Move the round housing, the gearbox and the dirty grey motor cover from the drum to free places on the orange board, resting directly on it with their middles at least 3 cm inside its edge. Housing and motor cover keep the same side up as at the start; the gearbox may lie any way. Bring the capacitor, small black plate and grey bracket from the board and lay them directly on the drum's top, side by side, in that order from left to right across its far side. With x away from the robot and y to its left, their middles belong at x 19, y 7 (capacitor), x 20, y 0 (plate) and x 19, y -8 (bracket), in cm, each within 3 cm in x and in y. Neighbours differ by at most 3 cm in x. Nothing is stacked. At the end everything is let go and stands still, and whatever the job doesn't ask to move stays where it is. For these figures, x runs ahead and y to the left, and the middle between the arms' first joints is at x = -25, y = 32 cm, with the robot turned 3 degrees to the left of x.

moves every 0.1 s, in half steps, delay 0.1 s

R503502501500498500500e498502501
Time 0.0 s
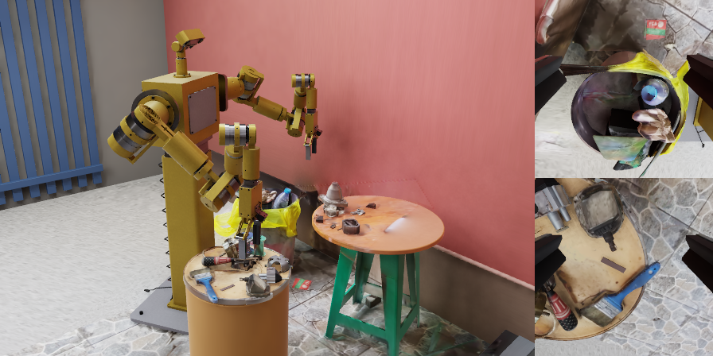C520 R485687590498600497463497407091e468641634 L552685824502600500466501406091e538638868

R504512499502492499500e495508498
R511522502503484497500e491516499
R518532508504476494500e485524499
R523542517506470494500e481532500
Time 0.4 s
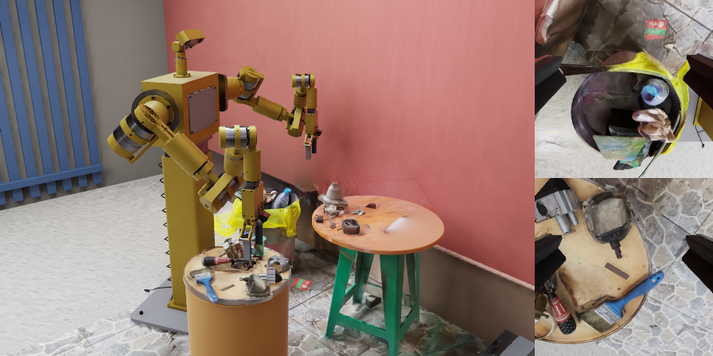C520 R488689592501600499471500404091e467642635 L552685824502600500466501406091e538638868

R526548525507464491500e477536502
R528552530509460488500e474540503
R529554538510458486500e471542502
R529554545511456483500e467544501
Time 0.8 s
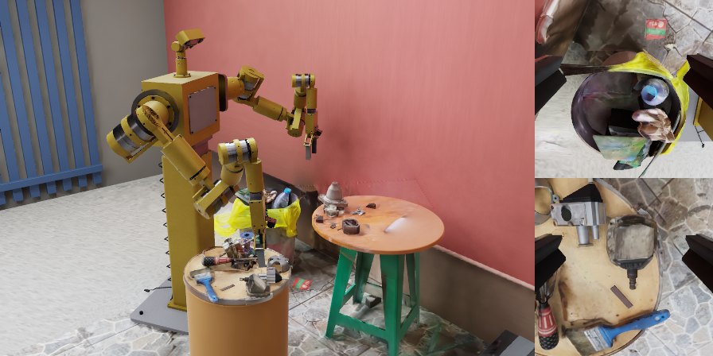C520 R496698599510599507501507400091e463649635 L552685824502600500466501406091e538638868

R527552550512456481500e465544502
R524550555513456478500e461544504
R519544559513458478500e458544502
R515536558513462476500e456542503
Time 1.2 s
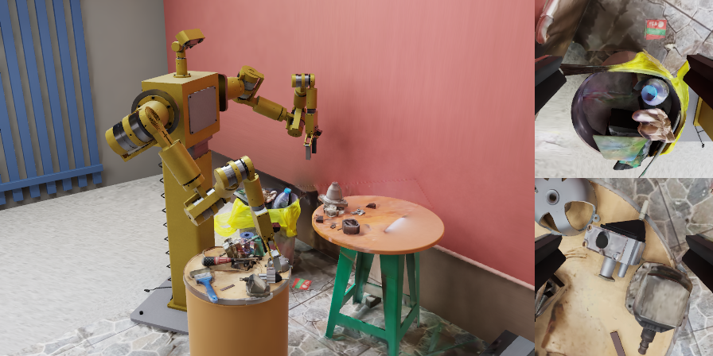C520 R504707612522595523537514408091e456657636 L552685824502600500466501406091e538638868

R512530557512464474500e456540503
R506524553510468475500e456538503
R503516550509472473500e456534503
R501512544510476475500e459532504
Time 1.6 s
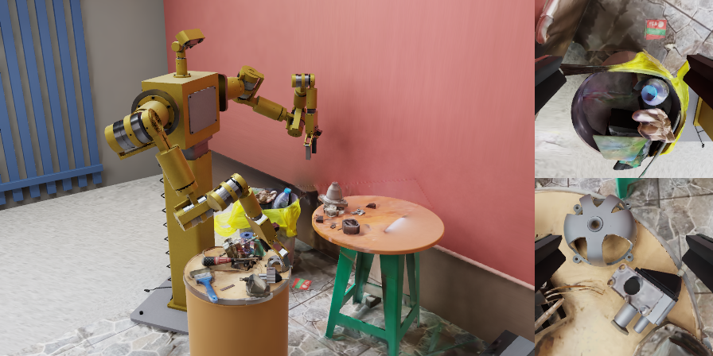C520 R509711626533586539563510423091e448665637 L552685824502600500466501406091e538638868

R498508535509480478500e464526500
R497504527506484481500e468522501
R496504518503488484500e475518501
R496502512502492489500e480514499
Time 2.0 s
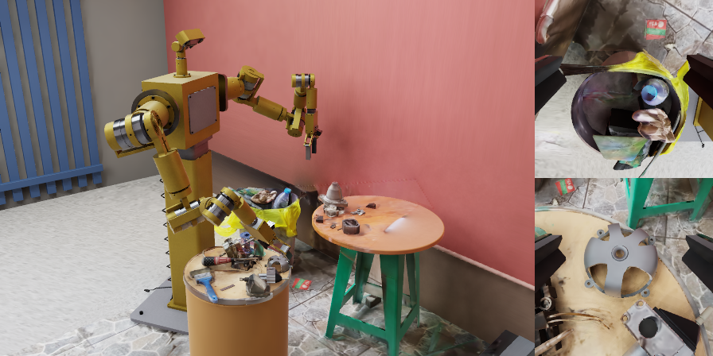C520 R510710635541576550575503434091e441669638 L552685824502600500466501406091e538638868

R494504502502496495500e487508498
R496506495e495504498
R497506492
R497504492
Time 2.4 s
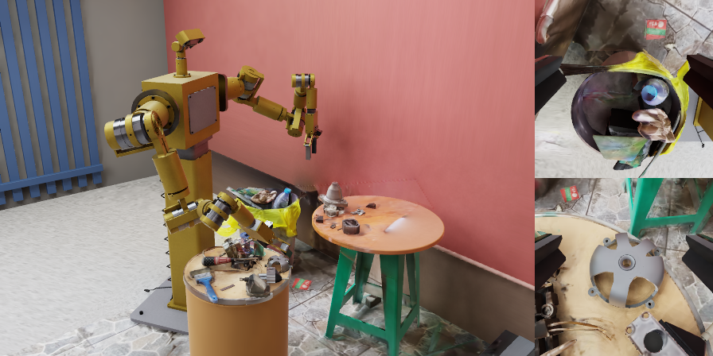C520 R510710637543573553577501437091e439671638 L552685824502600500466501406091e538638868

R497504491
R497506491
R498504494
hold
hold
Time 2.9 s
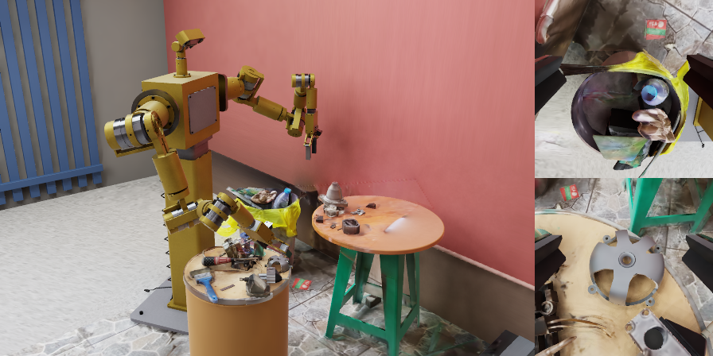C520 R509710637542574553577501437091e439671638 L552685824502600500466501406091e538638868

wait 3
R502504499
R502508499
R502512499
R504516499e475516484
R503518501e469518479
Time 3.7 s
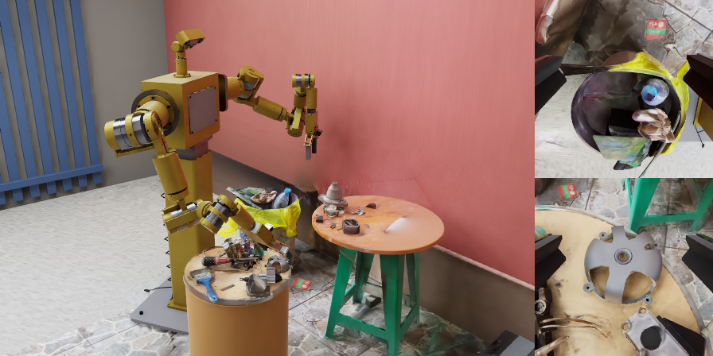C520 R510712636543573552577500436091e438671638 L552685824502600500466501406091e538638868

R495522498
R496518499
R498514501
R498512501e482510492
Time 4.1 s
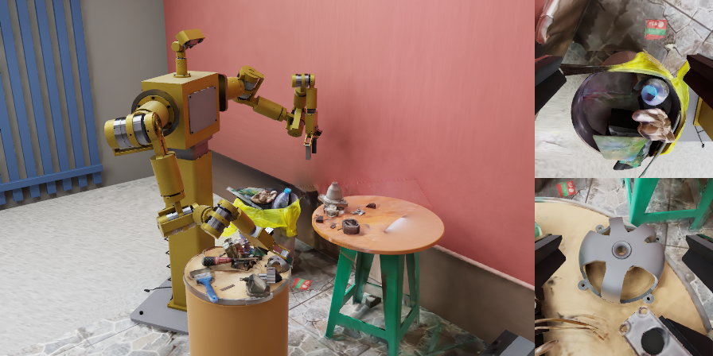C520 R510716636543574552577500436091e434674635 L552685824502600500466501406091e538638868

R499510503e479510489
R497514499
R497512499
R498508501
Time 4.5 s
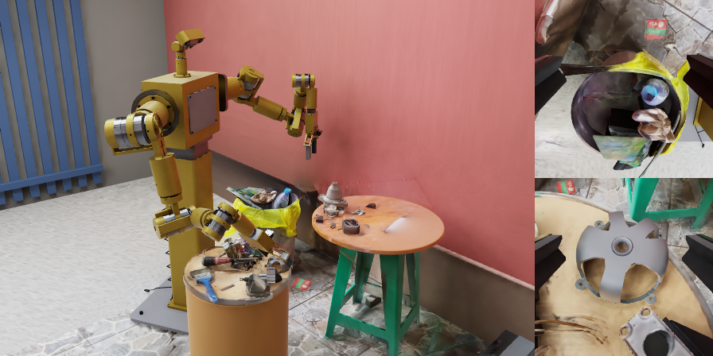C520 R510718636543574552577500436091e431675634 L552685824502600500466501406091e538638868

R500508500
R500506500
R500506500e487506492
R500506500e487506492
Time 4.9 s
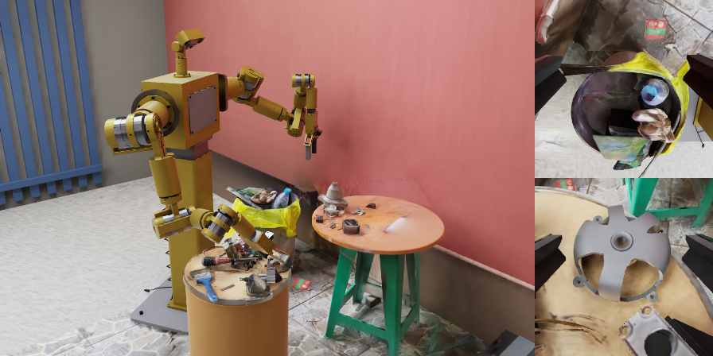C520 R510720636543574552577500436091e431676634 L552685824502600500466501406091e538638868

R496508499
R498506501
R500504500
R500504500
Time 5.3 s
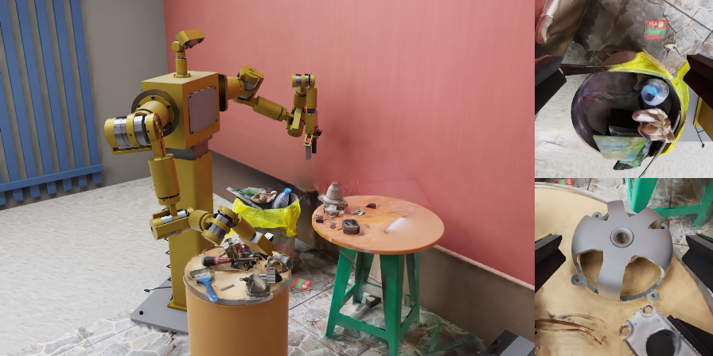C520 R510721636543574552577501436091e429676633 L552685824502600500466501406091e538638868

R500504500
R501504502
R501506502
R498506501e489504493
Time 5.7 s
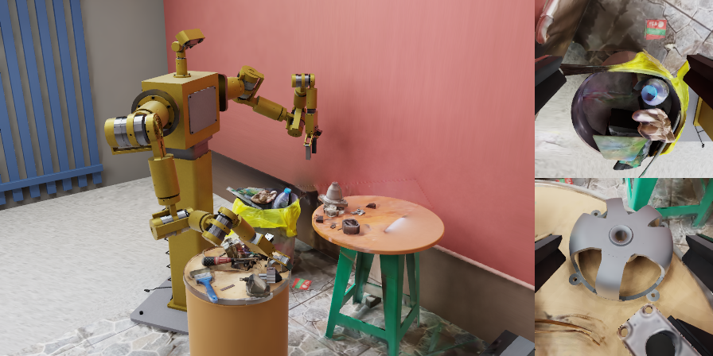C520 R510722636543574552577500436091e429677633 L552685824502600500466501406091e538638868

R498504501e489504493
R497506499
hold
hold
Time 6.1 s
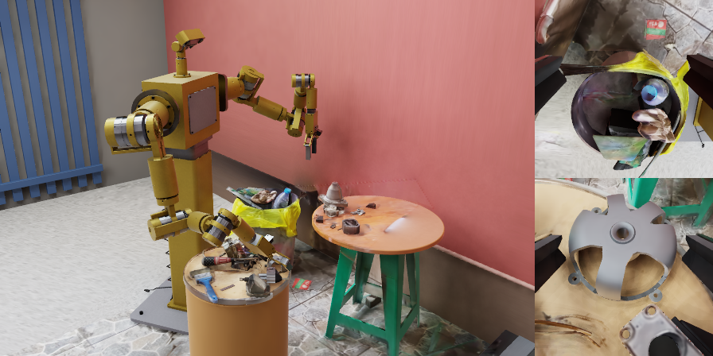C520 R510723636543574552577500437091e427677633 L552685824502600500466501406091e538638868

hold
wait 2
R500502500500500500460
R500502500500500500460
R500500500500500500460
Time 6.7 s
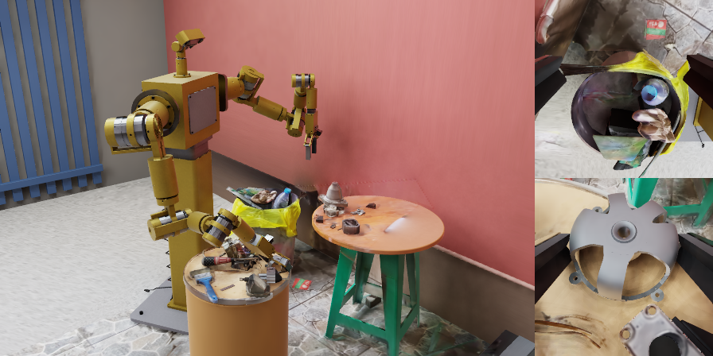C520 R510723636543574552577500437081e427677633 L552685824502600500466501406091e538638868

R500500500500500500460
R500500500500500500460
R500500500500500500460
R513476506500502500490
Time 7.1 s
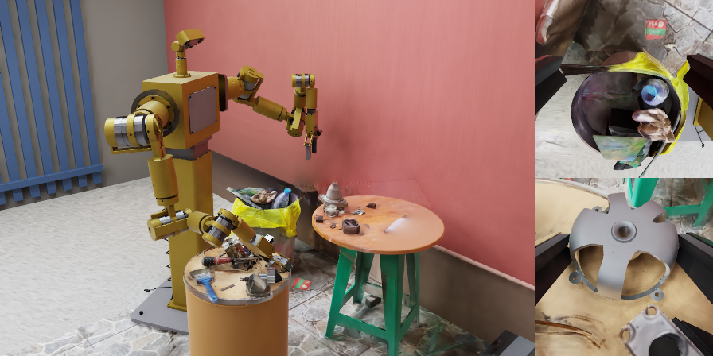C520 R510723636543574552577500437081e428677633 L552685824502600500466501406091e538638868

R524452515500506500490
R555440529499510498490
R576438545501514496490
R583434553502514495490
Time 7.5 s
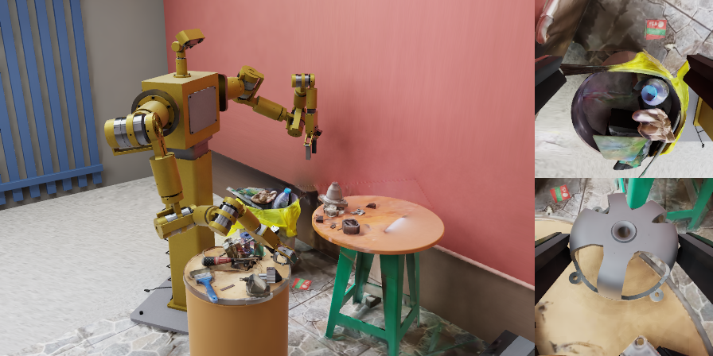C520 R519713641546574549572501431081e434673638 L552685824502600500466501406091e538638868

R581436554501514497490
R582436551501514497490
R583432553502514495490
R581432554501514496490
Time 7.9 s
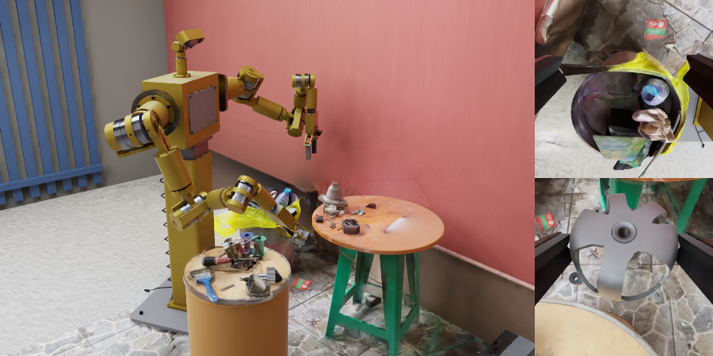C520 R536700651553573544563501422081e443666647 L552685824502600500466501406091e538638868

R581434554501514497490e532466524
R576438551503512497490e527472511
R566446542499508496490
R537468525
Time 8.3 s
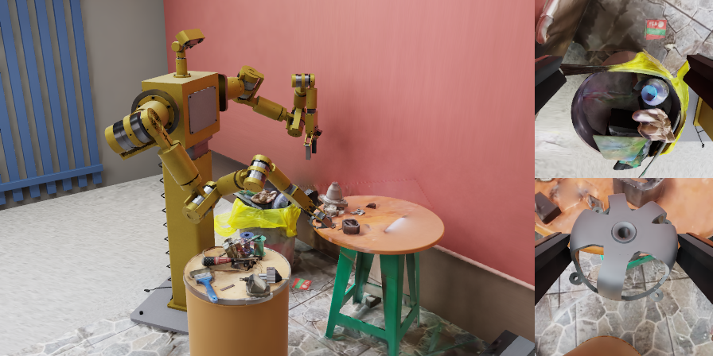C520 R552688660558572538554500416081e449660653 L552685824502600500466501406091e538638868

R511486513
hold
hold
R508498504502502499490e503498501
R524498513503504501490e507492502
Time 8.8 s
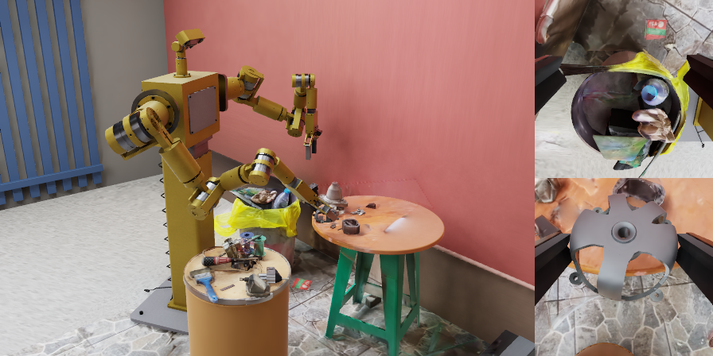C520 R554686662559571538554500416081e452657655 L552685824502600500466501406091e538638868

R545498524505506502490e515486499
R565494538505508502490e521478499
R575496547505512502490e523474500
R581494554503512501490e525470499
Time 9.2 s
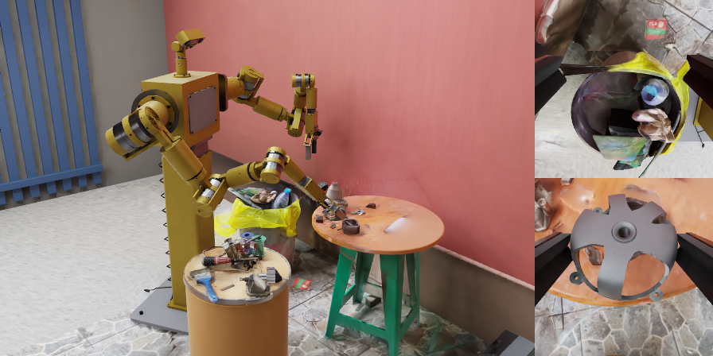C520 R565686668560571537548504413080e454654655 L552685824502600500466501406091e538638868

R582498557501512502490e529466498
R581502558500514500490e529462498
R575504554497514497490e526464497
R564510547497512497490e524464496
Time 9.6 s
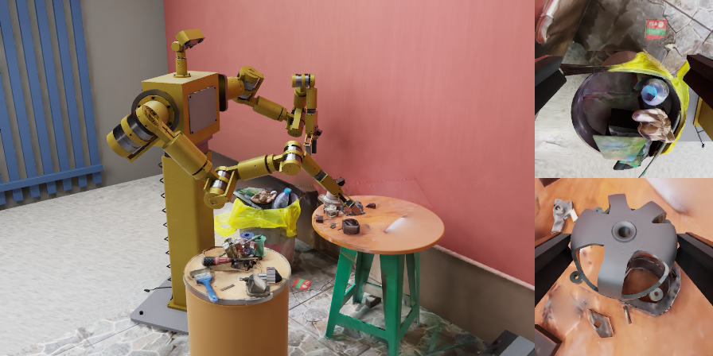C520 R584687681564571529536506407080e461645654 L552685824502600500466501406091e538638868

R558508536497512497490e524462496
R548508527494510496490e522464496
R537506519494508496490e516472496
R526506512497506497490e512480498
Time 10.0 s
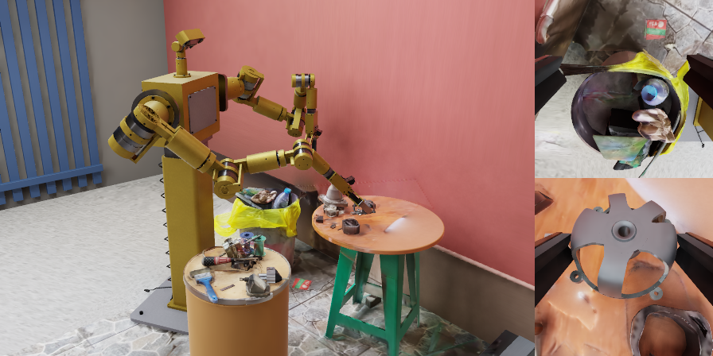C520 R594689687568570522529503404080e464640654 L552685824502600500466501406091e538638868

R515500505e506488498
R504500501e502496499
hold
hold
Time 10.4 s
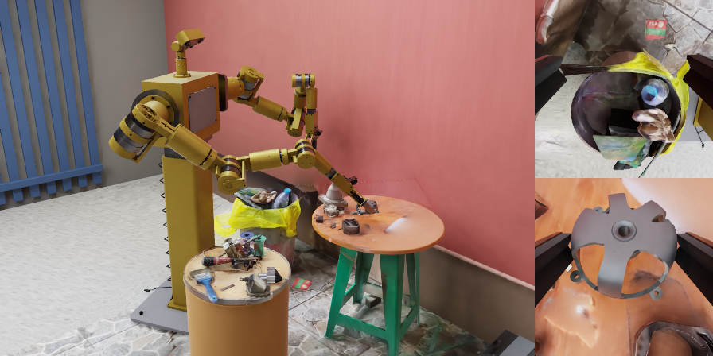C520 R597690688569570520527501404080e466637653 L552685824502600500466501406091e538638868

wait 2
R500510500
R500522500
R500524500
R498518501
R500516500
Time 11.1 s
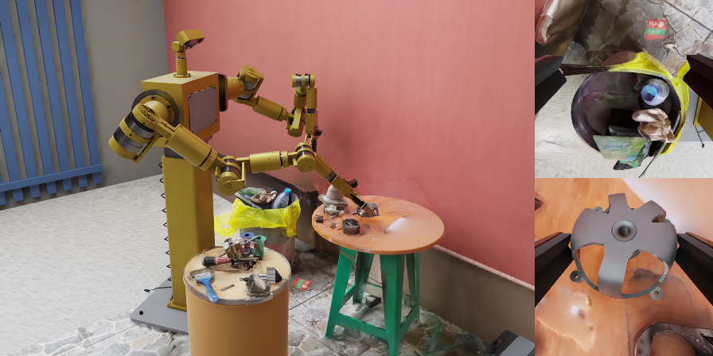C520 R597693688569569520527501404080e466638653 L552685824502600500466501406091e538638868

R500518500e500506483
R498518501e500506481
R502514493
R501512496
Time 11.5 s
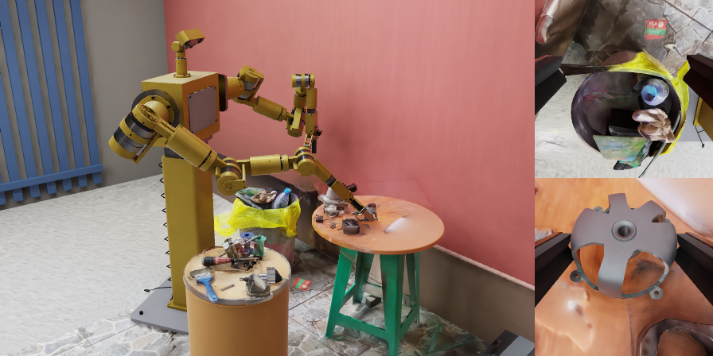C520 R597698688569570520527501404080e466638651 L552685824502600500466501406091e538638868

R500510500
R500510500
R500510500
R500510500
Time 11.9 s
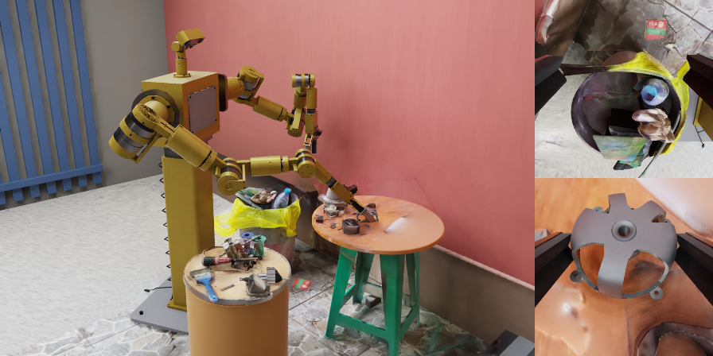C520 R597699688569569520527501404080e466638651 L552685824502600500466501406091e538638868

R498508501
R498506501e501502485
R500506500e503500484
R502506493
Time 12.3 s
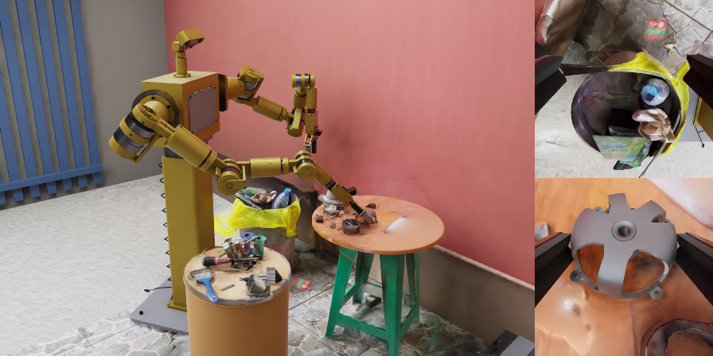C520 R597701688569570520527502404080e466639650 L552685824502600500466501406091e538638868

R501504497
R500504500
R500506500
R500504500
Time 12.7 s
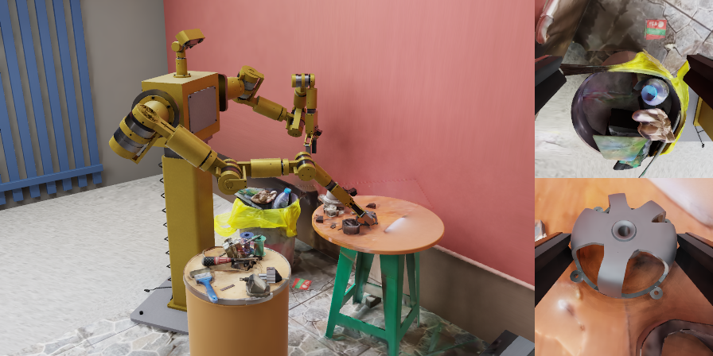C520 R597702688569570520527501404080e466638649 L552685824502600500466501406091e538638868

R500504500
R500504500
R500504500
R500504500
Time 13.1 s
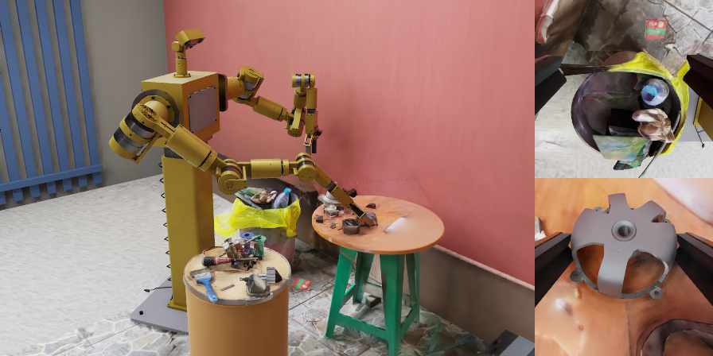C520 R597703688569570520527501404080e466638649 L552685824502600500466501406091e538638868

Re502500489
R500502500e502500487
R501502496
hold
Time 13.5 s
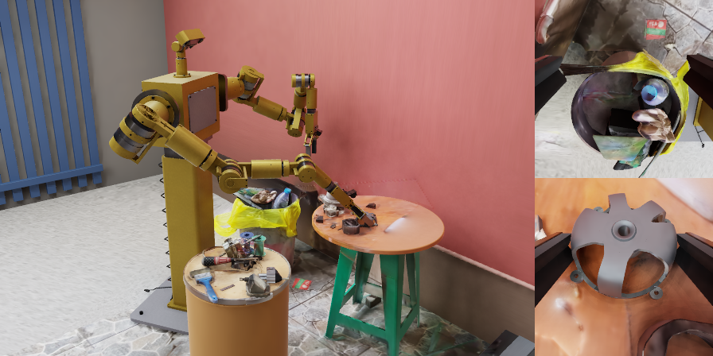C520 R597703688569570520527501404080e466638648 L552685824502600500466501406091e538638868

R500502500
hold
hold
hold
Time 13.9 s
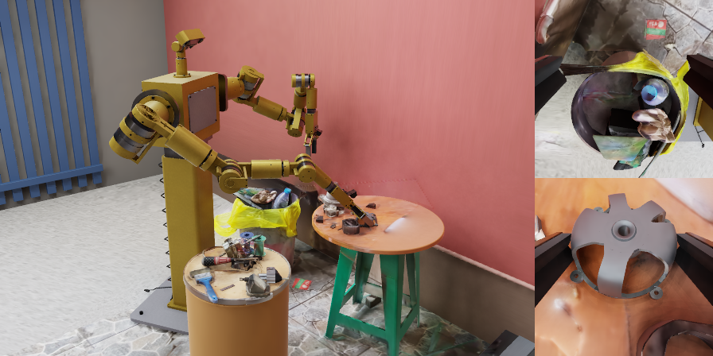C520 R597703688569569520527501404080e466638648 L552685824502600500466501406091e538638868

hold
R500500500499500498514
R500500500499500498512
R498500501500500500511
R502494499500500500505
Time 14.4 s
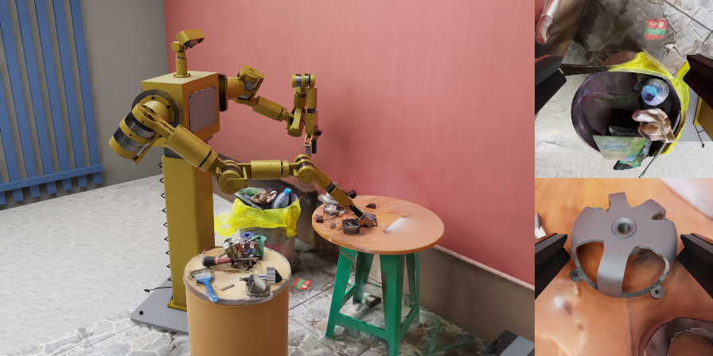C520 R597704688569569520527501404088e466639648 L552685824502600500466501406091e538638868

R498468501500502500500
R494442500
R464430507497508510500
R431434508497518520500e505482515
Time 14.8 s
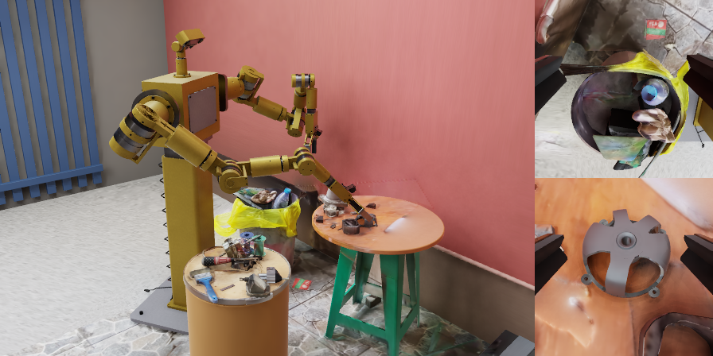C520 R594697687567572518524502403090e466638648 L552685824502600500466501406091e538638868

R430432517498518518500e506478517
R433440516497514514500
R464466511498508507500
R496484508
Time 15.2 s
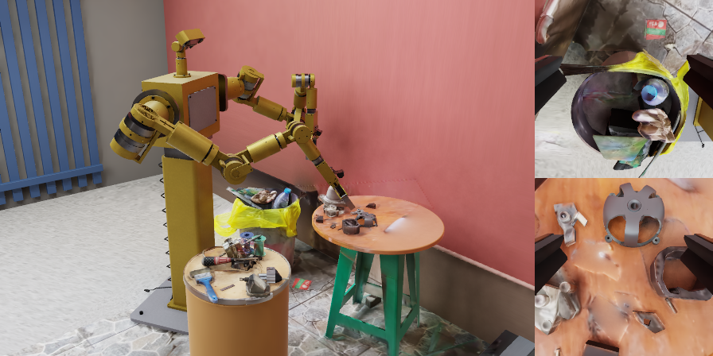C520 R579686689559580509512502401090e467634651 L552685824502600500466501406091e538638868

hold
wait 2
R487508505501502504500e500502500
R457528518502508512500e499498504
R426544525501514521500e500492511
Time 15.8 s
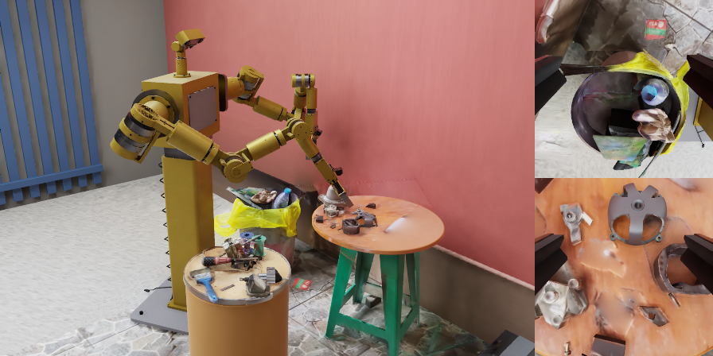C520 R577686690557582508509503400090e467633652 L552685824502600500466501406091e538638868

R406552521499518526500e499488515
R402546512496522525500e500486517
R418534502493520522500e499488515
R451518499494512513500e500490513
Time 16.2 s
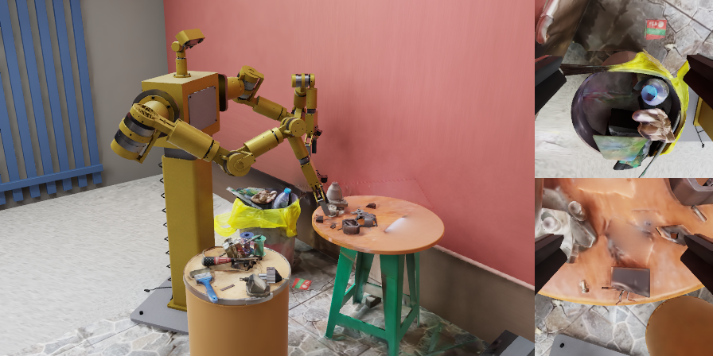C520 R557697693541591499493503400090e467632655 L552685824502600500466501406091e538638868

R482504502e499498504
hold
hold
hold
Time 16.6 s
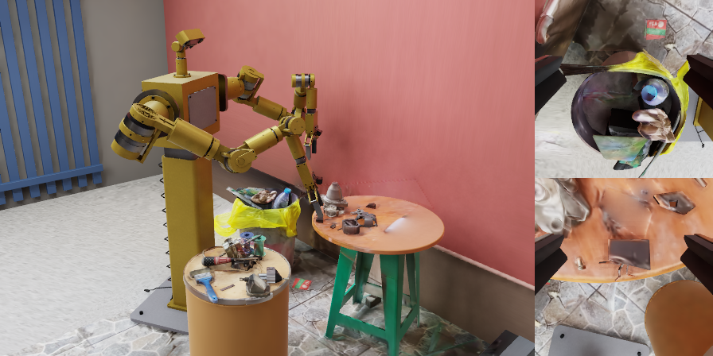C520 R553699693537593496489500401090e467630656 L552685824502600500466501406091e538638868

hold
R502502499500500500464
R502502499500502500464
R501502497500502500473
R503502497500500500492
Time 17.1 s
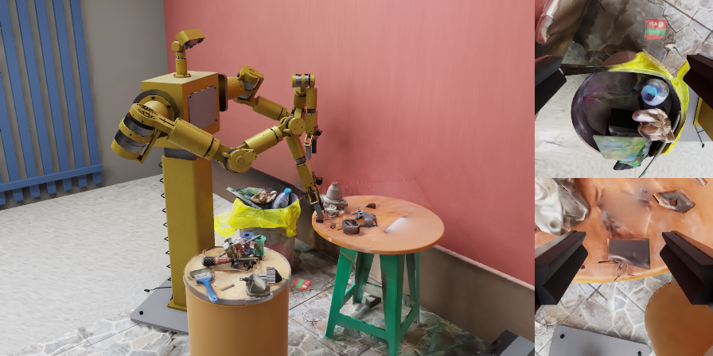C520 R552699693537593496489500401057e467630656 L552685824502600500466501406091e538638868

R505504496
R503502497e506492487
R501502497e507492485
R505502492499502498500
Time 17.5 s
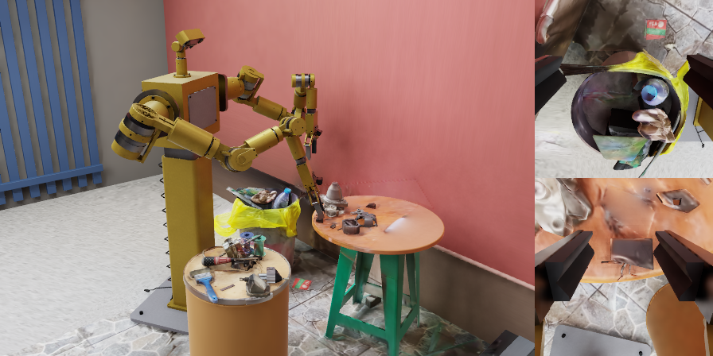C520 R553699694537593496489501401052e468630655 L552685824502600500466501406091e538638868

R504504494
R504504494
R502504495
R503504497500502500500
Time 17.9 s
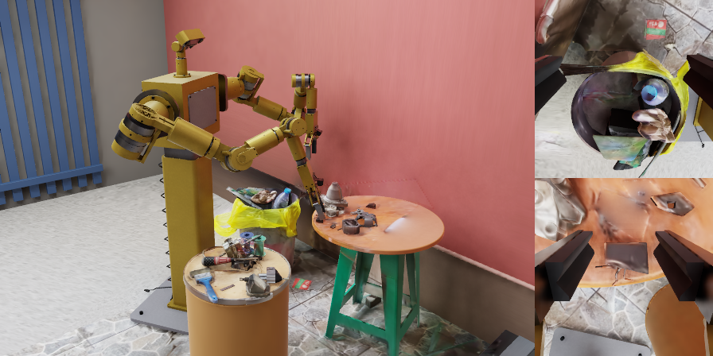C520 R553700692537593496488500401052e468629654 L552685824502600500466501406091e538638868

R503504497e505488496
R501506497e506488494
R504504494
R501504497
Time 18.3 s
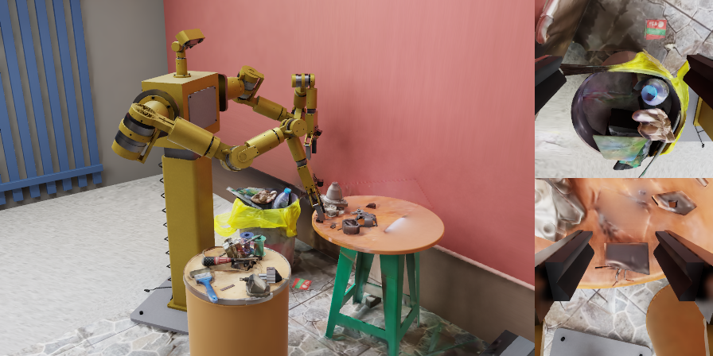C520 R554701692537593496488501401052e469629653 L552685824502600500466501406091e538638868

R500504500
R502506499
R501504497
R499504498
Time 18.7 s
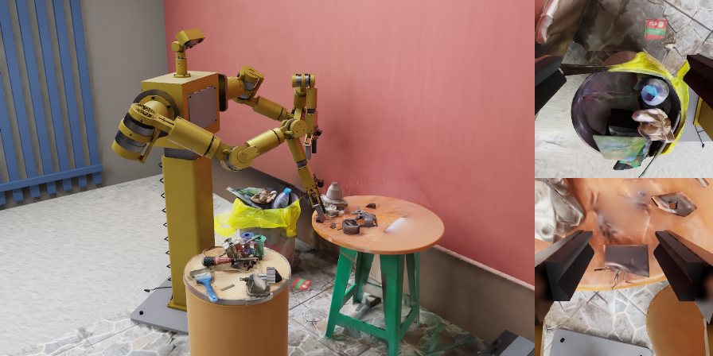C520 R554701692538593496488501401052e469629653 L552685824502600500466501406091e538638868

R502506499e503490497
R502506499e505490496
R502502495
R501504497
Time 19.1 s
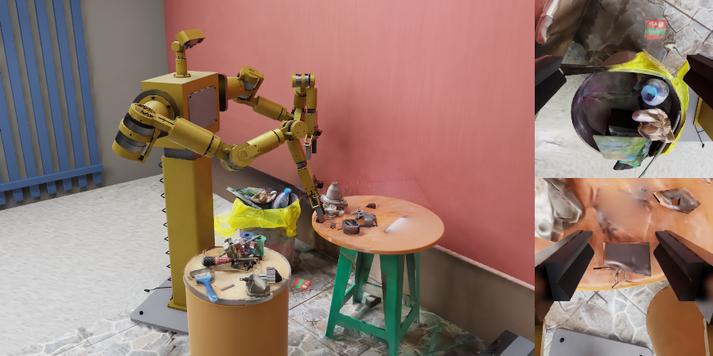C520 R554703692537593496488501401052e469628652 L552685824502600500466501406091e538638868

R501504497
R501504497
R502504499
R502504499
hold
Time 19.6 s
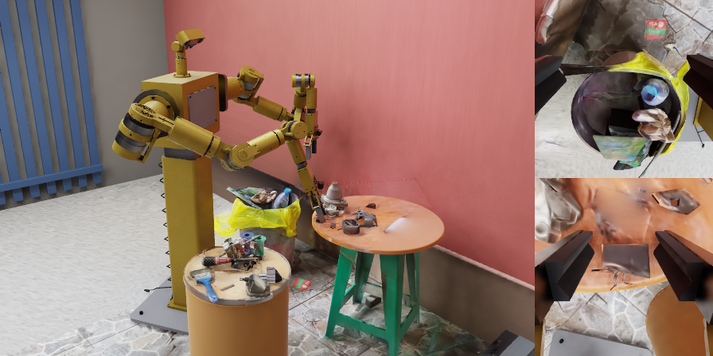C520 R554703692538593496487501401052e469629652 L552685824502600500466501406091e538638868

hold
hold
hold
R499500498500502500460
R499500498500502500460
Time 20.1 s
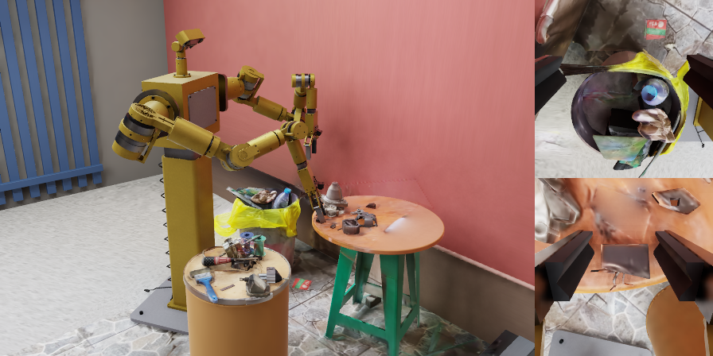C520 R554703692538593496487501401047e469629652 L552685824502600500466501406091e538638868

R500500500500500500460
R500500500500500500462
R500500500500500500462
R500500500500500500462
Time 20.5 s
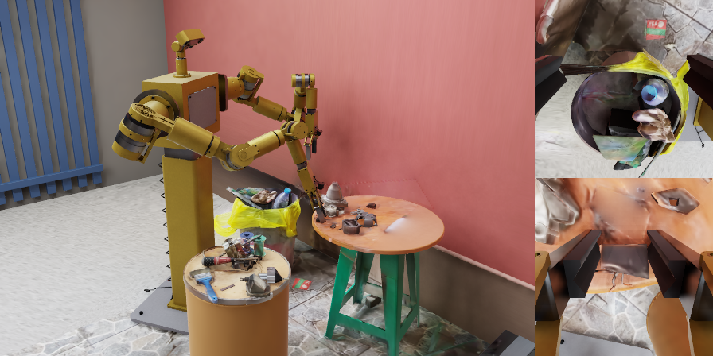C520 R554703692538593496487501401039e469629651 L552685824502600500466501406091e538638868

R493478492
R486458484
R472450459500496500490
R459446440500494500490
R455448429499494498490
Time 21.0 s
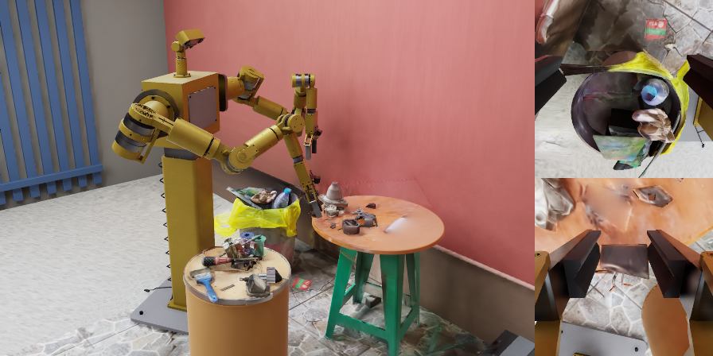C520 R548695687537593497489501401039e470630645 L552685824502600500466501406091e538638868

R453450428497494499490
R459454434499494498490
R464456443
R481476464
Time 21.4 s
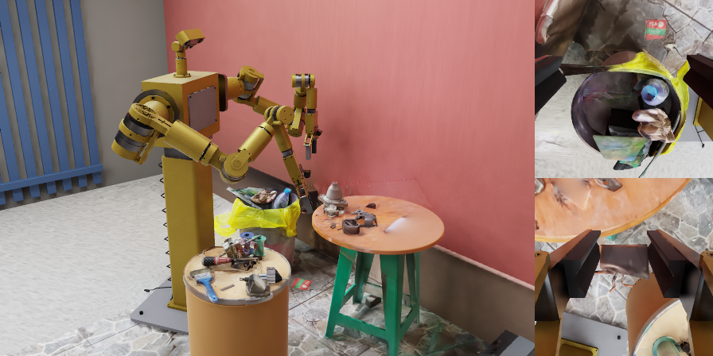C520 R538685674537593498494501400039e469633631 L552685824502600500466501406091e538638868

R500494487
hold
hold
R497512492e495508491
R490542467503498501490e478536461
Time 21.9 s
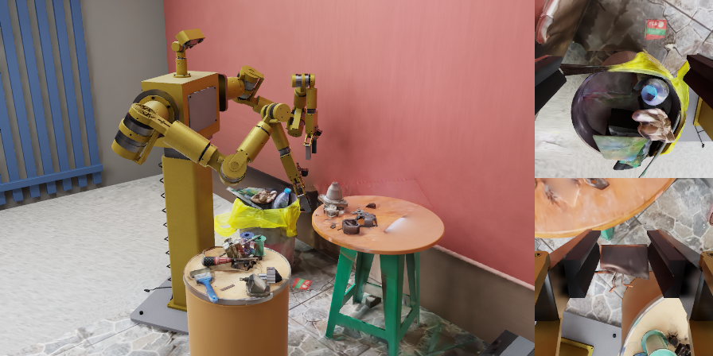C520 R537683670538593498494500400039e468634625 L552685824502600500466501406091e538638868

R475580437504496501490e452566426
R454610408503496501490e425584398
R429622392501496502490e401584385
R411616390496494501490e386572384
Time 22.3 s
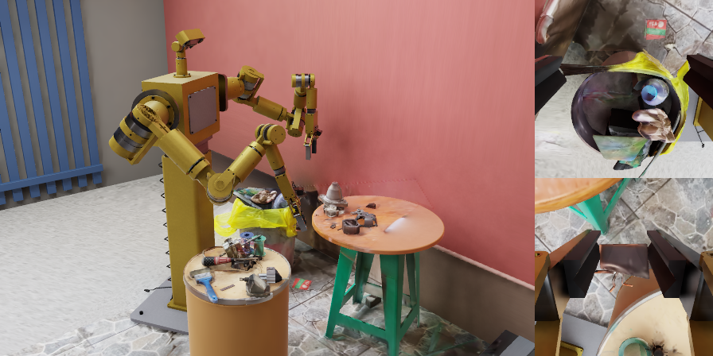C520 R530699658538592503498504400039e458646611 L552685824502600500466501406091e538638868

R403598403494490502490e388552396
R411574424492490503490e404530418
R437546450494494502490e439514448
R471520479e474504480
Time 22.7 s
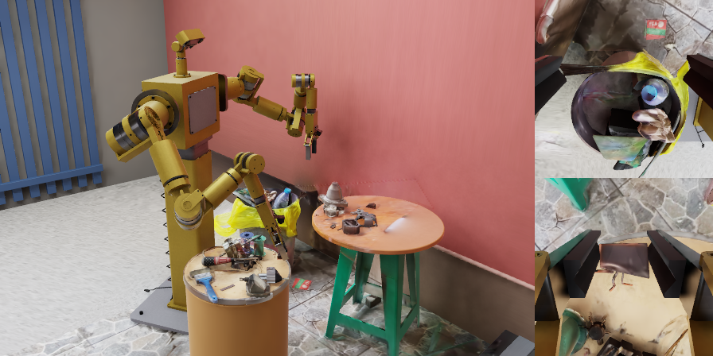C520 R513717641538593503504501400039e439656593 L552685824502600500466501406091e538638868

R493506492
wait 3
R500502500
R500504500
R500506500
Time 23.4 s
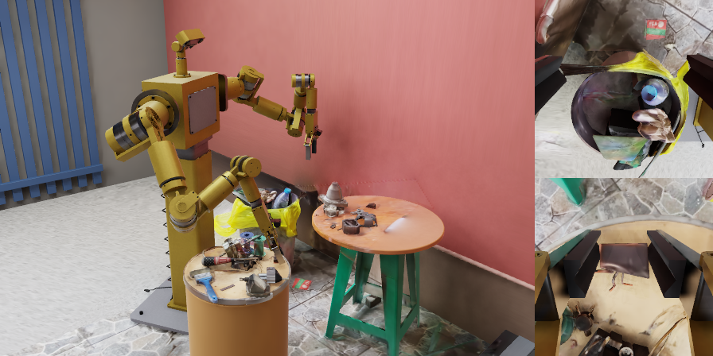C520 R511718640537593502505501400039e436656590 L552685824502600500466501406091e538638868

hold
R500504500e505488490
Re506484487
R501502497
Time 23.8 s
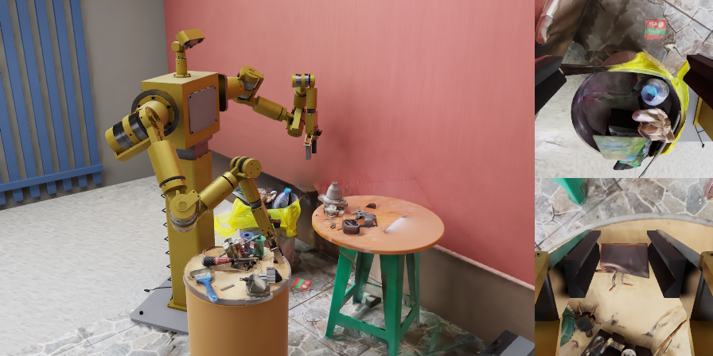C520 R511719640538593503505501400039e436656589 L552685824502600500466501406091e538638868

hold
R500504500
R500504500
R500504500e505488490
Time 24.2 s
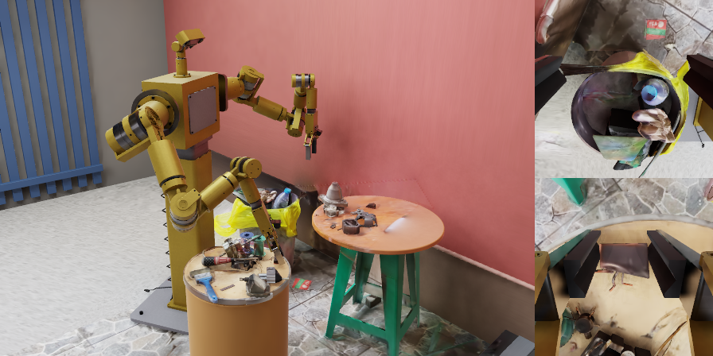C520 R511719640538593503506501400039e436655588 L552685824502600500466501406091e538638868

R500504500e506486487
R503502497
hold
R500502500
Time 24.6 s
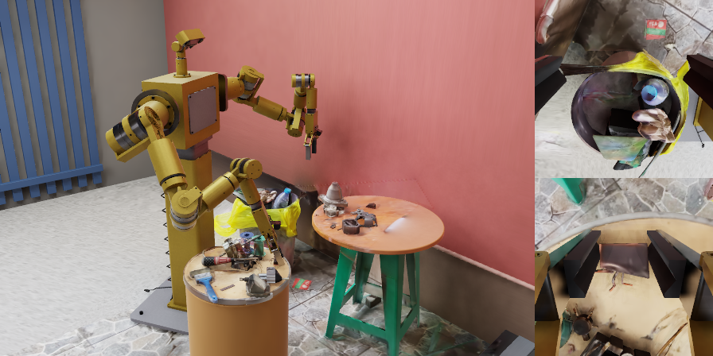C520 R511720640538593503505500400039e436653587 L552685824502600500466501406091e538638868

hold
R500502500e505488492
Re505488492
hold
hold
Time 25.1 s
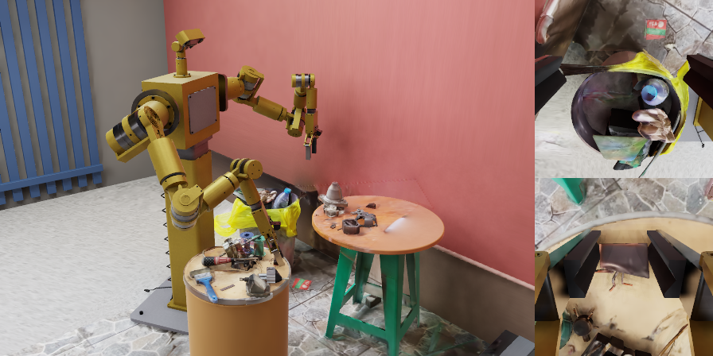C520 R511721640538593503505501400039e437652586 L552685824502600500466501406091e538638868

hold
hold
hold
hold
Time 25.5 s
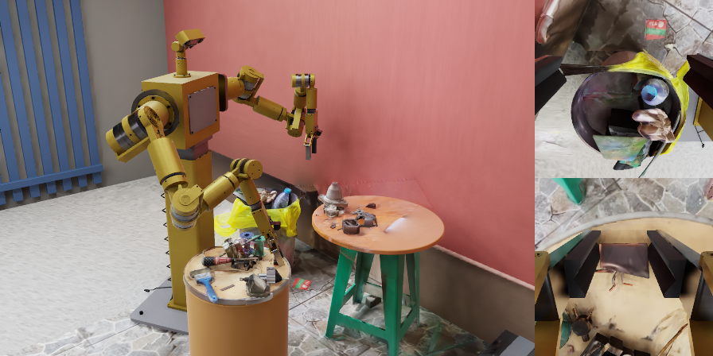C520 R511721640538593502506500400039e437652586 L552685824502600500466501406091e538638868

hold
hold
R500500500500500500540
R500498500500500500540
R500496500500500500540
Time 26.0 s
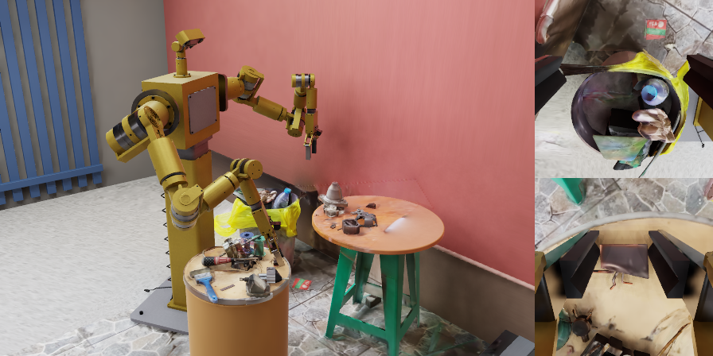C520 R511721640538593502505500400051e437652586 L552685824502600500466501406091e538638868

R500496500500500500526
R500470500500500500511e517476489
R500446500500500500505e529462487
R508460497
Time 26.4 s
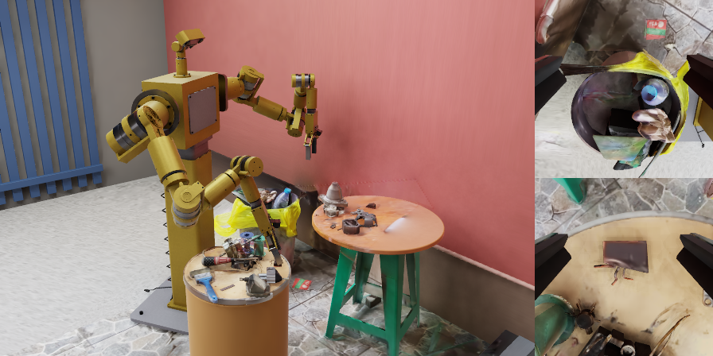C520 R511717640537593503505501400085e438650585 L552685824502600500466501406091e538638868

R508486497
hold
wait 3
R501498497e501494496
R507494489499498496500e501478480
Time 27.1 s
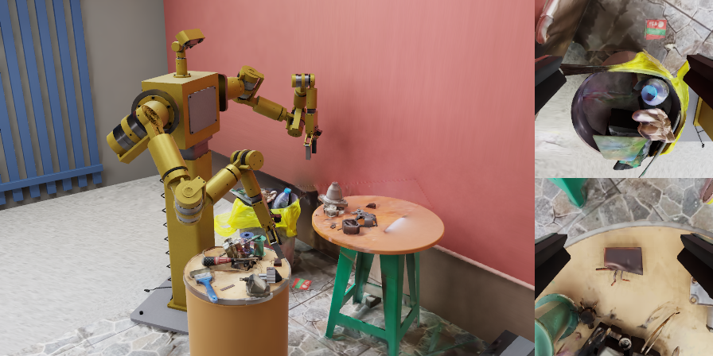C520 R511714640537593502505500400086e440645582 L552685824502600500466501406091e538638868

R515488476495496491500e499456462
R513486459493494488500e494436447
R506486447494496489500e485422435
R496488431495500491500e476412434
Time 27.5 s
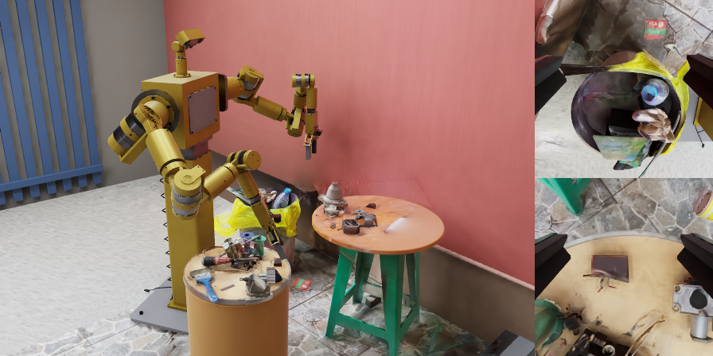C520 R513712635543590502508498400086e439637575 L552685824502600500466501406091e538638868

R486490426497502492500e466408436
R474494422499506496500e457412441
R466496425501510497500e453420451
R466496436504510499500e452434460
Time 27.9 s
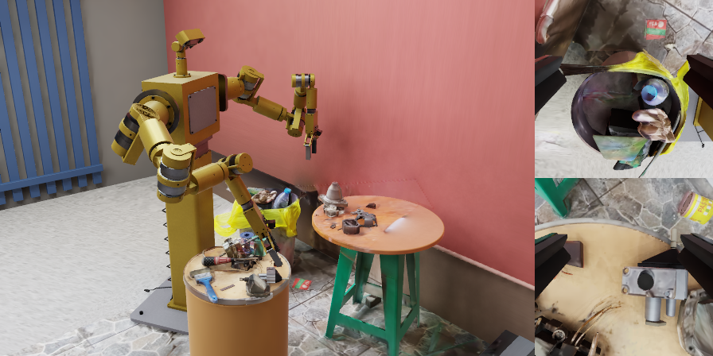C520 R509711622547588501506498400086e432619563 L552685824502600500466501406091e538638868

R471498449503508501500e460452472
R482498468e476472485
R493498488e489488493
hold
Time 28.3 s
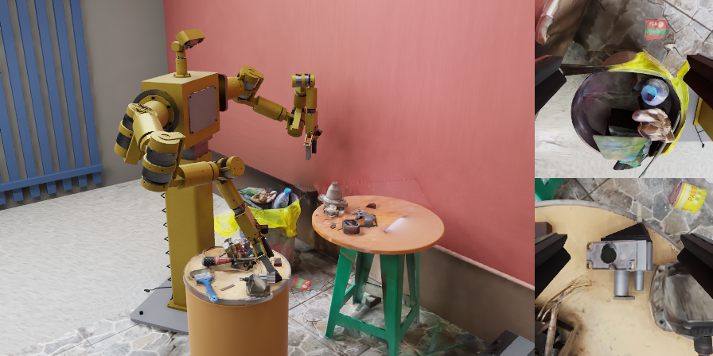C520 R504711613546589500501500400086e425610557 L552685824502600500466501406091e538638868

hold
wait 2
R503504501502502499500
R505508502
R504512505
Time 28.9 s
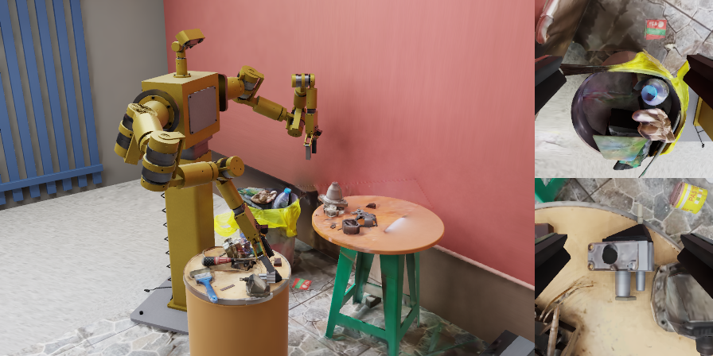C520 R504711614547588501500501400086e425610557 L552685824502600500466501406091e538638868

R502514506
R501512504
R501512502e514492503
R500512500e514490503
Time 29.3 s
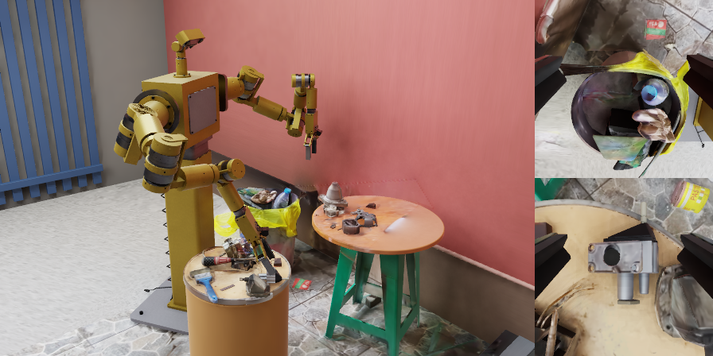C520 R504714615547588501500501400086e426611558 L552685824502600500466501406091e538638868

R503506501
R500508500
R500510500
R498510501
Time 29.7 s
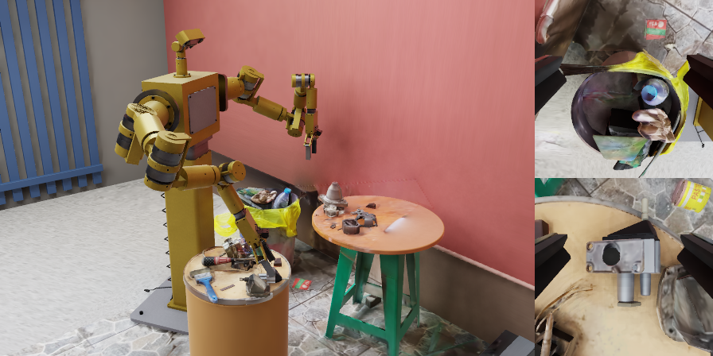C520 R505716614547588501500501400086e427610558 L552685824502600500466501406091e538638868

R498508501
R500508500e512492504
R500506500e512490504
R503502501
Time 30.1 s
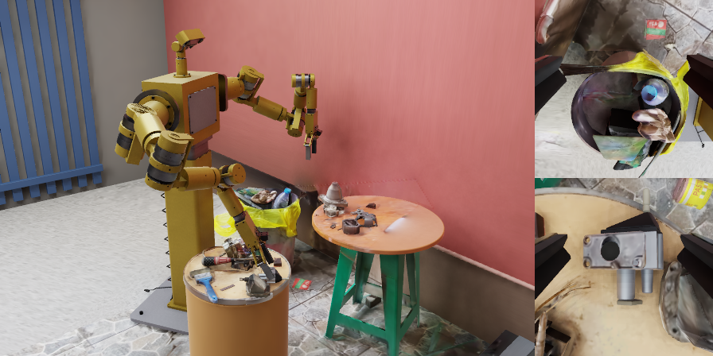C520 R504718615546589501500501400086e428610559 L552685824502600500466501406091e538638868

hold
R500504500
R500506500
R500506500
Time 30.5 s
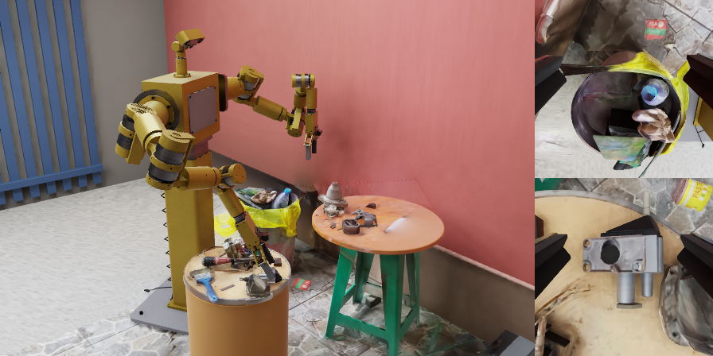C520 R505718614547588501500501400086e429609559 L552685824502600500466501406091e538638868

R500506500e512494504
R500504500e512492504
R503502501
R501504502
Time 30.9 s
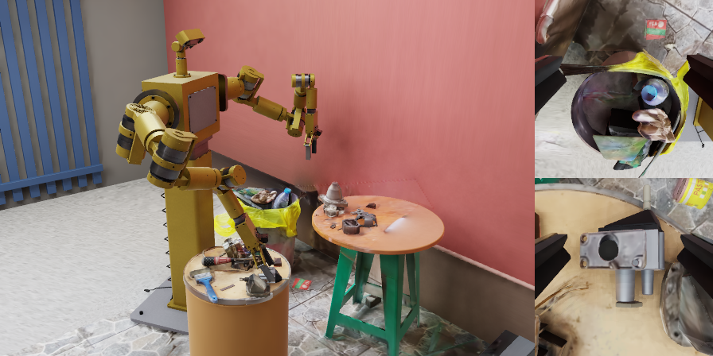C520 R504720614547589501500501400086e429609559 L552685824502600500466501406091e538638868

R500506500
R500506500
hold
hold
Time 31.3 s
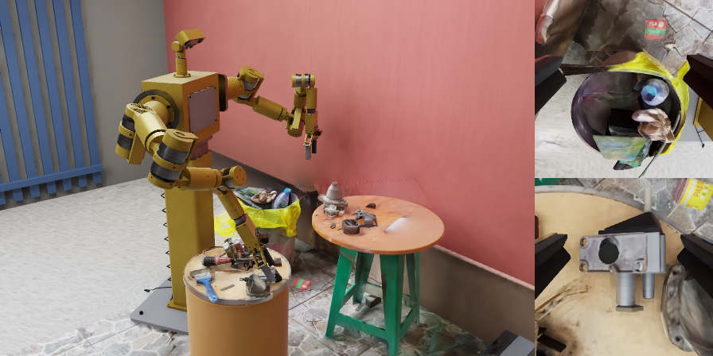C520 R505720615547588501500501400086e430609559 L552685824502600500466501406091e538638868

hold
hold
R500500500500502500460
R500500500500502500460
R498500501498500501460
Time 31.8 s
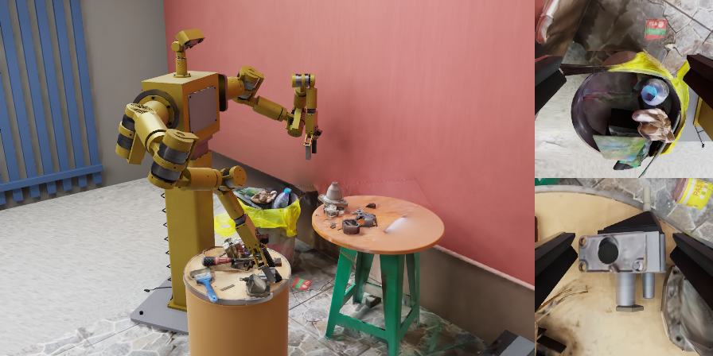C520 R505720614547588500499501400073e430609560 L552685824502600500466501406091e538638868

R500500500500500500460
R503498501500500500460
R499500498498500501460
R513476506
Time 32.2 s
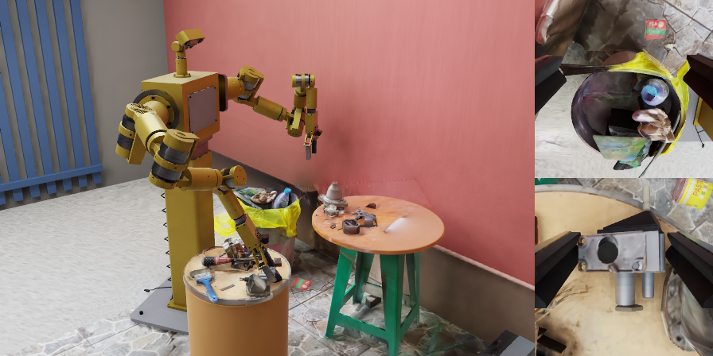C520 R505720614547588500500500400069e430609560 L552685824502600500466501406091e538638868

R523452511501498497490
R557440522501492496490
R579438531501490496490
R589434536502492493490
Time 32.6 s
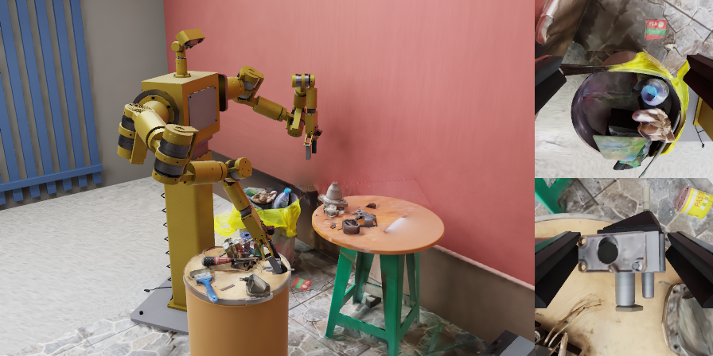C520 R512712618547588502504500400069e433606561 L552685824502600500466501406091e538638868

R585436535500490494490
R586438537501490496490
R586438539501490496490
R584438538501490496490
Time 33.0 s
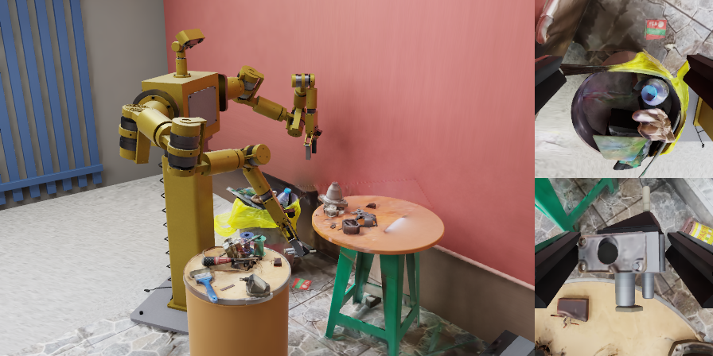C520 R529699625550586506511500401069e442603566 L552685824502600500466501406091e538638868

R584438538502490495490
R579440535502492495490
R571446532501492496490
R539470520
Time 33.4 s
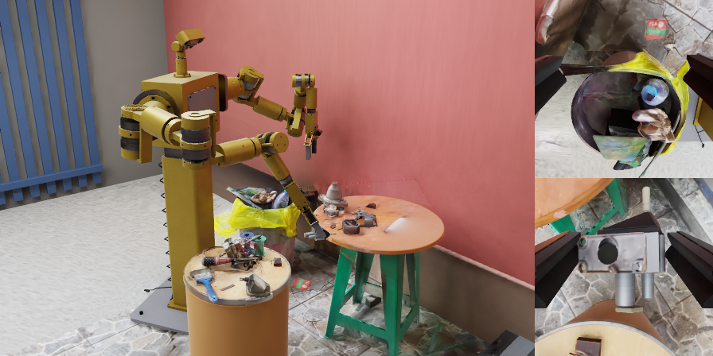C520 R548685633552585511519501402069e450600573 L552685824502600500466501406091e538638868

R509492507
hold
hold
R510498503e506502506
R536490510499496496490e516508515
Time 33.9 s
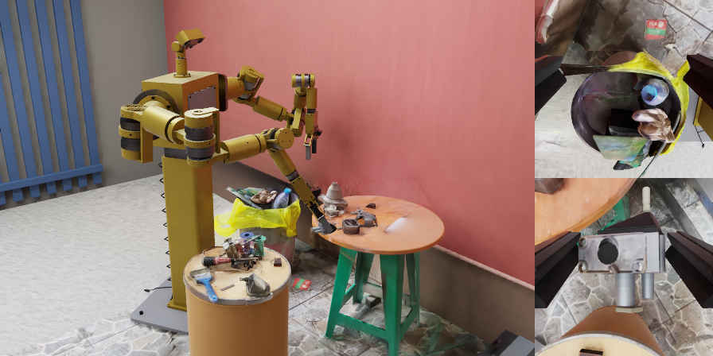C520 R550684633553584511519501402069e453600575 L552685824502600500466501406091e538638868

R565484521499494492490e525518529
R585484529501492491490e535526543
R595490534501490491490e541534555
R598500535502492493490e542540563
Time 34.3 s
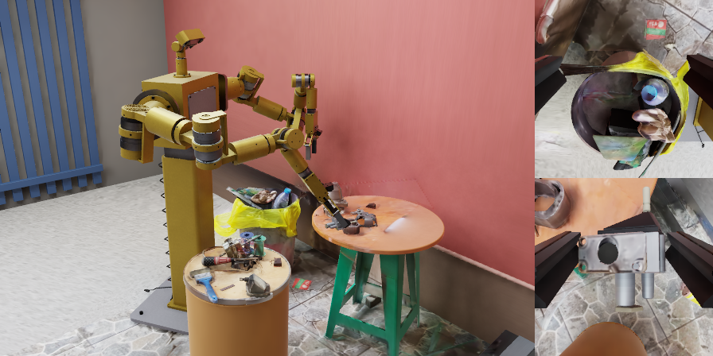C520 R568680638558580514526498403069e459605584 L552685824502600500466501406091e538638868

R586518539502492495490e543542572
R570536541502492499490e537544574
R552550539503492503490e531542574
R531560540504494505490e524540568
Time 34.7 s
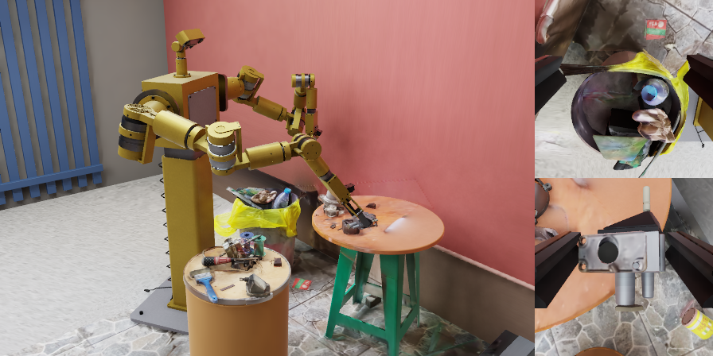C520 R583684643559579518531498405069e466612596 L552685824502600500466501406091e538638868

R514566533502496506490e517534558
R503558531502496506490e512526545
R497538522502498506490e506514530
R497516510e503506514
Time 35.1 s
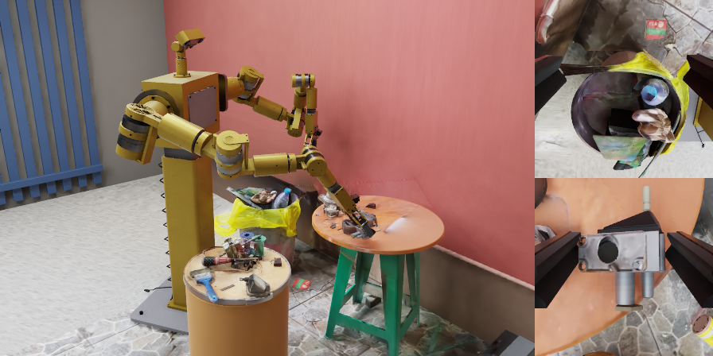C520 R586696649556581520534500406069e469618606 L552685824502600500466501406091e538638868

R499502504
hold
hold
hold
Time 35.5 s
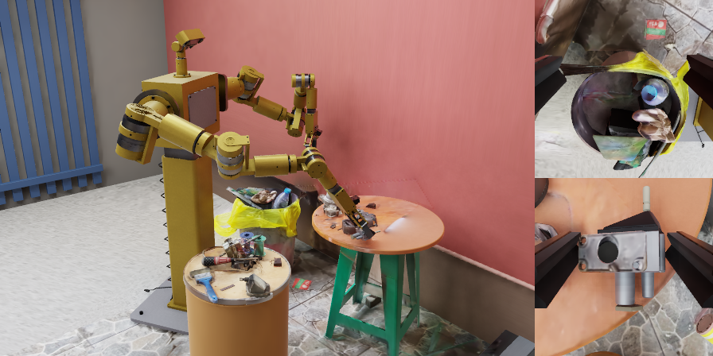C520 R587697650555581521534501406069e470619608 L552685824502600500466501406091e538638868

R500502500
R500504500
R501504502
hold
R500502500
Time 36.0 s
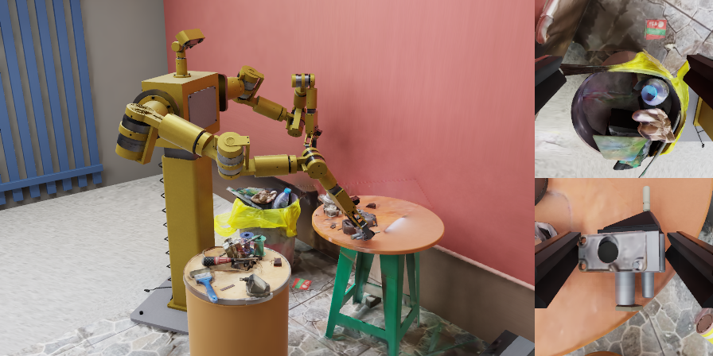C520 R587697650555581521535501406069e470619608 L552685824502600500466501406091e538638868

R499504498
R500506500
hold
R500504500
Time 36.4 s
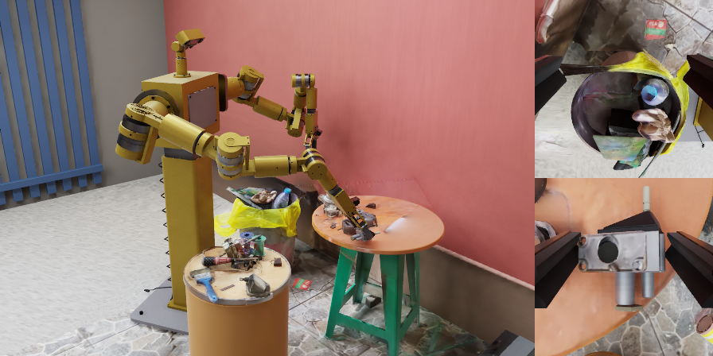C520 R587698650555581521535501406069e470620608 L552685824502600500466501406091e538638868

R500504500
R498506501
hold
hold
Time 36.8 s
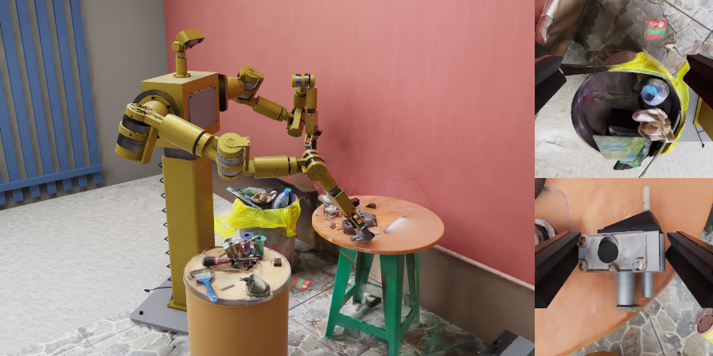C520 R586699650555581521535501406069e470620608 L552685824502600500466501406091e538638868

R502502499
R502504499
hold
R500502500
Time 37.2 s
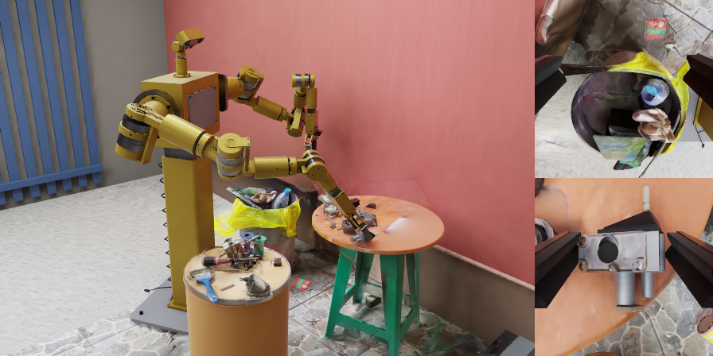C520 R587699650555581521535501406069e470620609 L552685824502600500466501406091e538638868

R500502500
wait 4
R500500500500498500514
R500500500500498500514
R500496500500500500513
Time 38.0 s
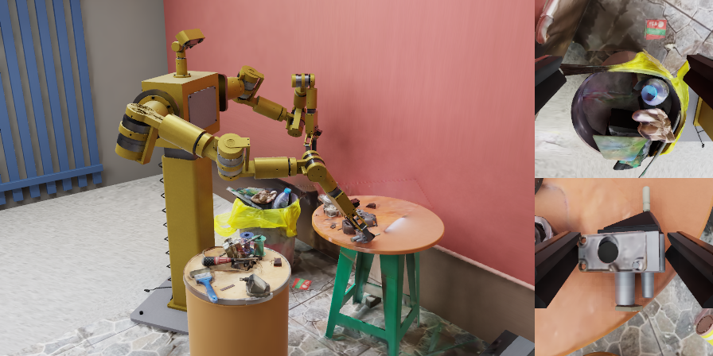C520 R587700650555581521535500406073e470620609 L552685824502600500466501406091e538638868

R500496500500500500505
R500474500
R499454498
R503466497
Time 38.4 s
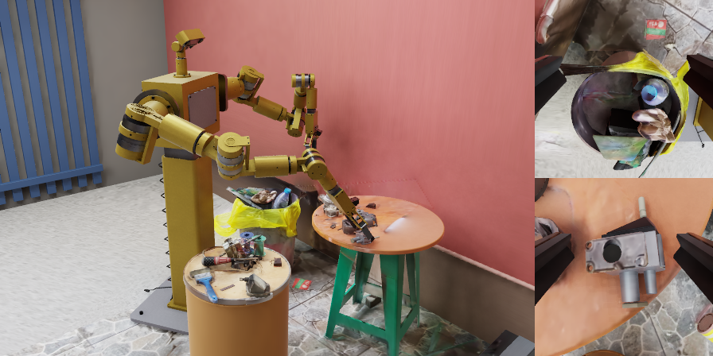C520 R586697650554581521535501406081e470619608 L552685824502600500466501406091e538638868

R503488497
hold
hold
R491486512500494500460
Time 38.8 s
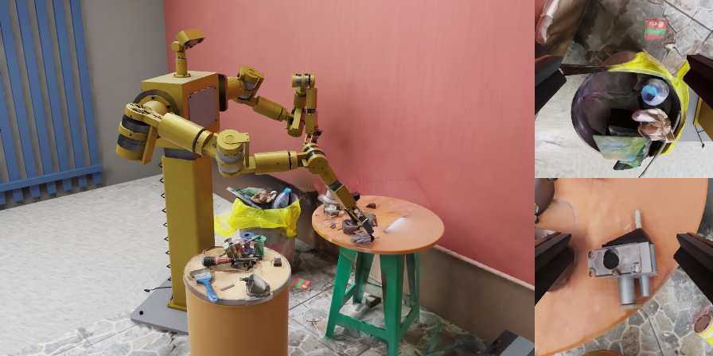C520 R587694650555581521535500406081e470617607 L552685824502600500466501406091e538638868

R483470523498488501460
R476450532498484501461
R468438541499480503480
R468434546499478503500
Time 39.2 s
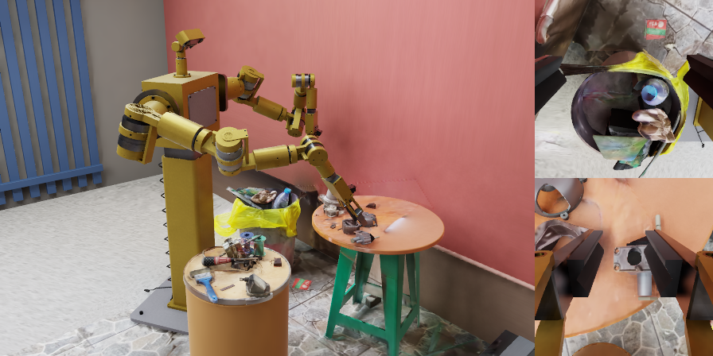C520 R581687656551582526544500410033e470615606 L552685824502600500466501406091e538638868

R470432545498478501500
R473438542498478501500
R475442537498480501500
R489466521500492500500
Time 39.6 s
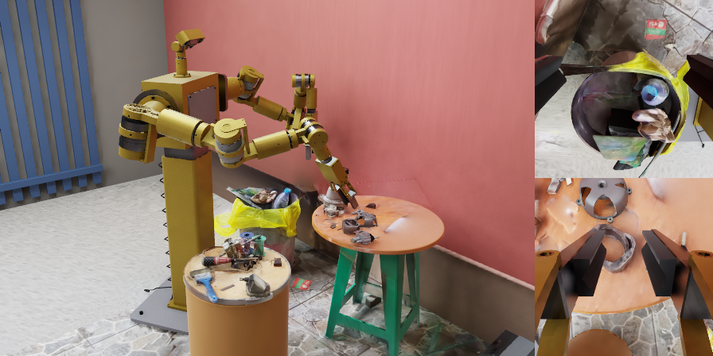C520 R573673665544584533560500420031e471608606 L552685824502600500466501406091e538638868

R500488506
hold
hold
hold
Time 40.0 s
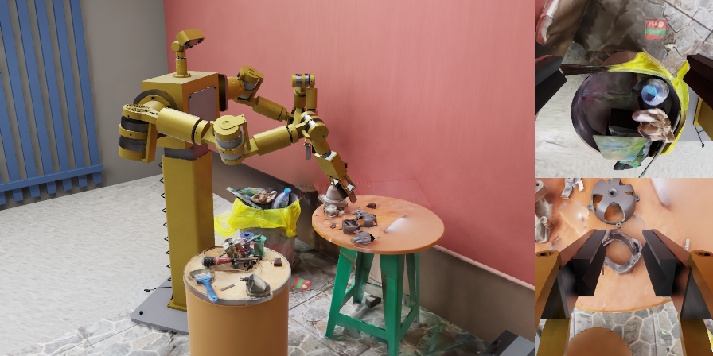C520 R574671666544583533560500420031e472607606 L552685824502600500466501406091e538638868

R487534522498490501500e499510503
R457608564497470503500e498528511
R434656581498460505500e499540520
R441630555498470505500e498534518
R471558521498488505500e500514511
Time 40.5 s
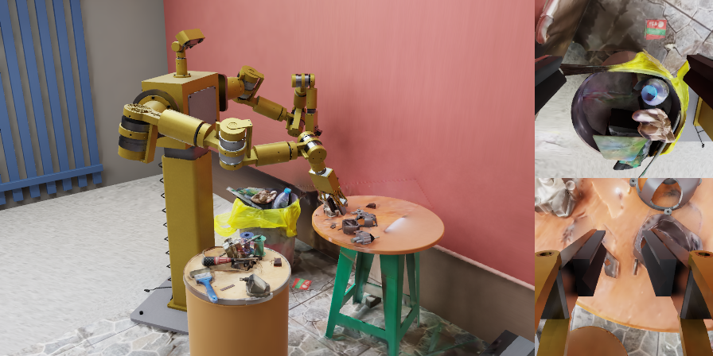C520 R565692679536584541576500434031e471612608 L552685824502600500466501406091e538638868

R495512504
hold
hold
hold
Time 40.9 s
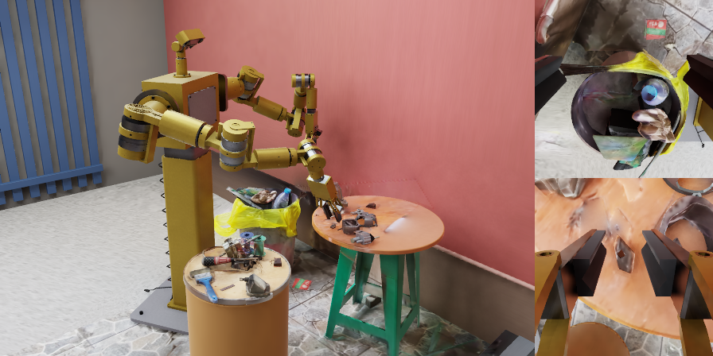C520 R563697680533585541577501437031e471614610 L552685824502600500466501406091e538638868

R500502500
R500504500
R500504500
R500506500
R500506500
R499506498
R500504500
R500506500
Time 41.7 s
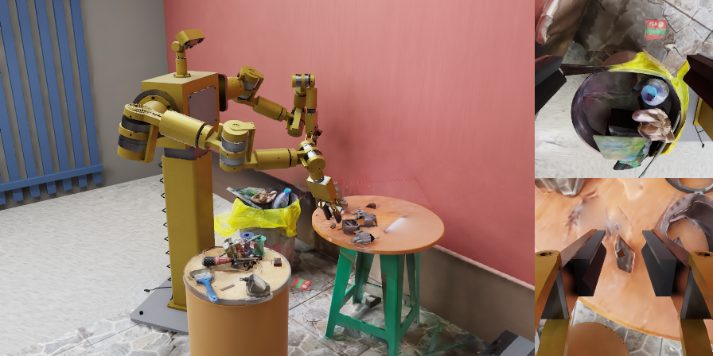C520 R563698680533585541578501437031e471614610 L552685824502600500466501406091e538638868

R500506500
R498506501
R500506500
R499504498
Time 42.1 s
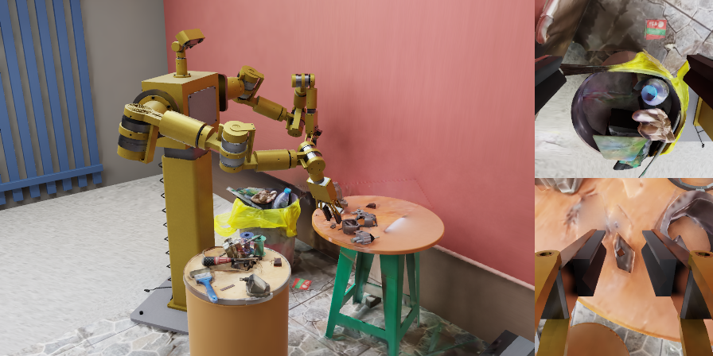C520 R563699680533585541578501437031e471615610 L552685824502600500466501406091e538638868

R500504500
R500504500
R500504500
R500506500
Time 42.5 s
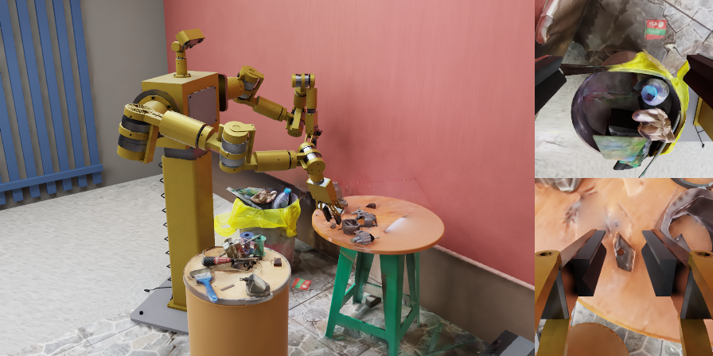C520 R563700680533585541578501437031e471615610 L552685824502600500466501406091e538638868

R500506500
R500506500
R500504500
R500504500
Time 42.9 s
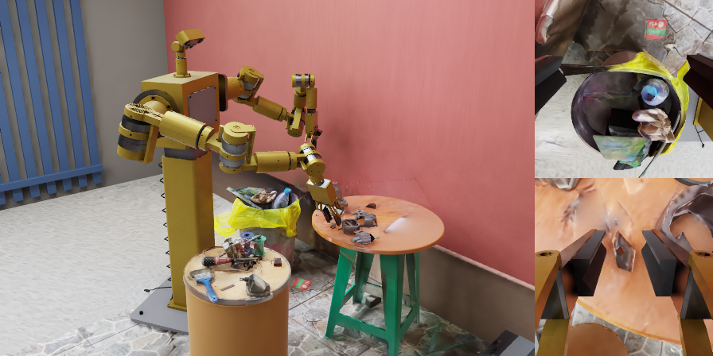C520 R563701680533585541578501437031e471616610 L552685824502600500466501406091e538638868

R500506500
R498506501
R498506501
R500506500
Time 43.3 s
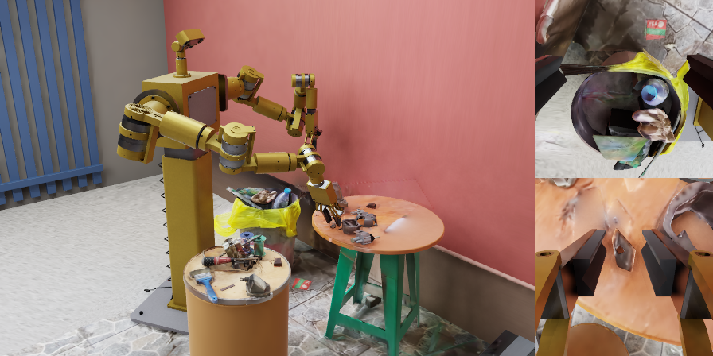C520 R563702680533585541577501437031e471616611 L552685824502600500466501406091e538638868

R500506500
R500504500
R500502500
R500502500
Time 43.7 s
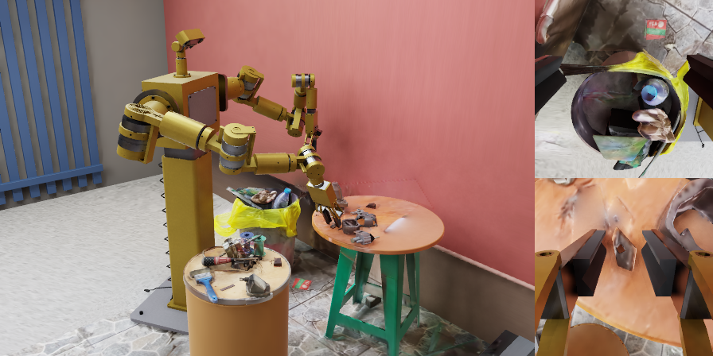C520 R563702680533585541577501437031e471616611 L552685824502600500466501406091e538638868

R500504500
hold
R500504500
hold
R500502500
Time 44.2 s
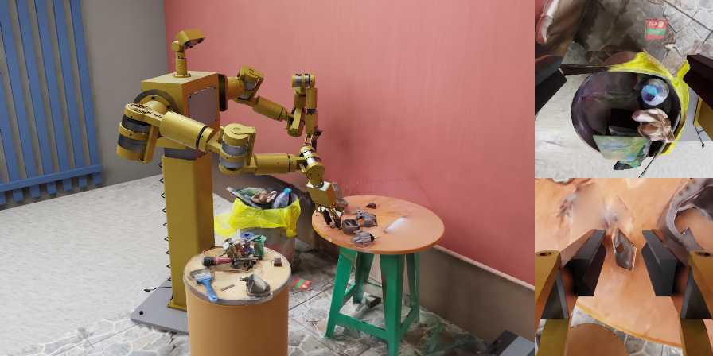C520 R563703680533585541578501437031e471617611 L552685824502600500466501406091e538638868

R500502500
R500504500
R500504500
hold
R500500500
hold
R499500498
R497498499
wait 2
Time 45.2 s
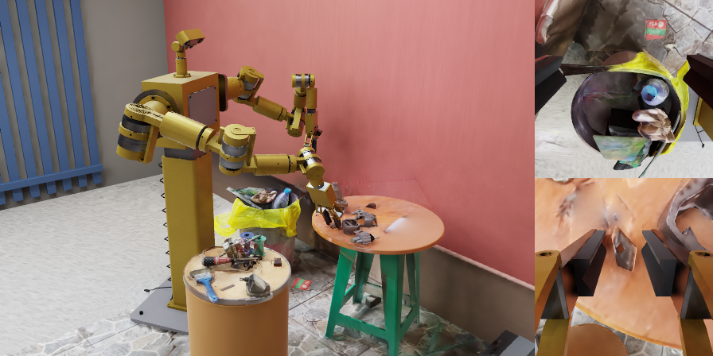C520 R563703680533585541578501437031e471617611 L552685824502600500466501406091e538638868

hold
hold
R502498499500500500469
R500498500500500500469
R500500500500500500480
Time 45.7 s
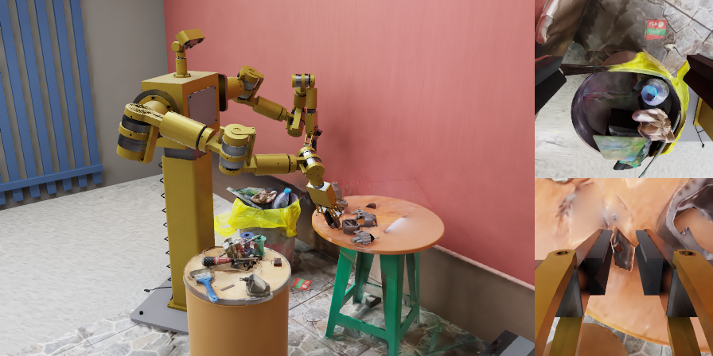C520 R563703680533585541578500437019e471617611 L552685824502600500466501406091e538638868

R501500497500500500482
R500500500500500500482
R500500500500500500482
R491478493500504500490
R484454486500508500490
R466442464499516498490
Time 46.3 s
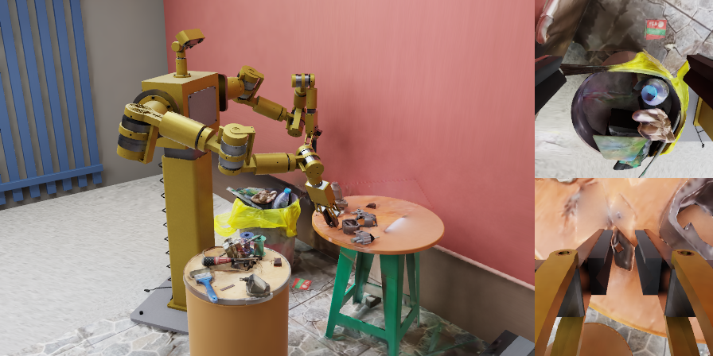C520 R561701680533585541576502435019e470615607 L552685824502600500466501406091e538638868

R448440444499524498490
R441440432497524499490
R445436435497526499490
R445434437499526496490
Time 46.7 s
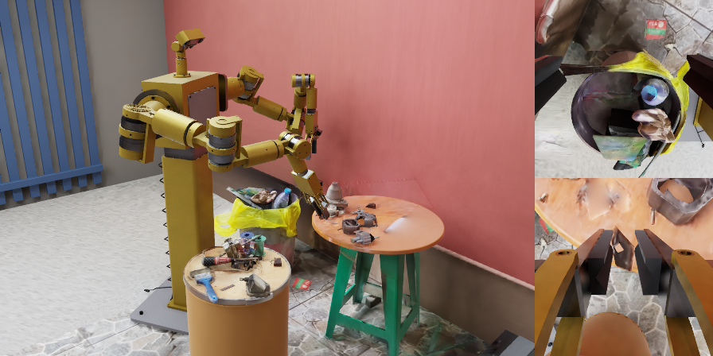C520 R548687668540585533560502420019e463606589 L552685824502600500466501406091e538638868

R443436442499524496490
R443438438497526499490
R445434441499526498490
R451438446499524496490
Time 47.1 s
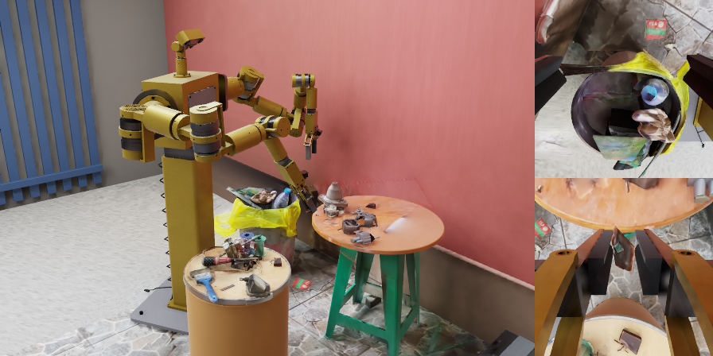C520 R537676657546585524545501411019e456597579 L552685824502600500466501406091e538638868

R456446450499522496490
R476468475499510498490
R495488493
hold
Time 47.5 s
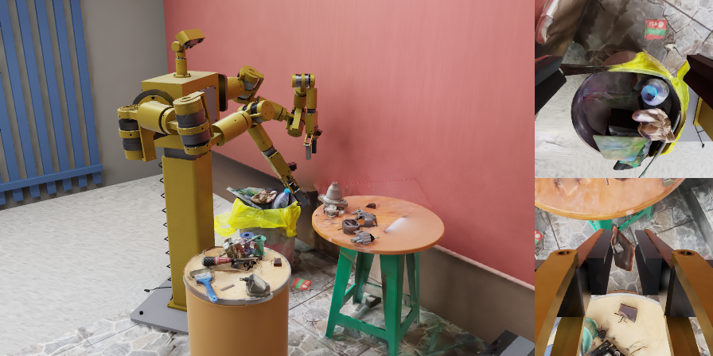C520 R529668650550585518534500406019e450590573 L552685824502600500466501406091e538638868

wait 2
R501506497e501500502
R498520488498506501490e501502502
R492540477496512501490e503506501
R487556469494514502490e503510501
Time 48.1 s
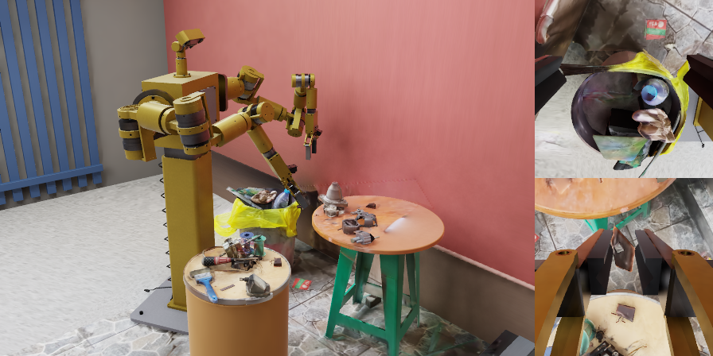C520 R529670647550585515530500405019e450590573 L552685824502600500466501406091e538638868

R479570461493518505490e503512501
R474580458495520504490e503514501
R467584457494518502490e499514498
R462584454494518500490e500516500
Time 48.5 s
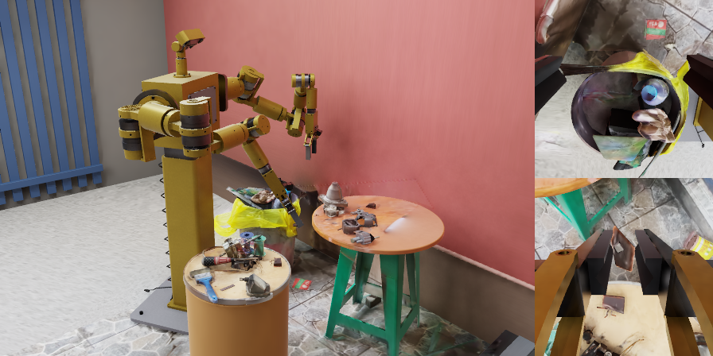C520 R525687637550586503514496401019e450593573 L552685824502600500466501406091e538638868

R457582458496518499490e502516499
R454580461497518499490e502516499
R450574469499514498490e502514499
R448568474502512499490e499512498
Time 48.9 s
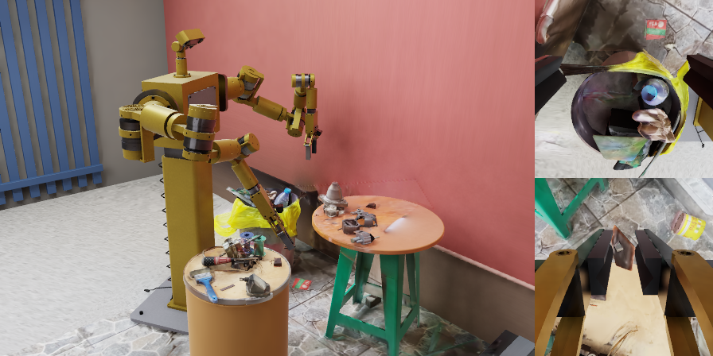C520 R518702629552585495500494400019e450596573 L552685824502600500466501406091e538638868

R449560478504510499490e499512498
R451550484504508499490e499510498
R453542487504506501490e500510500
R462534495504504501490e500508500
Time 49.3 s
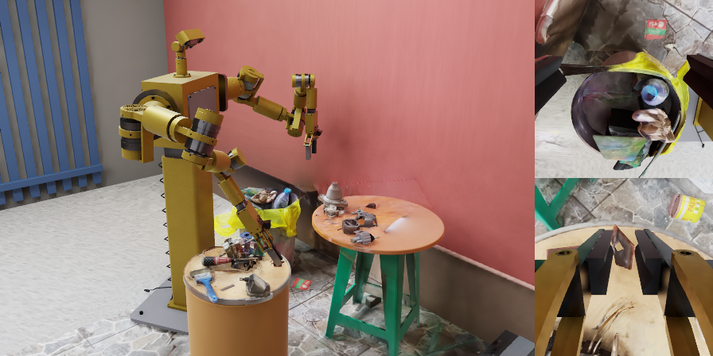C520 R508713624553585494492498400018e450598573 L552685824502600500466501406091e538638868

R471524496503504501490e503506501
R481514500e501504502
R494506502e500502500
hold
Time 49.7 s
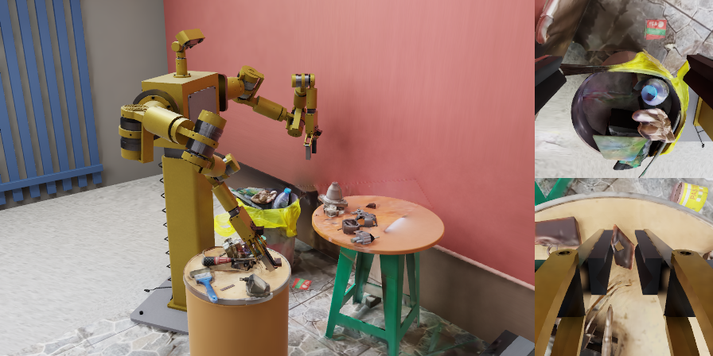C520 R503717624553585494490499401018e451599573 L552685824502600500466501406091e538638868

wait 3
R500502500
R500504500
R498504501
R498504501
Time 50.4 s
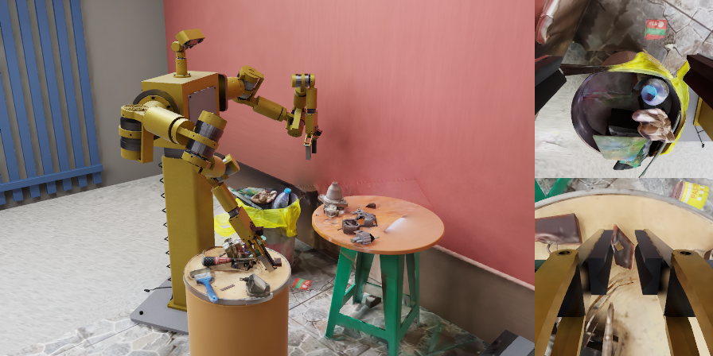C520 R503718624552585494490500401018e451600573 L552685824502600500466501406091e538638868

R500506500
R500506500
Re506488506
R500504500e509486507
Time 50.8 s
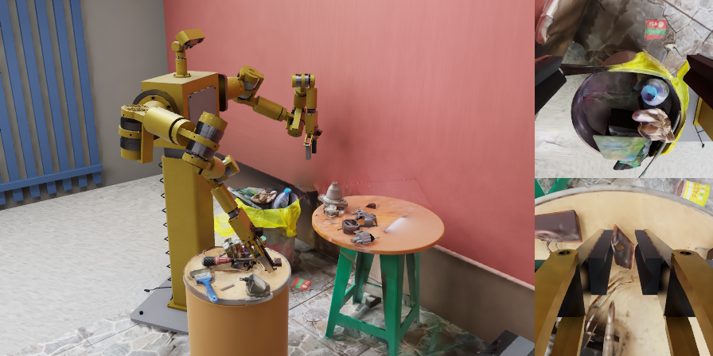C520 R502719624552585494490500401018e451600573 L552685824502600500466501406091e538638868

hold
R500504500
hold
R500504500
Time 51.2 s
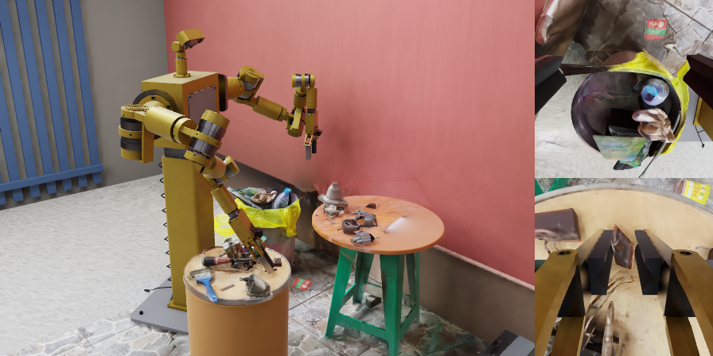C520 R502720624552585494490500401018e452599574 L552685824502600500466501406091e538638868

hold
Re506490506
R500502500e509488507
R503502501
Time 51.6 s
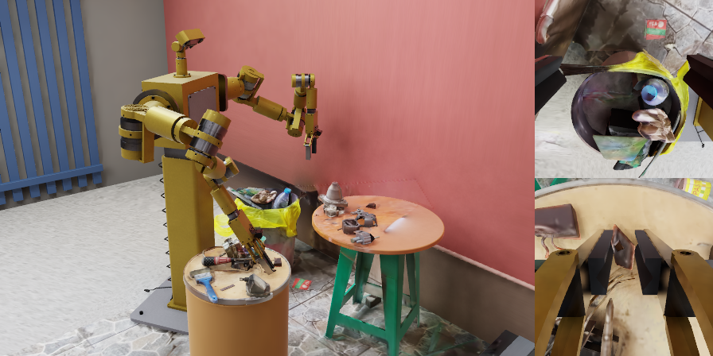C520 R502720624552585494490500401018e453599575 L552685824502600500466501406091e538638868

hold
hold
hold
hold
hold
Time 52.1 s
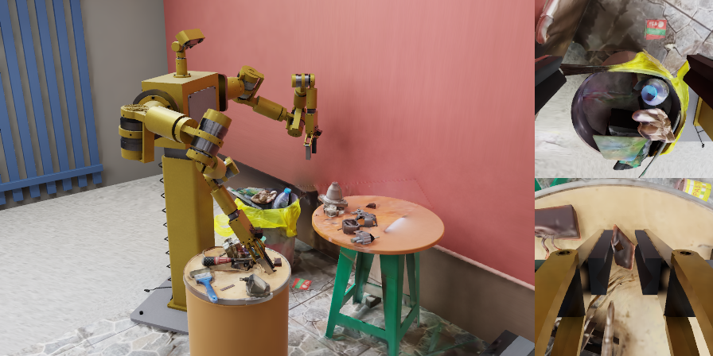C520 R502721624552585494490499400018e453599575 L552685824502600500466501406091e538638868

hold
hold
R499498498502500499540
R499498498502500499540
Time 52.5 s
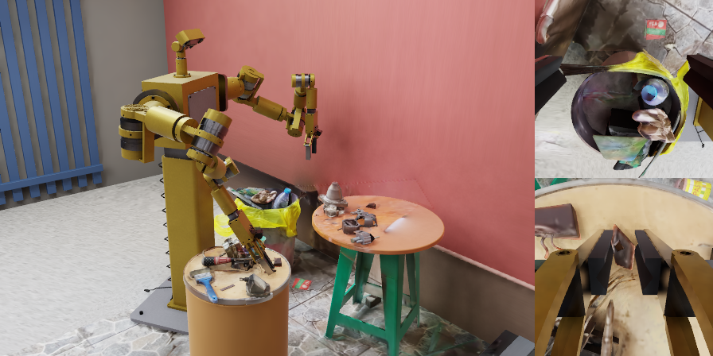C520 R502721625552585495490500400021e453599576 L552685824502600500466501406091e538638868

R501496497500500500540
R500496500500500500526
R499470498500500500511
R499446496500500500505e494446496
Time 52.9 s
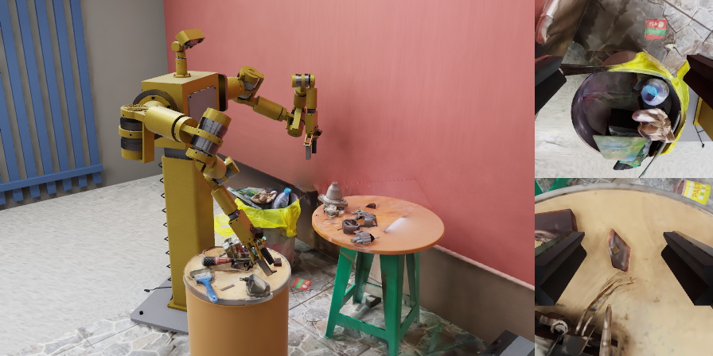C520 R502719624552585494490500401065e452596575 L552685824502600500466501406091e538638868

R497424475501498502500e467414478
R491412458501496504500
R495404444501498504500
R495404440502498506500
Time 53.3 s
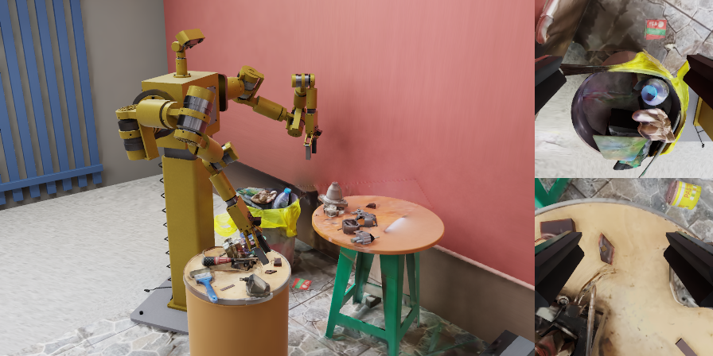C520 R498705619548588496493499400067e444581570 L552685824502600500466501406091e538638868

R499412445501500504500
R498420448501502502500
R502452471
R510482492e482486498
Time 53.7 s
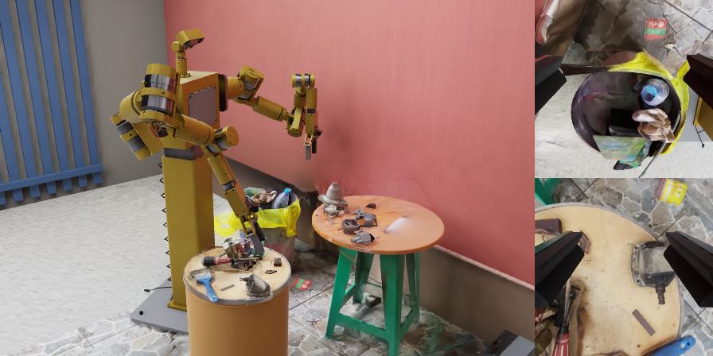C520 R496690609544590497495499400067e426568563 L552685824502600500466501406091e538638868

R503498501e499490503
hold
hold
hold
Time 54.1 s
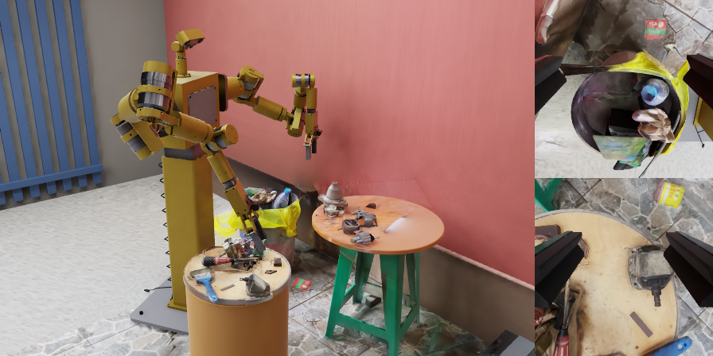C520 R496689608544590497495499400067e424567562 L552685824502600500466501406091e538638868

R496524489501500504500e496508495
R484578455503496509500e495526485
R468616422503494514500e490538478
R463600422498498513500e492534484
R477548459498502507500e497516492
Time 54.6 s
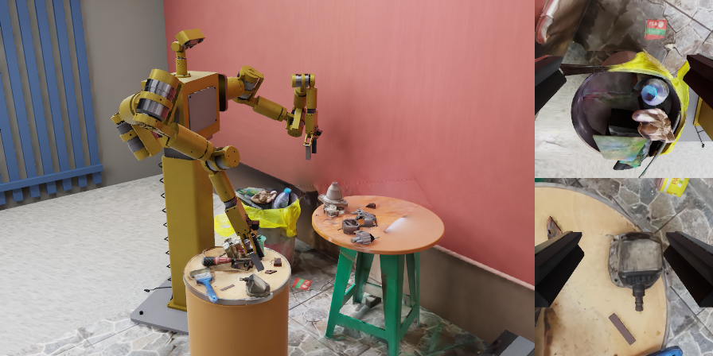C520 R494704598539592500499500400067e423571560 L552685824502600500466501406091e538638868

R492512490
hold
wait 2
R501504502
R501508502
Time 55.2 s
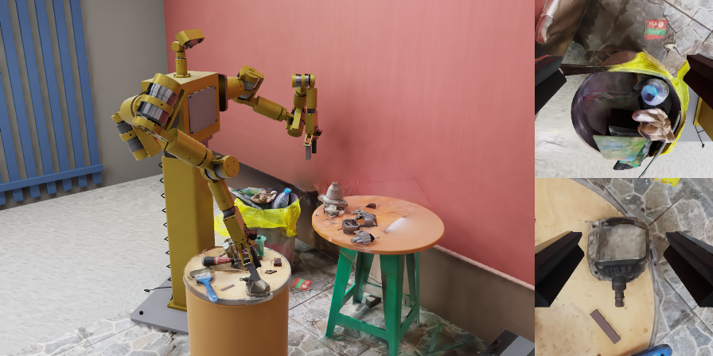C520 R492708595537593499498500400067e423573559 L552685824502600500466501406091e538638868

R499512503
R499516503500502500500
R499518503
R498518501
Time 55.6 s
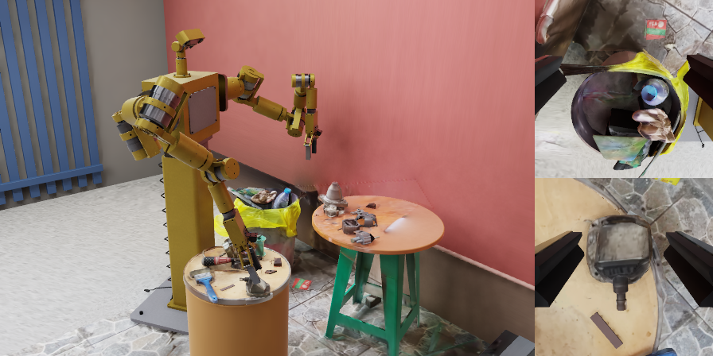C520 R492710595537593499497500400067e425574559 L552685824502600500466501406091e538638868

R498518501
R498514501
R498512501
R500512500
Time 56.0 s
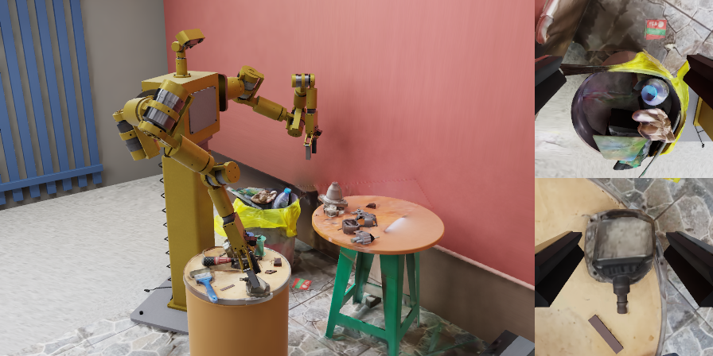C520 R491714595537593499497500400067e426576559 L552685824502600500466501406091e538638868

R498512501
R498510501
R500508500
R500508500
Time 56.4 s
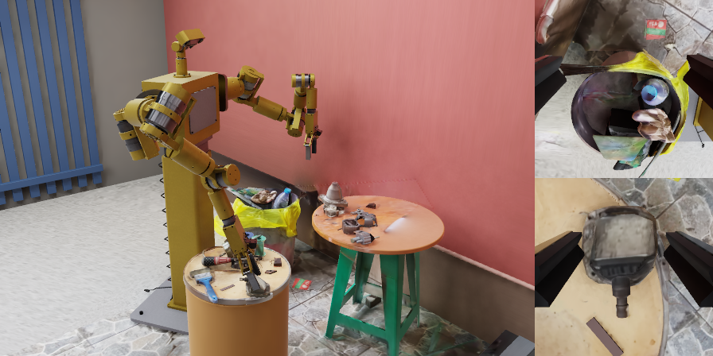C520 R491716595537593499497500400067e427578560 L552685824502600500466501406091e538638868

R500506500
R498506501
R500506500
R500506500
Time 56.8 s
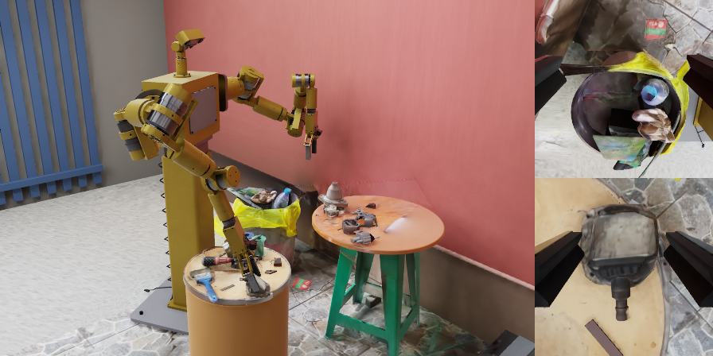C520 R491717595537593499497500400067e428579560 L552685824502600500466501406091e538638868

R500504500
R501504502
R501504502
R498506501
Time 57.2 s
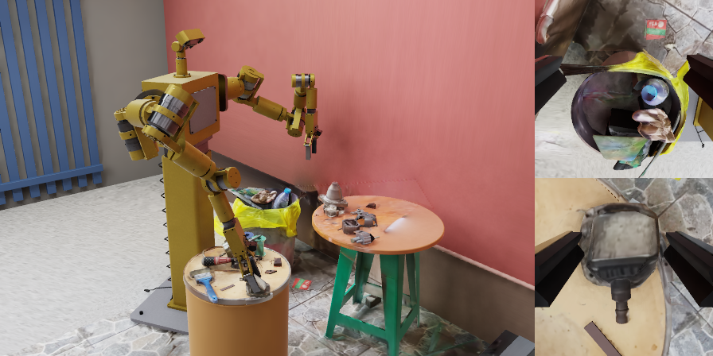C520 R491718595537593499497500400067e429579560 L552685824502600500466501406091e538638868

R500506500
R500506500
R500504500
R500504500
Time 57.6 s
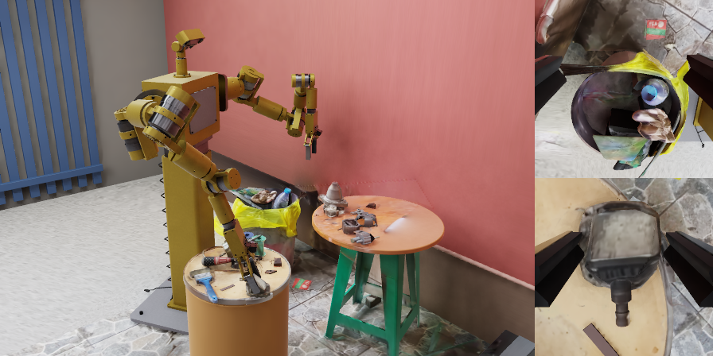C520 R491719595537593499497500400067e429580560 L552685824502600500466501406091e538638868

R500504500
hold
hold
hold
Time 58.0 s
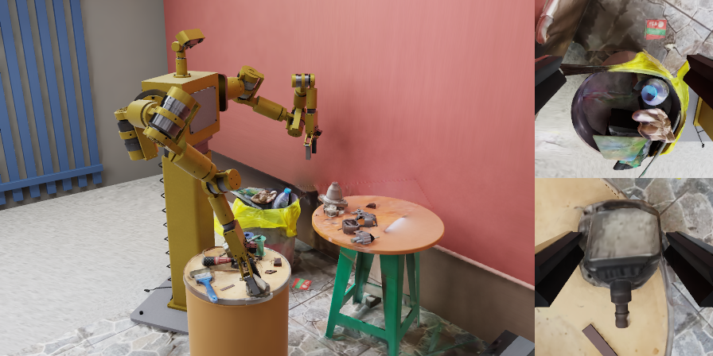C520 R491720595537593499497500400067e429580560 L552685824502600500466501406091e538638868

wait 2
R500500500500500500460
R500500500500500500460
R500500500500500500460
R500500500500500500460
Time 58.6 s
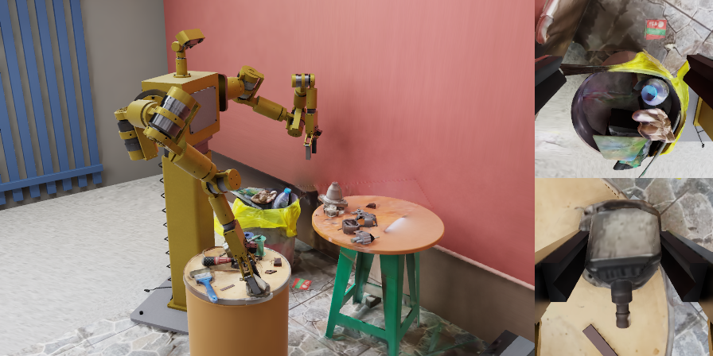C520 R491720595537593499497500400055e429580560 L552685824502600500466501406091e538638868

R500500500500500500460
R500502500500500500460
R509476512
R517452524500498500490
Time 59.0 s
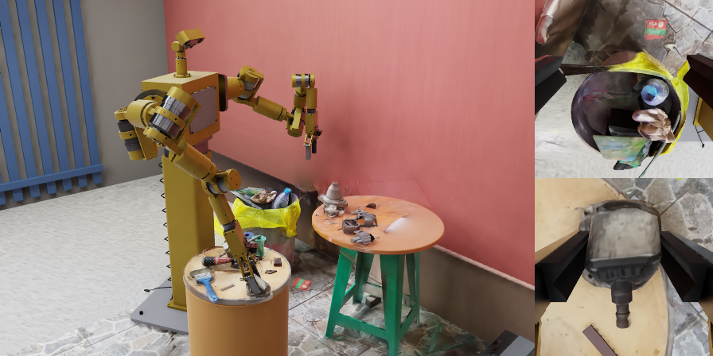C520 R492719595537593498497500400055e430580560 L552685824502600500466501406091e538638868

R542440546499494498490
R557438564499492498490
R563438573499490498490
R563438573499490498490
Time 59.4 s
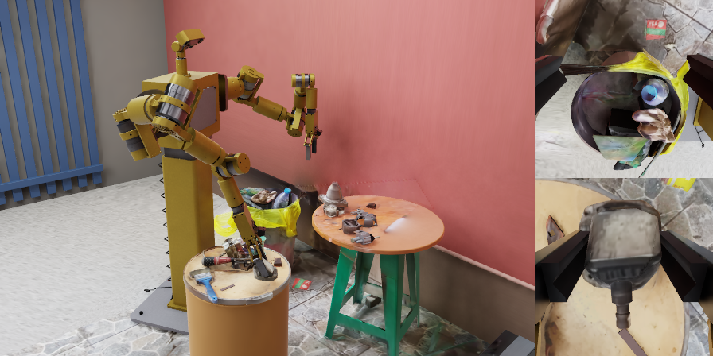C520 R499708606536593500501500400055e435573565 L552685824502600500466501406091e538638868

R563438575499490498490
R561438574499492498490
R561438574500492500490
R561440574500490500490
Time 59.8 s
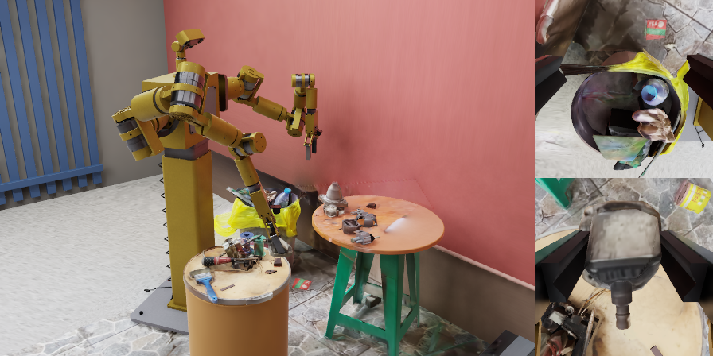C520 R511695621536593502507500400055e444567575 L552685824502600500466501406091e538638868

R555444569501492497490
R548450563499494498490
R528472537
R510492511
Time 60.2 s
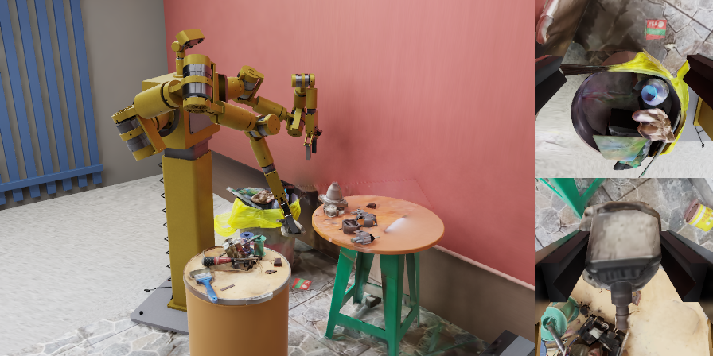C520 R522684635537593504512500401055e450564583 L552685824502600500466501406091e538638868

R502498499
hold
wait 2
R511496507499496498490e503504501
R543488525497492492490e517512513
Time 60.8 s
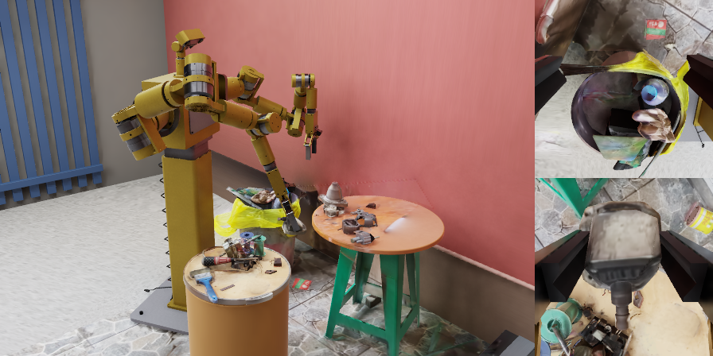C520 R523684636537593504513499401055e452564585 L552685824502600500466501406091e538638868

R583476548497488486490e536524529
R612466574496482484490e551536547
R626462595496482482490e561550563
R627466609496484484490e566562576
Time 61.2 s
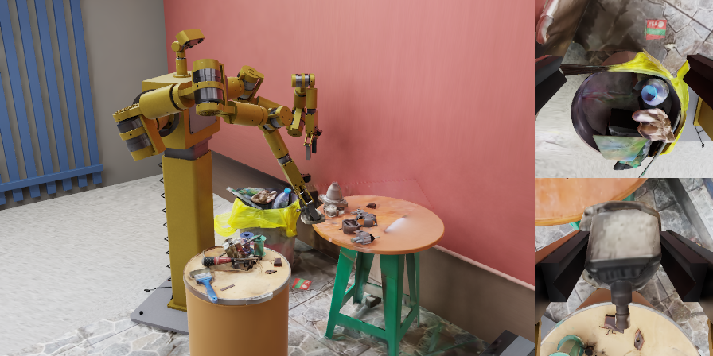C520 R543677647547588505523494403055e459570592 L552685824502600500466501406091e538638868

R612476617498486488490e564572588
R593494617502490493490e556580595
R564520607505494502490e545584596
R533546592506500511490e535584596
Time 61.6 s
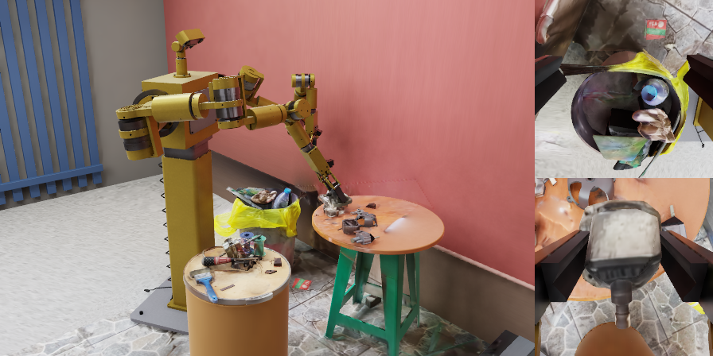C520 R567671669553584509531490406055e471584610 L552685824502600500466501406091e538638868

R504568582506502517490e523578594
R476584568506500523490e513568583
R461584557504500524490e506558570
R457572541503502520490e502542552
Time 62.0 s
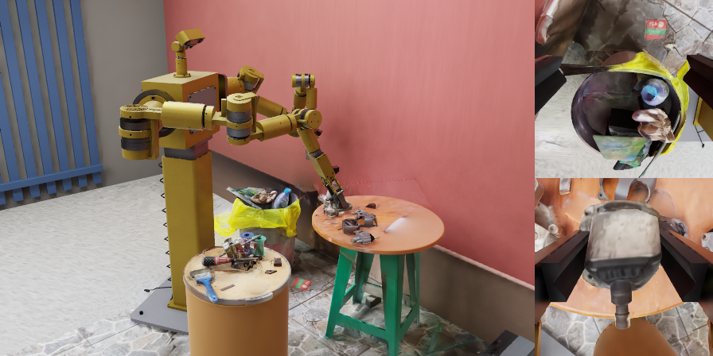C520 R567685682543590511532496405055e476599627 L552685824502600500466501406091e538638868

R469546526503502514490e500524530
R488518513e500510513
R496504506
hold
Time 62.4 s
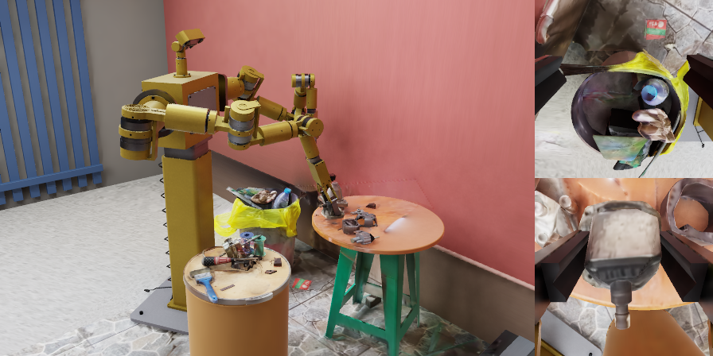C520 R563693687535593512531500405055e476604634 L552685824502600500466501406091e538638868

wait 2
R500508500
R500514500
R500514500
R500512500
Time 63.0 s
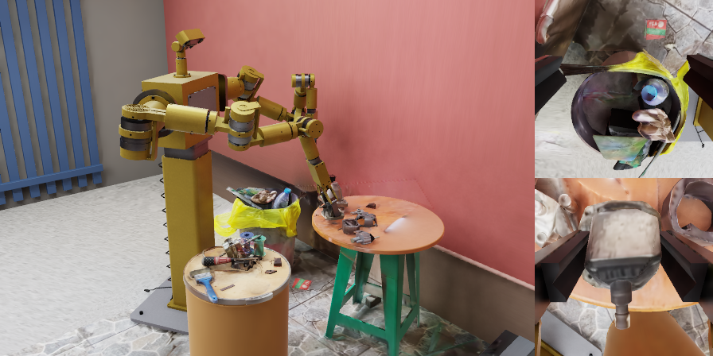C520 R563694687535593512531500405055e476605634 L552685824502600500466501406091e538638868

R500510500
R498510501
R500510500
R500510500
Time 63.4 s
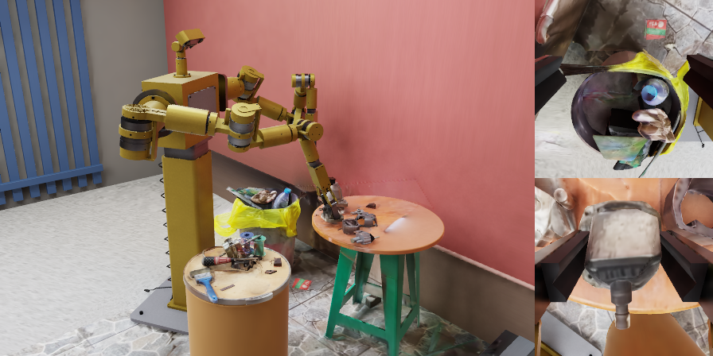C520 R563696687535593512531500405055e476606634 L552685824502600500466501406091e538638868

R500508500
R500506500
R500506500
R500506500
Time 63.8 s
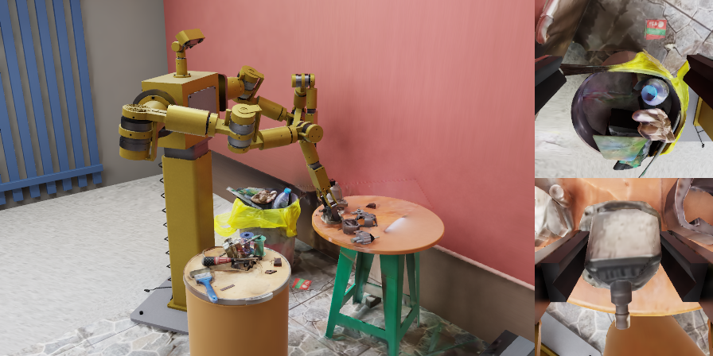C520 R563698687535593512531500405055e476607634 L552685824502600500466501406091e538638868

R500506500
R498504501
R498504501
R500506500
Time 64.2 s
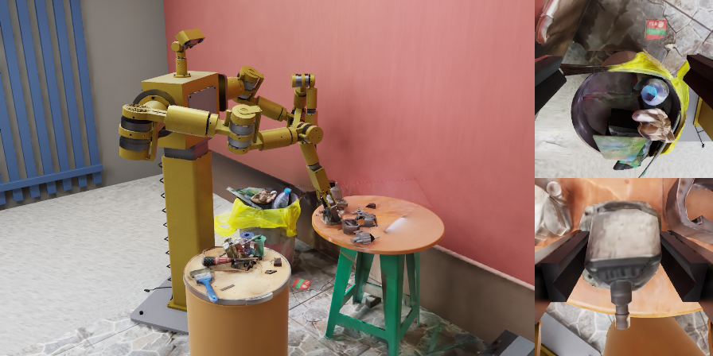C520 R562699687535593512531500405055e476607634 L552685824502600500466501406091e538638868

R500506500
R500504500
R500504500
R500506500
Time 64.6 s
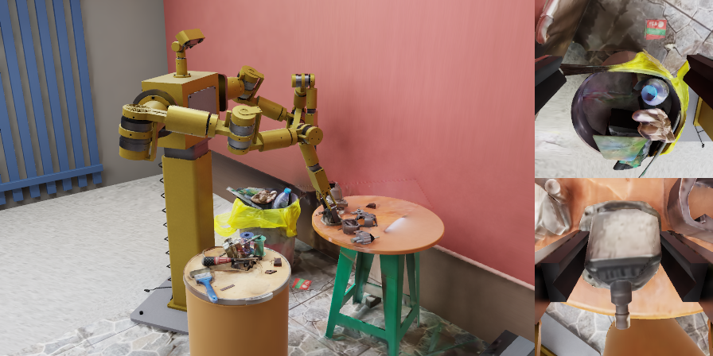C520 R562700687535593512531500405055e476608634 L552685824502600500466501406091e538638868

R500504500
R500502500
R500502500
hold
R500502500
R500504500
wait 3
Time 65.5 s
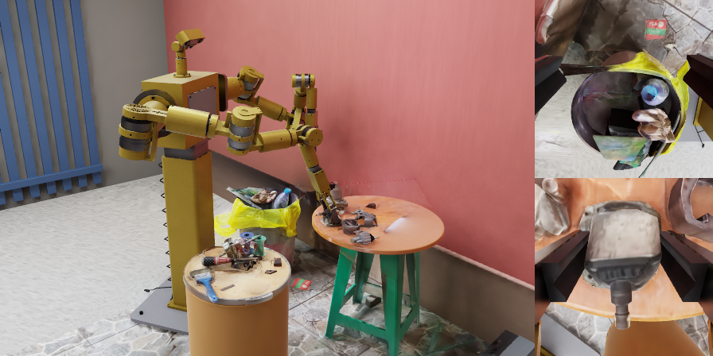C520 R563701687535593512531500405055e476608634 L552685824502600500466501406091e538638868

hold
R500498500500500500514
R500498500500500500512
R500496500500500500511
R500496500
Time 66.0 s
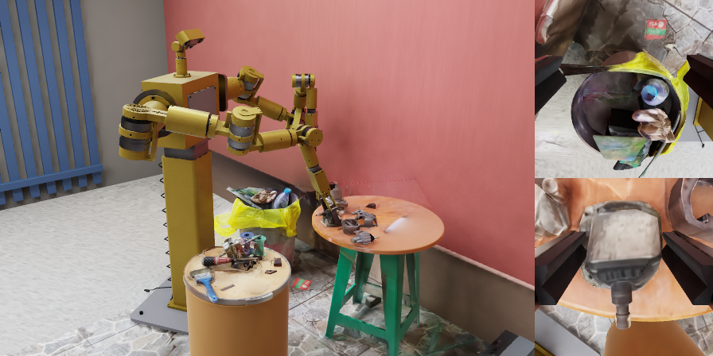C520 R563701687535593512531500405064e476608634 L552685824502600500466501406091e538638868

R500474500
R500450500
R504432499
R504424499
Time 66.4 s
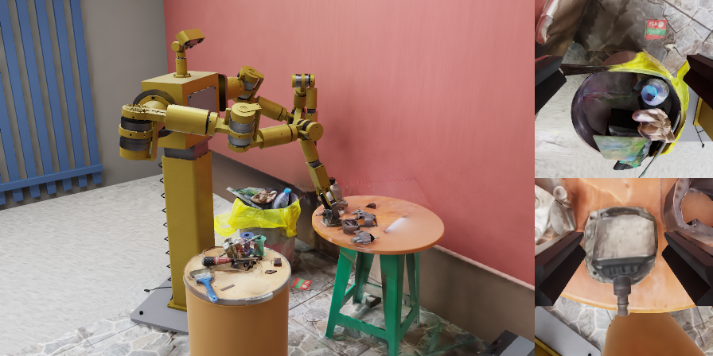C520 R562695687535593511531500405065e476605634 L552685824502600500466501406091e538638868

R504454499
R504486499
hold
hold
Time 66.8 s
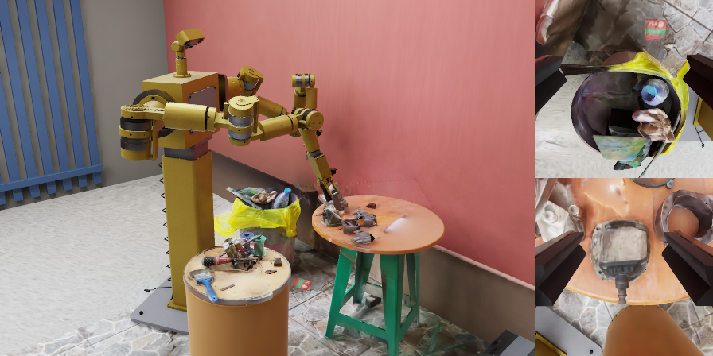C520 R563687687536593512531500405065e476600634 L552685824502600500466501406091e538638868

R509478507502498495463
R518456515504496492463
R528434518506494487474
R535416526507494485493
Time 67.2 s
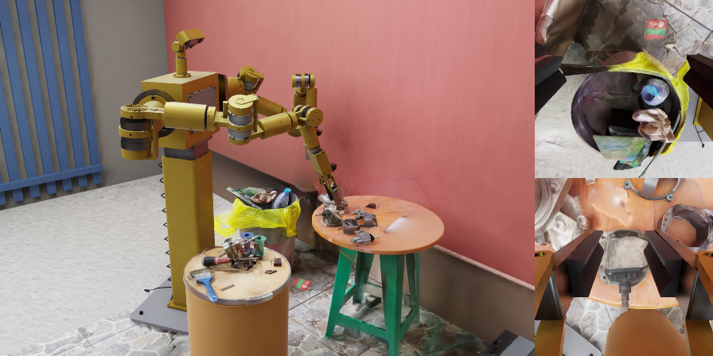C520 R565681689539591514533500406031e476599633 L552685824502600500466501406091e538638868

R536410523507494485500
R535412528507494485500
R537410527507492483500
R535412528507492483500
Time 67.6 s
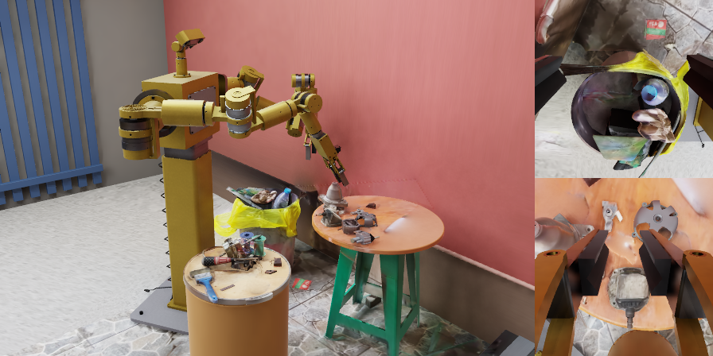C520 R572663695548585521538501408027e476593631 L552685824502600500466501406091e538638868

R532420523507494485500
R528428520506496487500
R517460511504498494500
R504488505
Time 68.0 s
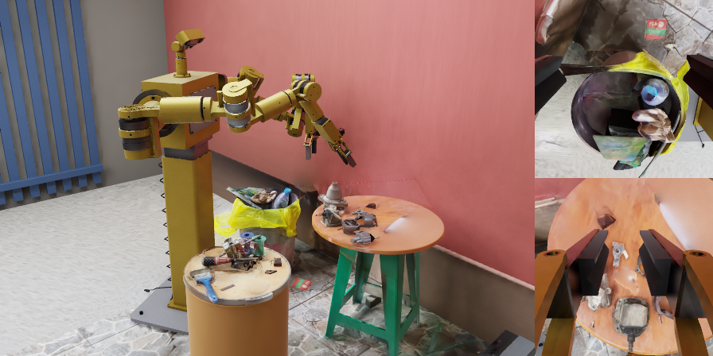C520 R579647700556579527542502409027e476588631 L552685824502600500466501406091e538638868

hold
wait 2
R504510505499498498500e502510499
R519538517504494494500e504536499
R532576529508492493500e504570499
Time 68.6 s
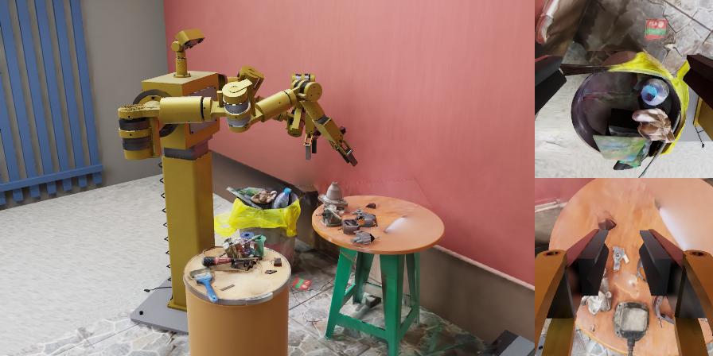C520 R580648701557577529544502410027e476591632 L552685824502600500466501406091e538638868

R537612531509492490500e501598504
R534634535510492488500e494616502
R526644525510492488500e484622504
R515648512509496488500e475620503
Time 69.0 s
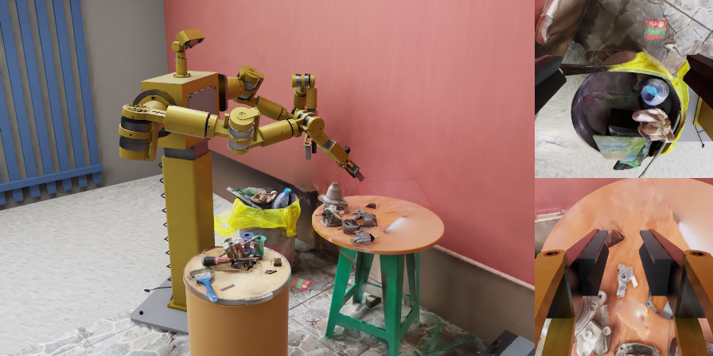C520 R589668709562568538551502414027e475609632 L552685824502600500466501406091e538638868

R504636501505500490500e472606504
R494612496502500493500e472584504
R492574495e482550502
R495534498e492520501
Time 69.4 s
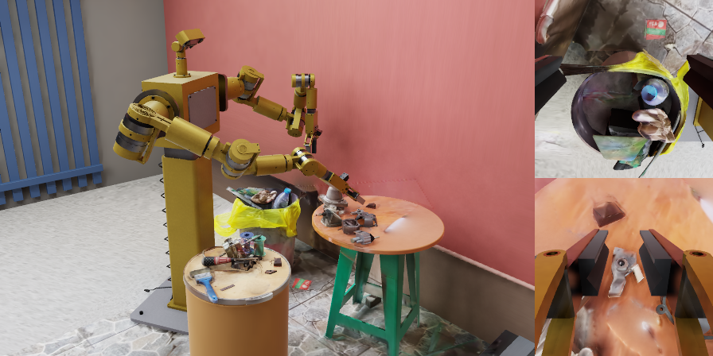C520 R591692709567562541552501414027e471628633 L552685824502600500466501406091e538638868

R498506501
hold
hold
hold
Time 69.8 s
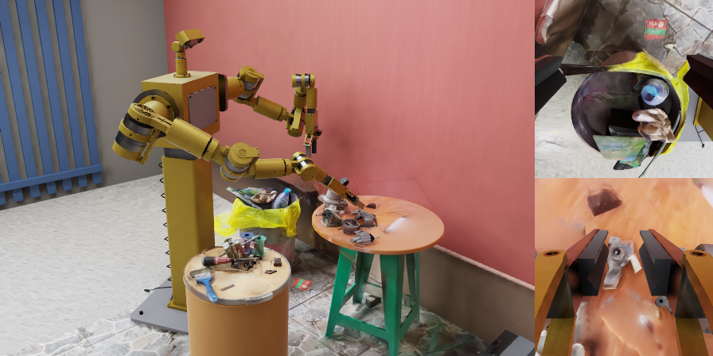C520 R591695708567562541551501414027e470630633 L552685824502600500466501406091e538638868

hold
R500502500499500498473
R503504501499500498473
R501506504500500500484
R501504502
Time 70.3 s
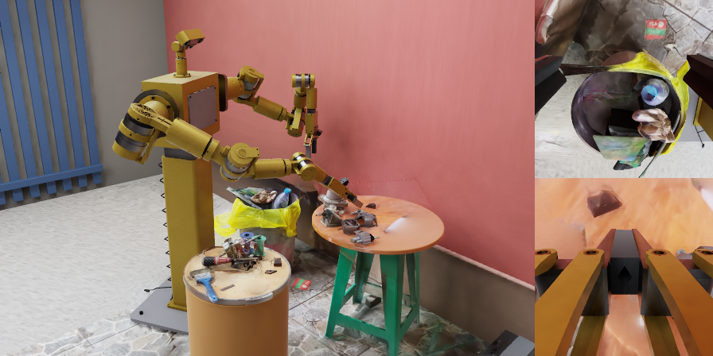C520 R592695708567562540551500414000e470631633 L552685824502600500466501406091e538638868

R501502504
R503502503
R501502504
R501502504
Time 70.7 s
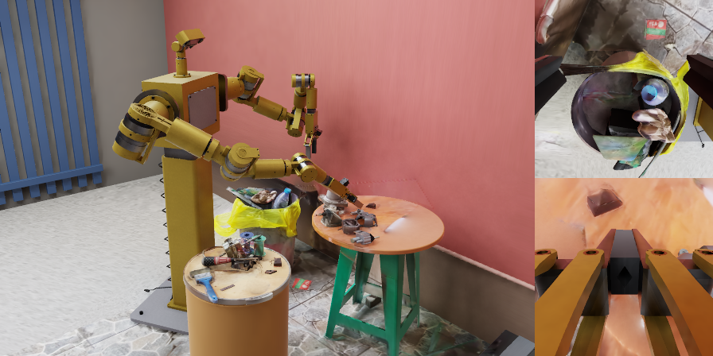C520 R592695709567562541551500414000e470631635 L552685824502600500466501406091e538638868

R501504504
R502502506
hold
R501502504
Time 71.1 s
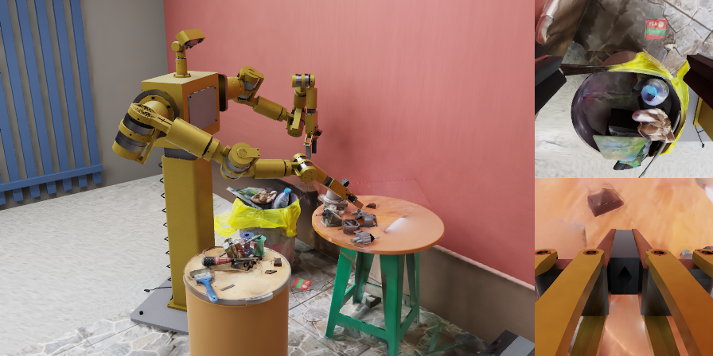C520 R592696709567562541551500414000e470630636 L552685824502600500466501406091e538638868

R501504502
R501502504
R501502504
R501502504
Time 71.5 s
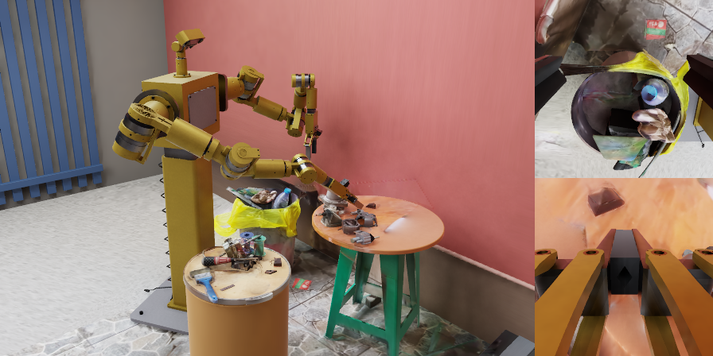C520 R593696710567562541551500414000e470630637 L552685824502600500466501406091e538638868

R501504504
R501504504
R499502504
hold
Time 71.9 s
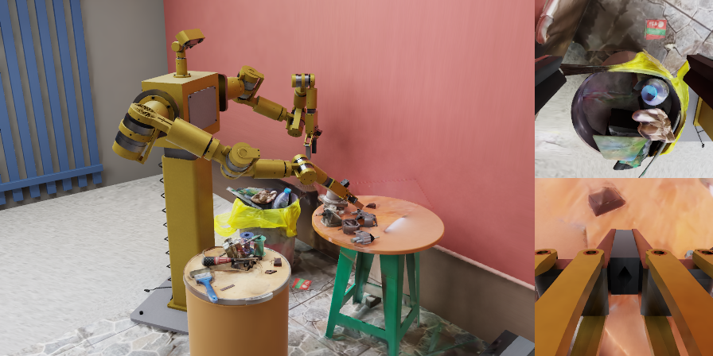C520 R593697711567562541551500414000e470630638 L552685824502600500466501406091e538638868

R501502502
hold
R500502500
hold
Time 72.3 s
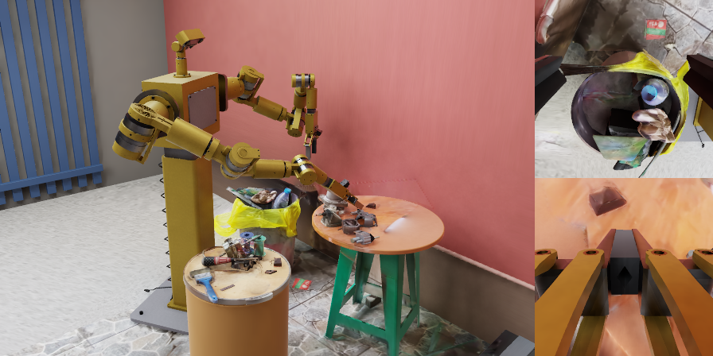C520 R593697711567562541551500414000e470630638 L552685824502600500466501406091e538638868

R500504500
hold
R500504500
hold
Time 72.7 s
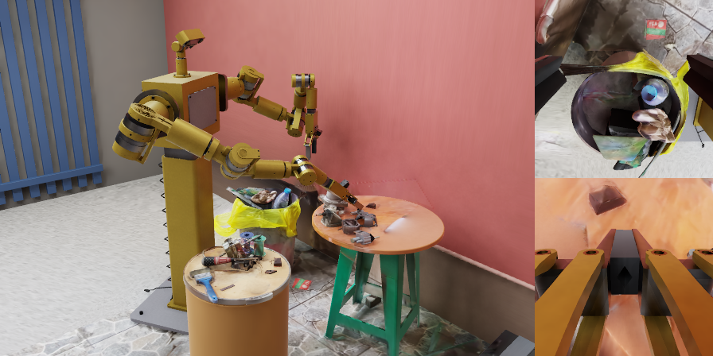C520 R593698711568562541551500414000e470631638 L552685824502600500466501406091e538638868

R500504500
hold
R500500500
R500500500
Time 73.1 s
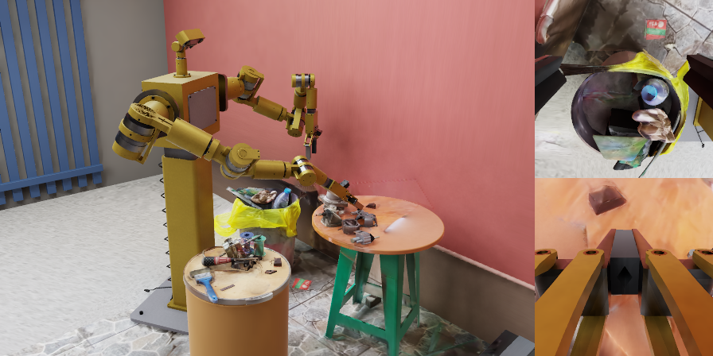C520 R593698711568561541551500414000e470631639 L552685824502600500466501406091e538638868

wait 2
R500506500
R500510500
R494506496
R490504491
R488502485
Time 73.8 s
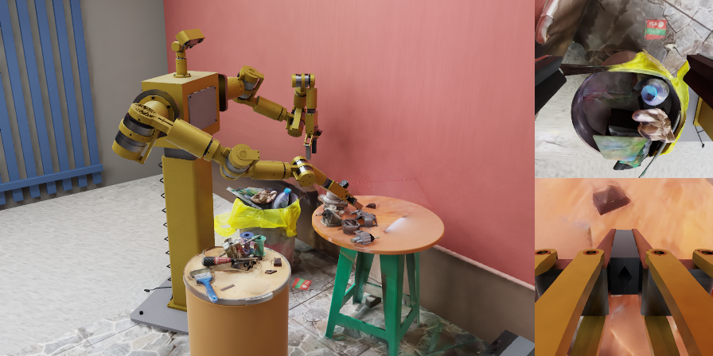C520 R592698712568561541552501414000e469632638 L552685824502600500466501406091e538638868

R487502481
R488504479
R489504481
R490504484
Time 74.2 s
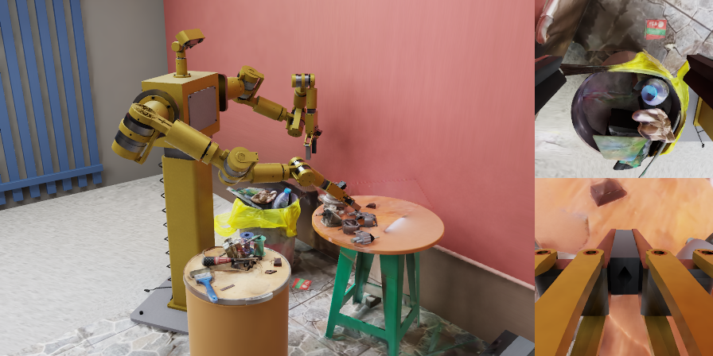C520 R590698709568561541552501414000e469634632 L552685824502600500466501406091e538638868

R490504484
R491502488
R493502488
R495502491
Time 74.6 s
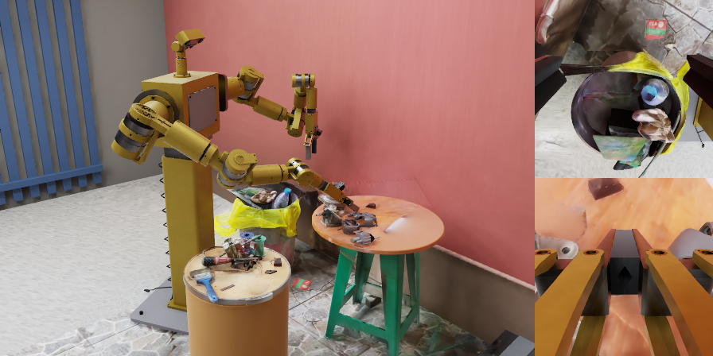C520 R588698706568561541552501414000e468635628 L552685824502600500466501406091e538638868

R495502493
R495502491
R495502491
R495502491
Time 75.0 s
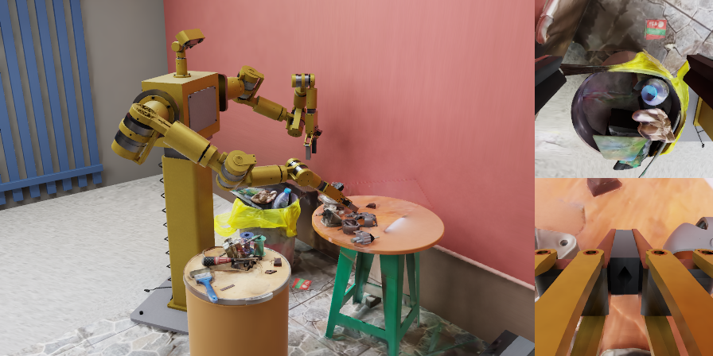C520 R587698705568561541552501414000e467636626 L552685824502600500466501406091e538638868

R495502493
R498502494
R499490496
R499478498
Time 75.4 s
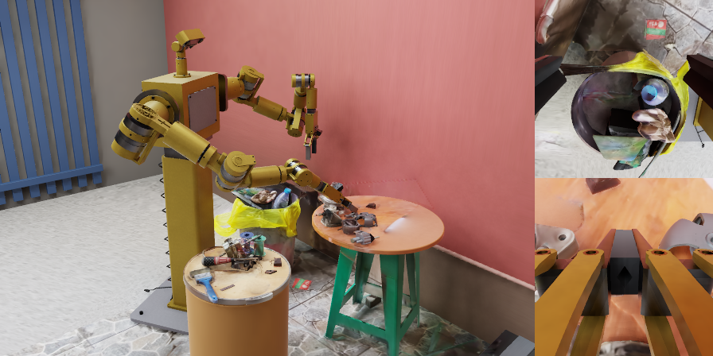C520 R586698704568561541552501414000e467636624 L552685824502600500466501406091e538638868

R501484497
R502494499
hold
hold
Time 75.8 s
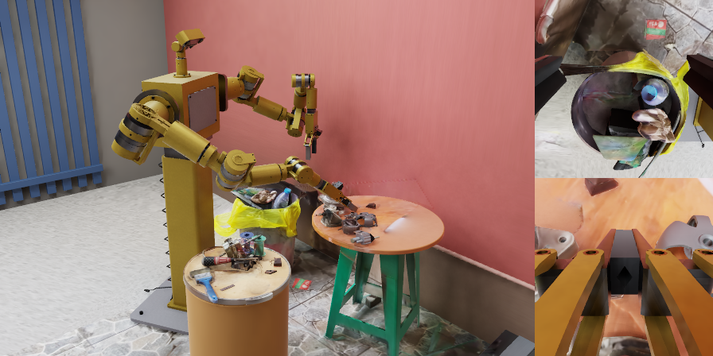C520 R586697703567562541551501414000e467635623 L552685824502600500466501406091e538638868

R500498500500500500528
R500496500500500500528
R510484511500500500523
R521470522500500500506
R515476518
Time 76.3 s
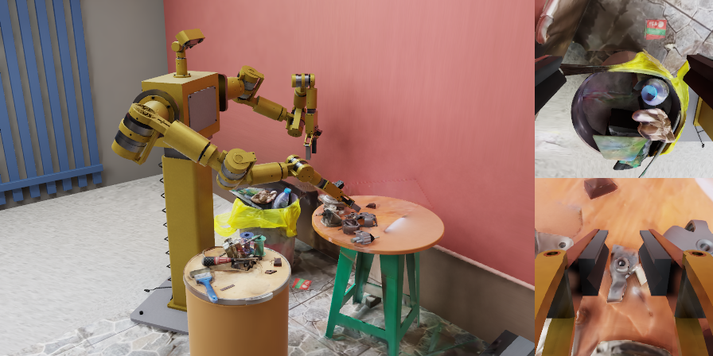C520 R587695704567562540551500414027e468634624 L552685824502600500466501406091e538638868

R505490509
hold
hold
hold
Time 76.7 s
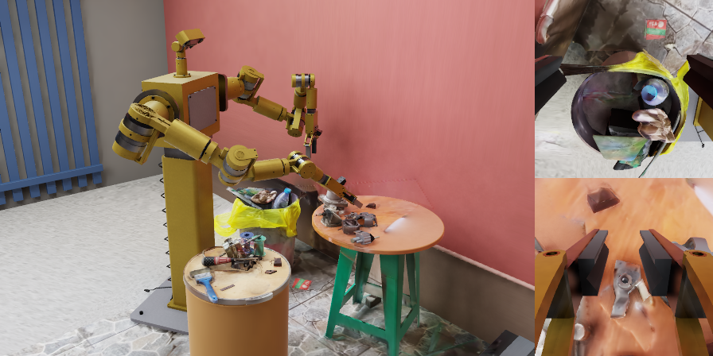C520 R589693706568562541551500414027e469632627 L552685824502600500466501406091e538638868

R497500499
R497502499
R497502497
R495502498
R497502497499500503500
R497504497
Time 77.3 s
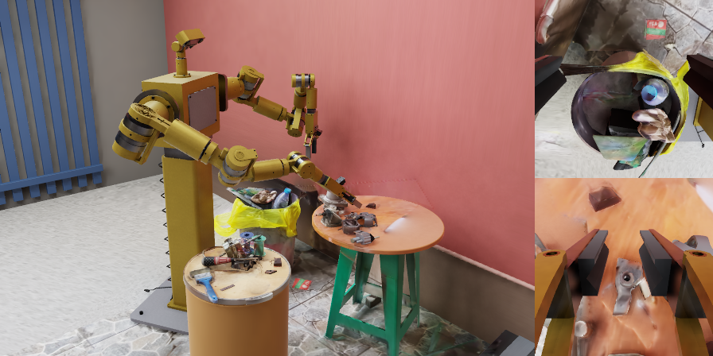C520 R588693706567562541551500414027e469632626 L552685824502600500466501406091e538638868

R497500497
R497502497
R499502496
R497502497
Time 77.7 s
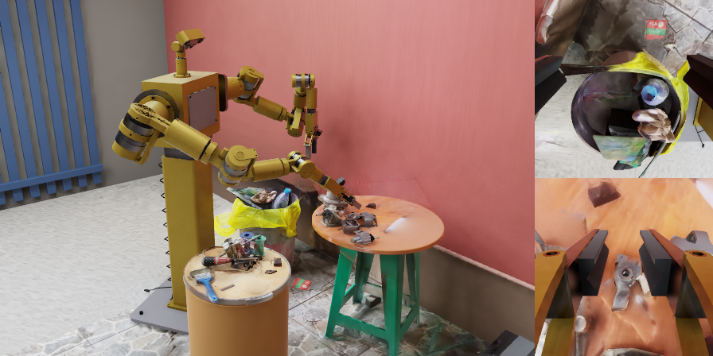C520 R587694705567563540551500414027e469632626 L552685824502600500466501406091e538638868

R497504497
R497504497499500503500
R497504497
R498500501
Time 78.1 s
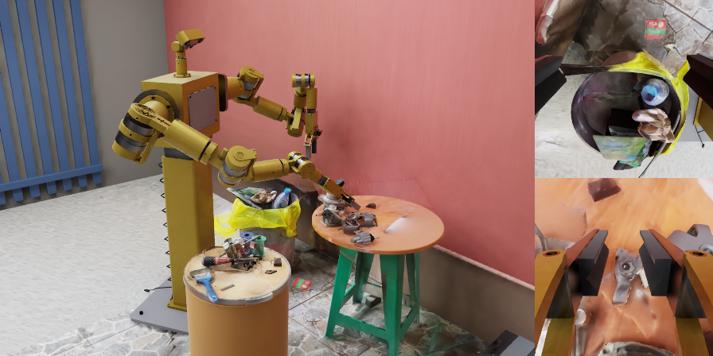C520 R586695704566563540552501414027e469632625 L552685824502600500466501406091e538638868

R497502499
R497502497
R497504497
R497504497
R497504497499500503500
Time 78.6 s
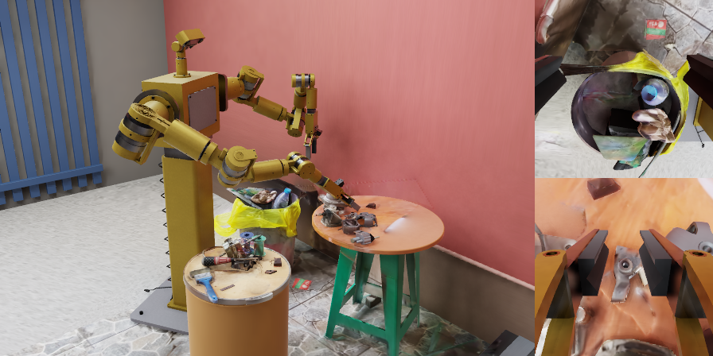C520 R586695704566564540552501414027e469632625 L552685824502600500466501406091e538638868

R497504497
R500500500
R500502500
R498504501
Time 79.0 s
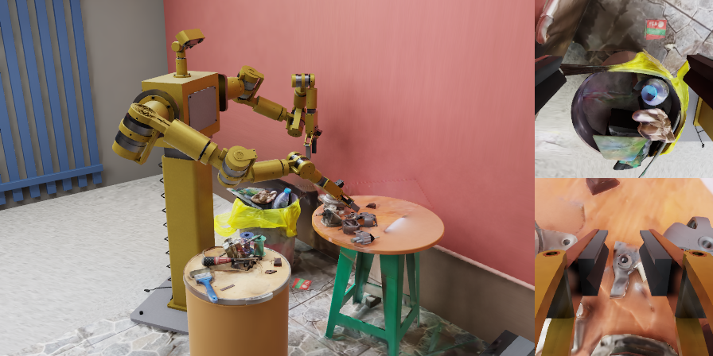C520 R585696703565564540552501414027e469632625 L552685824502600500466501406091e538638868

R500506500
R500506500
R498506501
R498504501
R500504500
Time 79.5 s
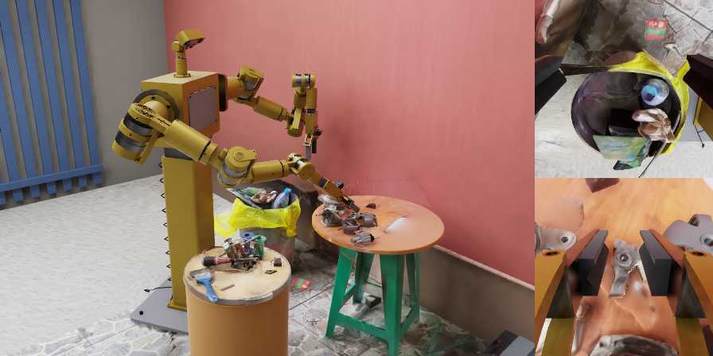C520 R585697703565564540552500414027e469633625 L552685824502600500466501406091e538638868

R500506500
R500506500
R500504500
R498502501
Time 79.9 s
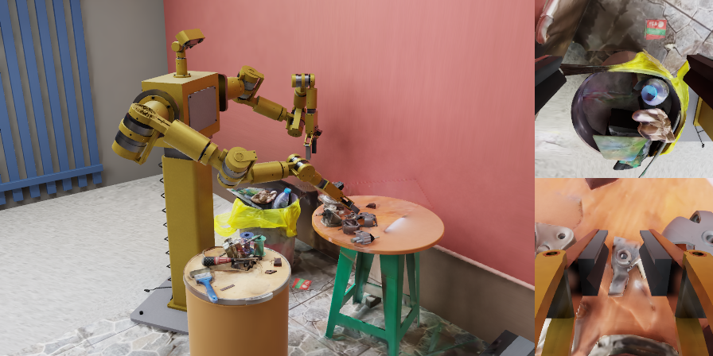C520 R586698703565565540552500414027e468633625 L552685824502600500466501406091e538638868

R498504501
R500504500
R500504500
R500506500
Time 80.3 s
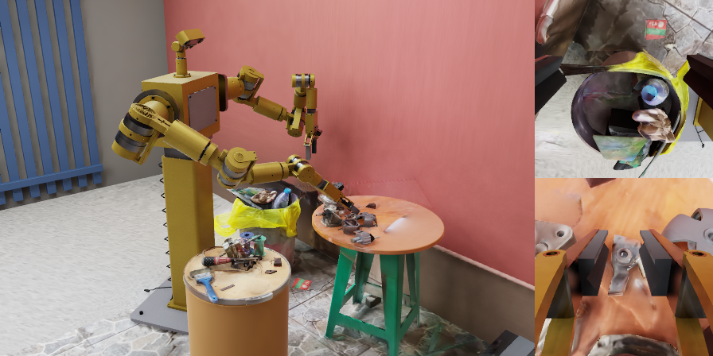C520 R586699703565564540552500414027e468634626 L552685824502600500466501406091e538638868

R500506500
R498504501
R498504501
R500504500
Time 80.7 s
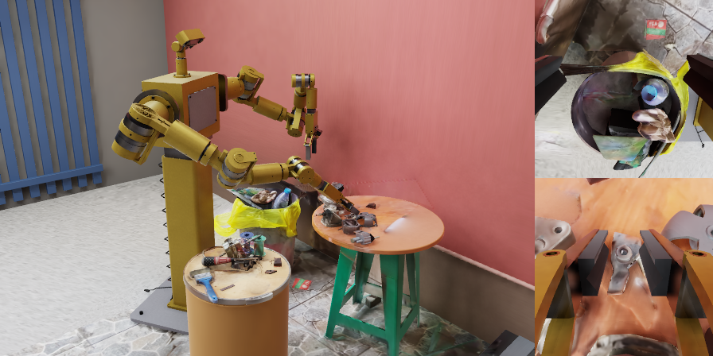C520 R586700703565565540552500414027e468634626 L552685824502600500466501406091e538638868

R500506500
R500506500
R498504501
R498502501
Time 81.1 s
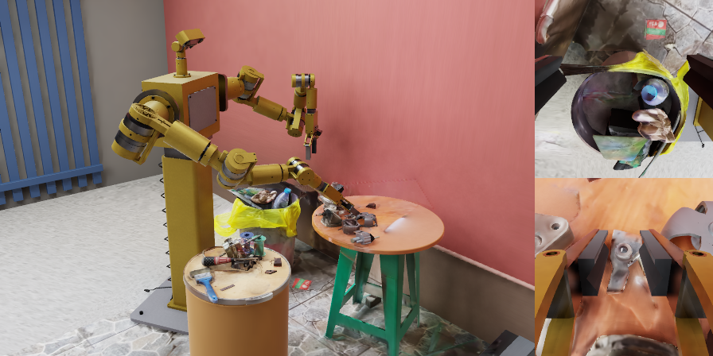C520 R586701703565565540552500414027e468634626 L552685824502600500466501406091e538638868

R500502500
hold
R500502500
R500504500
hold
R500500500
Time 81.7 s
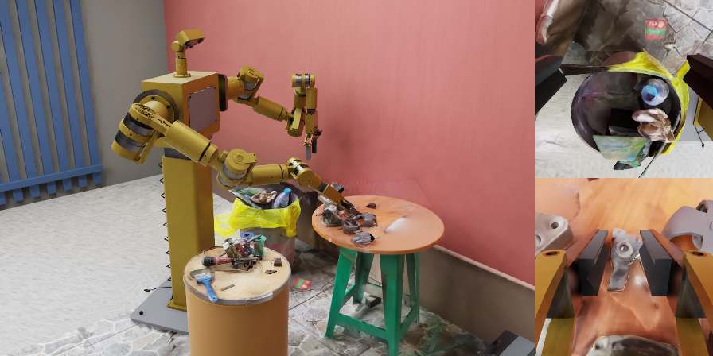C520 R586701703565564540552501414027e468635626 L552685824502600500466501406091e538638868

hold
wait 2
R500500500500500500473
R500500500500500500473
R500502500500500500480
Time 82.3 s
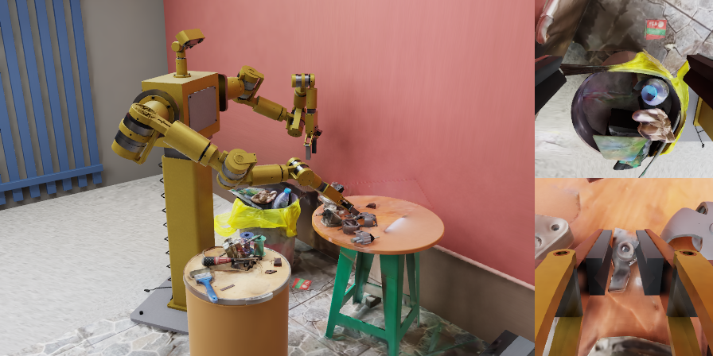C520 R586701704566564540552501414019e468635626 L552685824502600500466501406091e538638868

R500502500500500500482
R500500500500500500482
R500500500500500500482
R497476499
R497450497
R482438473499502498490
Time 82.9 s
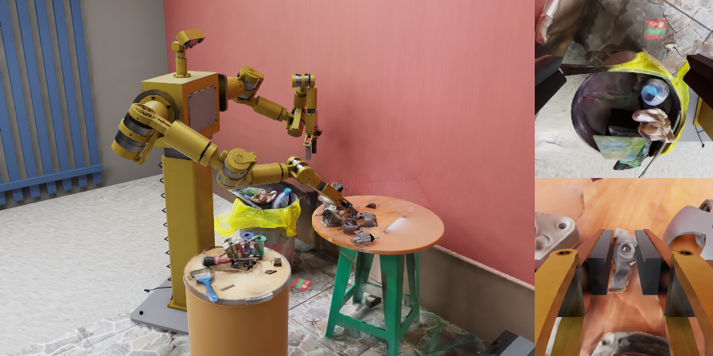C520 R584697704565565540552501414018e468633622 L552685824502600500466501406091e538638868

R461434450
R452438439499504498490
R451444428497506499490
R450444431497504497490
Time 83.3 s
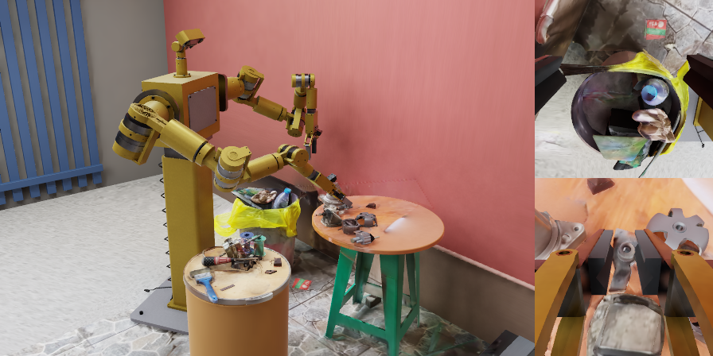C520 R574685693566565538549502413018e465630608 L552685824502600500466501406091e538638868

R448442434499506496490
R448444432499506498490
R448444432497504499490
R450444431499506498490
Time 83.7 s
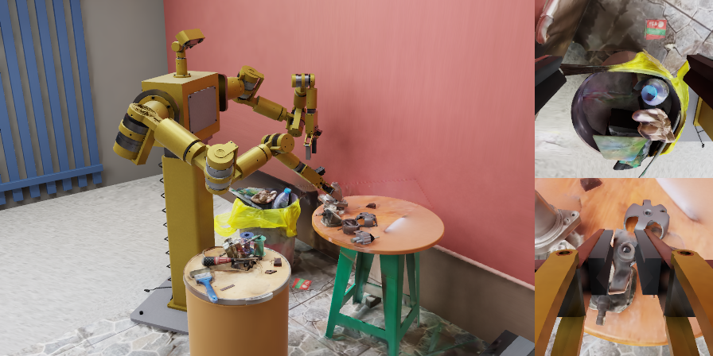C520 R563675682567565535545501411018e461625593 L552685824502600500466501406091e538638868

R448442432499506498490
R453448436
R460452442499504498490
R478474463
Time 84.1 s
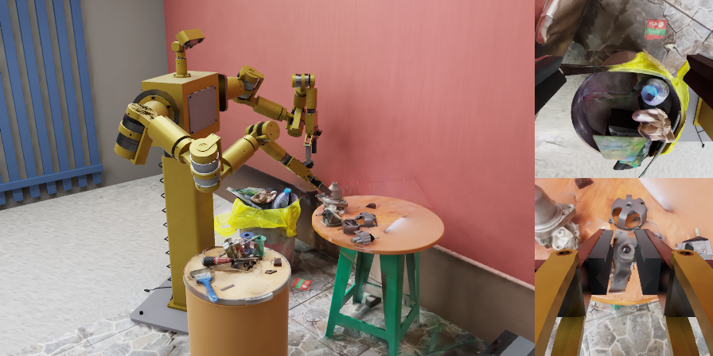C520 R552665669568565533543501410018e455619581 L552685824502600500466501406091e538638868

R498490488
hold
hold
R502502493499502498490e499500498
R506514475497506499490e494498494
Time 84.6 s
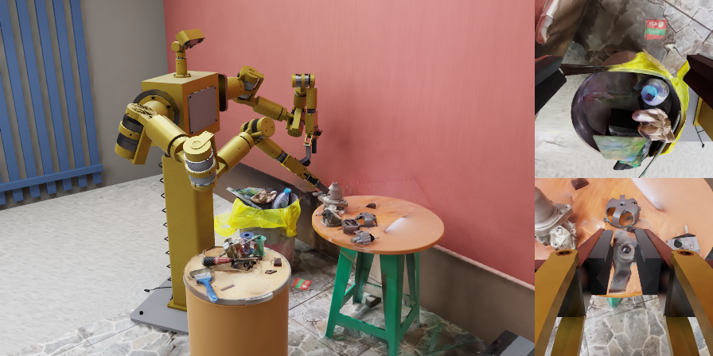C520 R551662666569565532541500409018e453617578 L552685824502600500466501406091e538638868

R510530452495512498490e487496488
R512542428492518495490e480496480
R510552409491520493490e471494472
R505558396491520493490e464492466
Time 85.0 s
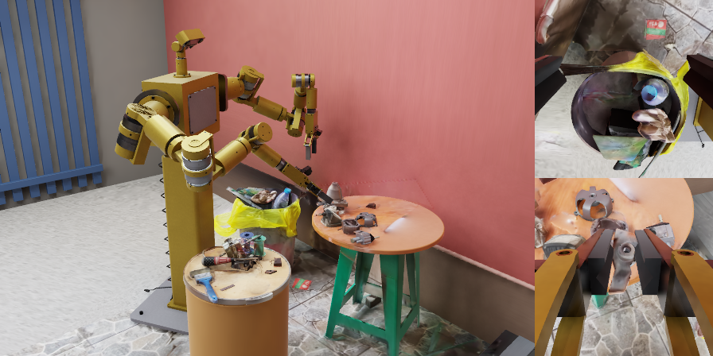C520 R553669654574563522531496405018e449616575 L552685824502600500466501406091e538638868

R496562384488520491490e459490462
R485562382490518489490e452488462
R471562385490514489490e447484460
R456562390491510493490e443482459
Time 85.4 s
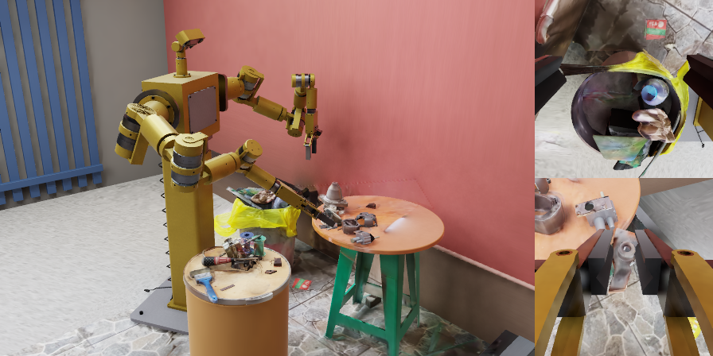C520 R553681631582557506516488402018e440614567 L552685824502600500466501406091e538638868

R444562403494506494490e441480460
R430562417498502494490e438478463
R414564433499496498490e436476466
R400566447501494504490e438474469
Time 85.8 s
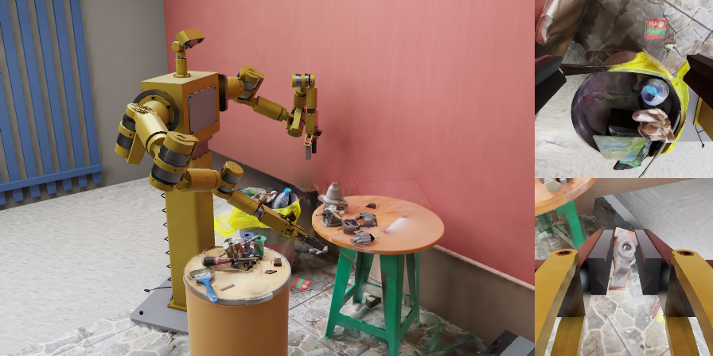C520 R541693612585553503512486402018e428610559 L552685824502600500466501406091e538638868

R390566461503494508490e439474473
R388562472506492511490e445476477
R388558485509492512490e449474482
R392552488507494514490e455478487
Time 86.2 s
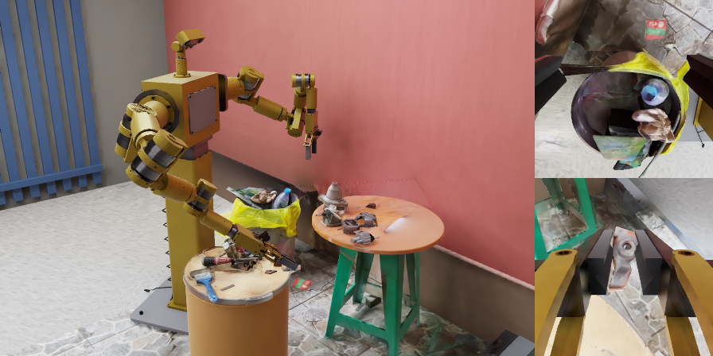C520 R518706606582557510518491402019e417605554 L552685824502600500466501406091e538638868

R401544497507494514490e460480489
R415534499507496512490e468484493
R434524500505496509490e476488494
R461514499504498505490e486492497
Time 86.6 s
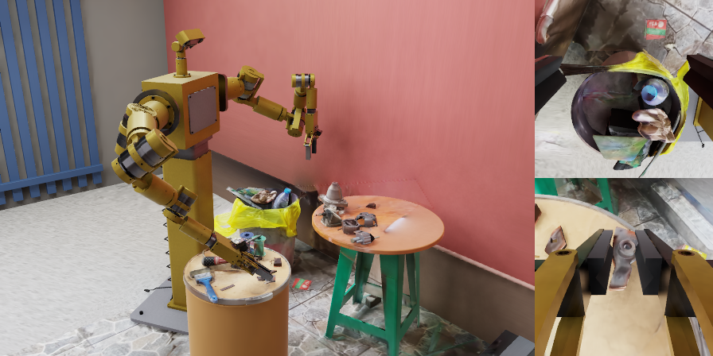C520 R499715606576563517523499403019e409601552 L552685824502600500466501406091e538638868

R487506498e496498499
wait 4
R500502500
R500504500
R498506501
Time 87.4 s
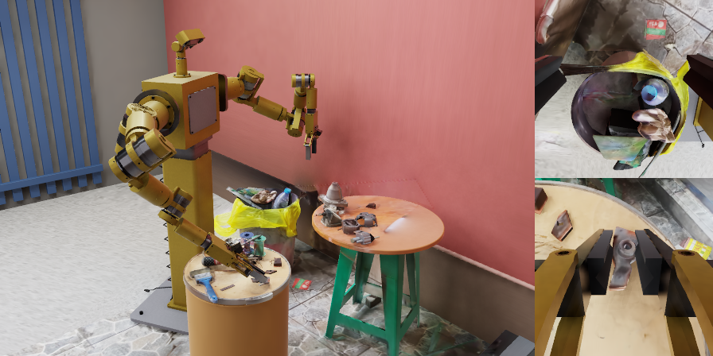C520 R495716606575564518524501403019e408601551 L552685824502600500466501406091e538638868

R498506501
R498506501
R500506500
hold
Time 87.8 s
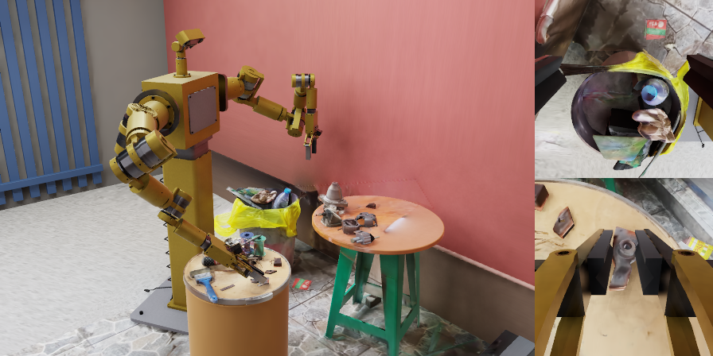C520 R495717607574564519524501403019e408601551 L552685824502600500466501406091e538638868

hold
R500504500
R500506500e514500503
R498506501e516500503
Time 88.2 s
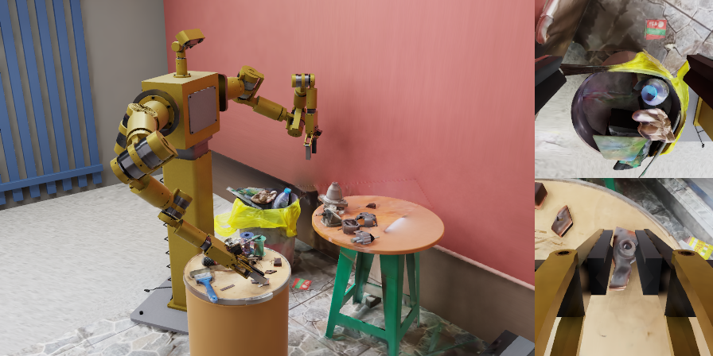C520 R495718606574564518523501403019e409602552 L552685824502600500466501406091e538638868

R499504503
hold
R500502500
hold
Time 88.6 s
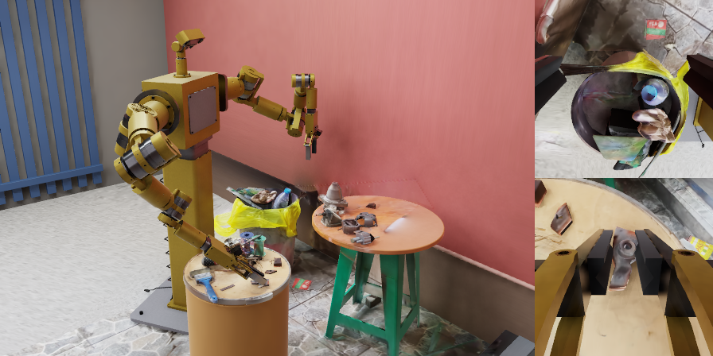C520 R495719607574564519524501403019e410602552 L552685824502600500466501406091e538638868

R500504500
R500502500
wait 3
R500500500500500500518
R500498500500500500518
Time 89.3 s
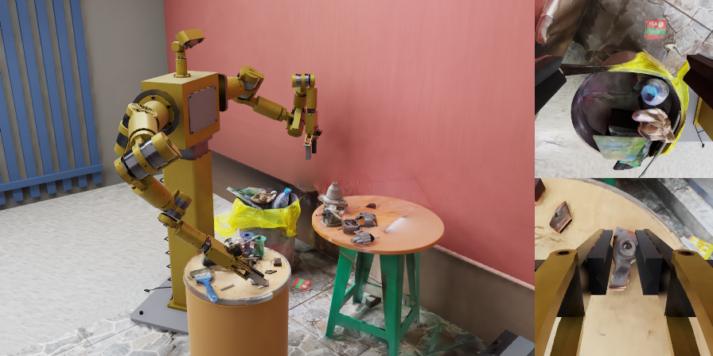C520 R495719606574564519524501403019e411602552 L552685824502600500466501406091e538638868

R500496500498500501516
R502496499500500500505
R502474499
R497454499
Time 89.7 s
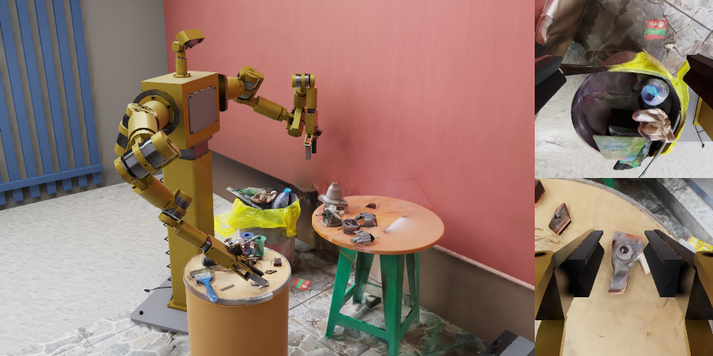C520 R495718606574564518524500403035e409600552 L552685824502600500466501406091e538638868

R494428494
R484412491
R486410486
R496410482500506494500
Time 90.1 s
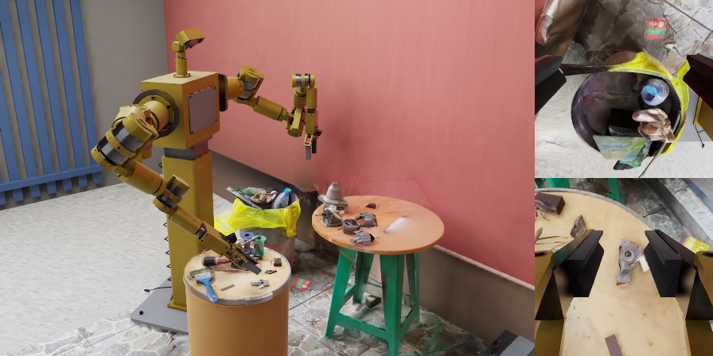C520 R489706606572567519526500403035e396592550 L552685824502600500466501406091e538638868

R509440488502506493500
R523460498503504490500e457518505
R515482501e478516504
hold
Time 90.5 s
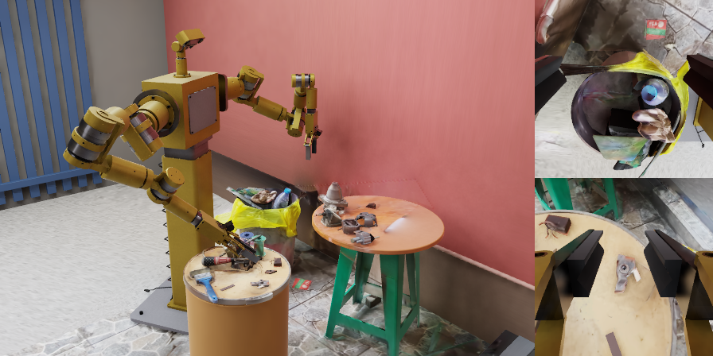C520 R489696605575564518524500403035e380592551 L552685824502600500466501406091e538638868

hold
hold
hold
hold
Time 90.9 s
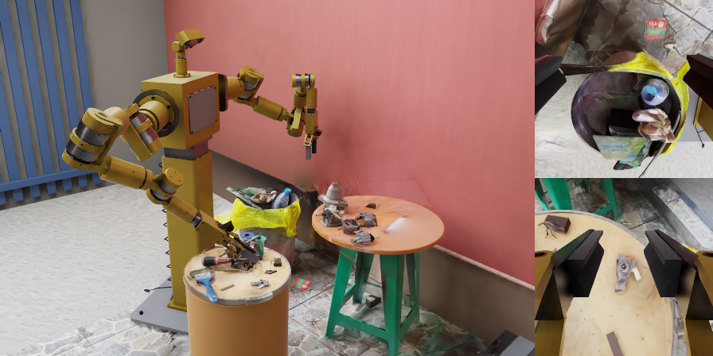C520 R489697605574564518524500403035e379592551 L552685824502600500466501406091e538638868

hold
hold
hold
hold
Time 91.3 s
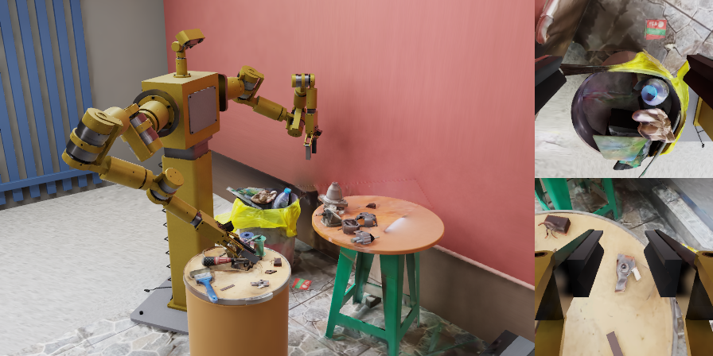C520 R489697605574564518524500403035e379593551 L552685824502600500466501406091e538638868

hold
hold
hold
hold
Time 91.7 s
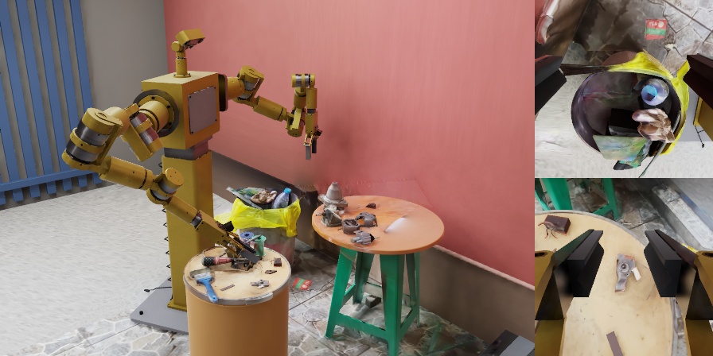C520 R489697605574564518524500403035e379593551 L552685824502600500466501406091e538638868

hold
hold
hold
hold
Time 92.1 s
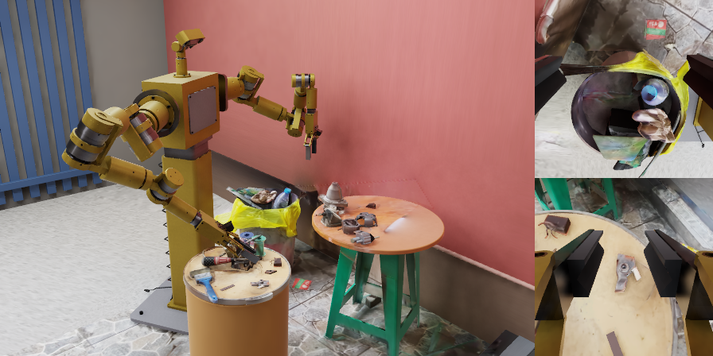C520 R489697605574564518524500403035e379593551 L552685824502600500466501406091e538638868

done
